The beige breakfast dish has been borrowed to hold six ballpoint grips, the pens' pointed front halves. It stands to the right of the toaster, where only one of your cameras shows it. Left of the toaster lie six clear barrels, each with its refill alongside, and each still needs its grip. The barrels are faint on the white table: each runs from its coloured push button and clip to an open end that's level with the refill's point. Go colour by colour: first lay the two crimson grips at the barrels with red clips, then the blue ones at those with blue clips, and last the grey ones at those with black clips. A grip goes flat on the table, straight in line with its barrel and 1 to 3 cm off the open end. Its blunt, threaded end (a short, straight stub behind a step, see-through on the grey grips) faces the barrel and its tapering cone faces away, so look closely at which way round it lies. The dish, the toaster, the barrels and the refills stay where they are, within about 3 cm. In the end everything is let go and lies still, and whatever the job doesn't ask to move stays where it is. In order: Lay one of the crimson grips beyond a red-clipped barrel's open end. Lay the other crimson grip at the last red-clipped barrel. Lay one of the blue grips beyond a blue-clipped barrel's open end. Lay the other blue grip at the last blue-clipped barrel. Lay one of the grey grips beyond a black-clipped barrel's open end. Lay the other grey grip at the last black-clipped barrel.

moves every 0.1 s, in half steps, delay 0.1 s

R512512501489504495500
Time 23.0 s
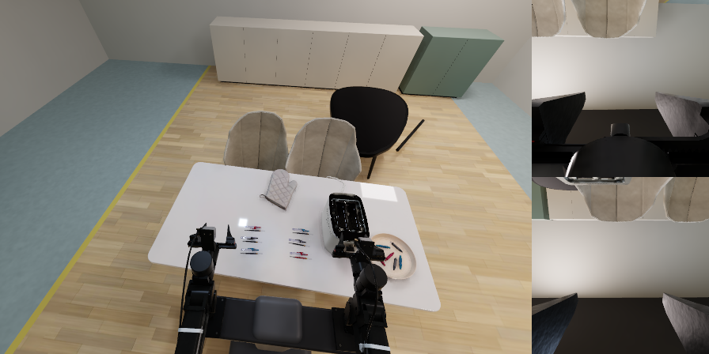C550 R582689338511511599401500511084 L456689346505512599400502505084

R524524502475508492500
R543538502458514488500
R555534503448516484500
R566542501438516483500
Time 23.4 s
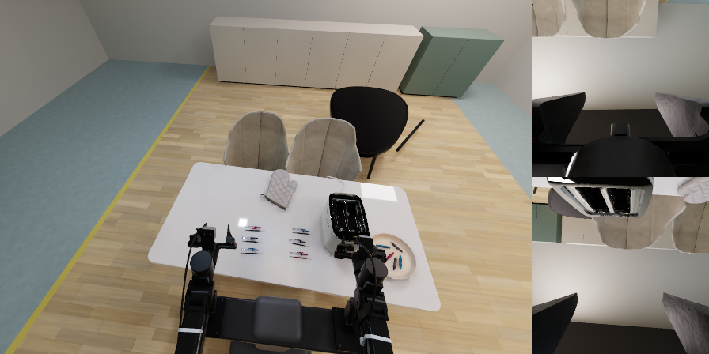C550 R587696338517527595401506516084 L456689346505512599400502505084

R572548501434514484500
R576552500434510490489
R578554502435506495489
R579558505438502502482
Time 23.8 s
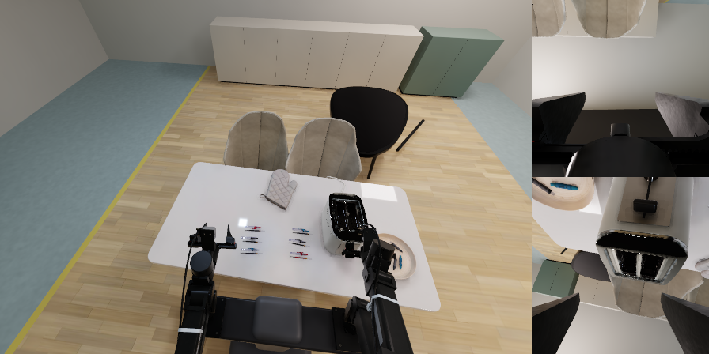C550 R601710336529567568404522519077 L456689346505512599400502505084

R579560506441498504487
R583566507448494512481
R584572508453492517487
R590580509460488521482
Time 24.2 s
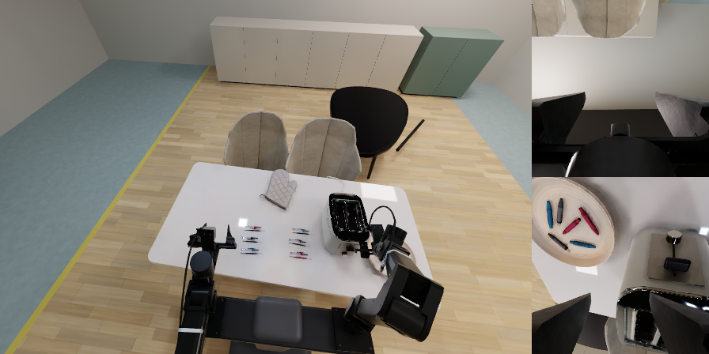C550 R614722335525588540403523511057 L456689346505512599400502505084

R592586512463484524488
R596592513470476524482
R596596513474470523487
R590598509477458517493
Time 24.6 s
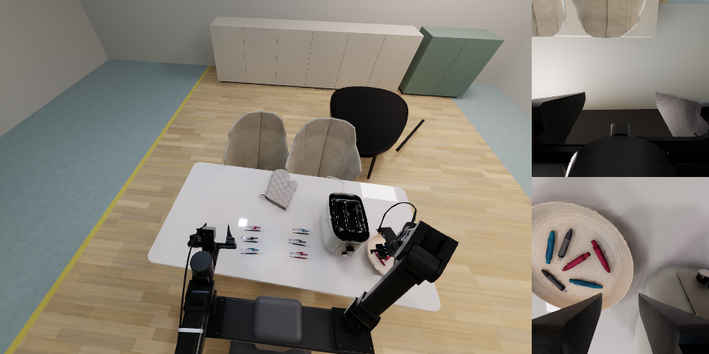C550 R635742336508598516400508498032 L456689346505512599400502505084

R584596508477450511500
R564580507480450506500
R550564504482452500500
R524534502489470502500
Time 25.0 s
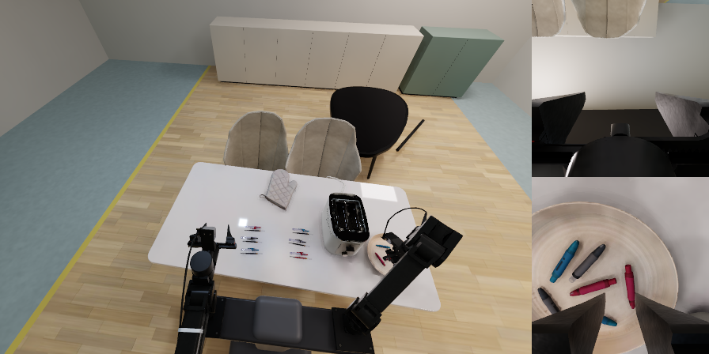C550 R651759338500600504404501471029 L456689346505512599400502505084

R508514500495486503500
hold
R499502504
R499502504
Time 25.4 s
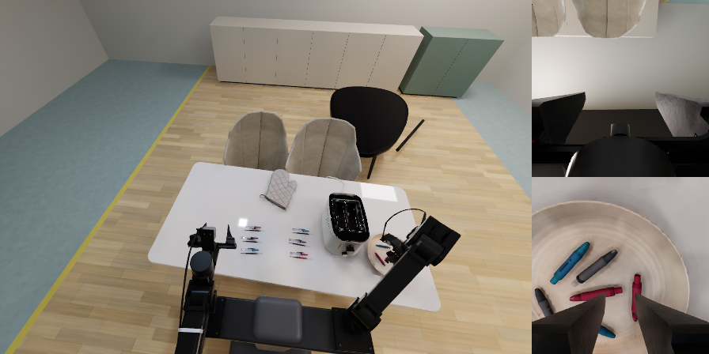C550 R652762338500600501408500462029 L456689346505512599400502505084

R499502504
R498502501
hold
hold
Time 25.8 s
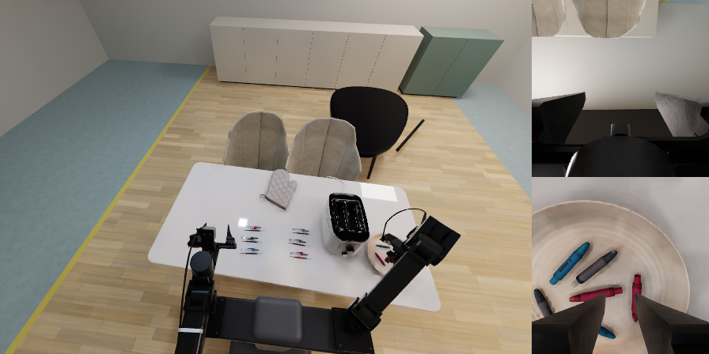C550 R653762338499600500408499462029 L456689346505512599400502505084

hold
hold
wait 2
R476510505500502498500
R455518508
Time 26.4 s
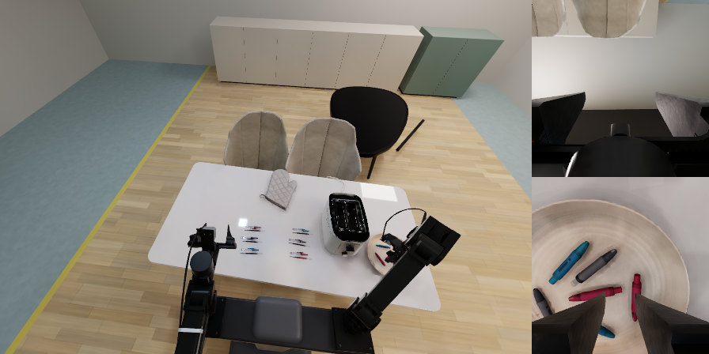C550 R652762338499600500408499462029 L456689346505512599400502505084

R455536508
R475544509503500497500
R495540505
R499532498
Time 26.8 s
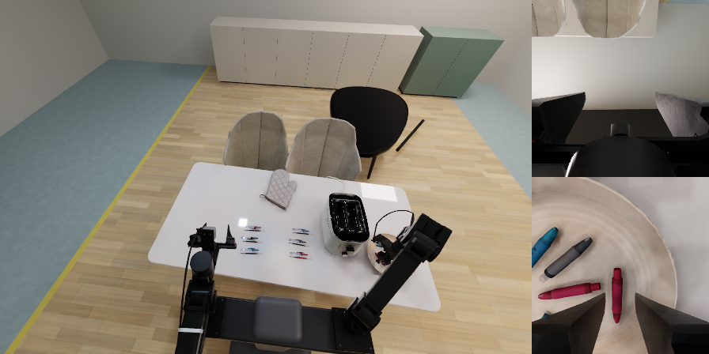C550 R645769339499600501408499461029 L456689346505512599400502505084

R502522500
R502522500
R502520500
R504518501
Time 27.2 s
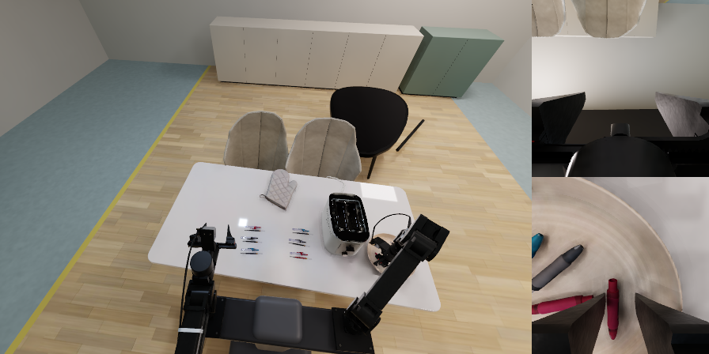C550 R644773339499600501408499461029 L456689346505512599400502505084

R504512501
R502510500
R502510500
R502510499
R502510499
R500510498
R500510498
R500510498
R500510498
R500510500
R500510500
R500510498
R500510498
R500504498500500498478
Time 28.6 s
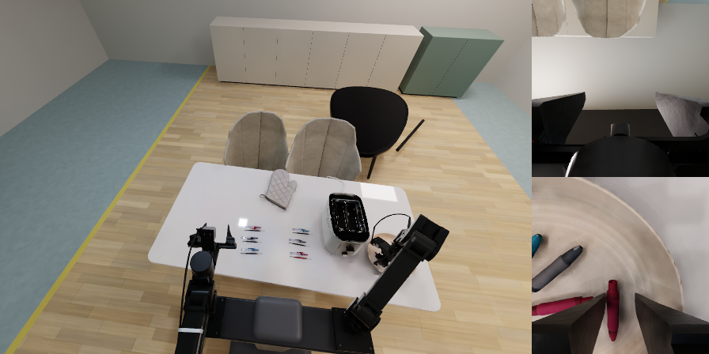C550 R645774339499600501408499461028 L456689346505512599400502505084

R500498498500502498478
R497500495498502500488
R497500495
R497500495
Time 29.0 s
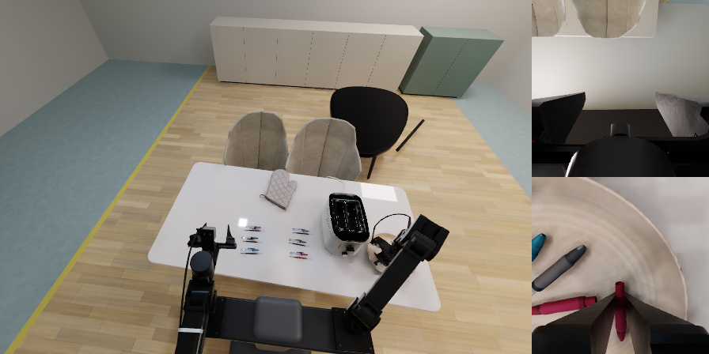C550 R645774340500600502408500461010 L456689346505512599400502505084

R497500495
R497500495
R497500495
R499500496
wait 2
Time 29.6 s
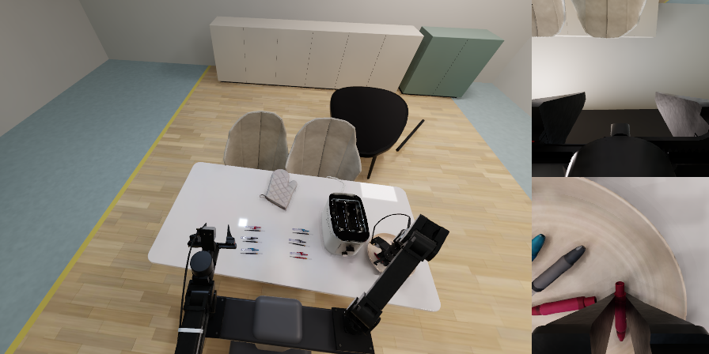C550 R645774339500600501408501462010 L456689346505512599400502505084

R499492498
R500482498
R497460495501506502500
R496442493505512505500
R468444470516544520500
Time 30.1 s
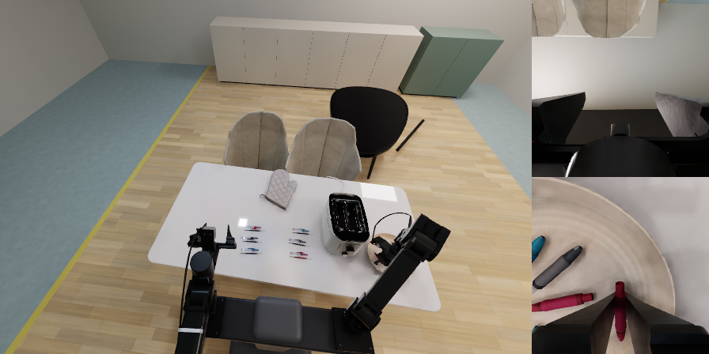C550 R644769338499600500407499464010 L456689346505512599400502505084

R443458445524572537500
R418468439529592550500
R405468449530598555500
R383464472536584556500
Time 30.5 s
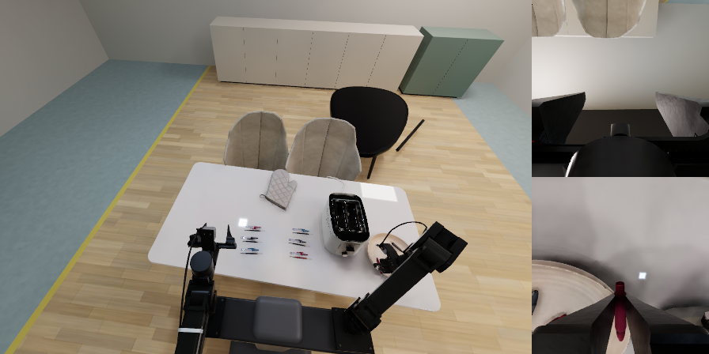C550 R631762326479597516403478507009 L456689346505512599400502505084

R365460486540568557500
R356464507546522540500 L516518502487510495500
R358468519550486522500 L534536502473518492500
R364478525557442495500 L562562500454532485500
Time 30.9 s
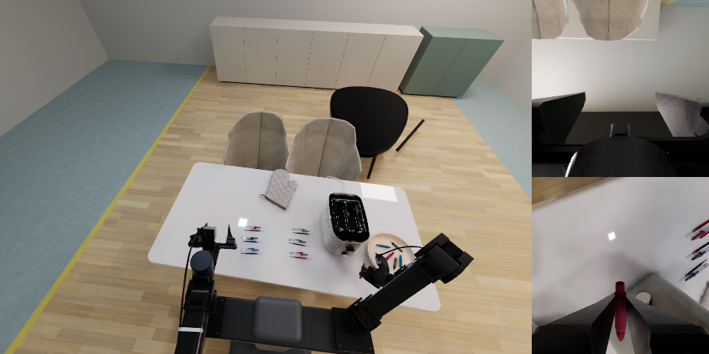C550 R607756321461582542422447532009 L456690346506513599400502506084

R369486524563416478500 L577574498444540478500
R386494520570404467500 L584582491435544470492
R397496517570402465500 L587580488436542466492
R406498515574404466500 L586574484441538463488
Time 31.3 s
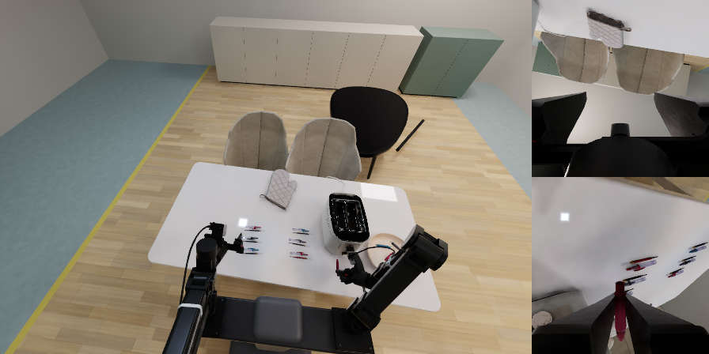C550 R578754324443569545418453468009 L469706345534549580406523525079

R410498514575404469500 L583572481443534462492
R414496516580408474500 L579564480446530460488
R413494520584408477500 L577558479448528461492
R408488525588412484500 L575552481450530461488
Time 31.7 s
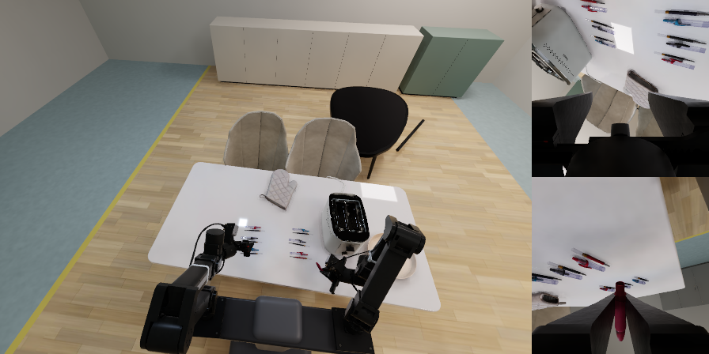C550 R561755325430562535450492414009 L483721341560564548421555527065

R404486531591414491500 L572552482452532462492
R399482535593418498500 L571554480455532463488
R397482537594420502500 L567558477457530463492
R397480535598424503500 L567566471459528464488
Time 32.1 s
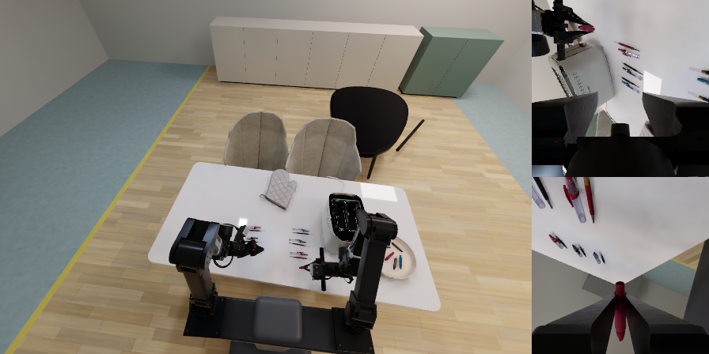C550 R542754329417551522503544410009 L496732338580558514440578518051

R398482533602430504500 L568572465459526464492
R407484529600438501500 L566558466470518472488
R415484527598446501500 L562542472482510481492
R439488522578460500500 L549524483493504488495
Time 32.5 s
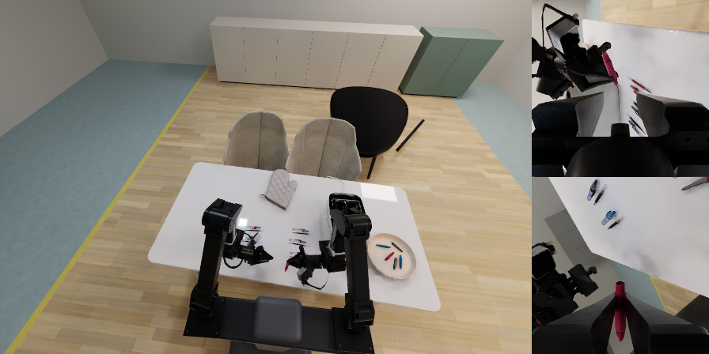C550 R524752334409541511533585459009 L508746333590544491457590506037

R457492518562472498500 L535514490496502493500
R480496514535488498500 L528512494
R492498508516496500500 L524516493
R499498506 L518516492
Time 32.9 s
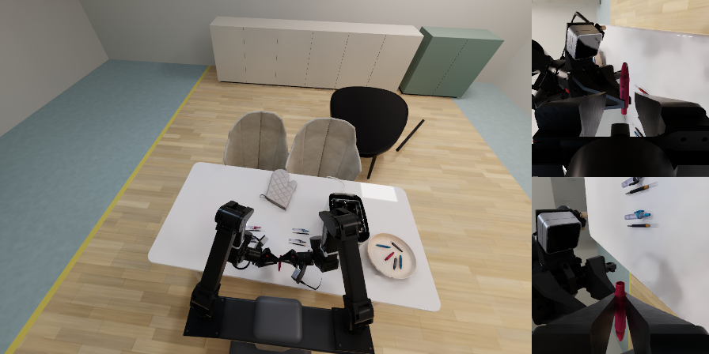C550 R516751336408538509537593494010 L515748331591539489461592505034

R501498504 L512512495
R501498504 L507512496
R499498504 L504512493
R498496501 L502510492498500501472
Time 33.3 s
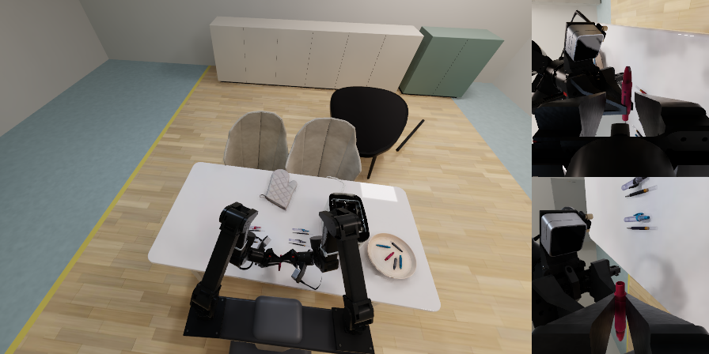C550 R517751337408538510538592494010 L518749332592539489461592505034

R496496499 L500508492498500501472
R496496499 L498508489498500501482
L503498488
L503498488
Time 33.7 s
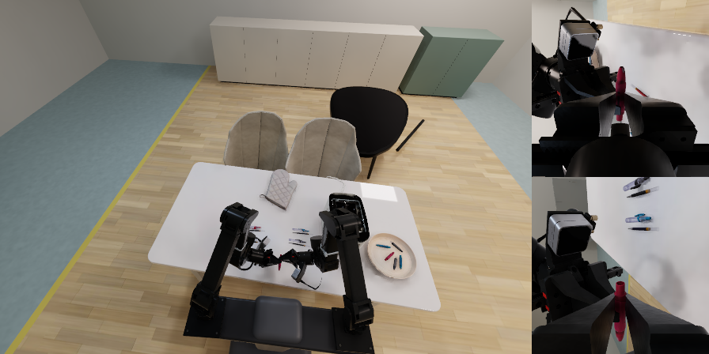C550 R517751337408537510537593495009 L518750332591541491459591503010

L504498491
L502498490
L502498490
L502498492
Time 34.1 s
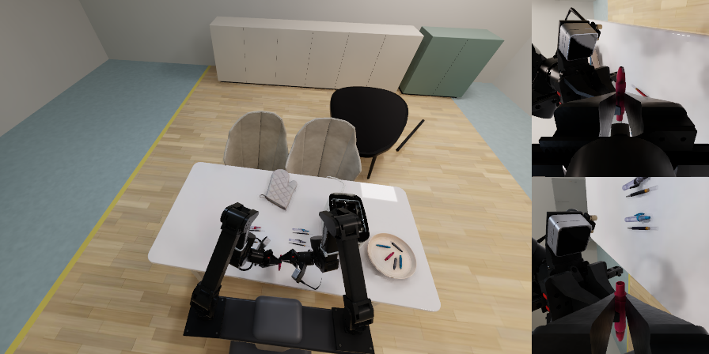C550 R517751337408538510537593495009 L518750332591541491460591504010

L502498492
L502496492
L501496494
L501496494
L501498494
L501498494
L503496495
L503496495
L501496494
L501496494
R500496502502500500520 L501498494
R500496502502500500520 L501498494
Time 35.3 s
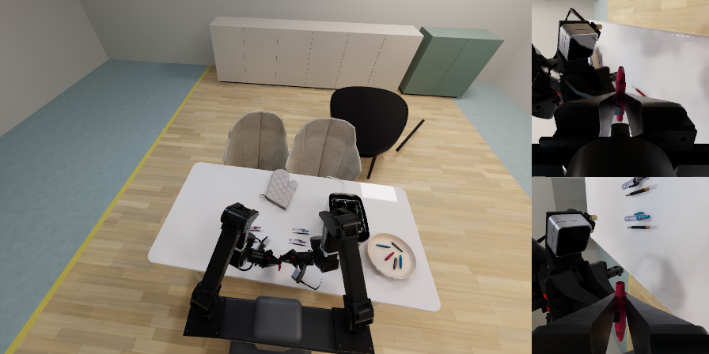C550 R516751336408538510537593495012 L518750331591540490460592504010

R501498502502500500513
R506504499 L491512519502490509490
R513500497 L491512519502490509491
R519496496 L495510511501494506491
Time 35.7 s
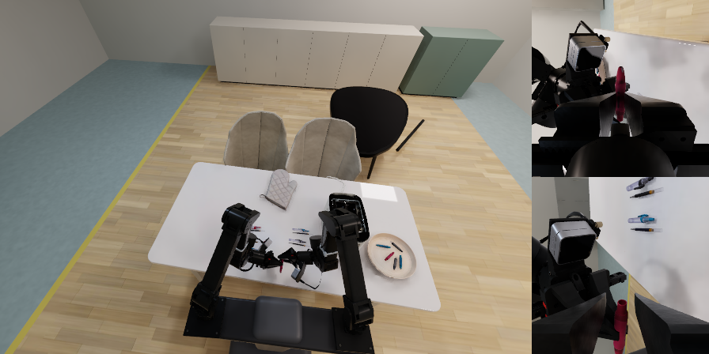C550 R516750337408537510537593497028 L519749329592537486463593504010

R530492493497502497500 L488504505
R537490492 L483496504
R569490494477520492500 L471492508
R598490495458538488500 L470492507502502500491
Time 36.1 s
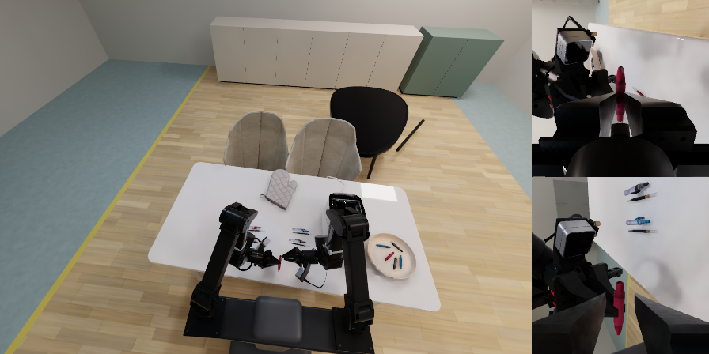C550 R522748337408538512538592494028 L516749331591540489460592504010

R613498490438562483500 L461504526510502509491
R612510486426574482500 L455514543517502514491
R608518479423584488500 L442524560527504523491
R608520477424588492500 L435530565532508530491
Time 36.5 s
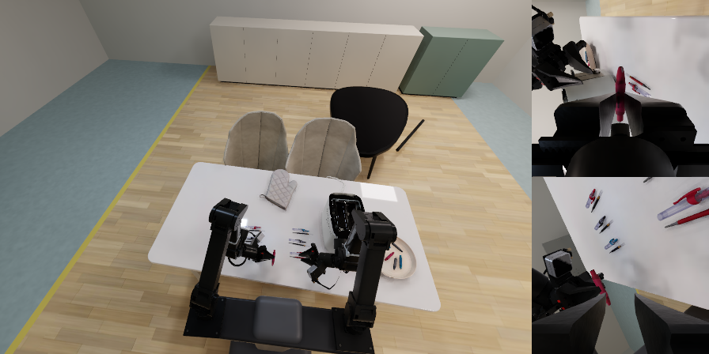C550 R542746337420553530534579449028 L509750338589546493455589511010

R604520471426592499500 L424534576544520541491
R602518471430594502500 L414536584550530551491
R598520468434598509500 L402536592555546561491
R600520470439600514500 L395536596556556565491
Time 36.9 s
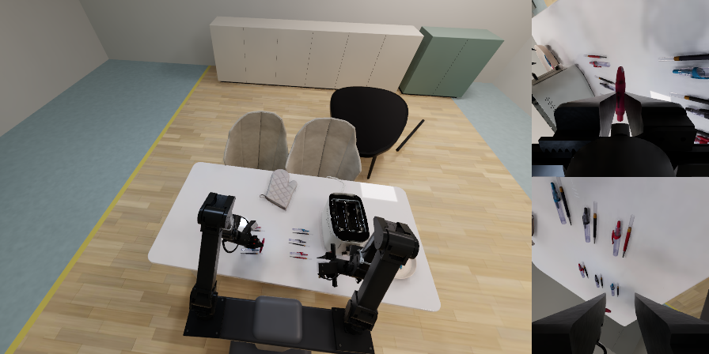C550 R562749333442569543493548413028 L495755356573568501437566541010

R599518472443600521500 L391532595550572567491
R599516474447600524500 L390530589541582569491
R602516479450600529500 L397524576531592567491
R607514484453600532500 L404522566523596565491
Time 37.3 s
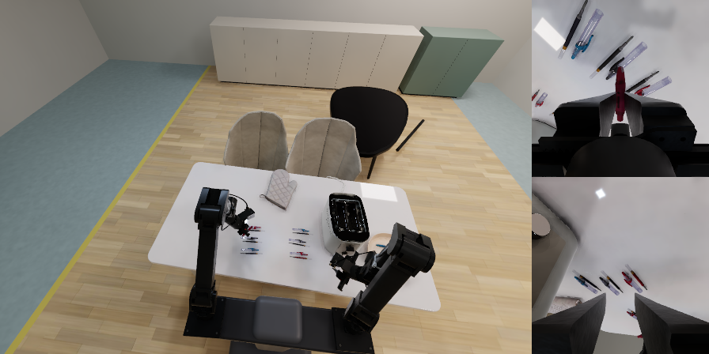C550 R581752329462579548435514425028 L476760376539592504447519583010

R612516486457600535500 L417524556514594561491
R615518484456600537500 L424526552507590557491
R621520486453600534500 L452540528499562537491
R623522486449600531500 L476552507495534519491
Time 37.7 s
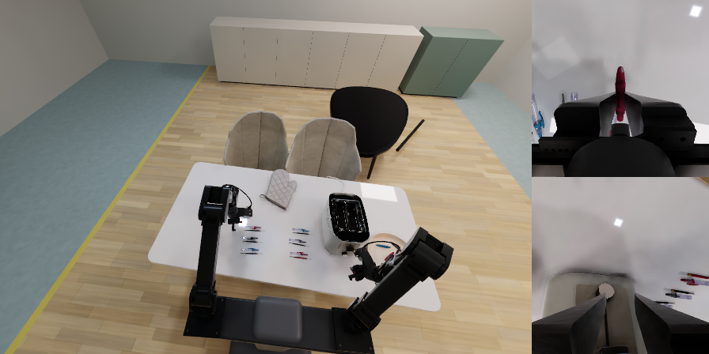C550 R600754328474584547405487471028 L462764389507600504492496600010

R624524489443598523500 L493546494494514507491
R624524490439598516500 L499532498
R622522496439596506500 L503516503
R618520495439592498500 L504512499
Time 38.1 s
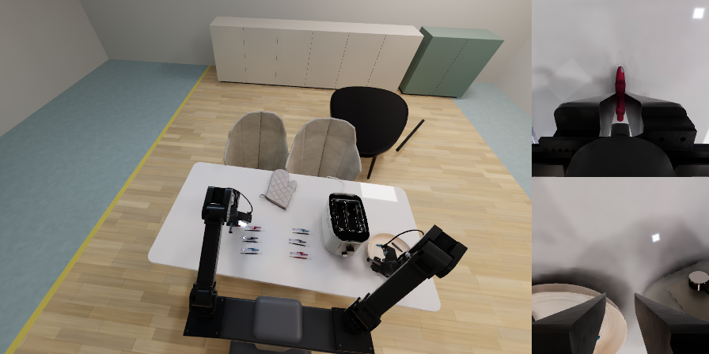C550 R628759328488595527413476544028 L459773389498600502508498600010

R596516494448576492500 L505510497
R577512490460562488500 L503508497
R540508487475536492500 L503506495
R515504487486516497500 L503502497
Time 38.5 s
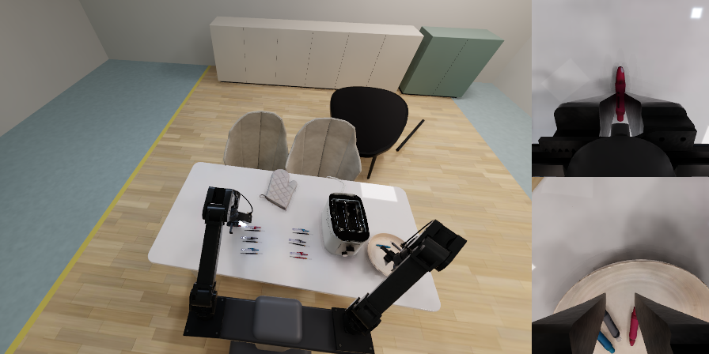C550 R645761329498600503441496580028 L459774390498600502508498600010

R504502493494504499500 L503502495
R505502495 L503502495
R505502495 L503502495
R505502495 L503502497
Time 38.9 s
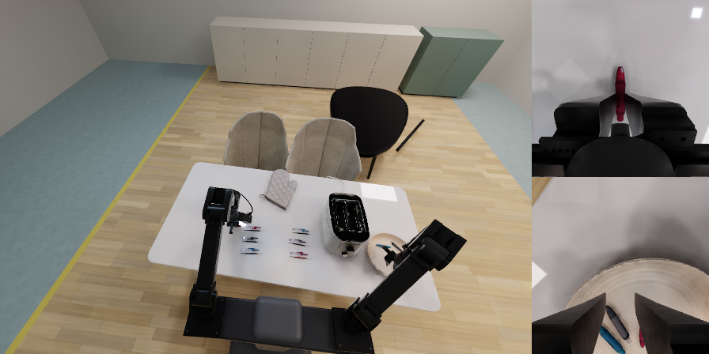C550 R645762328498600501444499583028 L459774390498600502508498600010

R505502497
R504500499
hold
hold
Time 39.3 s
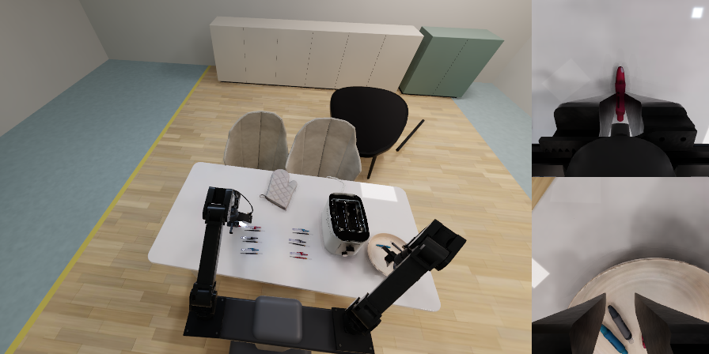C550 R646762328499600499444500583028 L459774390498600502508498600010

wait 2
R511504521 L502500500500498498515
R524508545500498502500 L502498500500500498515
R541512580500498500500 L500490500500500498512
R549514598500500498500 L498482500
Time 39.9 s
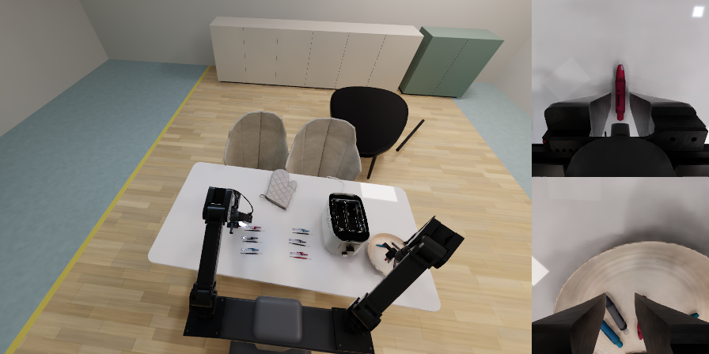C550 R650763334500600499443500582028 L460774390499600502508499600023

R536530574 L496460501
R517544541 L493444502
R502544509 L460434505
R500532498 L429434504496500501500
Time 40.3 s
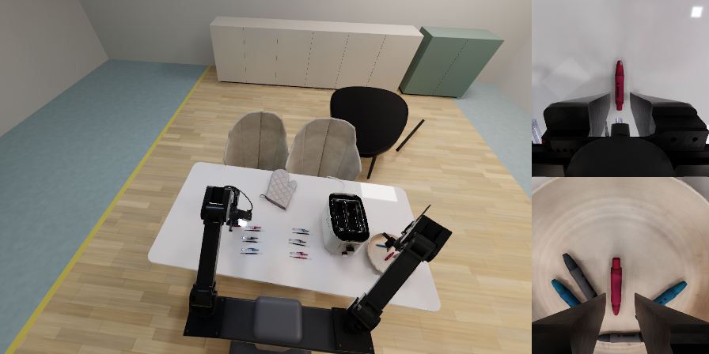C550 R656769347501600500443501582028 L459767390499600502508498600023

R502518500 L416448500
R503514503 L426460501
R504510501 L461478499
R504508501 L487488501
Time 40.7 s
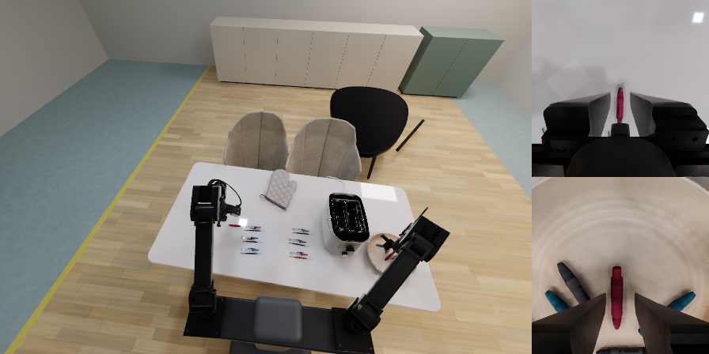C550 R656773347500600499443501582028 L445758391499600500506500600023

R502504500 L500494502
R502504500 L500496502
hold
hold
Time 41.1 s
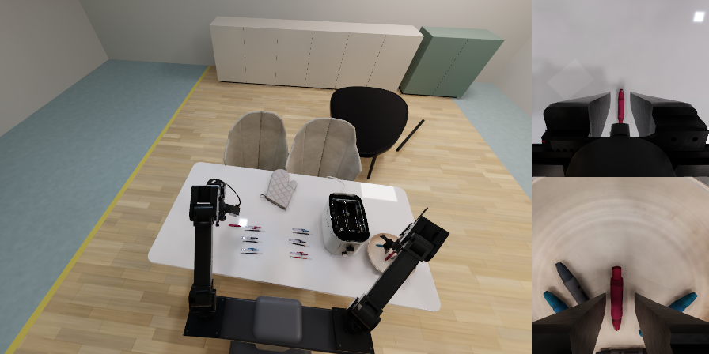C550 R656773347500600499443501582028 L445758391499600500507500600023

hold
hold
hold
R500500498502500500479
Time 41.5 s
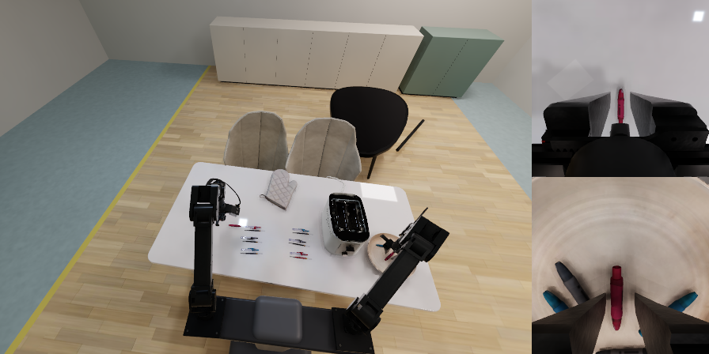C550 R656773347501600499443501582028 L445757391499600500507500600023

R500500500502500500479
R498500500502500500488
hold
hold
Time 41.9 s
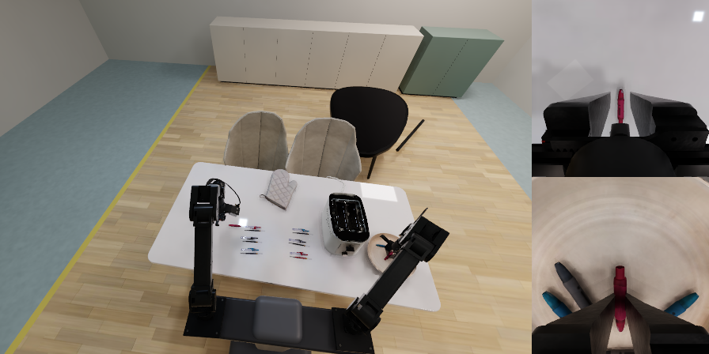C550 R656774347501600500443501582009 L445757391499600500507500600023

hold
hold
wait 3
R500490500
R500482500
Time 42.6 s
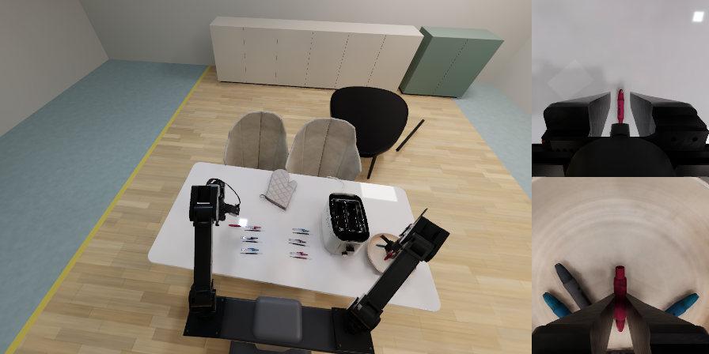C550 R656774347501600500443500582009 L445757391499600500507500600023

R499458498
R495442495
R467422467497498505500
R440412440496494507500
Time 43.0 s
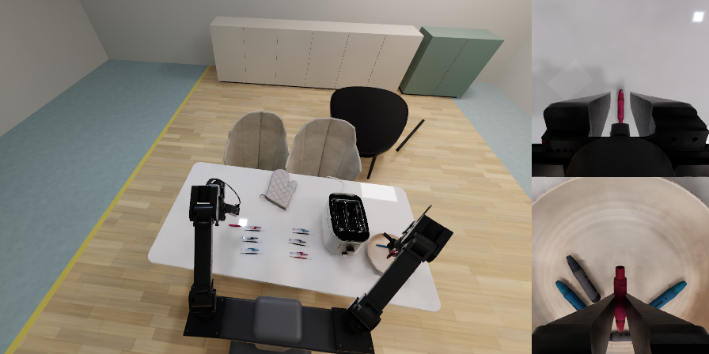C550 R655765346501600500444500583009 L444757391499600500507500600023

R410418421495488511500
R396428418498484510500
R380440426498472508500
R371446436501462506500
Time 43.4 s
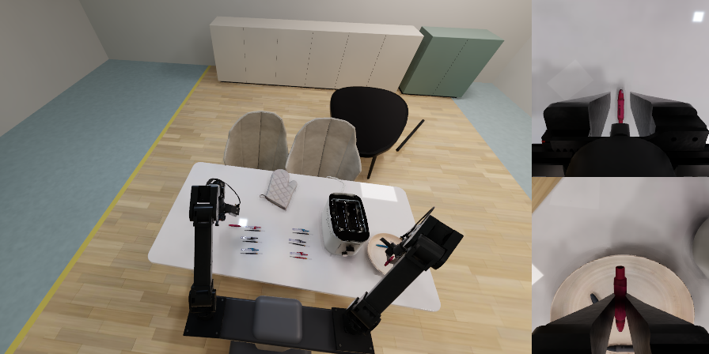C550 R638749330495600497438499578009 L444757391499600500507500600023

R364452459502442500500
R359458470503426497500
R357468488504404493500
R357478497504390491500
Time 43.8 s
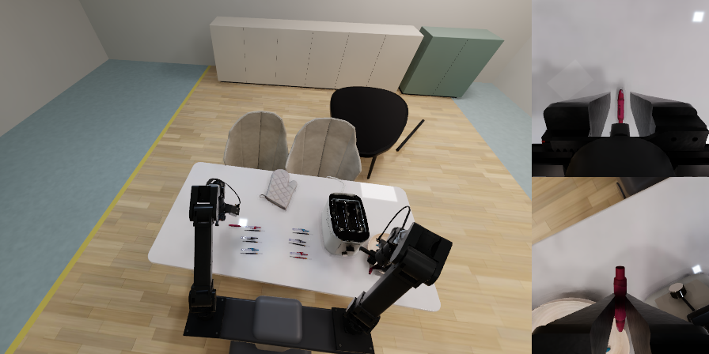C550 R614741323494600497417497556009 L444757391499600500507500600023

R357496511505384497500
R357508521502384500500
R358522534499392504500
R356530542499400506500
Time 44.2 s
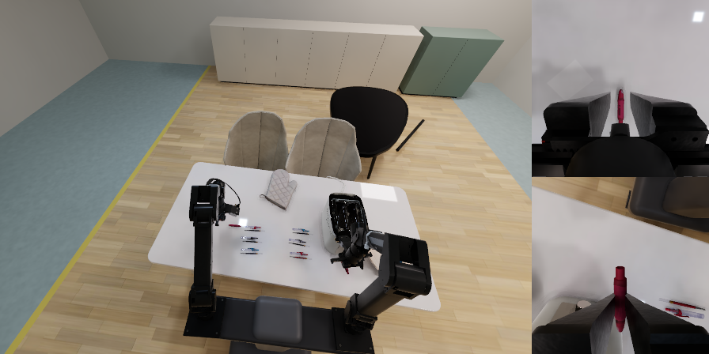C550 R586739323498600496401497486009 L444757391499600500507500600023

R360538553499412506500
R361540565501416504500
R363544572505424505500
R368548578507426504500
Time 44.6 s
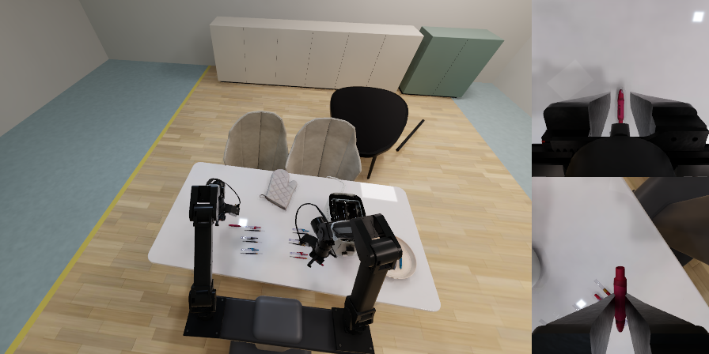C550 R556747334499600492432493427009 L444757391499600500507500600023

R372556578510432502500
R375560577510434500500
R386570565510440500500
R396576555510446500500
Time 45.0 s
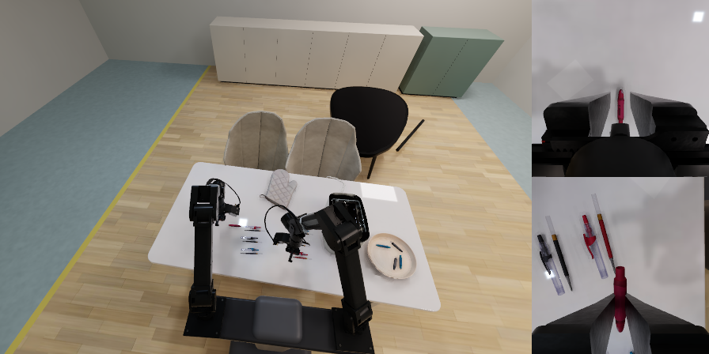C550 R532759348499600497469497405009 L444757391499600500507500600023

R437574532506466499500
R467566517504482499500
R492546508502494500500
R495532505
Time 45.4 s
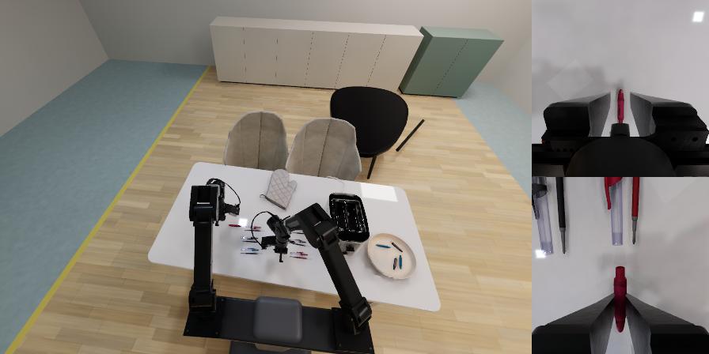C550 R522772353500600500488500401010 L444757391499600500507500600023

R495520505
R495516503
R497512503
R497510503
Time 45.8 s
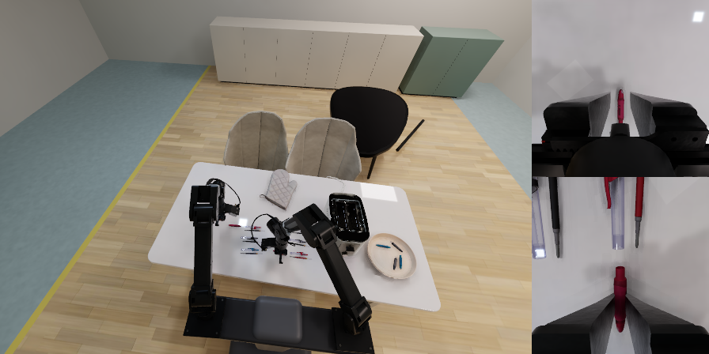C550 R521775353500600500489500401010 L444757391499600500507500600023

R497506503
R496504501
R496504501
R496504501
R496504501
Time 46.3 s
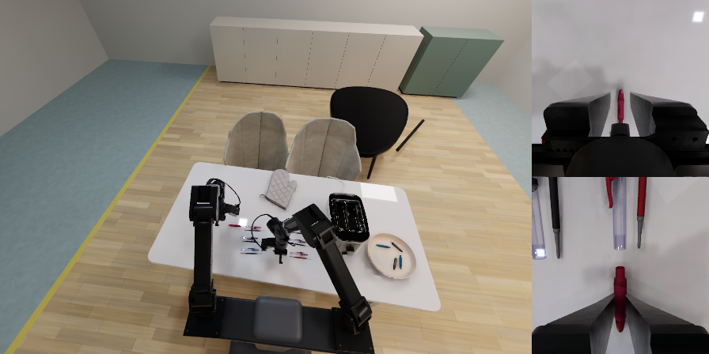C550 R521776354499600501489501401010 L444757391499600500507500600023

hold
hold
hold
R499500498500498500515
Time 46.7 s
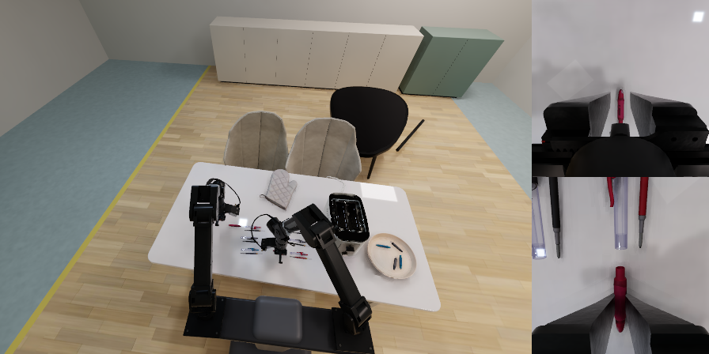C550 R521776354499600501489501401010 L444757391499600500507500600023

R499498498500498500515
R500490500500500500511
R500482500
R505458497
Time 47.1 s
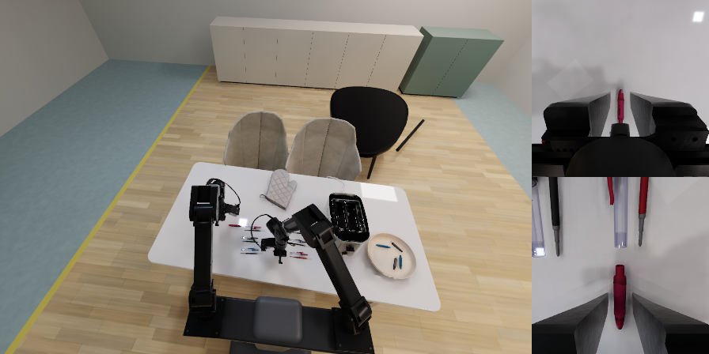C550 R521776354499600501489501401023 L444757391499600500507500600023

R512440495500504500500
R552434471496522499500
R590438452492540498500
R622454430490556500500
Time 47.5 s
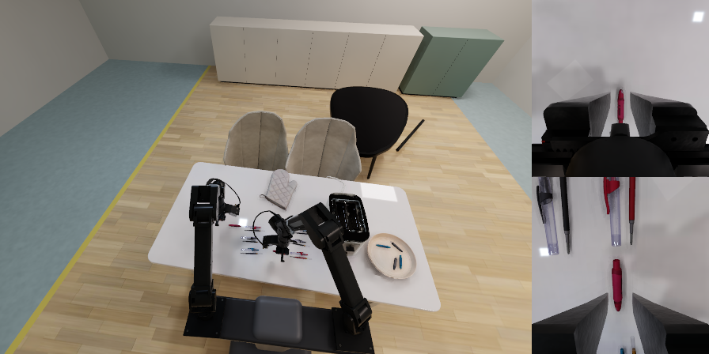C550 R525765351499600501483500402023 L444757391499600500507500600023

R629464424492562500500
R627472417494564501500
R624472421496566501500
R627470425501568502500
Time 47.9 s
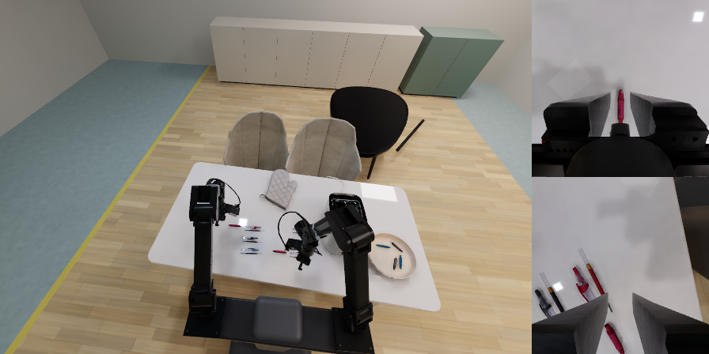C550 R550758335499600494447495416023 L444757391499600500507500600023

R630470428503568503500
R634468439510570502500
R636468446512572501500
R641476460513582497500
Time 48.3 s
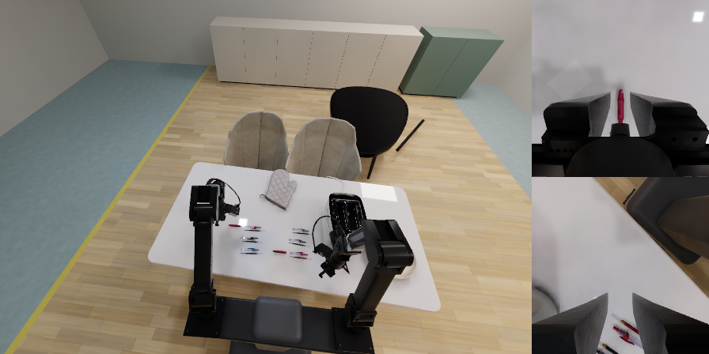C550 R576752322495600499414495448023 L444757391499600500507500600023

R644484466513590497500
R640502480510600500500
R638518490505608503500
R633536513499588504500
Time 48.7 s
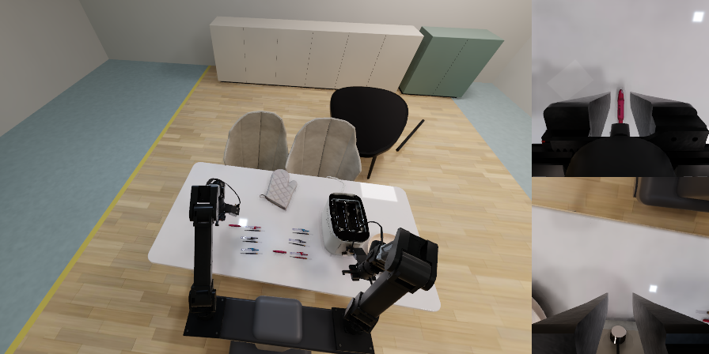C550 R599750316498600506400498498023 L444757391499600500507500600023

R632548525494568501500
R602546530490528498500
R574538526484502496500
R536520511488492497500
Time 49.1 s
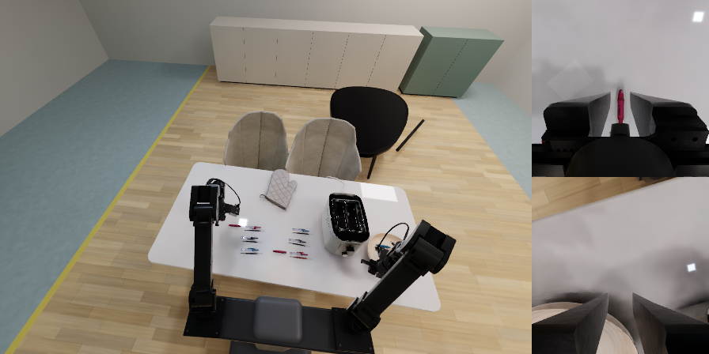C550 R625760322499600504409498541023 L444757391499600500507500600023

R511506496492496498500
R500498490
R502498492
R503498495
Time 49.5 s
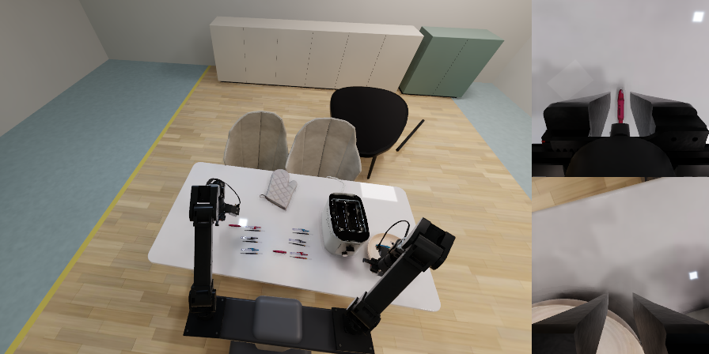C550 R627762323499600501408499539023 L444757391499600500507500600023

R503498495
R503498497
hold
hold
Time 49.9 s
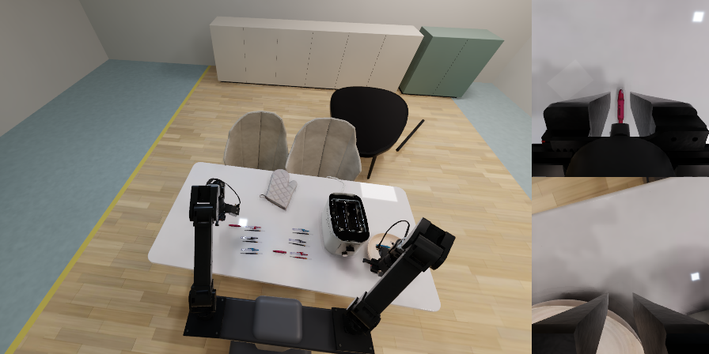C550 R627762322500600500408500539023 L444757391499600500507500600023

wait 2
R522500509
R543504518
R577508531500502502500
R595512533
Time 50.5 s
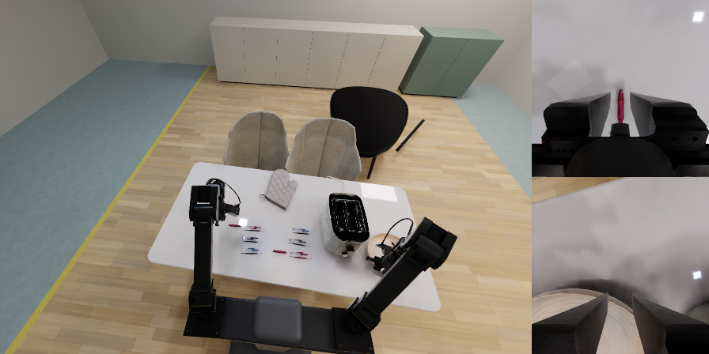C550 R634762325501600500408501539023 L444757391499600500507500600023

R612512539
R617510542
R606512538500496502500
R593516531500496500500
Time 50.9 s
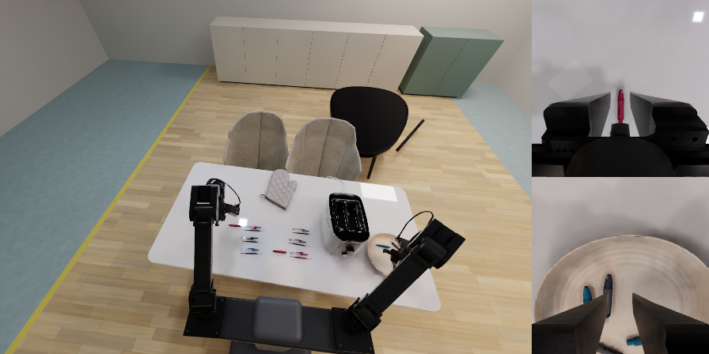C550 R654763333501600500408501540023 L444757391499600500507500600023

R554532515
R526546504
R502544499
R498536500
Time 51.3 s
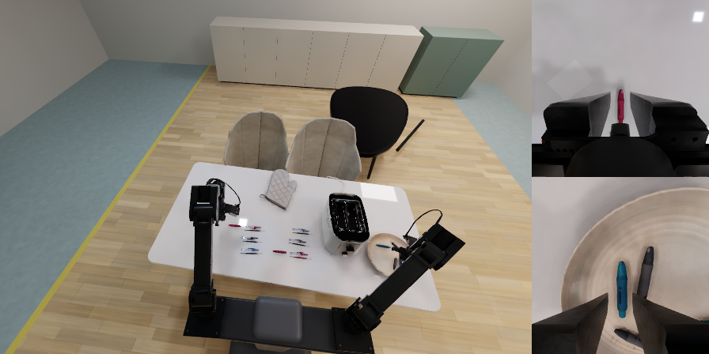C550 R668768337502600500408502539023 L444757391499600500507500600023

R500524500
R501520502
R500516502
R500514502
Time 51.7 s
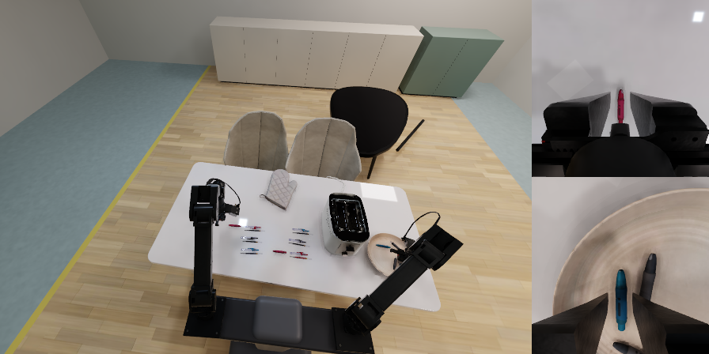C550 R668772337501600500408501539023 L444757391499600500507500600023

R500512502
R500510502
R498508501
R498508501
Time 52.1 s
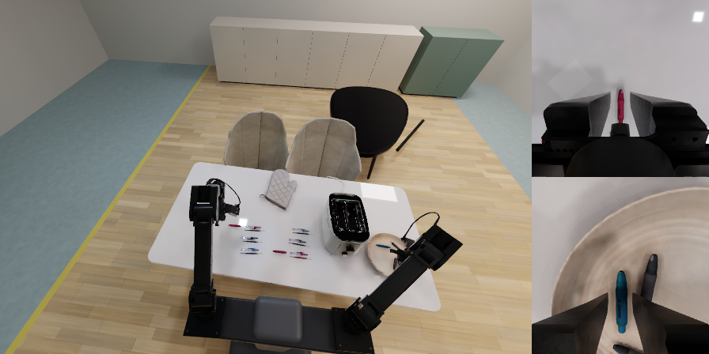C550 R668773337501600500408501539023 L444757391499600500507500600023

R498508501
R498506500
R498504500
hold
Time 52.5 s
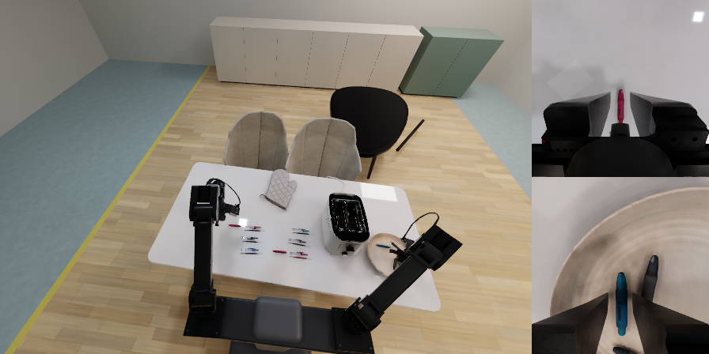C550 R668773337501600500408501539023 L444757391499600500507500600023

hold
R500500502502500500483
R500500502502500500483
R498500500502500500491
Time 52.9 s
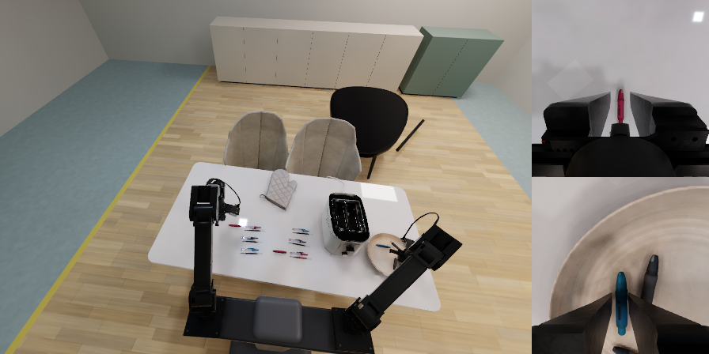C550 R668773337501600500408501538013 L444757391499600500507500600023

hold
hold
hold
hold
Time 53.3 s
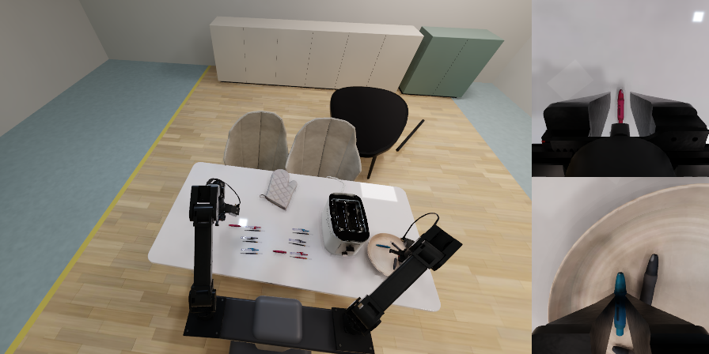C550 R668774338501600501408501538009 L444757391499600500507500600023

hold
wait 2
R500490500
R500482500
R496462499500500502500
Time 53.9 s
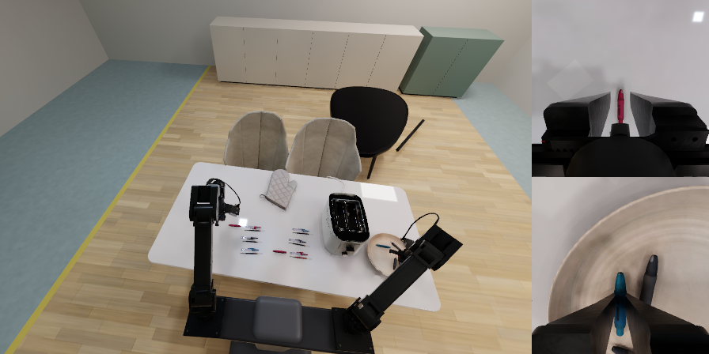C550 R667773337501600501408500538009 L444757391499600500507500600023

R489446495501502504500
R445448481502514519500
R403458467503524532500
R368472458502532542500
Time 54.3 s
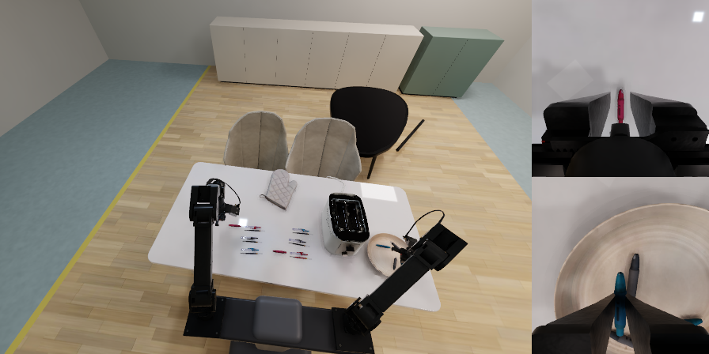C550 R661764335494600502409494542009 L444757391499600500507500600023

R358478458503536546500
R357480464503542546500
R354480467501544546500
R353480477500546543500 L520498486500484490500
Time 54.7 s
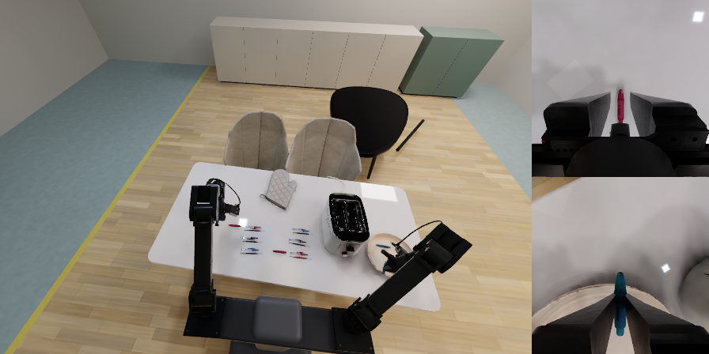C550 R634760326466594507427469561009 L444757391499600500507500600023

R356482484500546541500 L538498472498470481500
R356486492498550541500 L571496451494444464500
R355490496496550542500 L594494440491426453500
R353494504494548542500 L614490428480412444500
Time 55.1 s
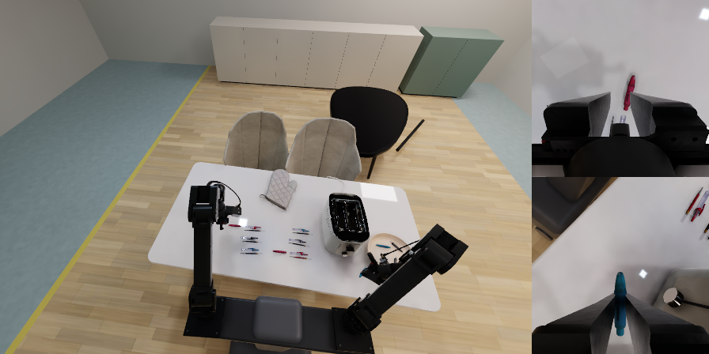C550 R605757321445582518459455579009 L452757383512599498485504599023

R354494508493546539500 L621486426473406440500
R359494516497534536500 L624482421462408437500
R362492518500524533500 L624478421454412434500
R369492522512502526500 L626474419448424432505
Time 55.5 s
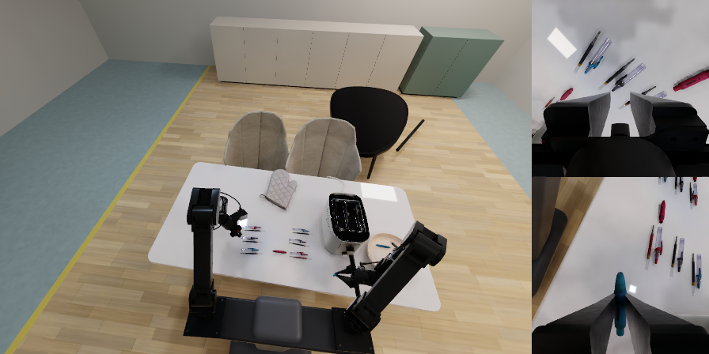C550 R576755321432567529490452587009 L472755367548588496441536573023

R373490523520486519500 L630472420444432433505
R376490528536464511500 L621466422445450438505
R374488529548448507500 L615462423448464442500
R369488530563440505500 L597466431458478453500
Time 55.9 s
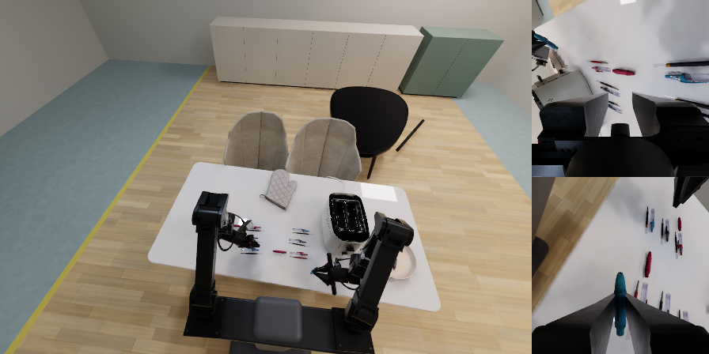C550 R550754324420554525483439577009 L494751349579561493443577528029

R367488530571438503500 L583472438464488463500
R375488532575444504500 L571484459477494476500
R385486532577452504500 L564492474485498484500
R416488525563468505500 L549500491496498491500
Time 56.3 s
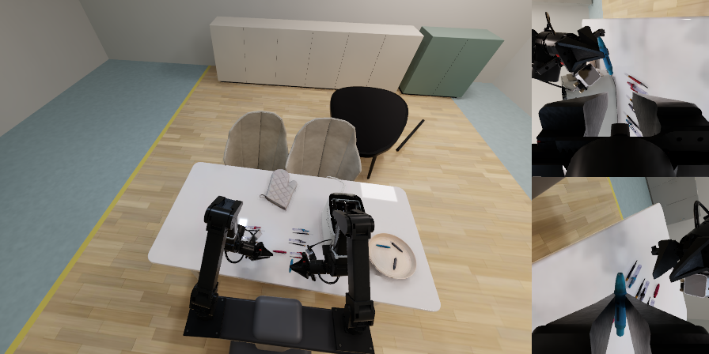C550 R526753327411544512462414534009 L508748338590543488458590505029

R441490525549480503500 L538502497
R473496520529492501500 L531504499
R488498514515498499500 L529506501
R499500506506502499500 L522506501
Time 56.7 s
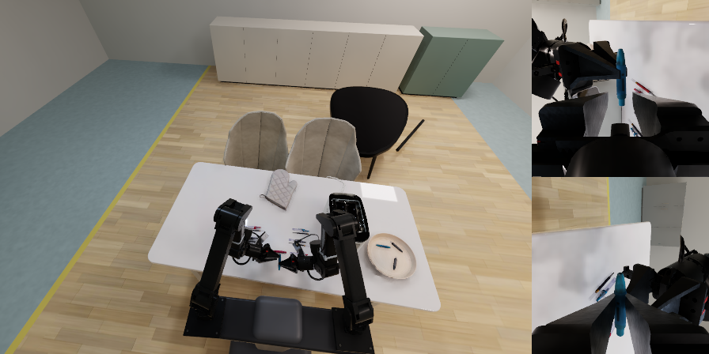C550 R516751330408539510462408507009 L516749336591539488461592502029

R499500506 L516504504
R501500506 L510502502
R501500504 L508502502
L506500501504500501476
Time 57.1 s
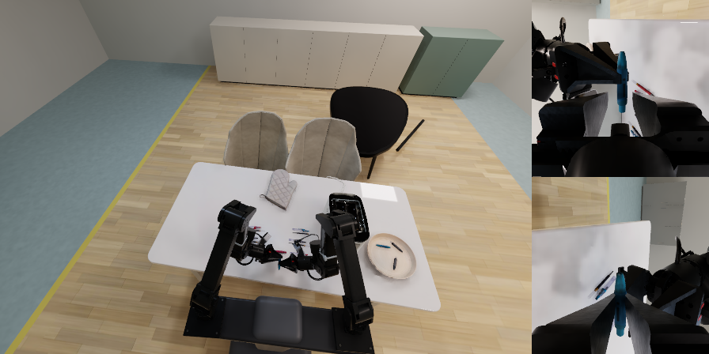C550 R516751330408539511462408506009 L518750336591539488461592502029

L501498502504498501476
L500498502504498501487
L502496500
L502496500
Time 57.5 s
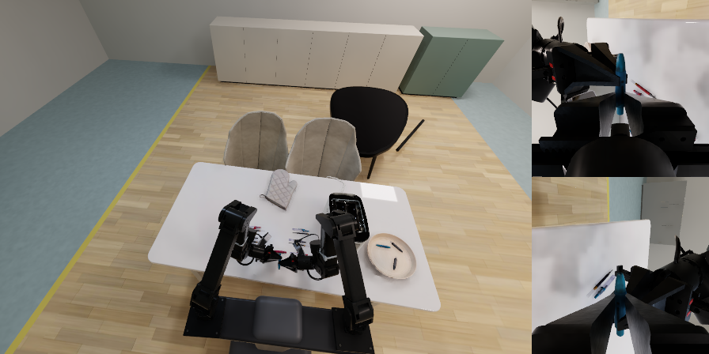C550 R516751331408539511462408505010 L518751336591540489460591502010

L502496500
L502496500
hold
hold
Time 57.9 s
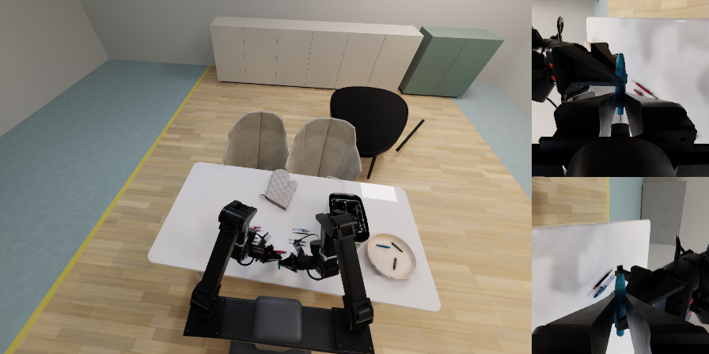C550 R516751331408539512462408505010 L518751336591541489460591503010

hold
R500502500500500498520
R500500500500500498519
R499500498500500500513
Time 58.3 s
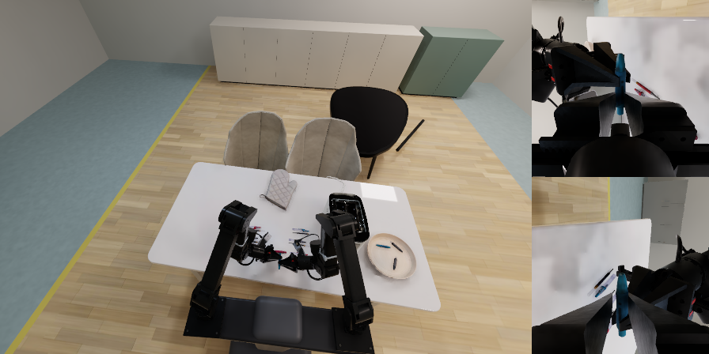C550 R516752331409540512461408505021 L519750337591540490460592504010

R498496500 L498504500
R506492499 L498504500
R515490497 L496504499
R528486496 L490500500
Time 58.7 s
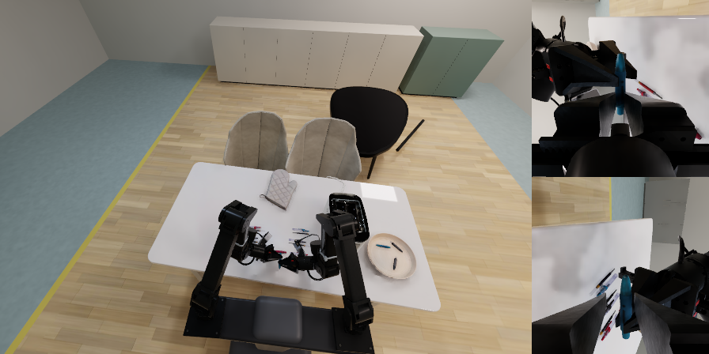C550 R517751331409540512461408505027 L519750337591540489461592504010

R536484496 L482496500
R574490493490512498500 L472492504
R605496490482524496500 L465490508506502501490
R634506481468546496500 L446504518523504514491
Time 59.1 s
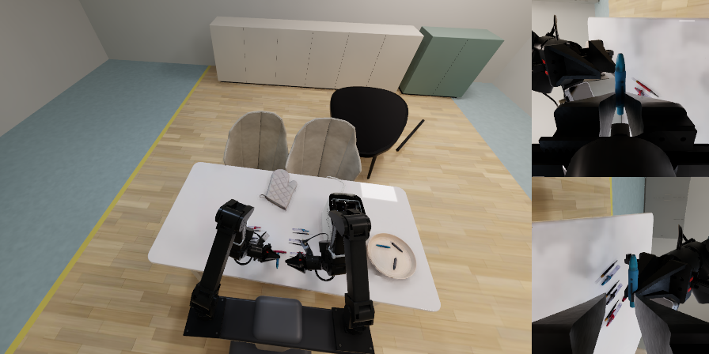C550 R527749331410541517460409511027 L515749337591540489460592503010

R643510470459558498500 L430520526541506524491
R641514460450570502500 L408538533559518545491
R639514459445578505500 L397548537570530560491
R641522470441574506500 L388550537572546571491
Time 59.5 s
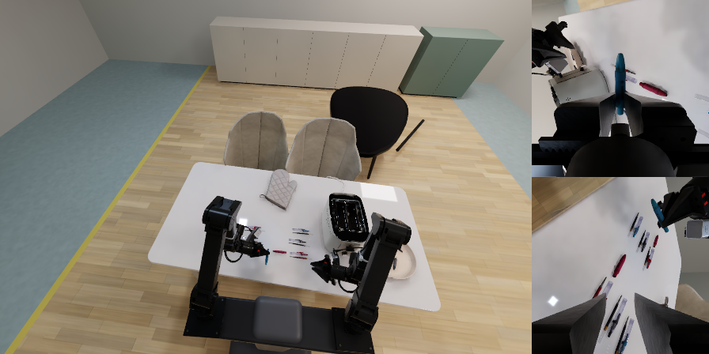C550 R552751328421548537469415543027 L505751342585553496449583523010

R645526485438570508500 L383548534566556575491
R646524502441554506500 L383540532556570575491
R643518512443544505500 L384536530546580575491
R641510519445534499500 L394530524534588572491
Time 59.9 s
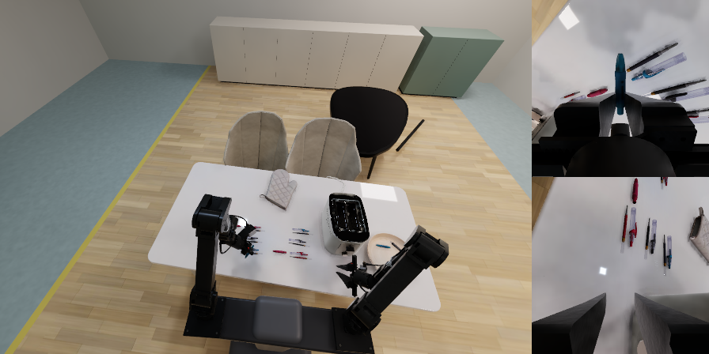C550 R585756327443565550501440580027 L482759351549587504439530573010

R638506523446530495500 L399524517524594570491
R639504529445526489505 L412524514514592563491
R638504535445522483505 L419528512504588559491
R634508540444520474500 L447540506499558539491
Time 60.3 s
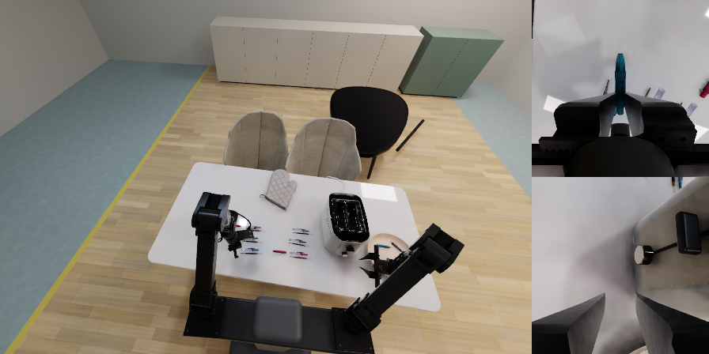C550 R614758335457583536512465593030 L465764356511599503482499598010

R631512548446516469500 L471550499497532520491
R628516551452516462500 L489544495496512507491
R623516552455516456500 L496530501
R600514538464514461500 L501516504
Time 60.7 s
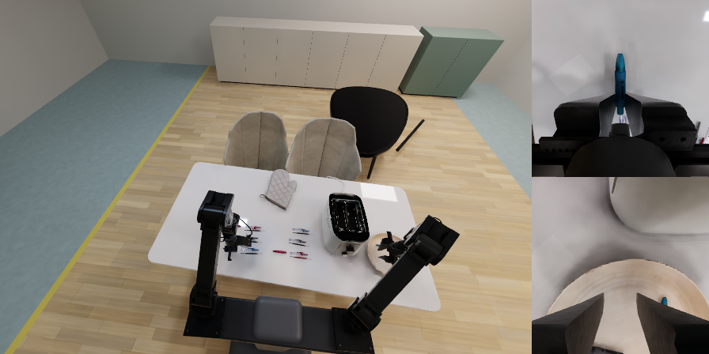C550 R640760346481597513515490598032 L460772356499600501502499600010

R580512527471512466500 L500512500
R543508508482508481500 L499510498
R518504494489506493500 L499508498
R504500491494504499500
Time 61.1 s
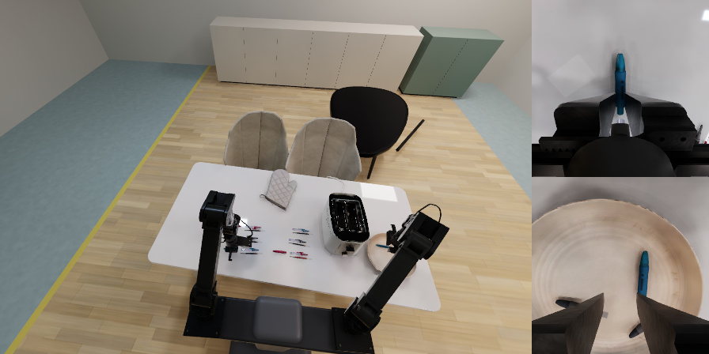C550 R652762352499600500518500598032 L461774356499600501503499600010

R503502495
R503502495
R503502495
R503500497
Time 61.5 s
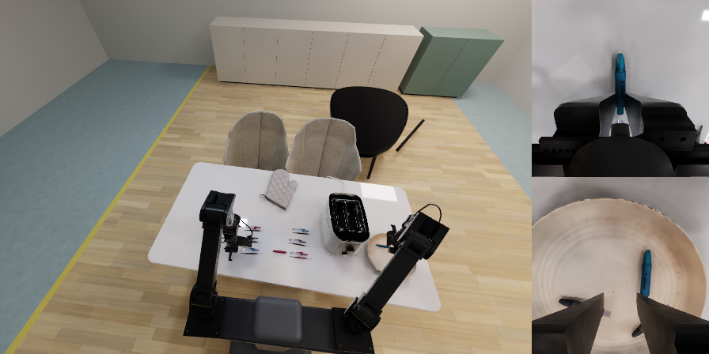C550 R652762352499600499519501598032 L461775356499600501503499600010

hold
hold
hold
hold
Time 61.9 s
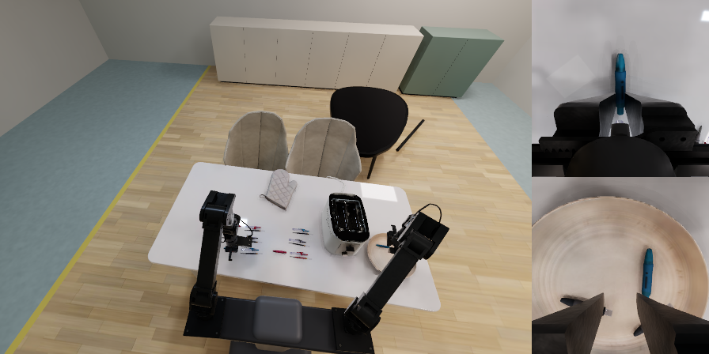C550 R652762351499600498519502598032 L460775357499600502503498600010

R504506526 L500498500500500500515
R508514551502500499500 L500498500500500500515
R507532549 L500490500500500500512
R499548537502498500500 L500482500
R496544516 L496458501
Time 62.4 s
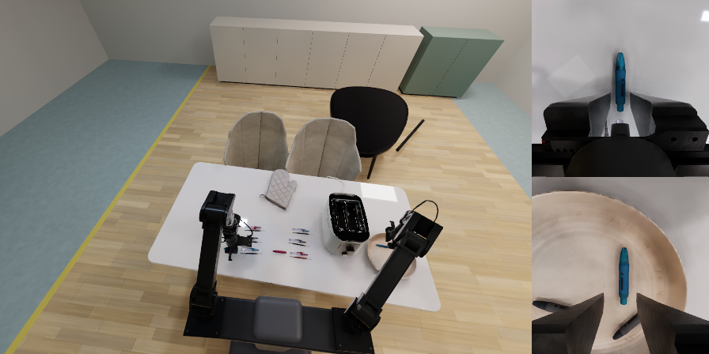C550 R654766359501600499519501598032 L461774357498600502503498600023

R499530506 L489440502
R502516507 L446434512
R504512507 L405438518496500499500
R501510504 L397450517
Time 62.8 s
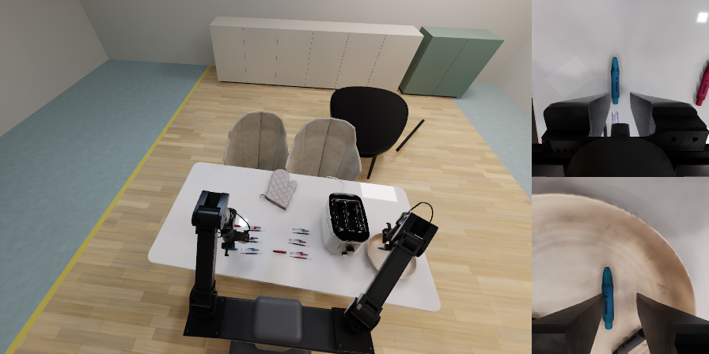C550 R653772359500600498519502598032 L454763359498600502502498600023

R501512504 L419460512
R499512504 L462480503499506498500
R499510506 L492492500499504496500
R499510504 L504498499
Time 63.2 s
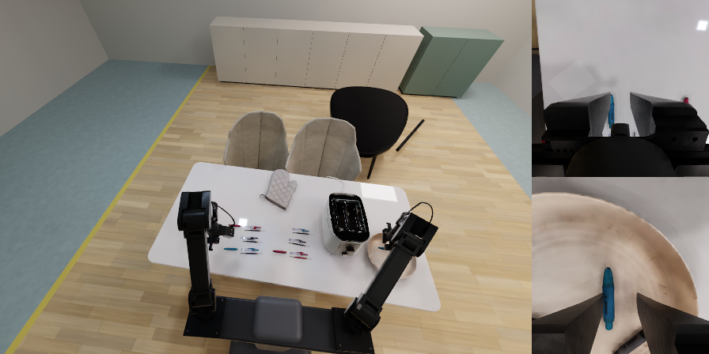C550 R654772359500600498519502598032 L440757361497600501502499600023

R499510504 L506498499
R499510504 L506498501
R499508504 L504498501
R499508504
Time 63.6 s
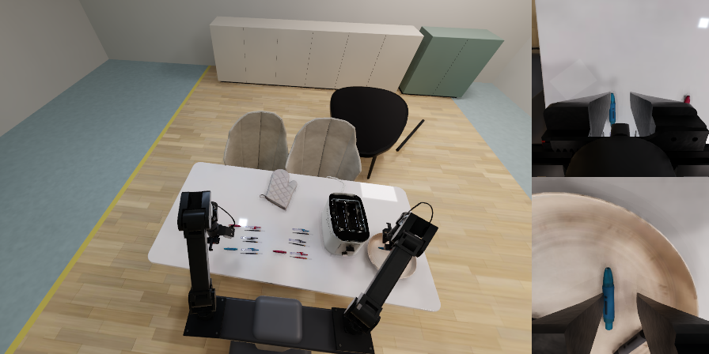C550 R654772359500600498519502598032 L441757361498600501503499600023

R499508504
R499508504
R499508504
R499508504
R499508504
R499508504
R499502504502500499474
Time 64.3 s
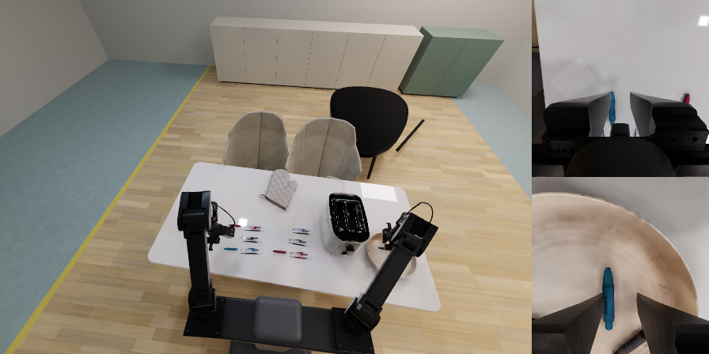C550 R654772360500600498519502598032 L441757361499600501503499600023

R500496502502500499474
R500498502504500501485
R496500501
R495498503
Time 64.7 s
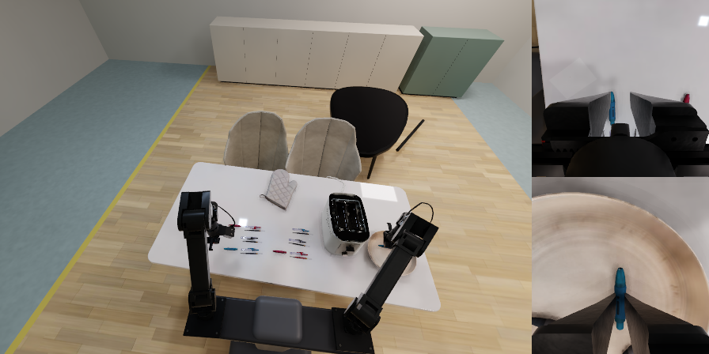C550 R654772359501600499519501598008 L441757361499600501503499600023

R495500503
R495500503
R495498503
R496500501
hold
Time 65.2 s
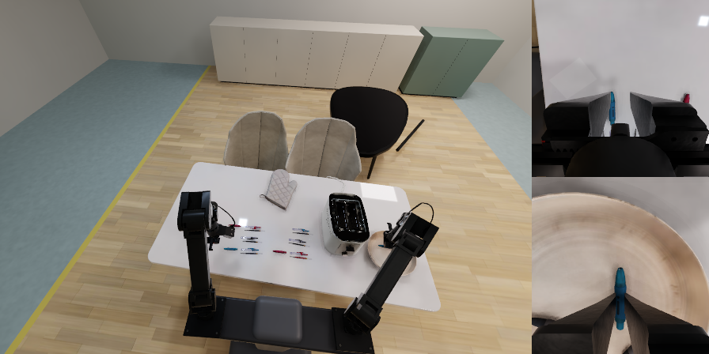C550 R655772359501600499520501598008 L441757361499600501503499600023

hold
hold
R498490501
R498482501
R495460495498502501500
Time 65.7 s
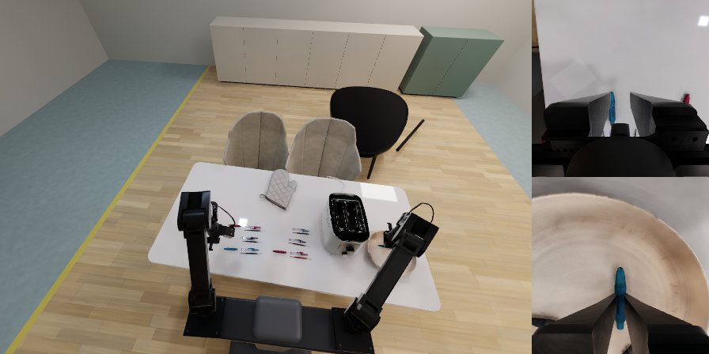C550 R654772360500600500520500598006 L441757361499600501503499600023

R495440488496506499500
R479428452488528499500
R462428417482550500500
R441440387474564498500
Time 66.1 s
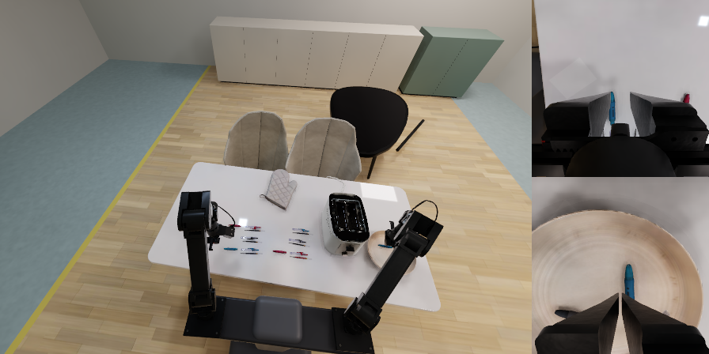C550 R651764358499600500524501597002 L441757361499600501503499600023

R429448376472570495500
R417454383473566492500
R408454396476560488500
R395454415481546485500
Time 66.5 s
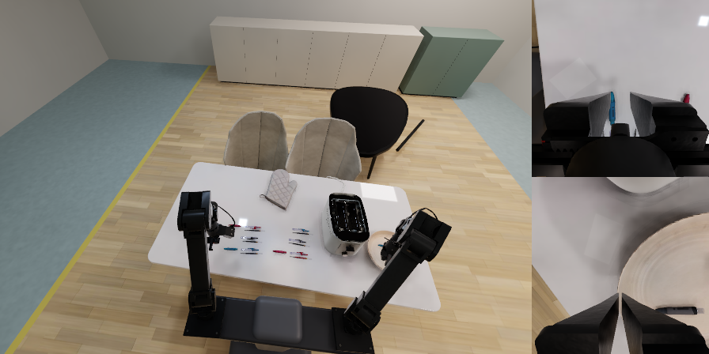C550 R633753334494598483563517576002 L441757361499600501503499600023

R385454431485534484500
R377458454493514486500
R371460471499500487500
R366464493506482491500
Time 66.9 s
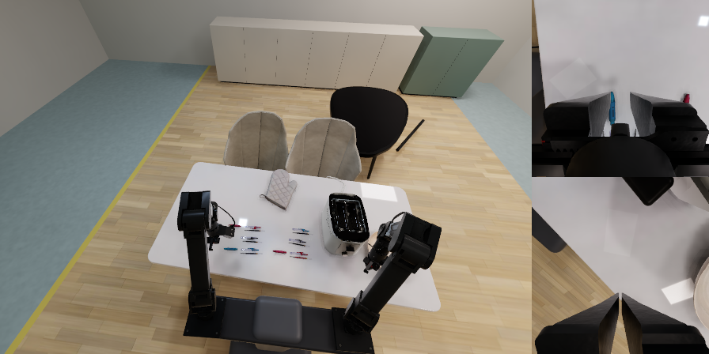C550 R609746323497597478574517565002 L441757361499600501503499600023

R365466505510472494500
R365474523510464500500
R365478533509460504500
R370490553503462505500
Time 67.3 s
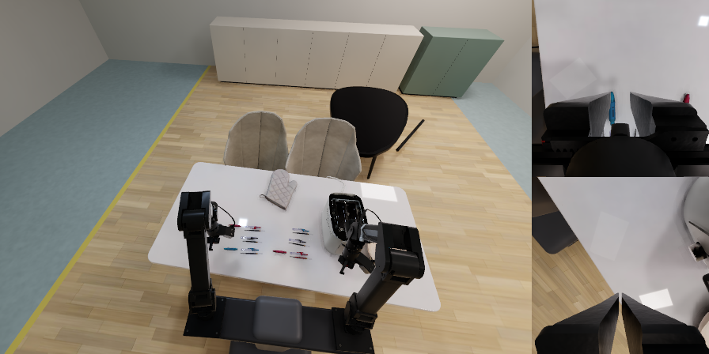C550 R582741325502599484557512581002 L441757361499600501503499600023

R378496572501468506500
R390510589497476503500
R400518591496480501500
R410528600499484498500
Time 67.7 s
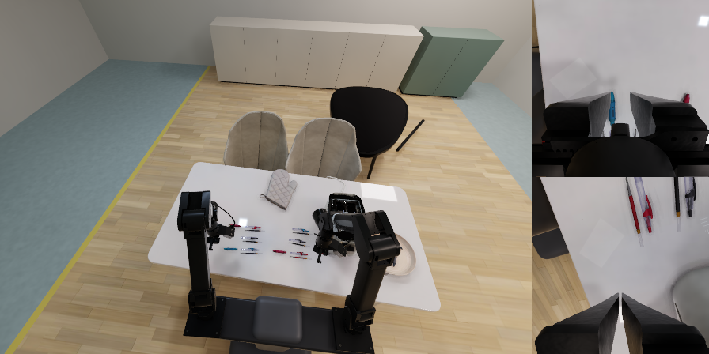C550 R558743340500599485537514592002 L441757361499600501503499600023

R418530604500484498500
R424534609504486499500
R428536610507486498500
R434542612511484498500
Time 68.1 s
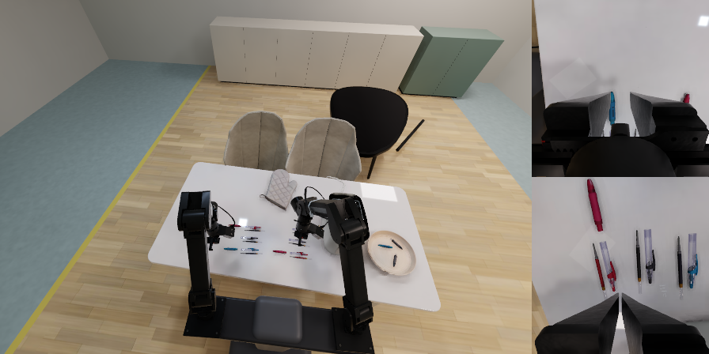C550 R540751362499599488528511595002 L441757361499600501503499600023

R438548613513484499500
R451556601513486497500
R458564589514486495500
R480562551508490494500
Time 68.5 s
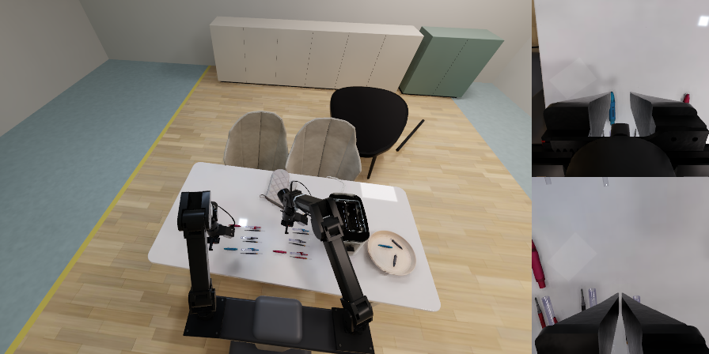C550 R527763383497600498519503598002 L441757361499600501503499600023

R497556522503494495500
R508536508
R510522509
R510510509
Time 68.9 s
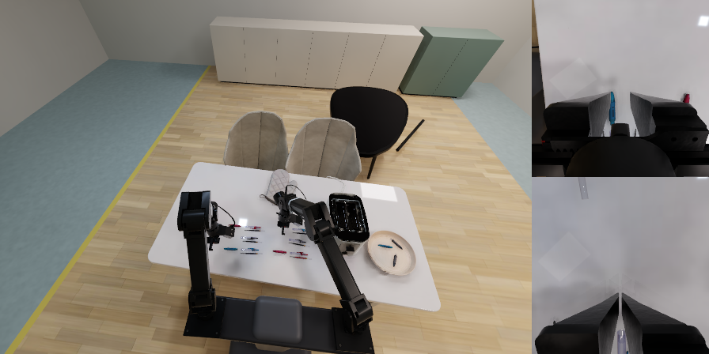C550 R524773387497600499515501599002 L441757361499600501503499600023

R510508509
R511504507
R511502507
R511498507
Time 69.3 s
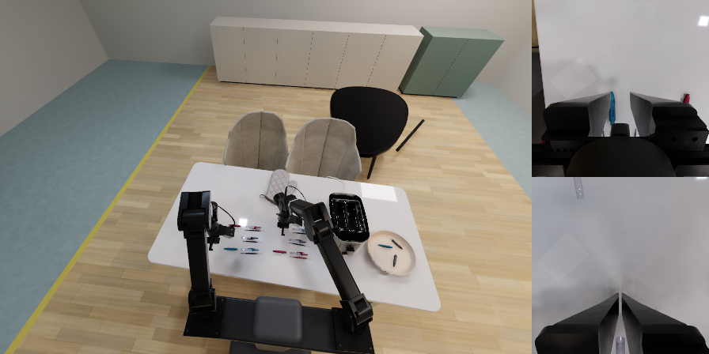C550 R524775387497600500515501599002 L441757361499600501503499600023

R511496507
R511496505
R511496505
R511496505
R510496502
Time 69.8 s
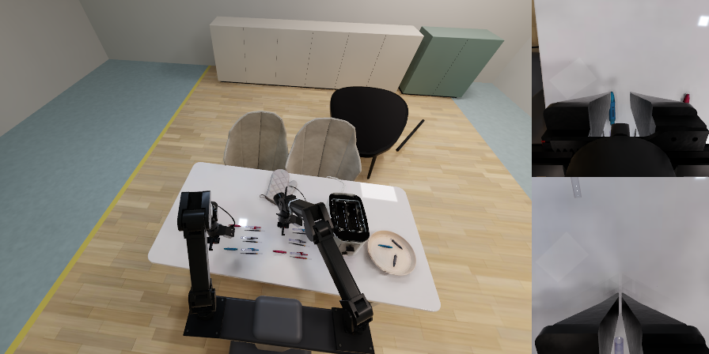C550 R524776388498600500515500599002 L441757361499600501503499600023

R506498499
hold
hold
hold
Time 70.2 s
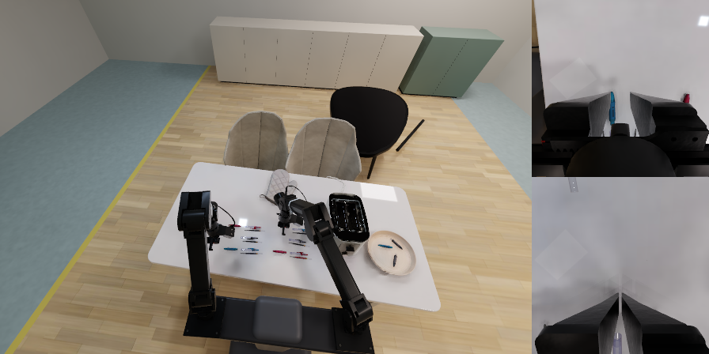C550 R525775388499600500515500599002 L441757361499600501503499600023

hold
R500490500500500500522
R500480500500500500522
R504456501500500500514
R505438503
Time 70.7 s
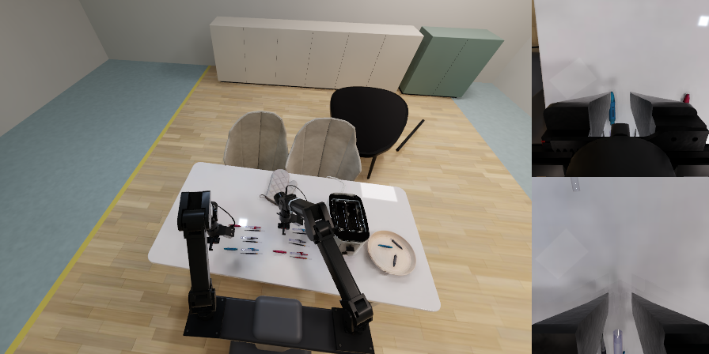C550 R526773388500600500515500599023 L441757361499600501503499600023

R537410501496490499500
R566394497494480499500
R597386488490472498500
R611390483490468500500
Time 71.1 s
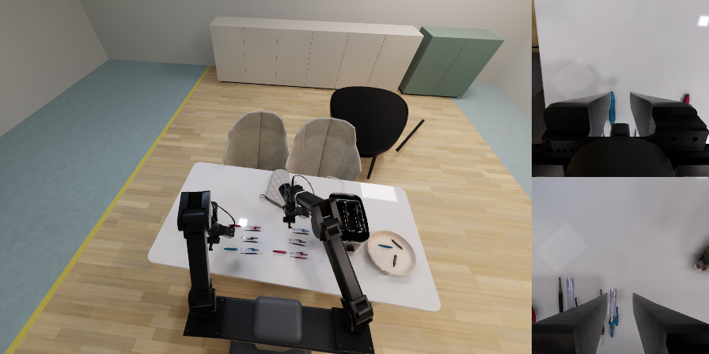C550 R531759388500600499509501600024 L441757361499600501503499600023

R616398470487466501500
R614402463489466504500
R617408458490470506500
R621412457492476506500
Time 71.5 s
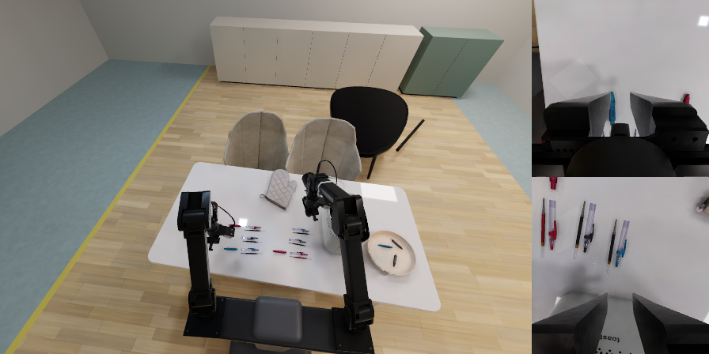C550 R557736384501600493490507599024 L441757361499600501503499600023

R630424457497484505500
R632432457501492504500
R636448463503504503505
R640460466508512502505
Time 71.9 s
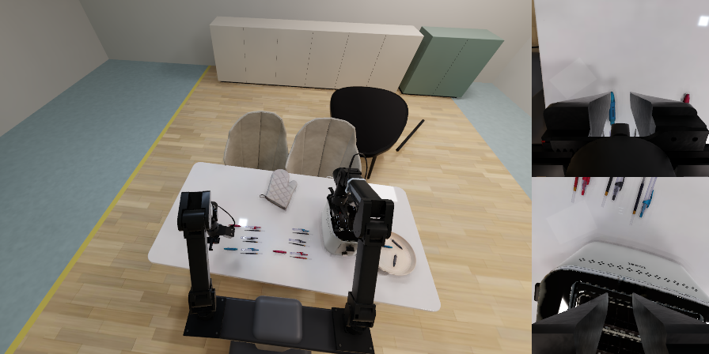C550 R583722377499600492484508598025 L441757361499600501503499600023

R644482466508520500500
R647496469511524498500
R643522470511526498500
R639538469509524498500
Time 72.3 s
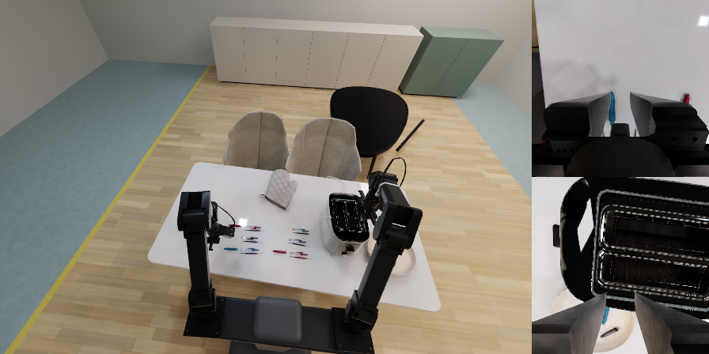C550 R611719369499600495499505600028 L441757361499600501503499600023

R625566466504518501500
R616590462500514502500
R600608462499510504505
R591616462501508502505
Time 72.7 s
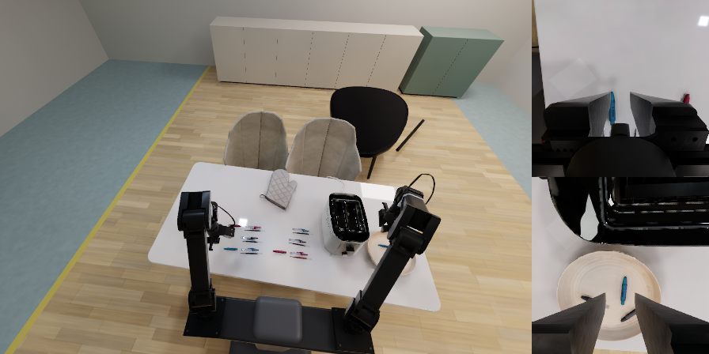C550 R635733361498600494513506599029 L441757361499600501503499600023

R582618466506506501500
R577620469506506499500
R561600478507506498500
R551578485510504494500
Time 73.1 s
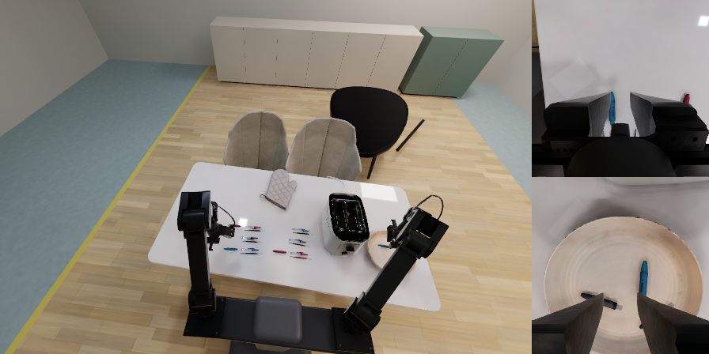C550 R650755352496600494518507598032 L441757361499600501503499600023

R530536503510502494500
R514514512507500496500
R498502510
R498502508
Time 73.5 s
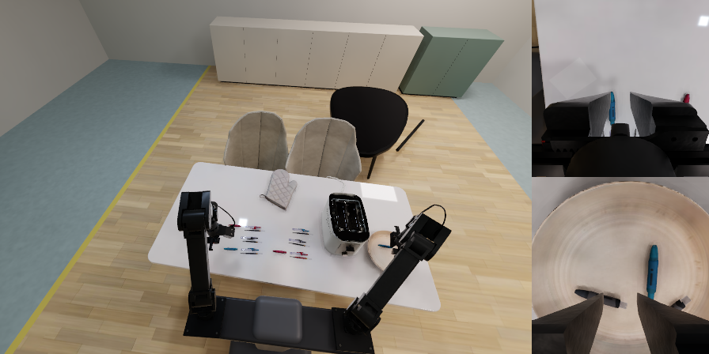C550 R656762350499600497520503598032 L441757361499600501503499600023

R499502506
R499502506
R499502506
R497502503
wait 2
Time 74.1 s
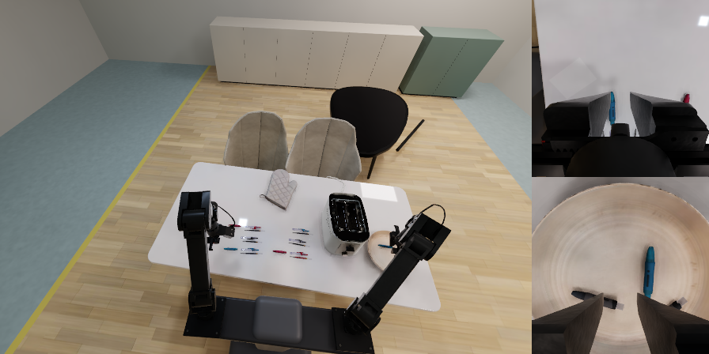C550 R655762351499600498520502598032 L441757361499600501503499600023

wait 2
R505498524
R510496545
R506510551502500499500
R503526540
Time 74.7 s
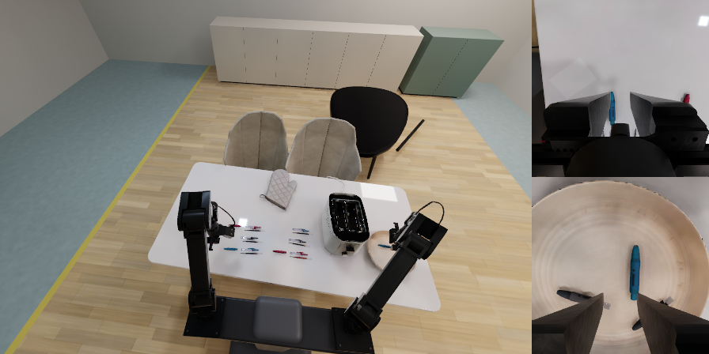C550 R657763356500600499519501598032 L441757361499600501503499600023

R502534519
R503530505
R504520501
R506518501
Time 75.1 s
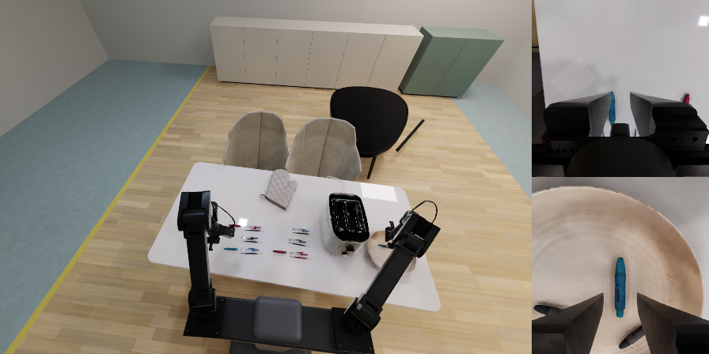C550 R656769360499600498518502598032 L441757361499600501503499600023

R507514504
R507514504
R507510504
R505508503
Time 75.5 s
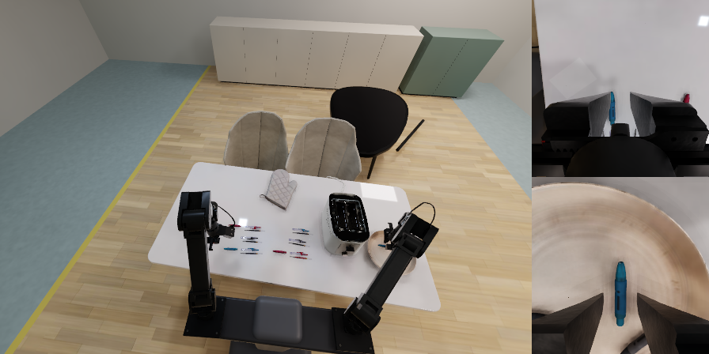C550 R656772360499600498519502598032 L441757361499600501503499600023

R505504503
R505502503
R505500503
R505498503
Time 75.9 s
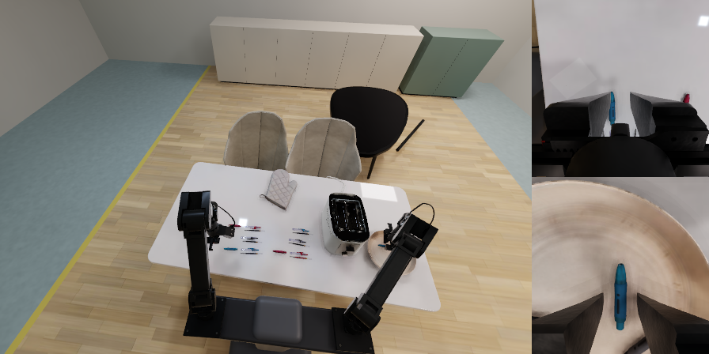C550 R656773360499600498519502598032 L441757361499600501503499600023

R505498503
R506498501
hold
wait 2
R500500500500500498474
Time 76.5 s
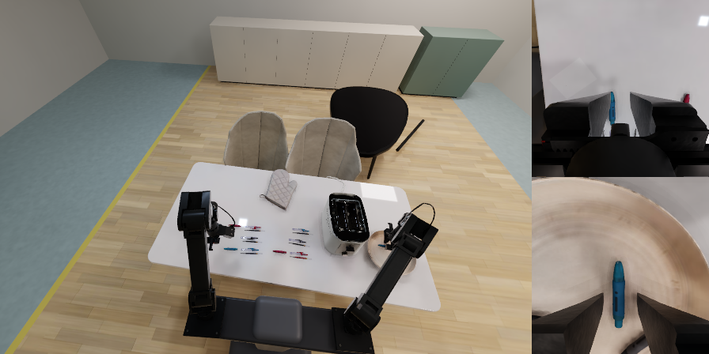C550 R656773360499600499519501598032 L441757361499600501503499600023

R500500500500500498474
R500500500500500498485
hold
hold
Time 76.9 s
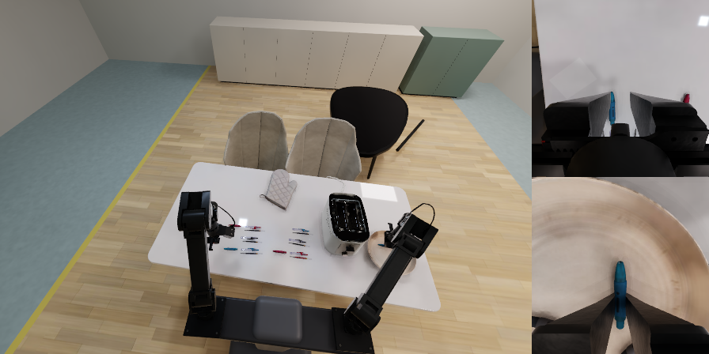C550 R656774360500600499519501598010 L441757361499600501503499600023

hold
hold
hold
hold
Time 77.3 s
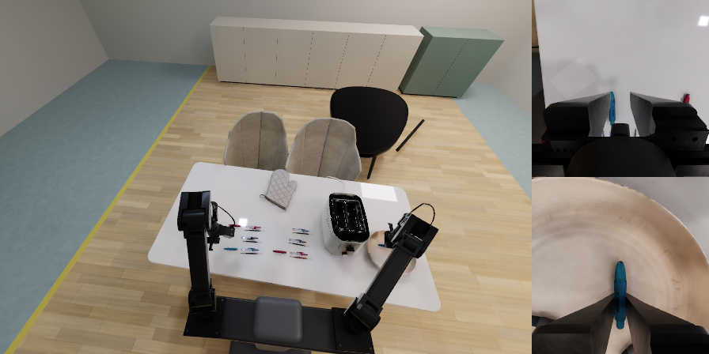C550 R656774360500600499519501598010 L441757361499600501503499600023

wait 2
R500492500
R500482500
R497460495
R494442490498500501500
R477424459493498504500
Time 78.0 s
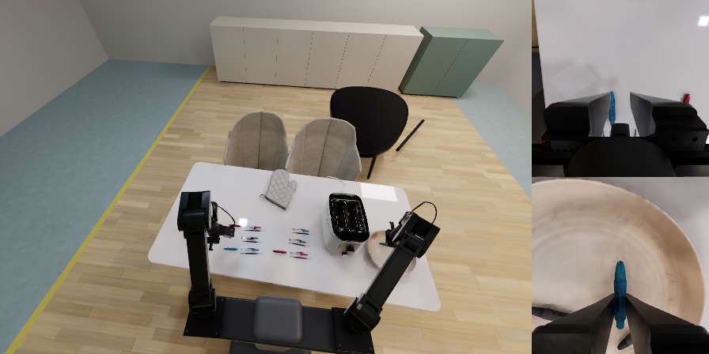C550 R657768360501600500519500598010 L441757361499600501503499600023

R460412427488496507500
R438416399484496508500
R426422390482494508500
R406436393483490510500
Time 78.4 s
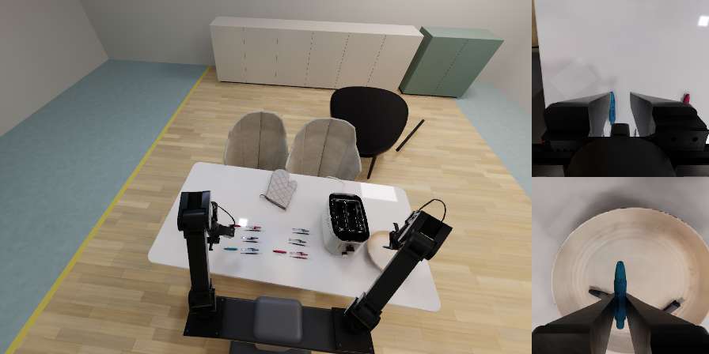C550 R648752346498600493519507598010 L441757361499600501503499600023

R396442401483488510500
R380452416486484509500
R370460426487480509500
R358470448489474510500
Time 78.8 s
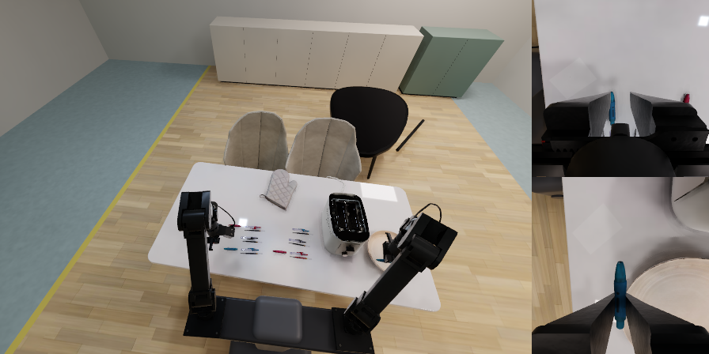C550 R628741328493598483510518598010 L441757361499600501503499600023

R353474463492472508500
R348482484494470507500
R345486496495472505500
R346494517496482501500
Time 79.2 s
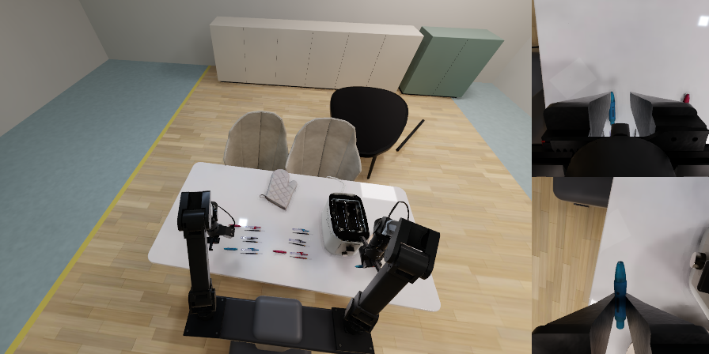C550 R600736322494597477489522597010 L441757361499600501503499600023

R346496527496494499500
R355506548496518491500
R363514564497534485500
R375524585502544484500
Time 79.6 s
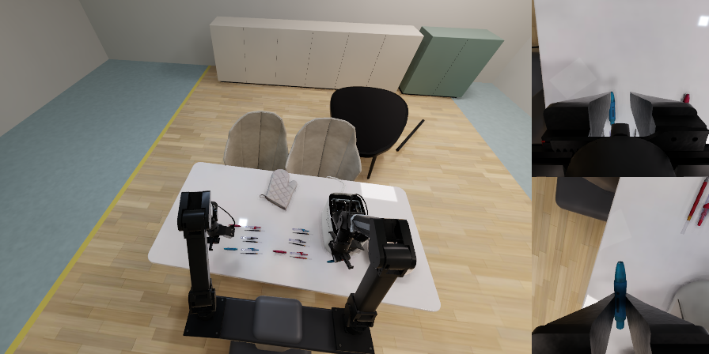C550 R572737330499597475486525596010 L441757361499600501503499600023

R383530593506546485500
R395538602509542490500
R402542608510534492500
R411548612511522496500
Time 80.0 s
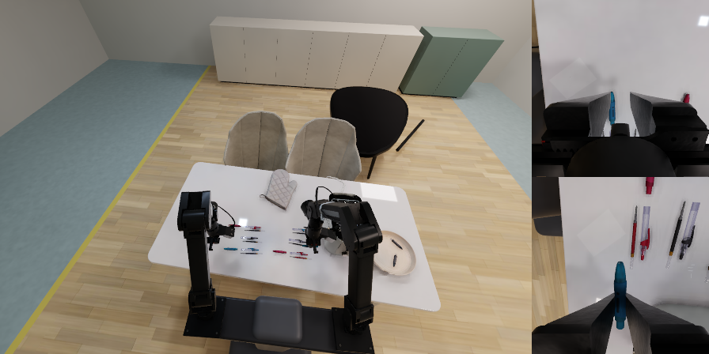C550 R550743349502598480510520598010 L441757361499600501503499600023

R418552612513514497500
R426560612515506499500
R432566611514502501500
R443576600514498503500
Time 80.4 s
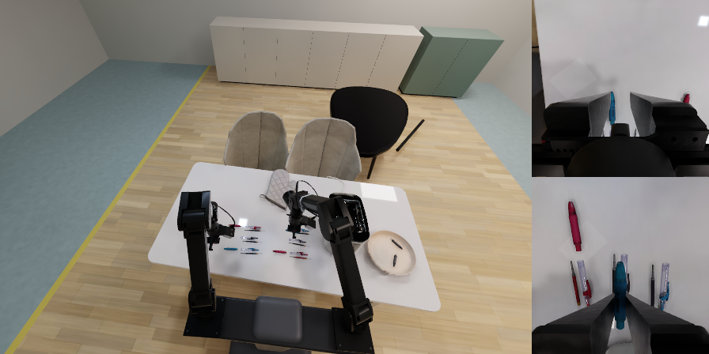C550 R534754373501600491517509598010 L441757361499600501503499600023

R452584587514496503500
R471580551508496500500
R487570521
R497548503
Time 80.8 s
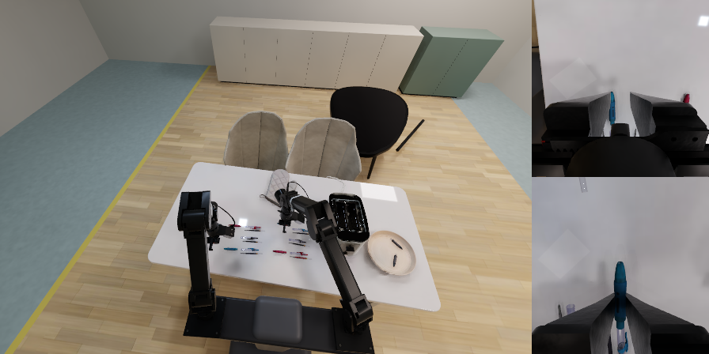C550 R526769387500600499516501599010 L441757361499600501503499600023

R498534500
R500522500
R500518500
R500516498
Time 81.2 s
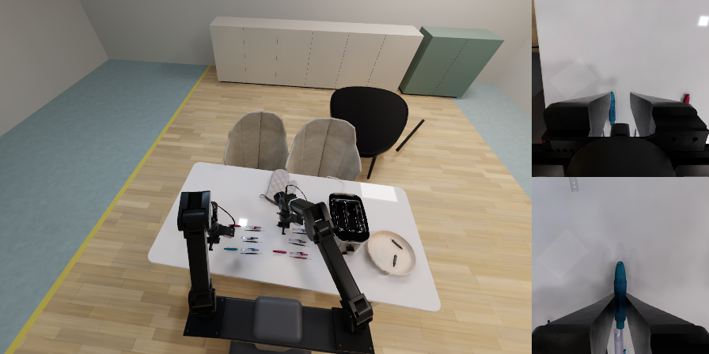C550 R526774388500600500516500599010 L441757361499600501503499600023

R501514496
R501510496
R501508496
R501508496
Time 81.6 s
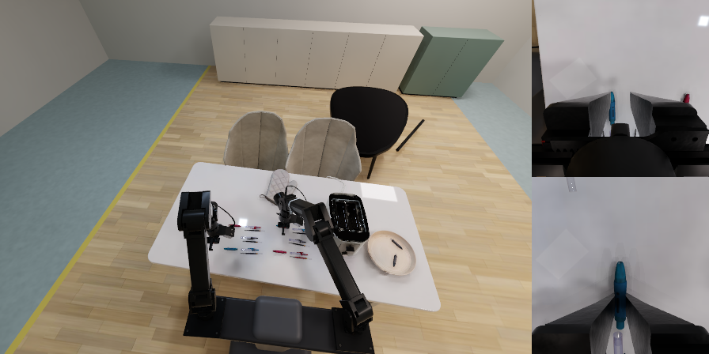C550 R526775388500600500516500599010 L441757361499600501503499600023

R503508497
R501504496
hold
hold
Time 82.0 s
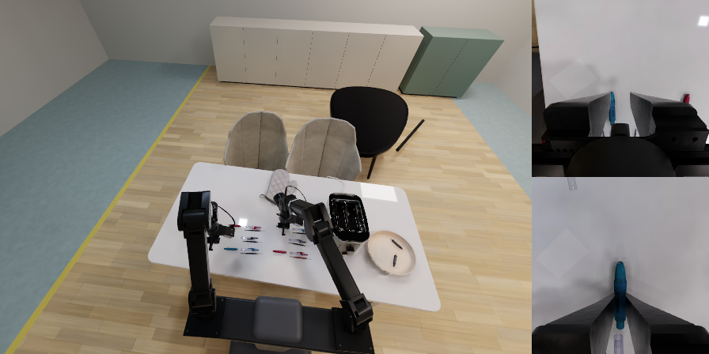C550 R526776388500600499516501599010 L441757361499600501503499600023

hold
hold
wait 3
R500500500500498500515
R500500500500498500515
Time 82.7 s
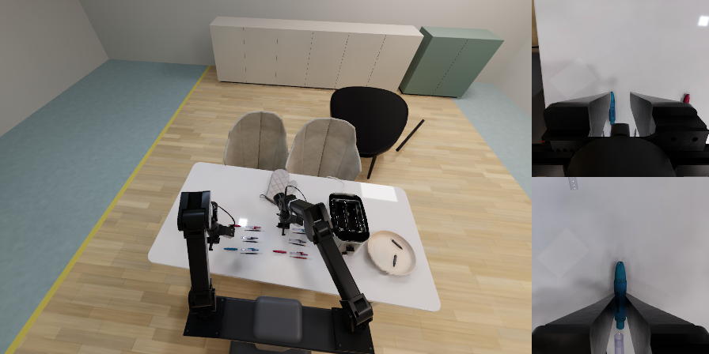C550 R526776387500600499515501599011 L441757361499600501503499600023

R500492500500500500511
R500482500
R502460499500498500500
R504438499502494500500
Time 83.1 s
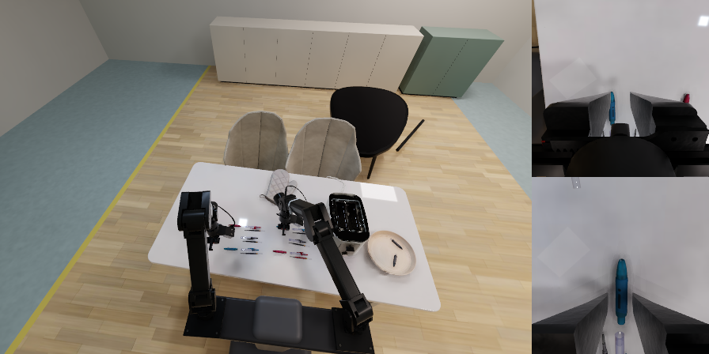C550 R526775387501600498515502599024 L441757361499600501503499600023

R527414482500464500500
R552400463497434497500
R578402440495408497500
R592410425495396497500
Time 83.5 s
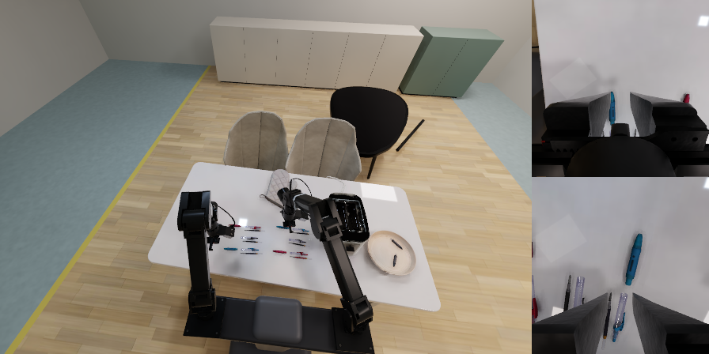C550 R532759382501600497489503599024 L441757361499600501503499600023

R601424415495398497500
R599432415496404499500
R601442411498422501500
R604448410500436502500
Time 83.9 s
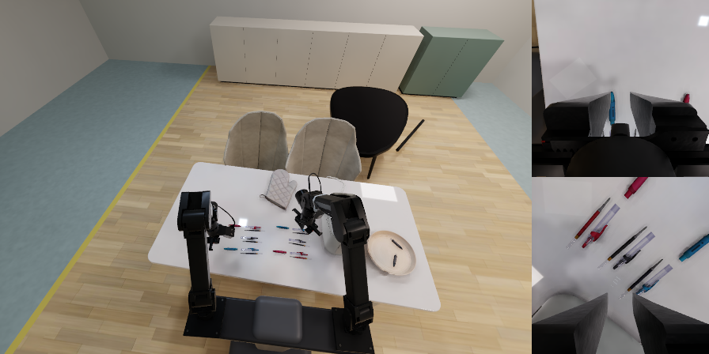C550 R551744365504600493436508576024 L441757361499600501503499600023

R608456411501460502506
R610460411503478503506
R613474414507502504505
R613482414509518506500
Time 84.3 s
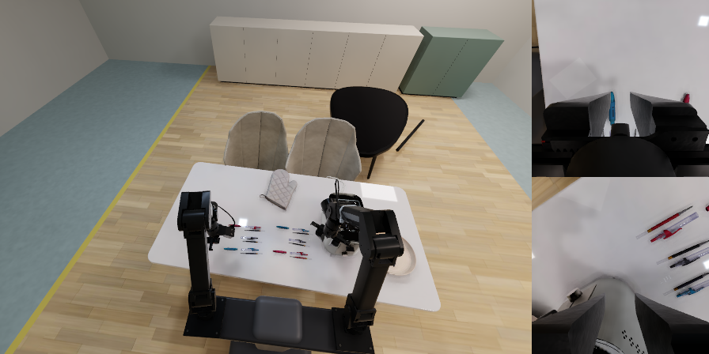C550 R569737348504600492421508561029 L441757361499600501503499600023

R615502423511530507500
R618516429512534509500
R621536442515522508500
R624548456515508506500
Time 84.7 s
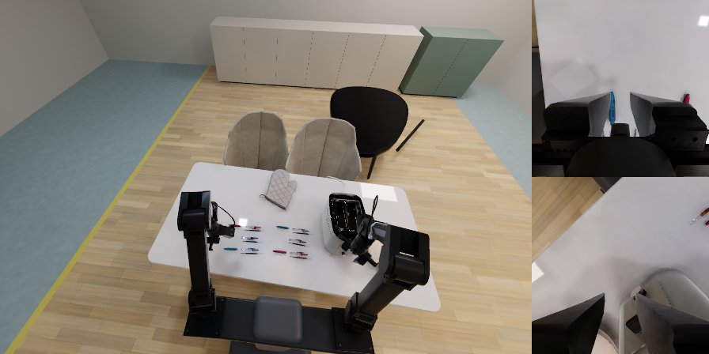C550 R595737329499600495436503577030 L441757361499600501503499600023

R618562471512476501500
R614570480509452498500
R589560497505438495500
R571548511506438493500
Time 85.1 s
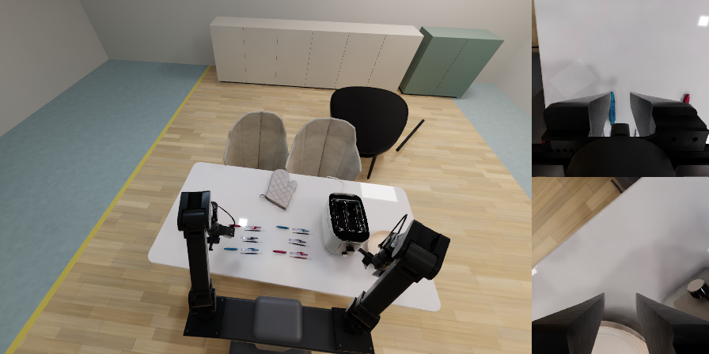C550 R616750321497600497427500569030 L441757361499600501503499600023

R538526513506458493500
R516508510505480495500
R506496510505494497500
R502496509
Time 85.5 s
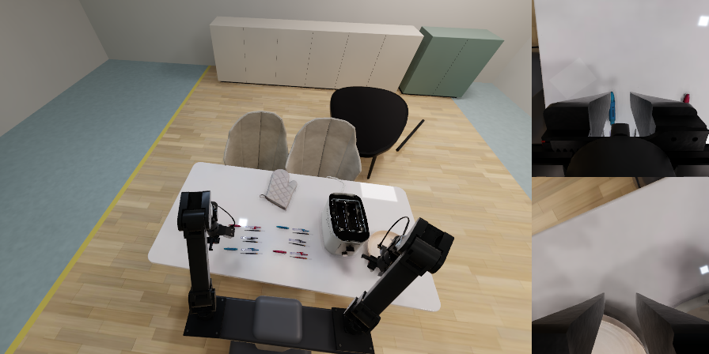C550 R623755321499600497414501551030 L441757361499600501503499600023

R502496509
R502496509
R502498509
R502498507
R501498504
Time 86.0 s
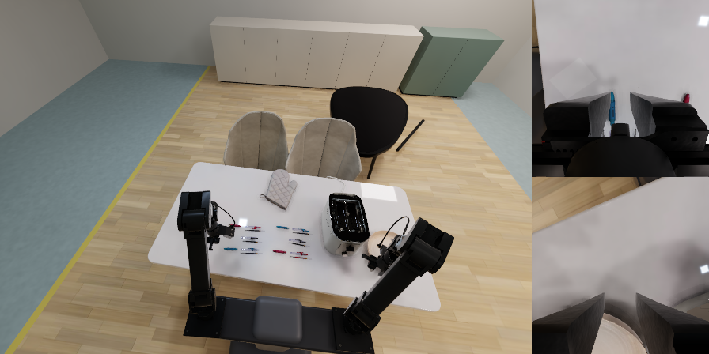C550 R623755322500600498414501551030 L441757361499600501503499600023

hold
hold
hold
hold
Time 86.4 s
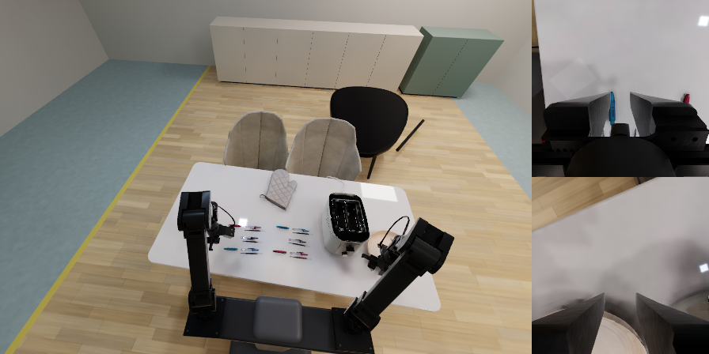C550 R623755322500600499414501551030 L441757361499600501503499600023

R522504509502494500500
R546506521502488500500
R581514538500486502500
R600520547495488505500
R612522558495496503500
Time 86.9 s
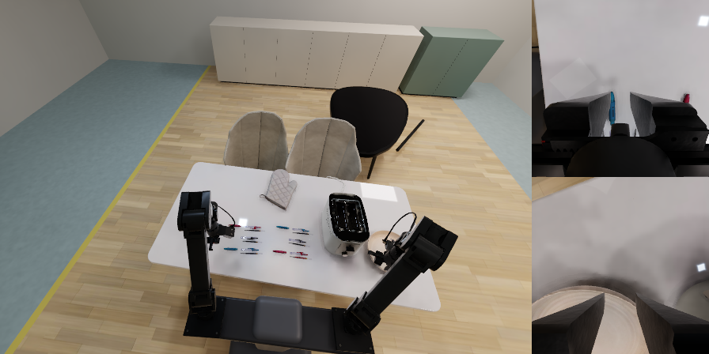C550 R635756329501600501411500545030 L441757361499600501503499600023

R613522562497502503500
R601522557498508501500
R593524551500512500500
R557536530498510501500
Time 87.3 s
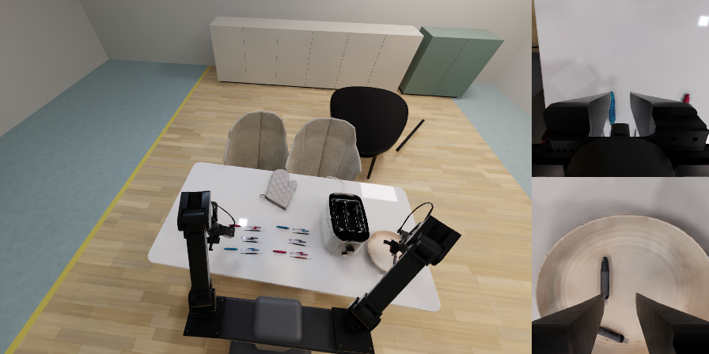C550 R658760343503600502411501546030 L441757361499600501503499600023

R530546513497508503500
R506546499497506505500
R499540496
R499532498
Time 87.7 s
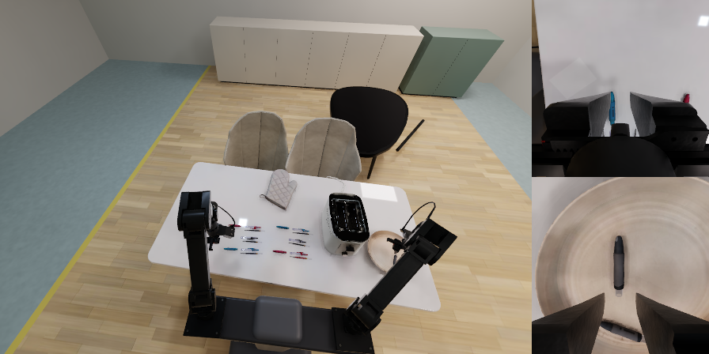C550 R664766346502600501413501549030 L441757361499600501503499600023

R500528500
R500524498
R499524498
R499520498
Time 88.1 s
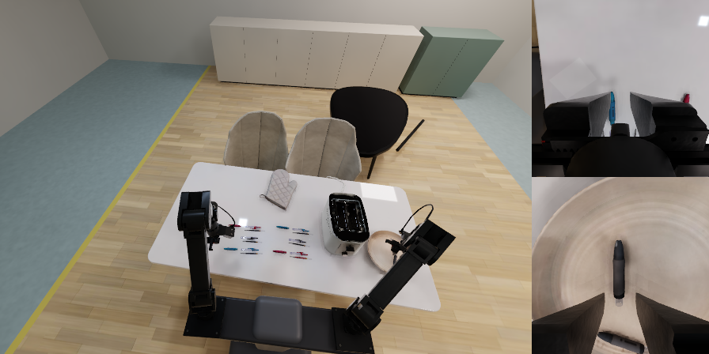C550 R664770346501600501413501550030 L441757361499600501503499600023

R499518498
R498514500
R498514500
R499512498
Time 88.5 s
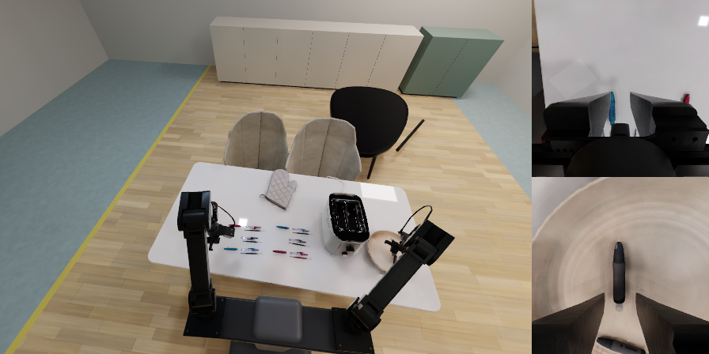C550 R664772346501600501413501550030 L441757361499600501503499600023

R499510498
R499508498
R499508498
R497508497
R499506498
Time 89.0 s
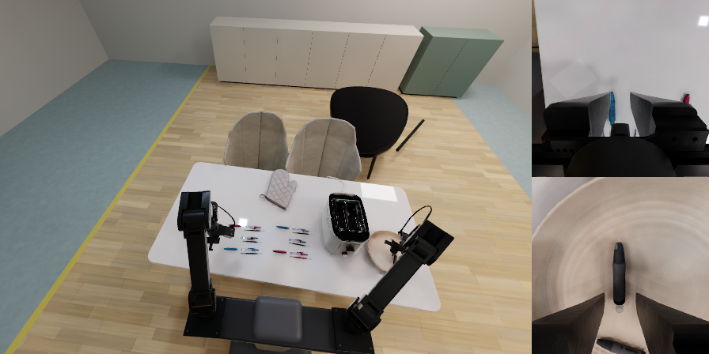C550 R664773346501600501413501550030 L441757361499600501503499600023

hold
hold
R500500500500500500476
R500500500500500500476
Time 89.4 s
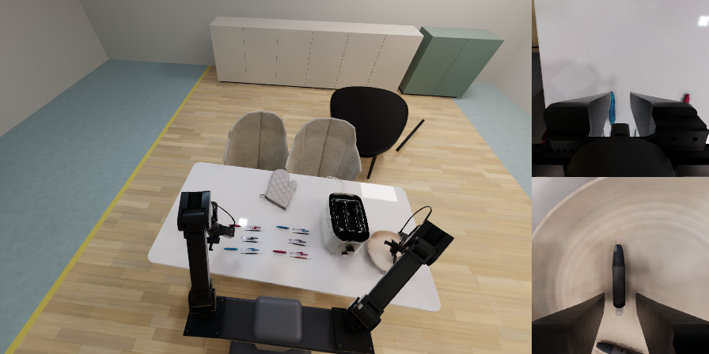C550 R664773346501600501414500550025 L441757361499600501503499600023

R500500500500500500487
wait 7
R500492500
R498482500
R493460494500496502500
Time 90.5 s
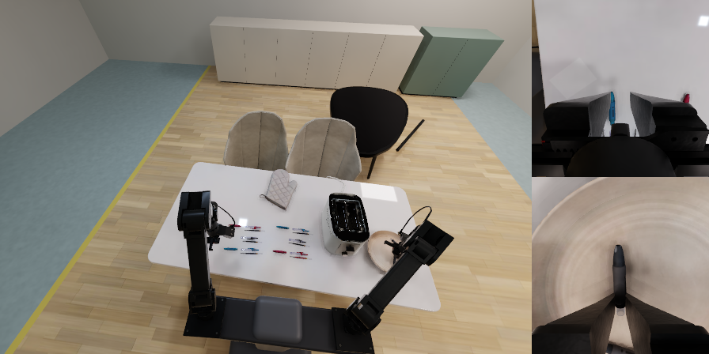C550 R664773346501600501414500550010 L441757361499600501503499600023

R486438490501494504500
R446438460506482518500
R409446433511472529500
R377460421518464535500
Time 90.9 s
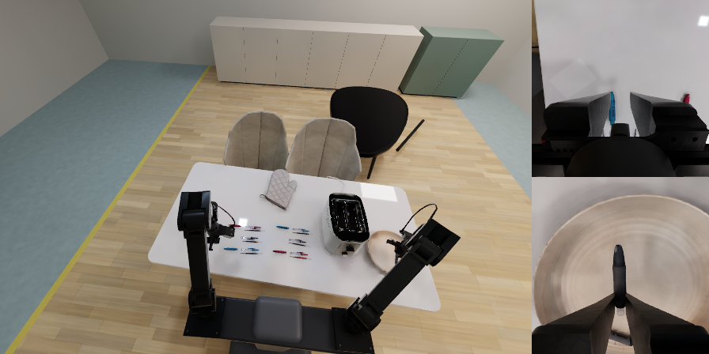C550 R658763341495600504411494545010 L441757361499600501503499600023

R365464427527462535500
R355468443533460533500 L520500494500486492500
R351470454539462528500 L538500487502472482500
R347472468542464522500 L569498477500448467500
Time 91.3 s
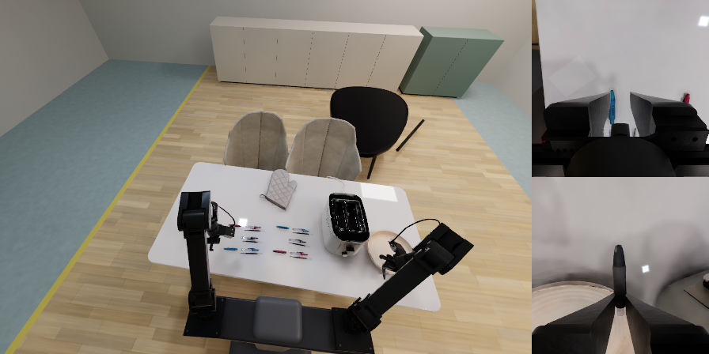C550 R632757327470594515408468524010 L442757360501600501498499600023

R345472479545466519500 L589496472497432454500
R343476493546466515500 L606492468487418443500
R340480505546466513500 L616488464480412438500
R341484520544466513500 L620484461468414435500
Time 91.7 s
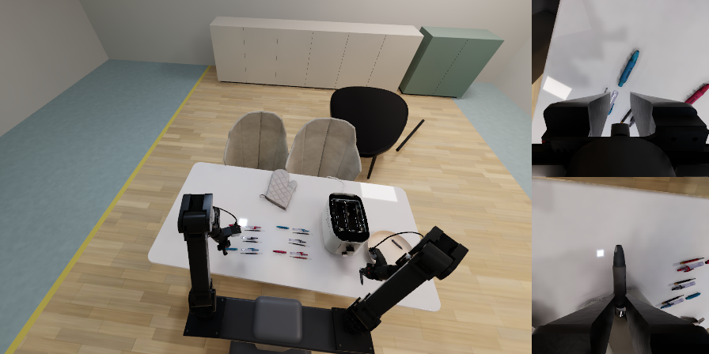C550 R603752322454584530412453496010 L458756353529596501459511591023

R344484526542470512500 L622480461462418433500
R344486535530478522500 L627474458451426431505
R345486537520484529500 L632470457443434429505
R345490539497496540500 L630464457438450432505
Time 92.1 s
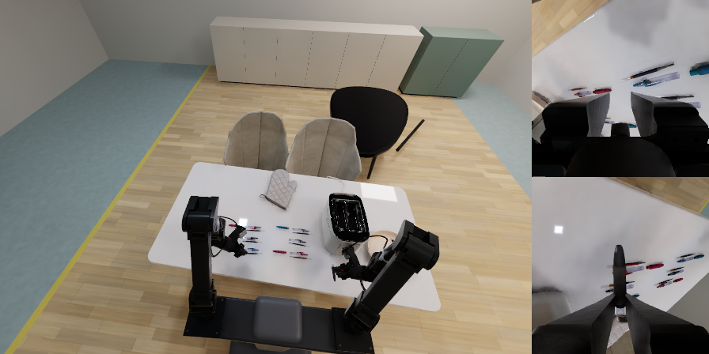C550 R572751326439571536421447469010 L480753344564577501435554553026

R346492535476504550500 L626460454435464435500
R350494532459510552500 L609466458444480450500
R355496529449510550500 L593474463454490462500
R359498530450508544500 L573488478472494479500
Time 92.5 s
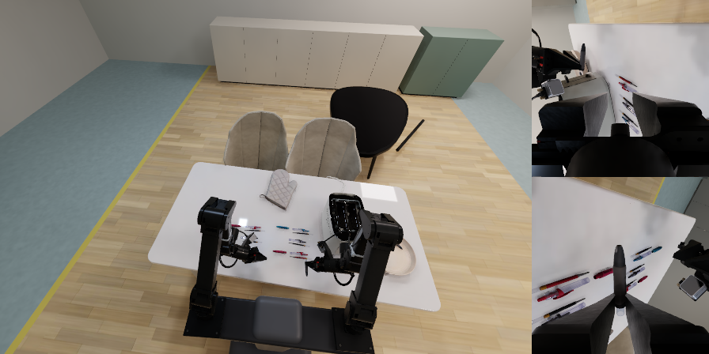C550 R543751331421556524439423480010 L502749334587548491453588513029

R364498527453504540500 L561498488486496488500
R394494522468502531500 L544502498498498493500
R421492520478502524500 L533504502
R460492511491502512500 L528508505
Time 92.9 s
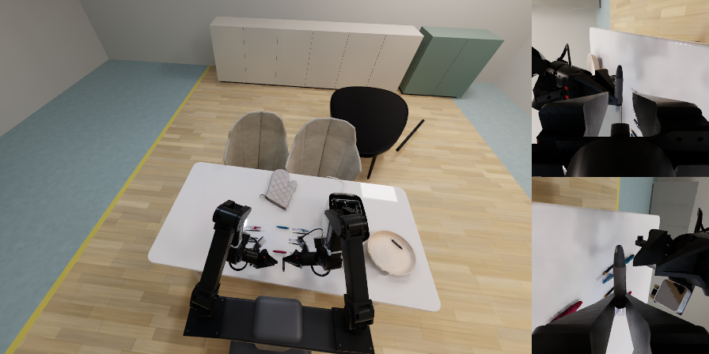C550 R521752335411543512456410500010 L512748330591539487461592503029

R485492505 L527510507
R498494500 L521508505
R500496498 L515506506
R500496498 L509504506
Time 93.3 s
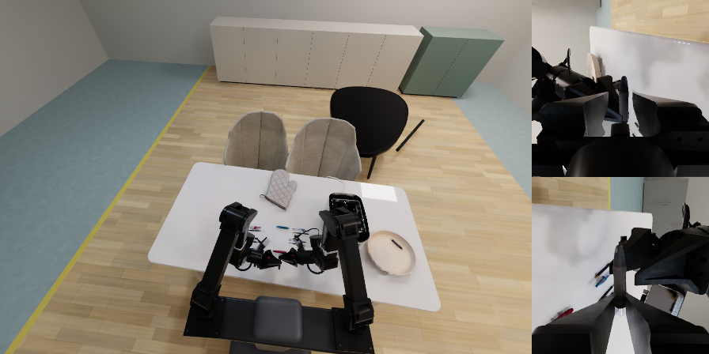C550 R517752337409539512461408505010 L517750330591539487461592503029

R500496498 L507504506
R500496498 L503502505504496501476
L501500504504498501476
L501498504504498501487
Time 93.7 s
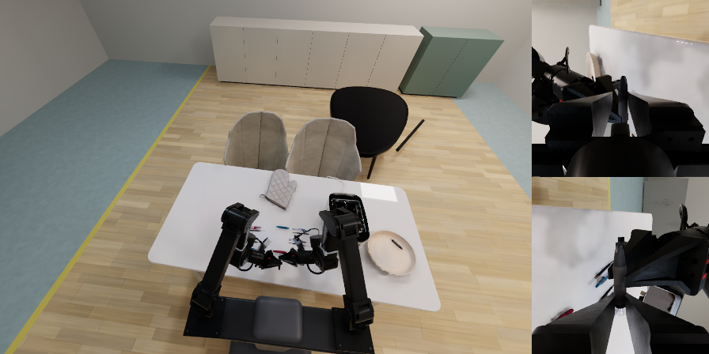C550 R517752337409539512461408505010 L518751330591539488460592502015

L503496505
L503496505
L501498504
L501498502
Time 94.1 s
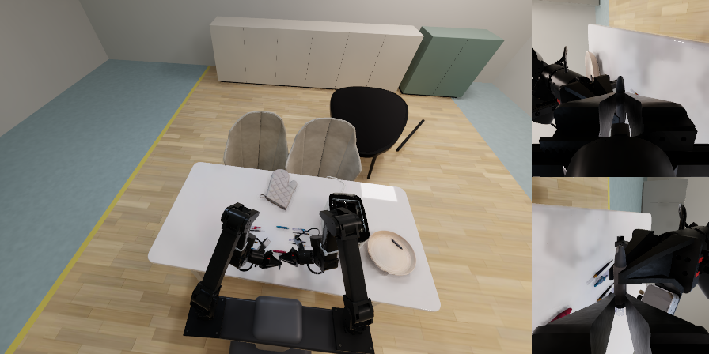C550 R517751337409539512461408504010 L518751330591540488460592502010

hold
hold
hold
hold
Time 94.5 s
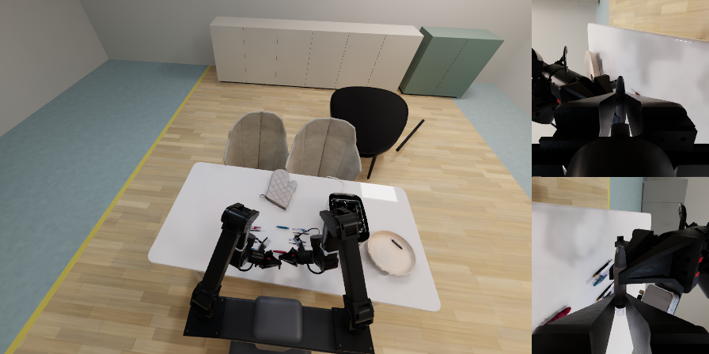C550 R517751337409539512461408504010 L518751330591540489460592502010

R499502498498500500519
R499500498498500500519
R500502498498500500514
L497504497
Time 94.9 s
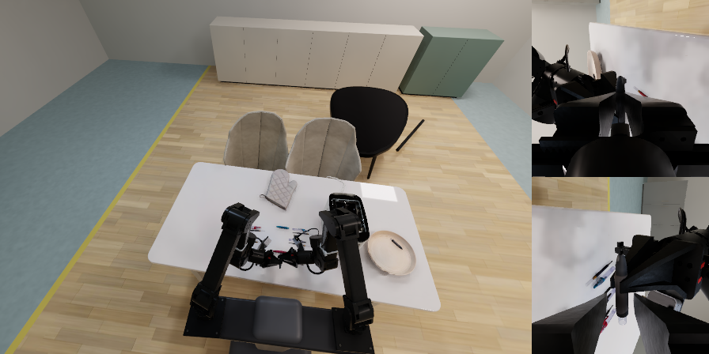C550 R516751336409539511461408504027 L518750331591539489461592505010

R510498502 L497504497
R518494500 L497504497
R529488499 L490498498
R536484494500500500500 L482494500
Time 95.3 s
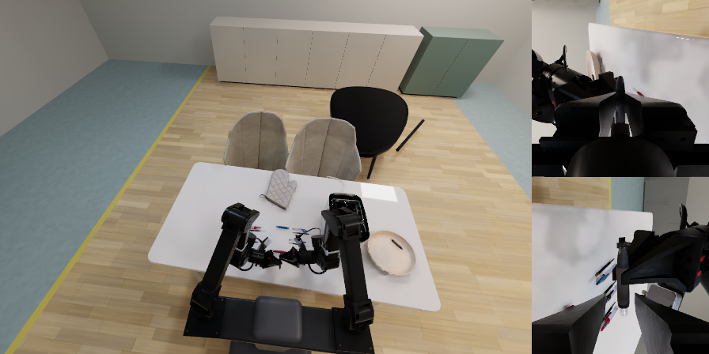C550 R519751337409540512461408505028 L518750331591540489460592504010

R565478493492512490500 L474490504502500500490
R591472491485522478500 L470492507
R622480478470542460500 L458502521513502507490
R640490457459556449500 L447512535521502513491
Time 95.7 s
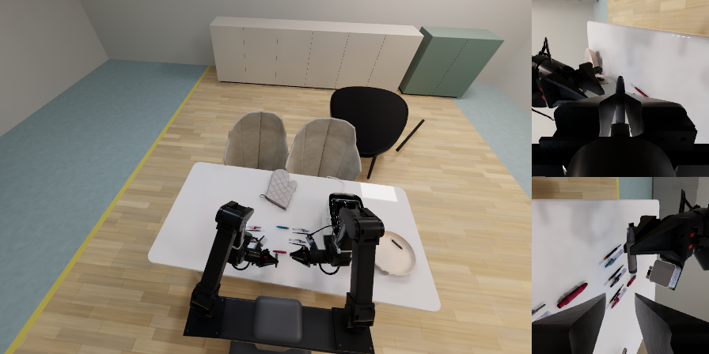C550 R533745337415548520454413516028 L513749332591541490459591505010

R647506443455564448500 L431524547535506525491
R650514439455568448500 L420534553543508535490
R653518452459568455500 L405540562554522550491
R655516469466566461500 L393542567560532560491
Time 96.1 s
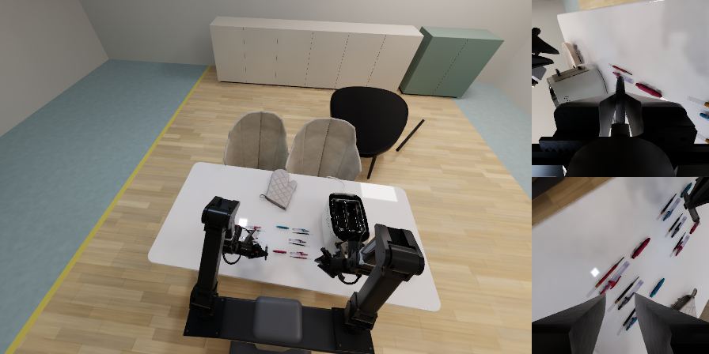C550 R560745328447578534445438556028 L500753343583556499446580525010

R655512490474560471500 L382540573560550568491
R656506509481554477500 L378538572557560573491
R657504521485552484500 L382532564546574573491
R655506521486552488500 L386528557537582570491
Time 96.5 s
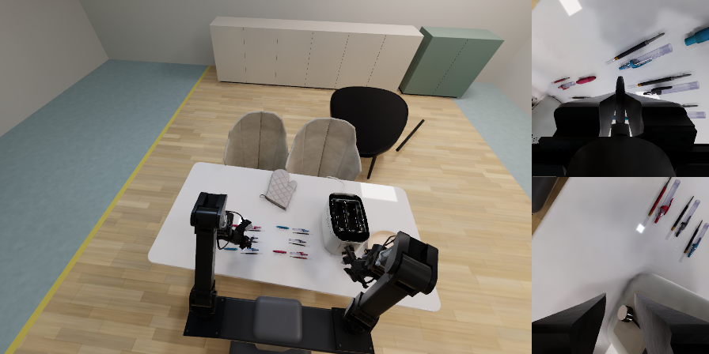C550 R586747327473589536460456580028 L482758356558581507433542562010

R653512522484558496500 L394524549523588565491
R653516524484564500500 L400520542516592563491
R650524528478574505500 L411522536507590557491
R647530531475584509500 L420526532502584552491
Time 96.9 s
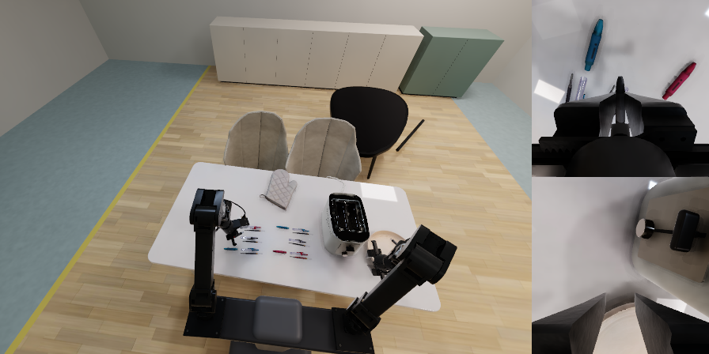C550 R619749333492594534495466594028 L461763370517598504473500596010

R642536536474596512500 L449540515496554534491
R639542539472602512500 L473550500496528518491
R627542537473598508500 L493542494497510505491
R616540532474594504500 L500530500
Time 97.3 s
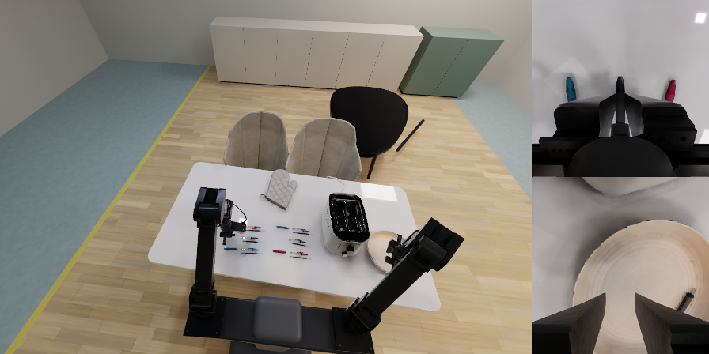C550 R646756343502598521549480585028 L453771373499600502504499600010

R586532519477574503500 L501518504
R564524509482556500500 L502514500
R530514497485532501500 L502510499
R510508492491514502500 L500508498
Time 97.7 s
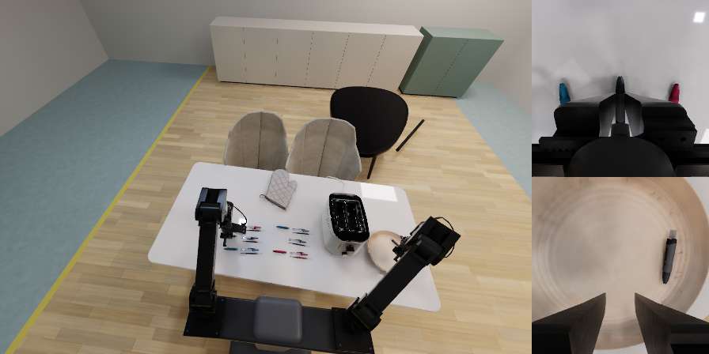C550 R662762348508599509579488560028 L453774374498600503505497600010

R500504492494506501500 L500504498
R501504494
R501504494
R499504494
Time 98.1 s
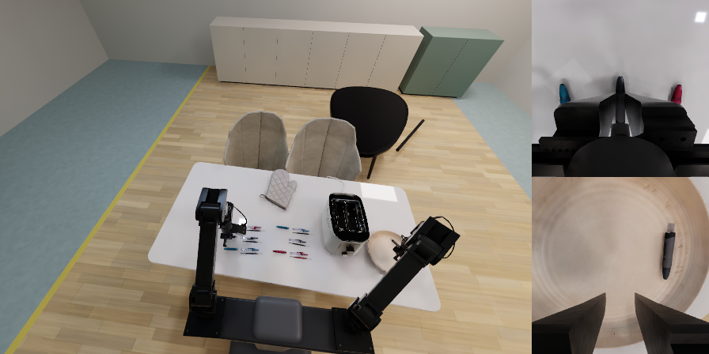C550 R663762348508599507582489557028 L453775373498600502505498600010

R501502496
hold
hold
hold
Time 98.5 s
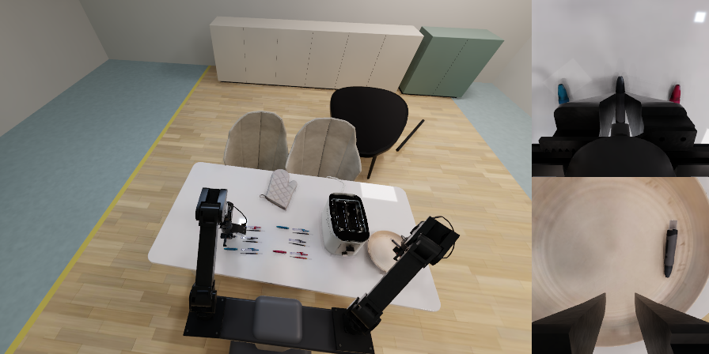C550 R663762347508600505582490556028 L453775374498600503505497600010

hold
R498502501496500507500 L500500498498500500515
R498502501493500513500 L500500498498500500515
R503498515492502515500 L500490498498500500512
R507496530492502517500 L500482500
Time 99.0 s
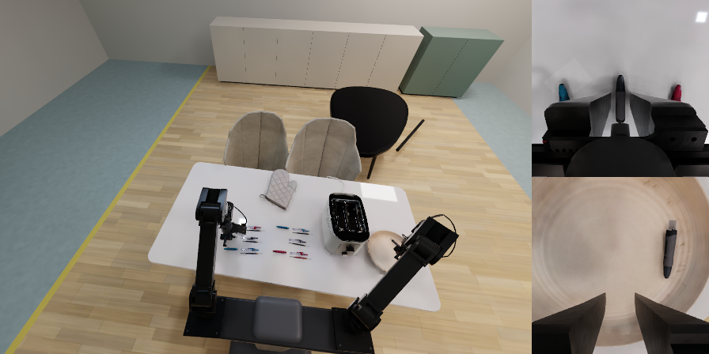C550 R664762348505600502583495556028 L453775373498600502505499600023

R527496558501500502500 L498462501
R542498576511498488500 L496446501
R537514562512498486500 L462434495
R526526539509498490500 L429432489498502500500
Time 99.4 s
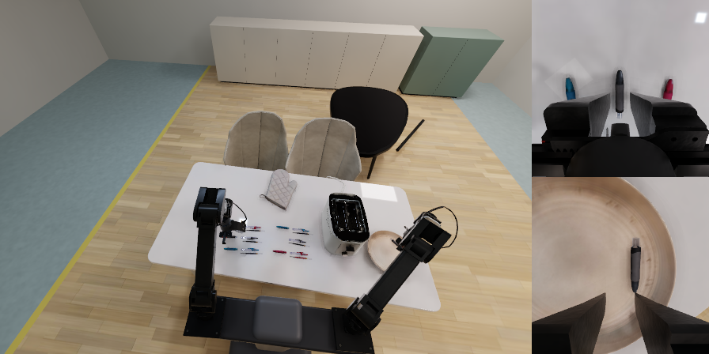C550 R670762359506600504582492557028 L452767374498600502505498600023

R511534515503500495500 L417446484
R507532504 L431458486
R505524503 L467478490
R505520503 L493490496
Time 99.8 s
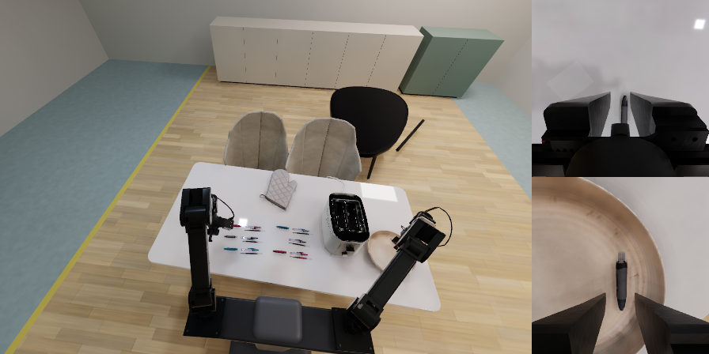C550 R671768362509599506582489557028 L438758372497600501503499600023

R503518503 L504498499
R503516503 L504498501
R503512503 L504498501
R504510501 L504498501
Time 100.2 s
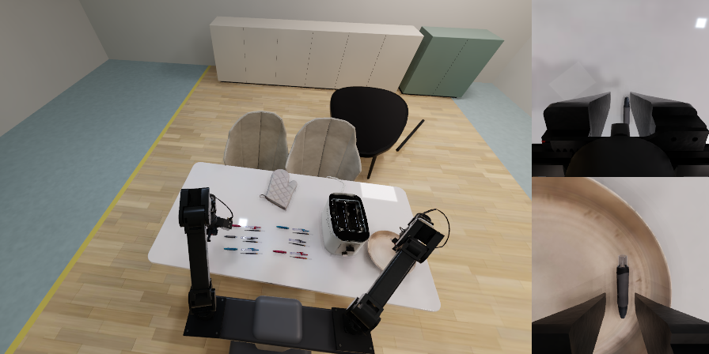C550 R672771362509599506582489557028 L437757372498600501505500600023

R504508501
R504506501
R502504500
R503502503
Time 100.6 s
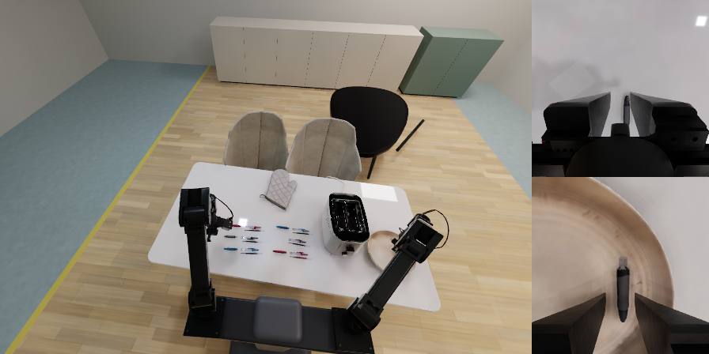C550 R672773362509599506582489557028 L437757372498600501505499600023

R503500503
hold
hold
R502502500500500500478
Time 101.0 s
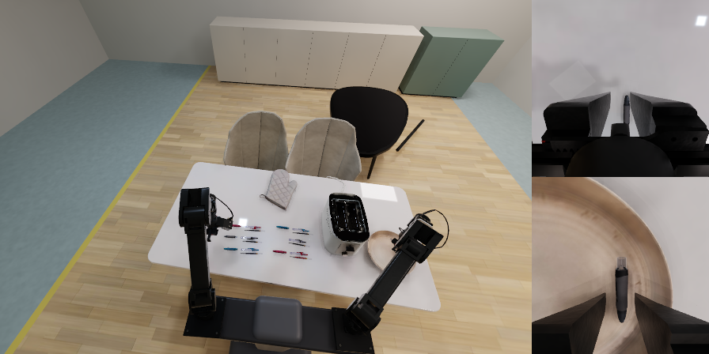C550 R672773362510599506582489557028 L438757372498600501505499600023

R500504500500500500478
R498502500500500500489
hold
hold
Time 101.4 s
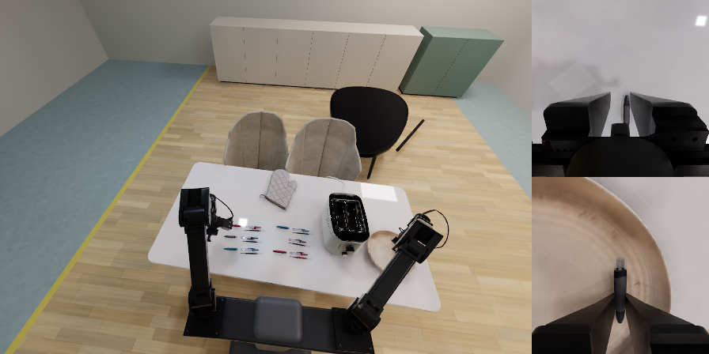C550 R672773363510599506582488556010 L438757372498600501505499600023

hold
R500492498
R500484498
R495460495498496501500
R493438494498492501500
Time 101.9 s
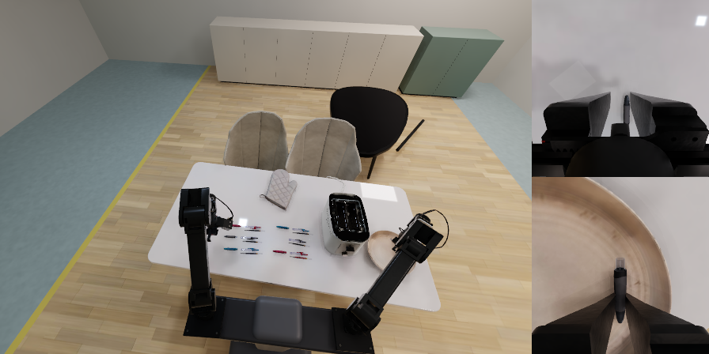C550 R672772362510599506582488556010 L438757372498600501505499600023

R466424463489470504500
R440422434480448507500
R415430410472430512500
R404436403472420514500
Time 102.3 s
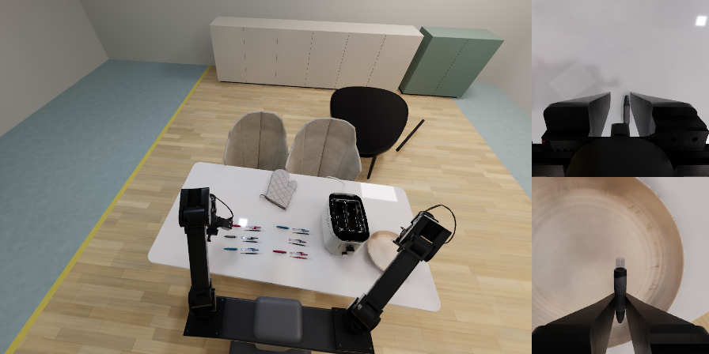C550 R666760357507600502572494569010 L438757372498600501505499600023

R391442404476414515500
R386444407480412516500
R381444420486408517500
R379446428490406518500
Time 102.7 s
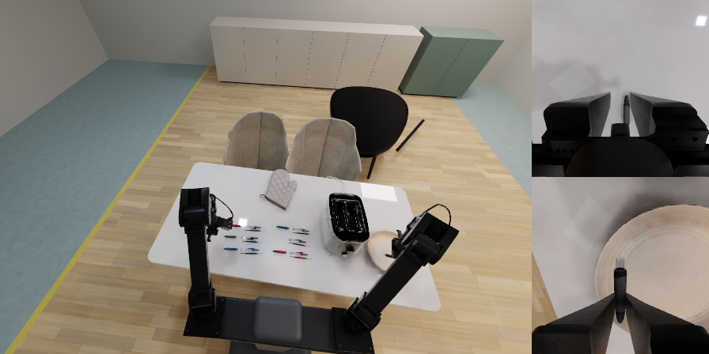C550 R643748335499599487524513596010 L438757372498600501505499600023

R372448441496400518500
R367450448500394516500
R366460466506388516500
R367468479511384515500
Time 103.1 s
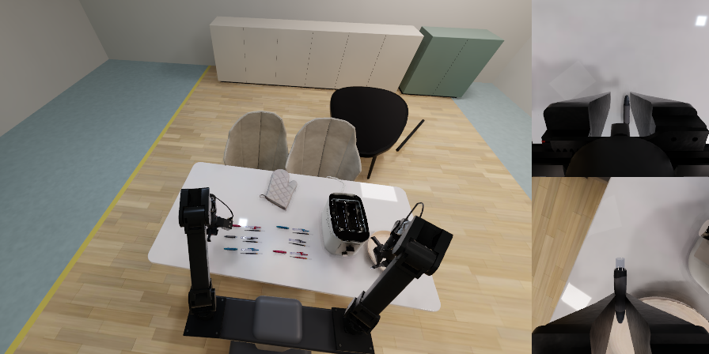C550 R618738323498598482461515591010 L438757372498600501505499600023

R369480496512384517500
R371486508514384520500
R369498522511384523500
R367506532507384524500
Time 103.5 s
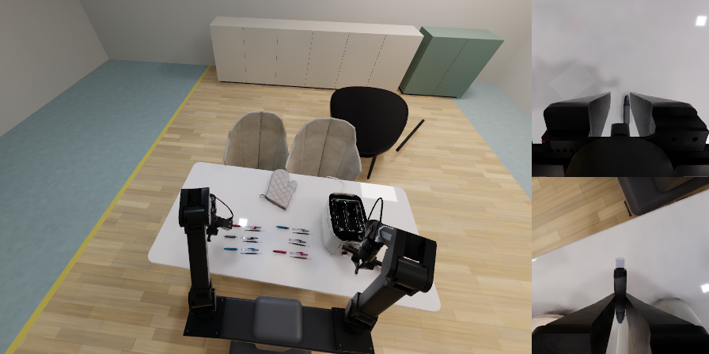C550 R594735321499599486409505541010 L438757372498600501505499600023

R361514547503388523500
R359520555499390522500
R362524572502400519500
R366528579504408517500
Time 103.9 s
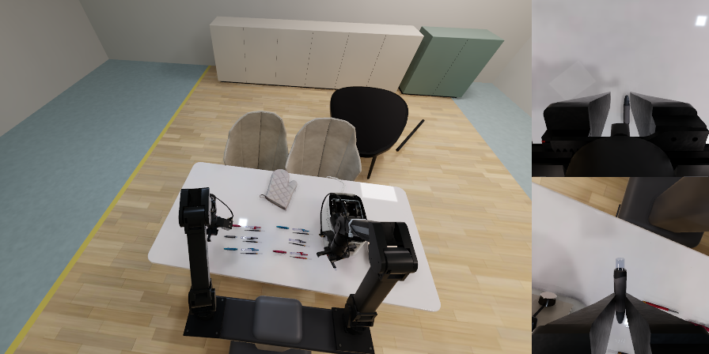C550 R570739330498599484405493471010 L438757372498600501505499600023

R372532589507418514500
R377536594507424512500
R384542598510432511500
R390548597512436509500
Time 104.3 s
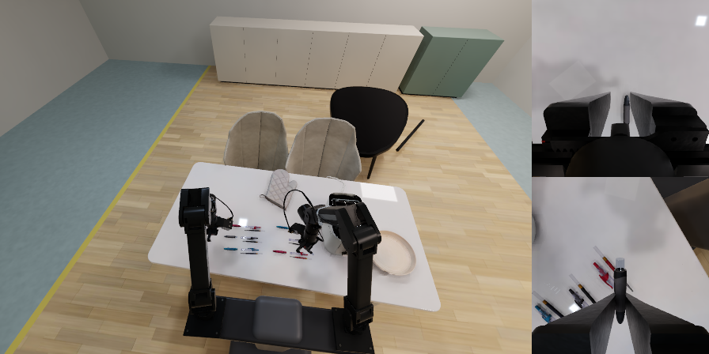C550 R547747347499599487433490427010 L438757372498600501505499600023

R395554596515440508500
R397560597517442506500
R406568584516448504500
R415574572514452503500
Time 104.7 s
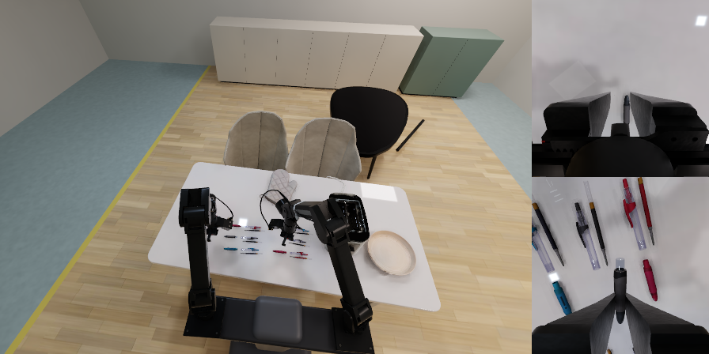C550 R528759366501600496464496407010 L438757372498600501505499600023

R445568542509468504500
R471558520505482505500
R487538509501494504500
R489526510
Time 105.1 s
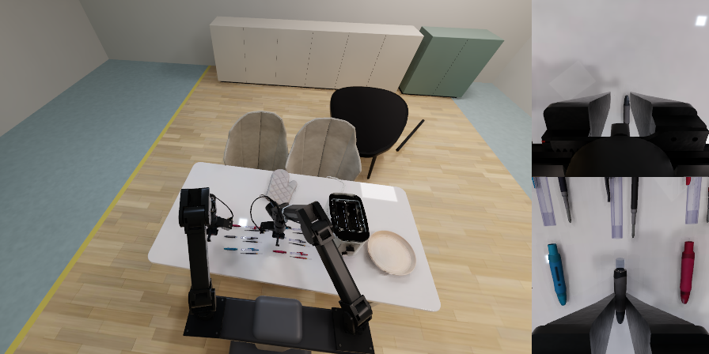C550 R520771372501600501481501402010 L438757372498600501505499600023

R492514506
R493510504
R493506504
R493506502
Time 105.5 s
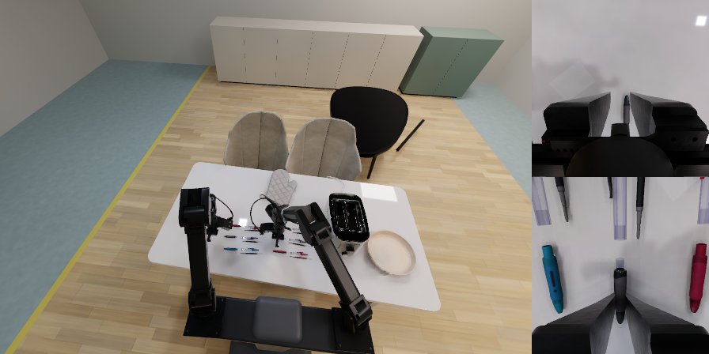C550 R520776373501600501482502402010 L438757372498600501505499600023

R493502502
R491500504
R493500504
R493500504
R491500502
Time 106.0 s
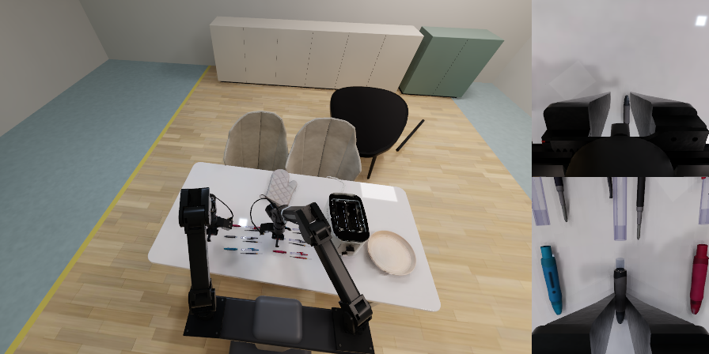C550 R520776373501600501482501402010 L438757372498600501505499600023

R493500502
R493500502
R493500502
R493500502
R493500502
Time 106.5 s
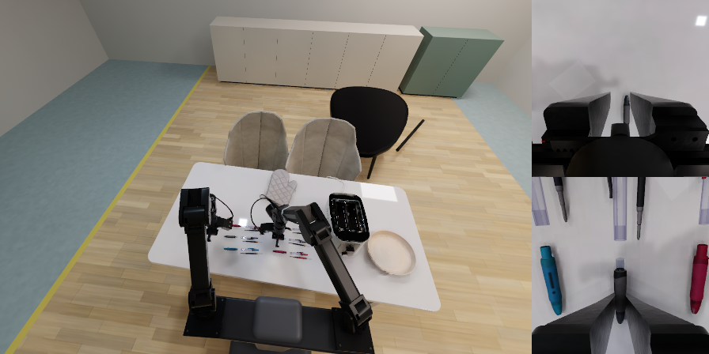C550 R519776373500600501482501402010 L438757372498600501505499600023

R493500502
R493500502
R496500501
R496500501
R496500501
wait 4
R498500500500500500515
R498498500500500500515
R505490495499500498510
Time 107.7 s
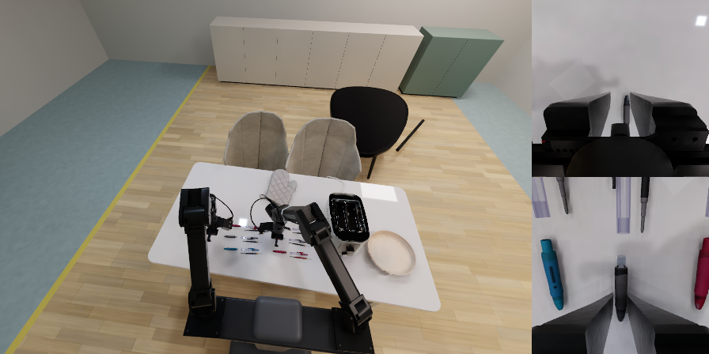C550 R517776374497600502482502402018 L438757372498600501505499600023

R518482492496500493500
R525458490496500493500
R530438485496500493500
R568442457494494492500
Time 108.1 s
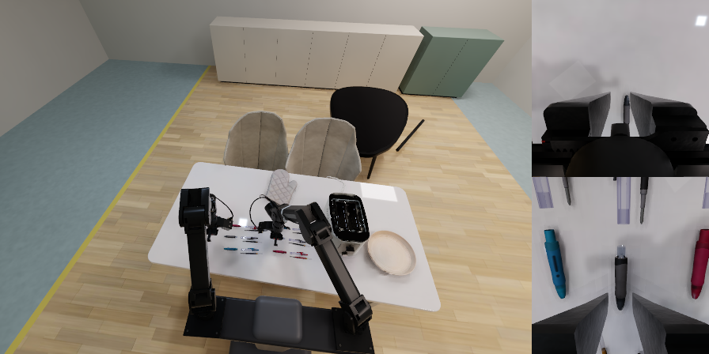C550 R517772374496600502483502402023 L438757372498600501505499600023

R606458427492488492500
R627478401490486491500
R630488395493488494500
R623488390497488497500
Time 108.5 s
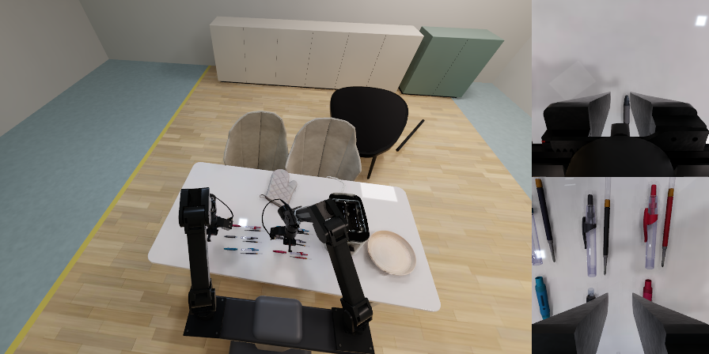C550 R534765359498600497488497401023 L438757372498600501505499600023

R618488386499490498500
R616484386
R614482383502500499500
R613480387505508497500
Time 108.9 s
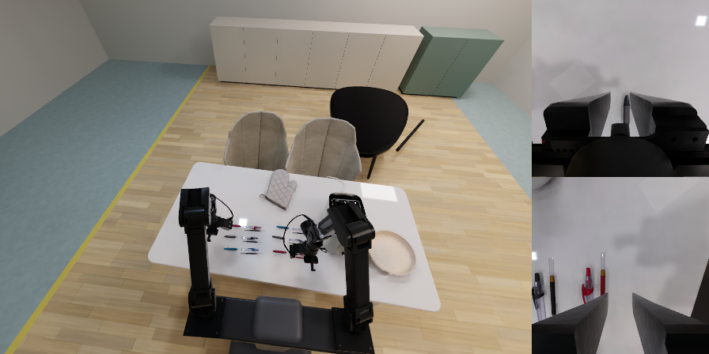C550 R555762338498600497492497400023 L438757372498600501505499600023

R610482391505512497500
R588486408503512497500
R566490421499510496500
R536492453499504496500
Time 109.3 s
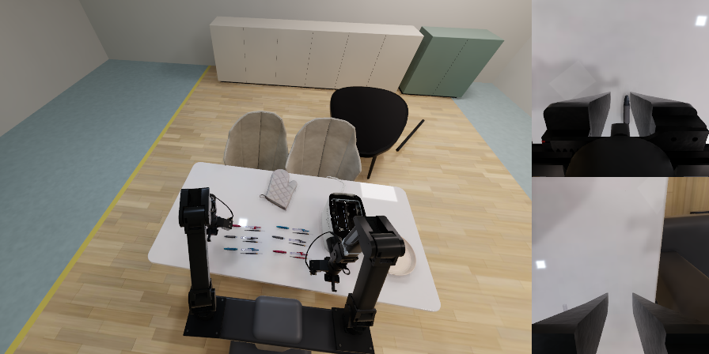C550 R573760320498600501483500401023 L438757372498600501505499600023

R517496473
R508498485
R507498481495502497500
R507498479493502496500
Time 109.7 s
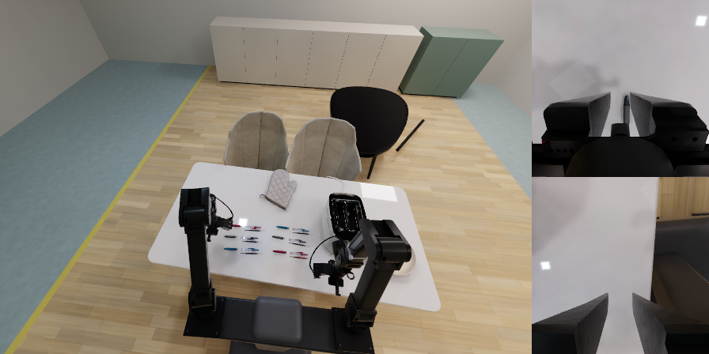C550 R575759318498600503483503402023 L438757372498600501505499600023

R507498479493500496500
R508498485495500497500
R505498489
R503500495
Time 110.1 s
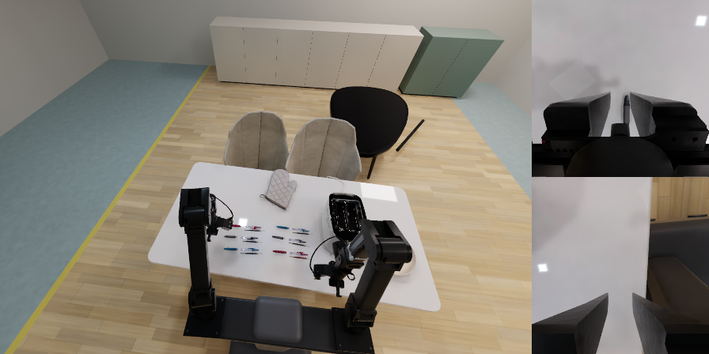C550 R576759316499600501482501402023 L438757372498600501505499600023

hold
hold
hold
hold
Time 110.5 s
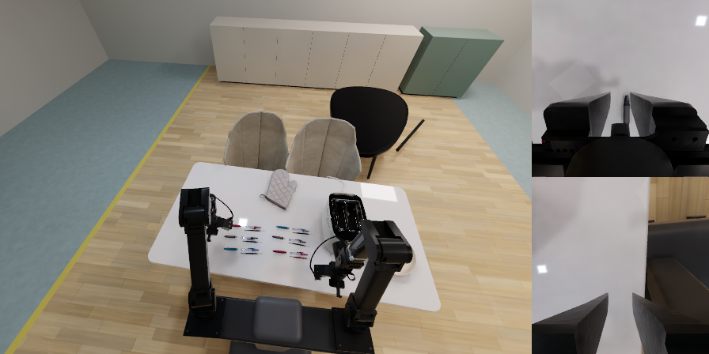C550 R576759316499600501482500402023 L438757372498600501505499600023

hold
hold
hold
hold
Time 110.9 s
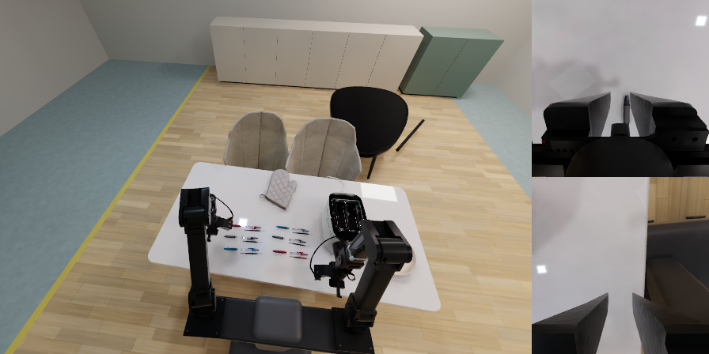C550 R576759316499600500482500402023 L438757372498600501505499600023

hold
hold
hold
hold
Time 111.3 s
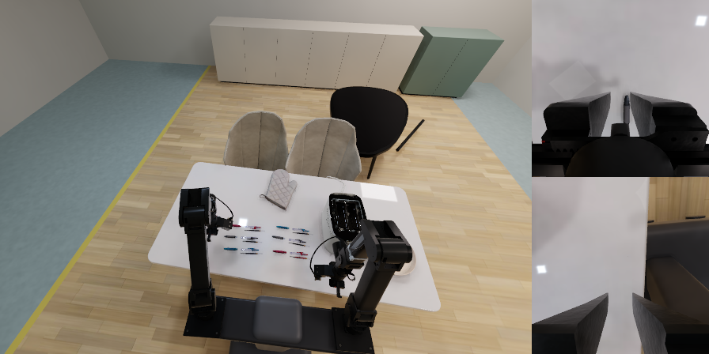C550 R576759316499600500482500402023 L438757372498600501505499600023

hold
hold
hold
hold
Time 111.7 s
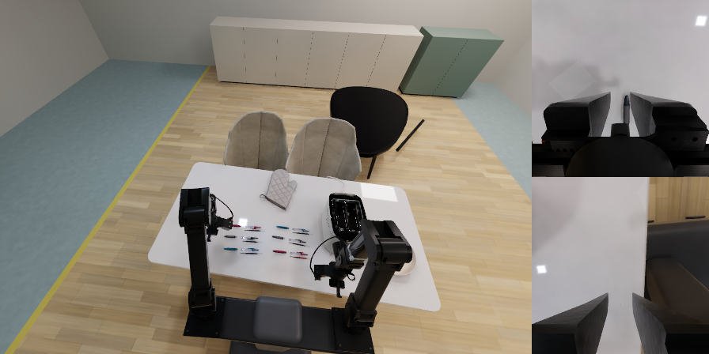C550 R576759316499600500482500402023 L438757372498600501505499600023

done
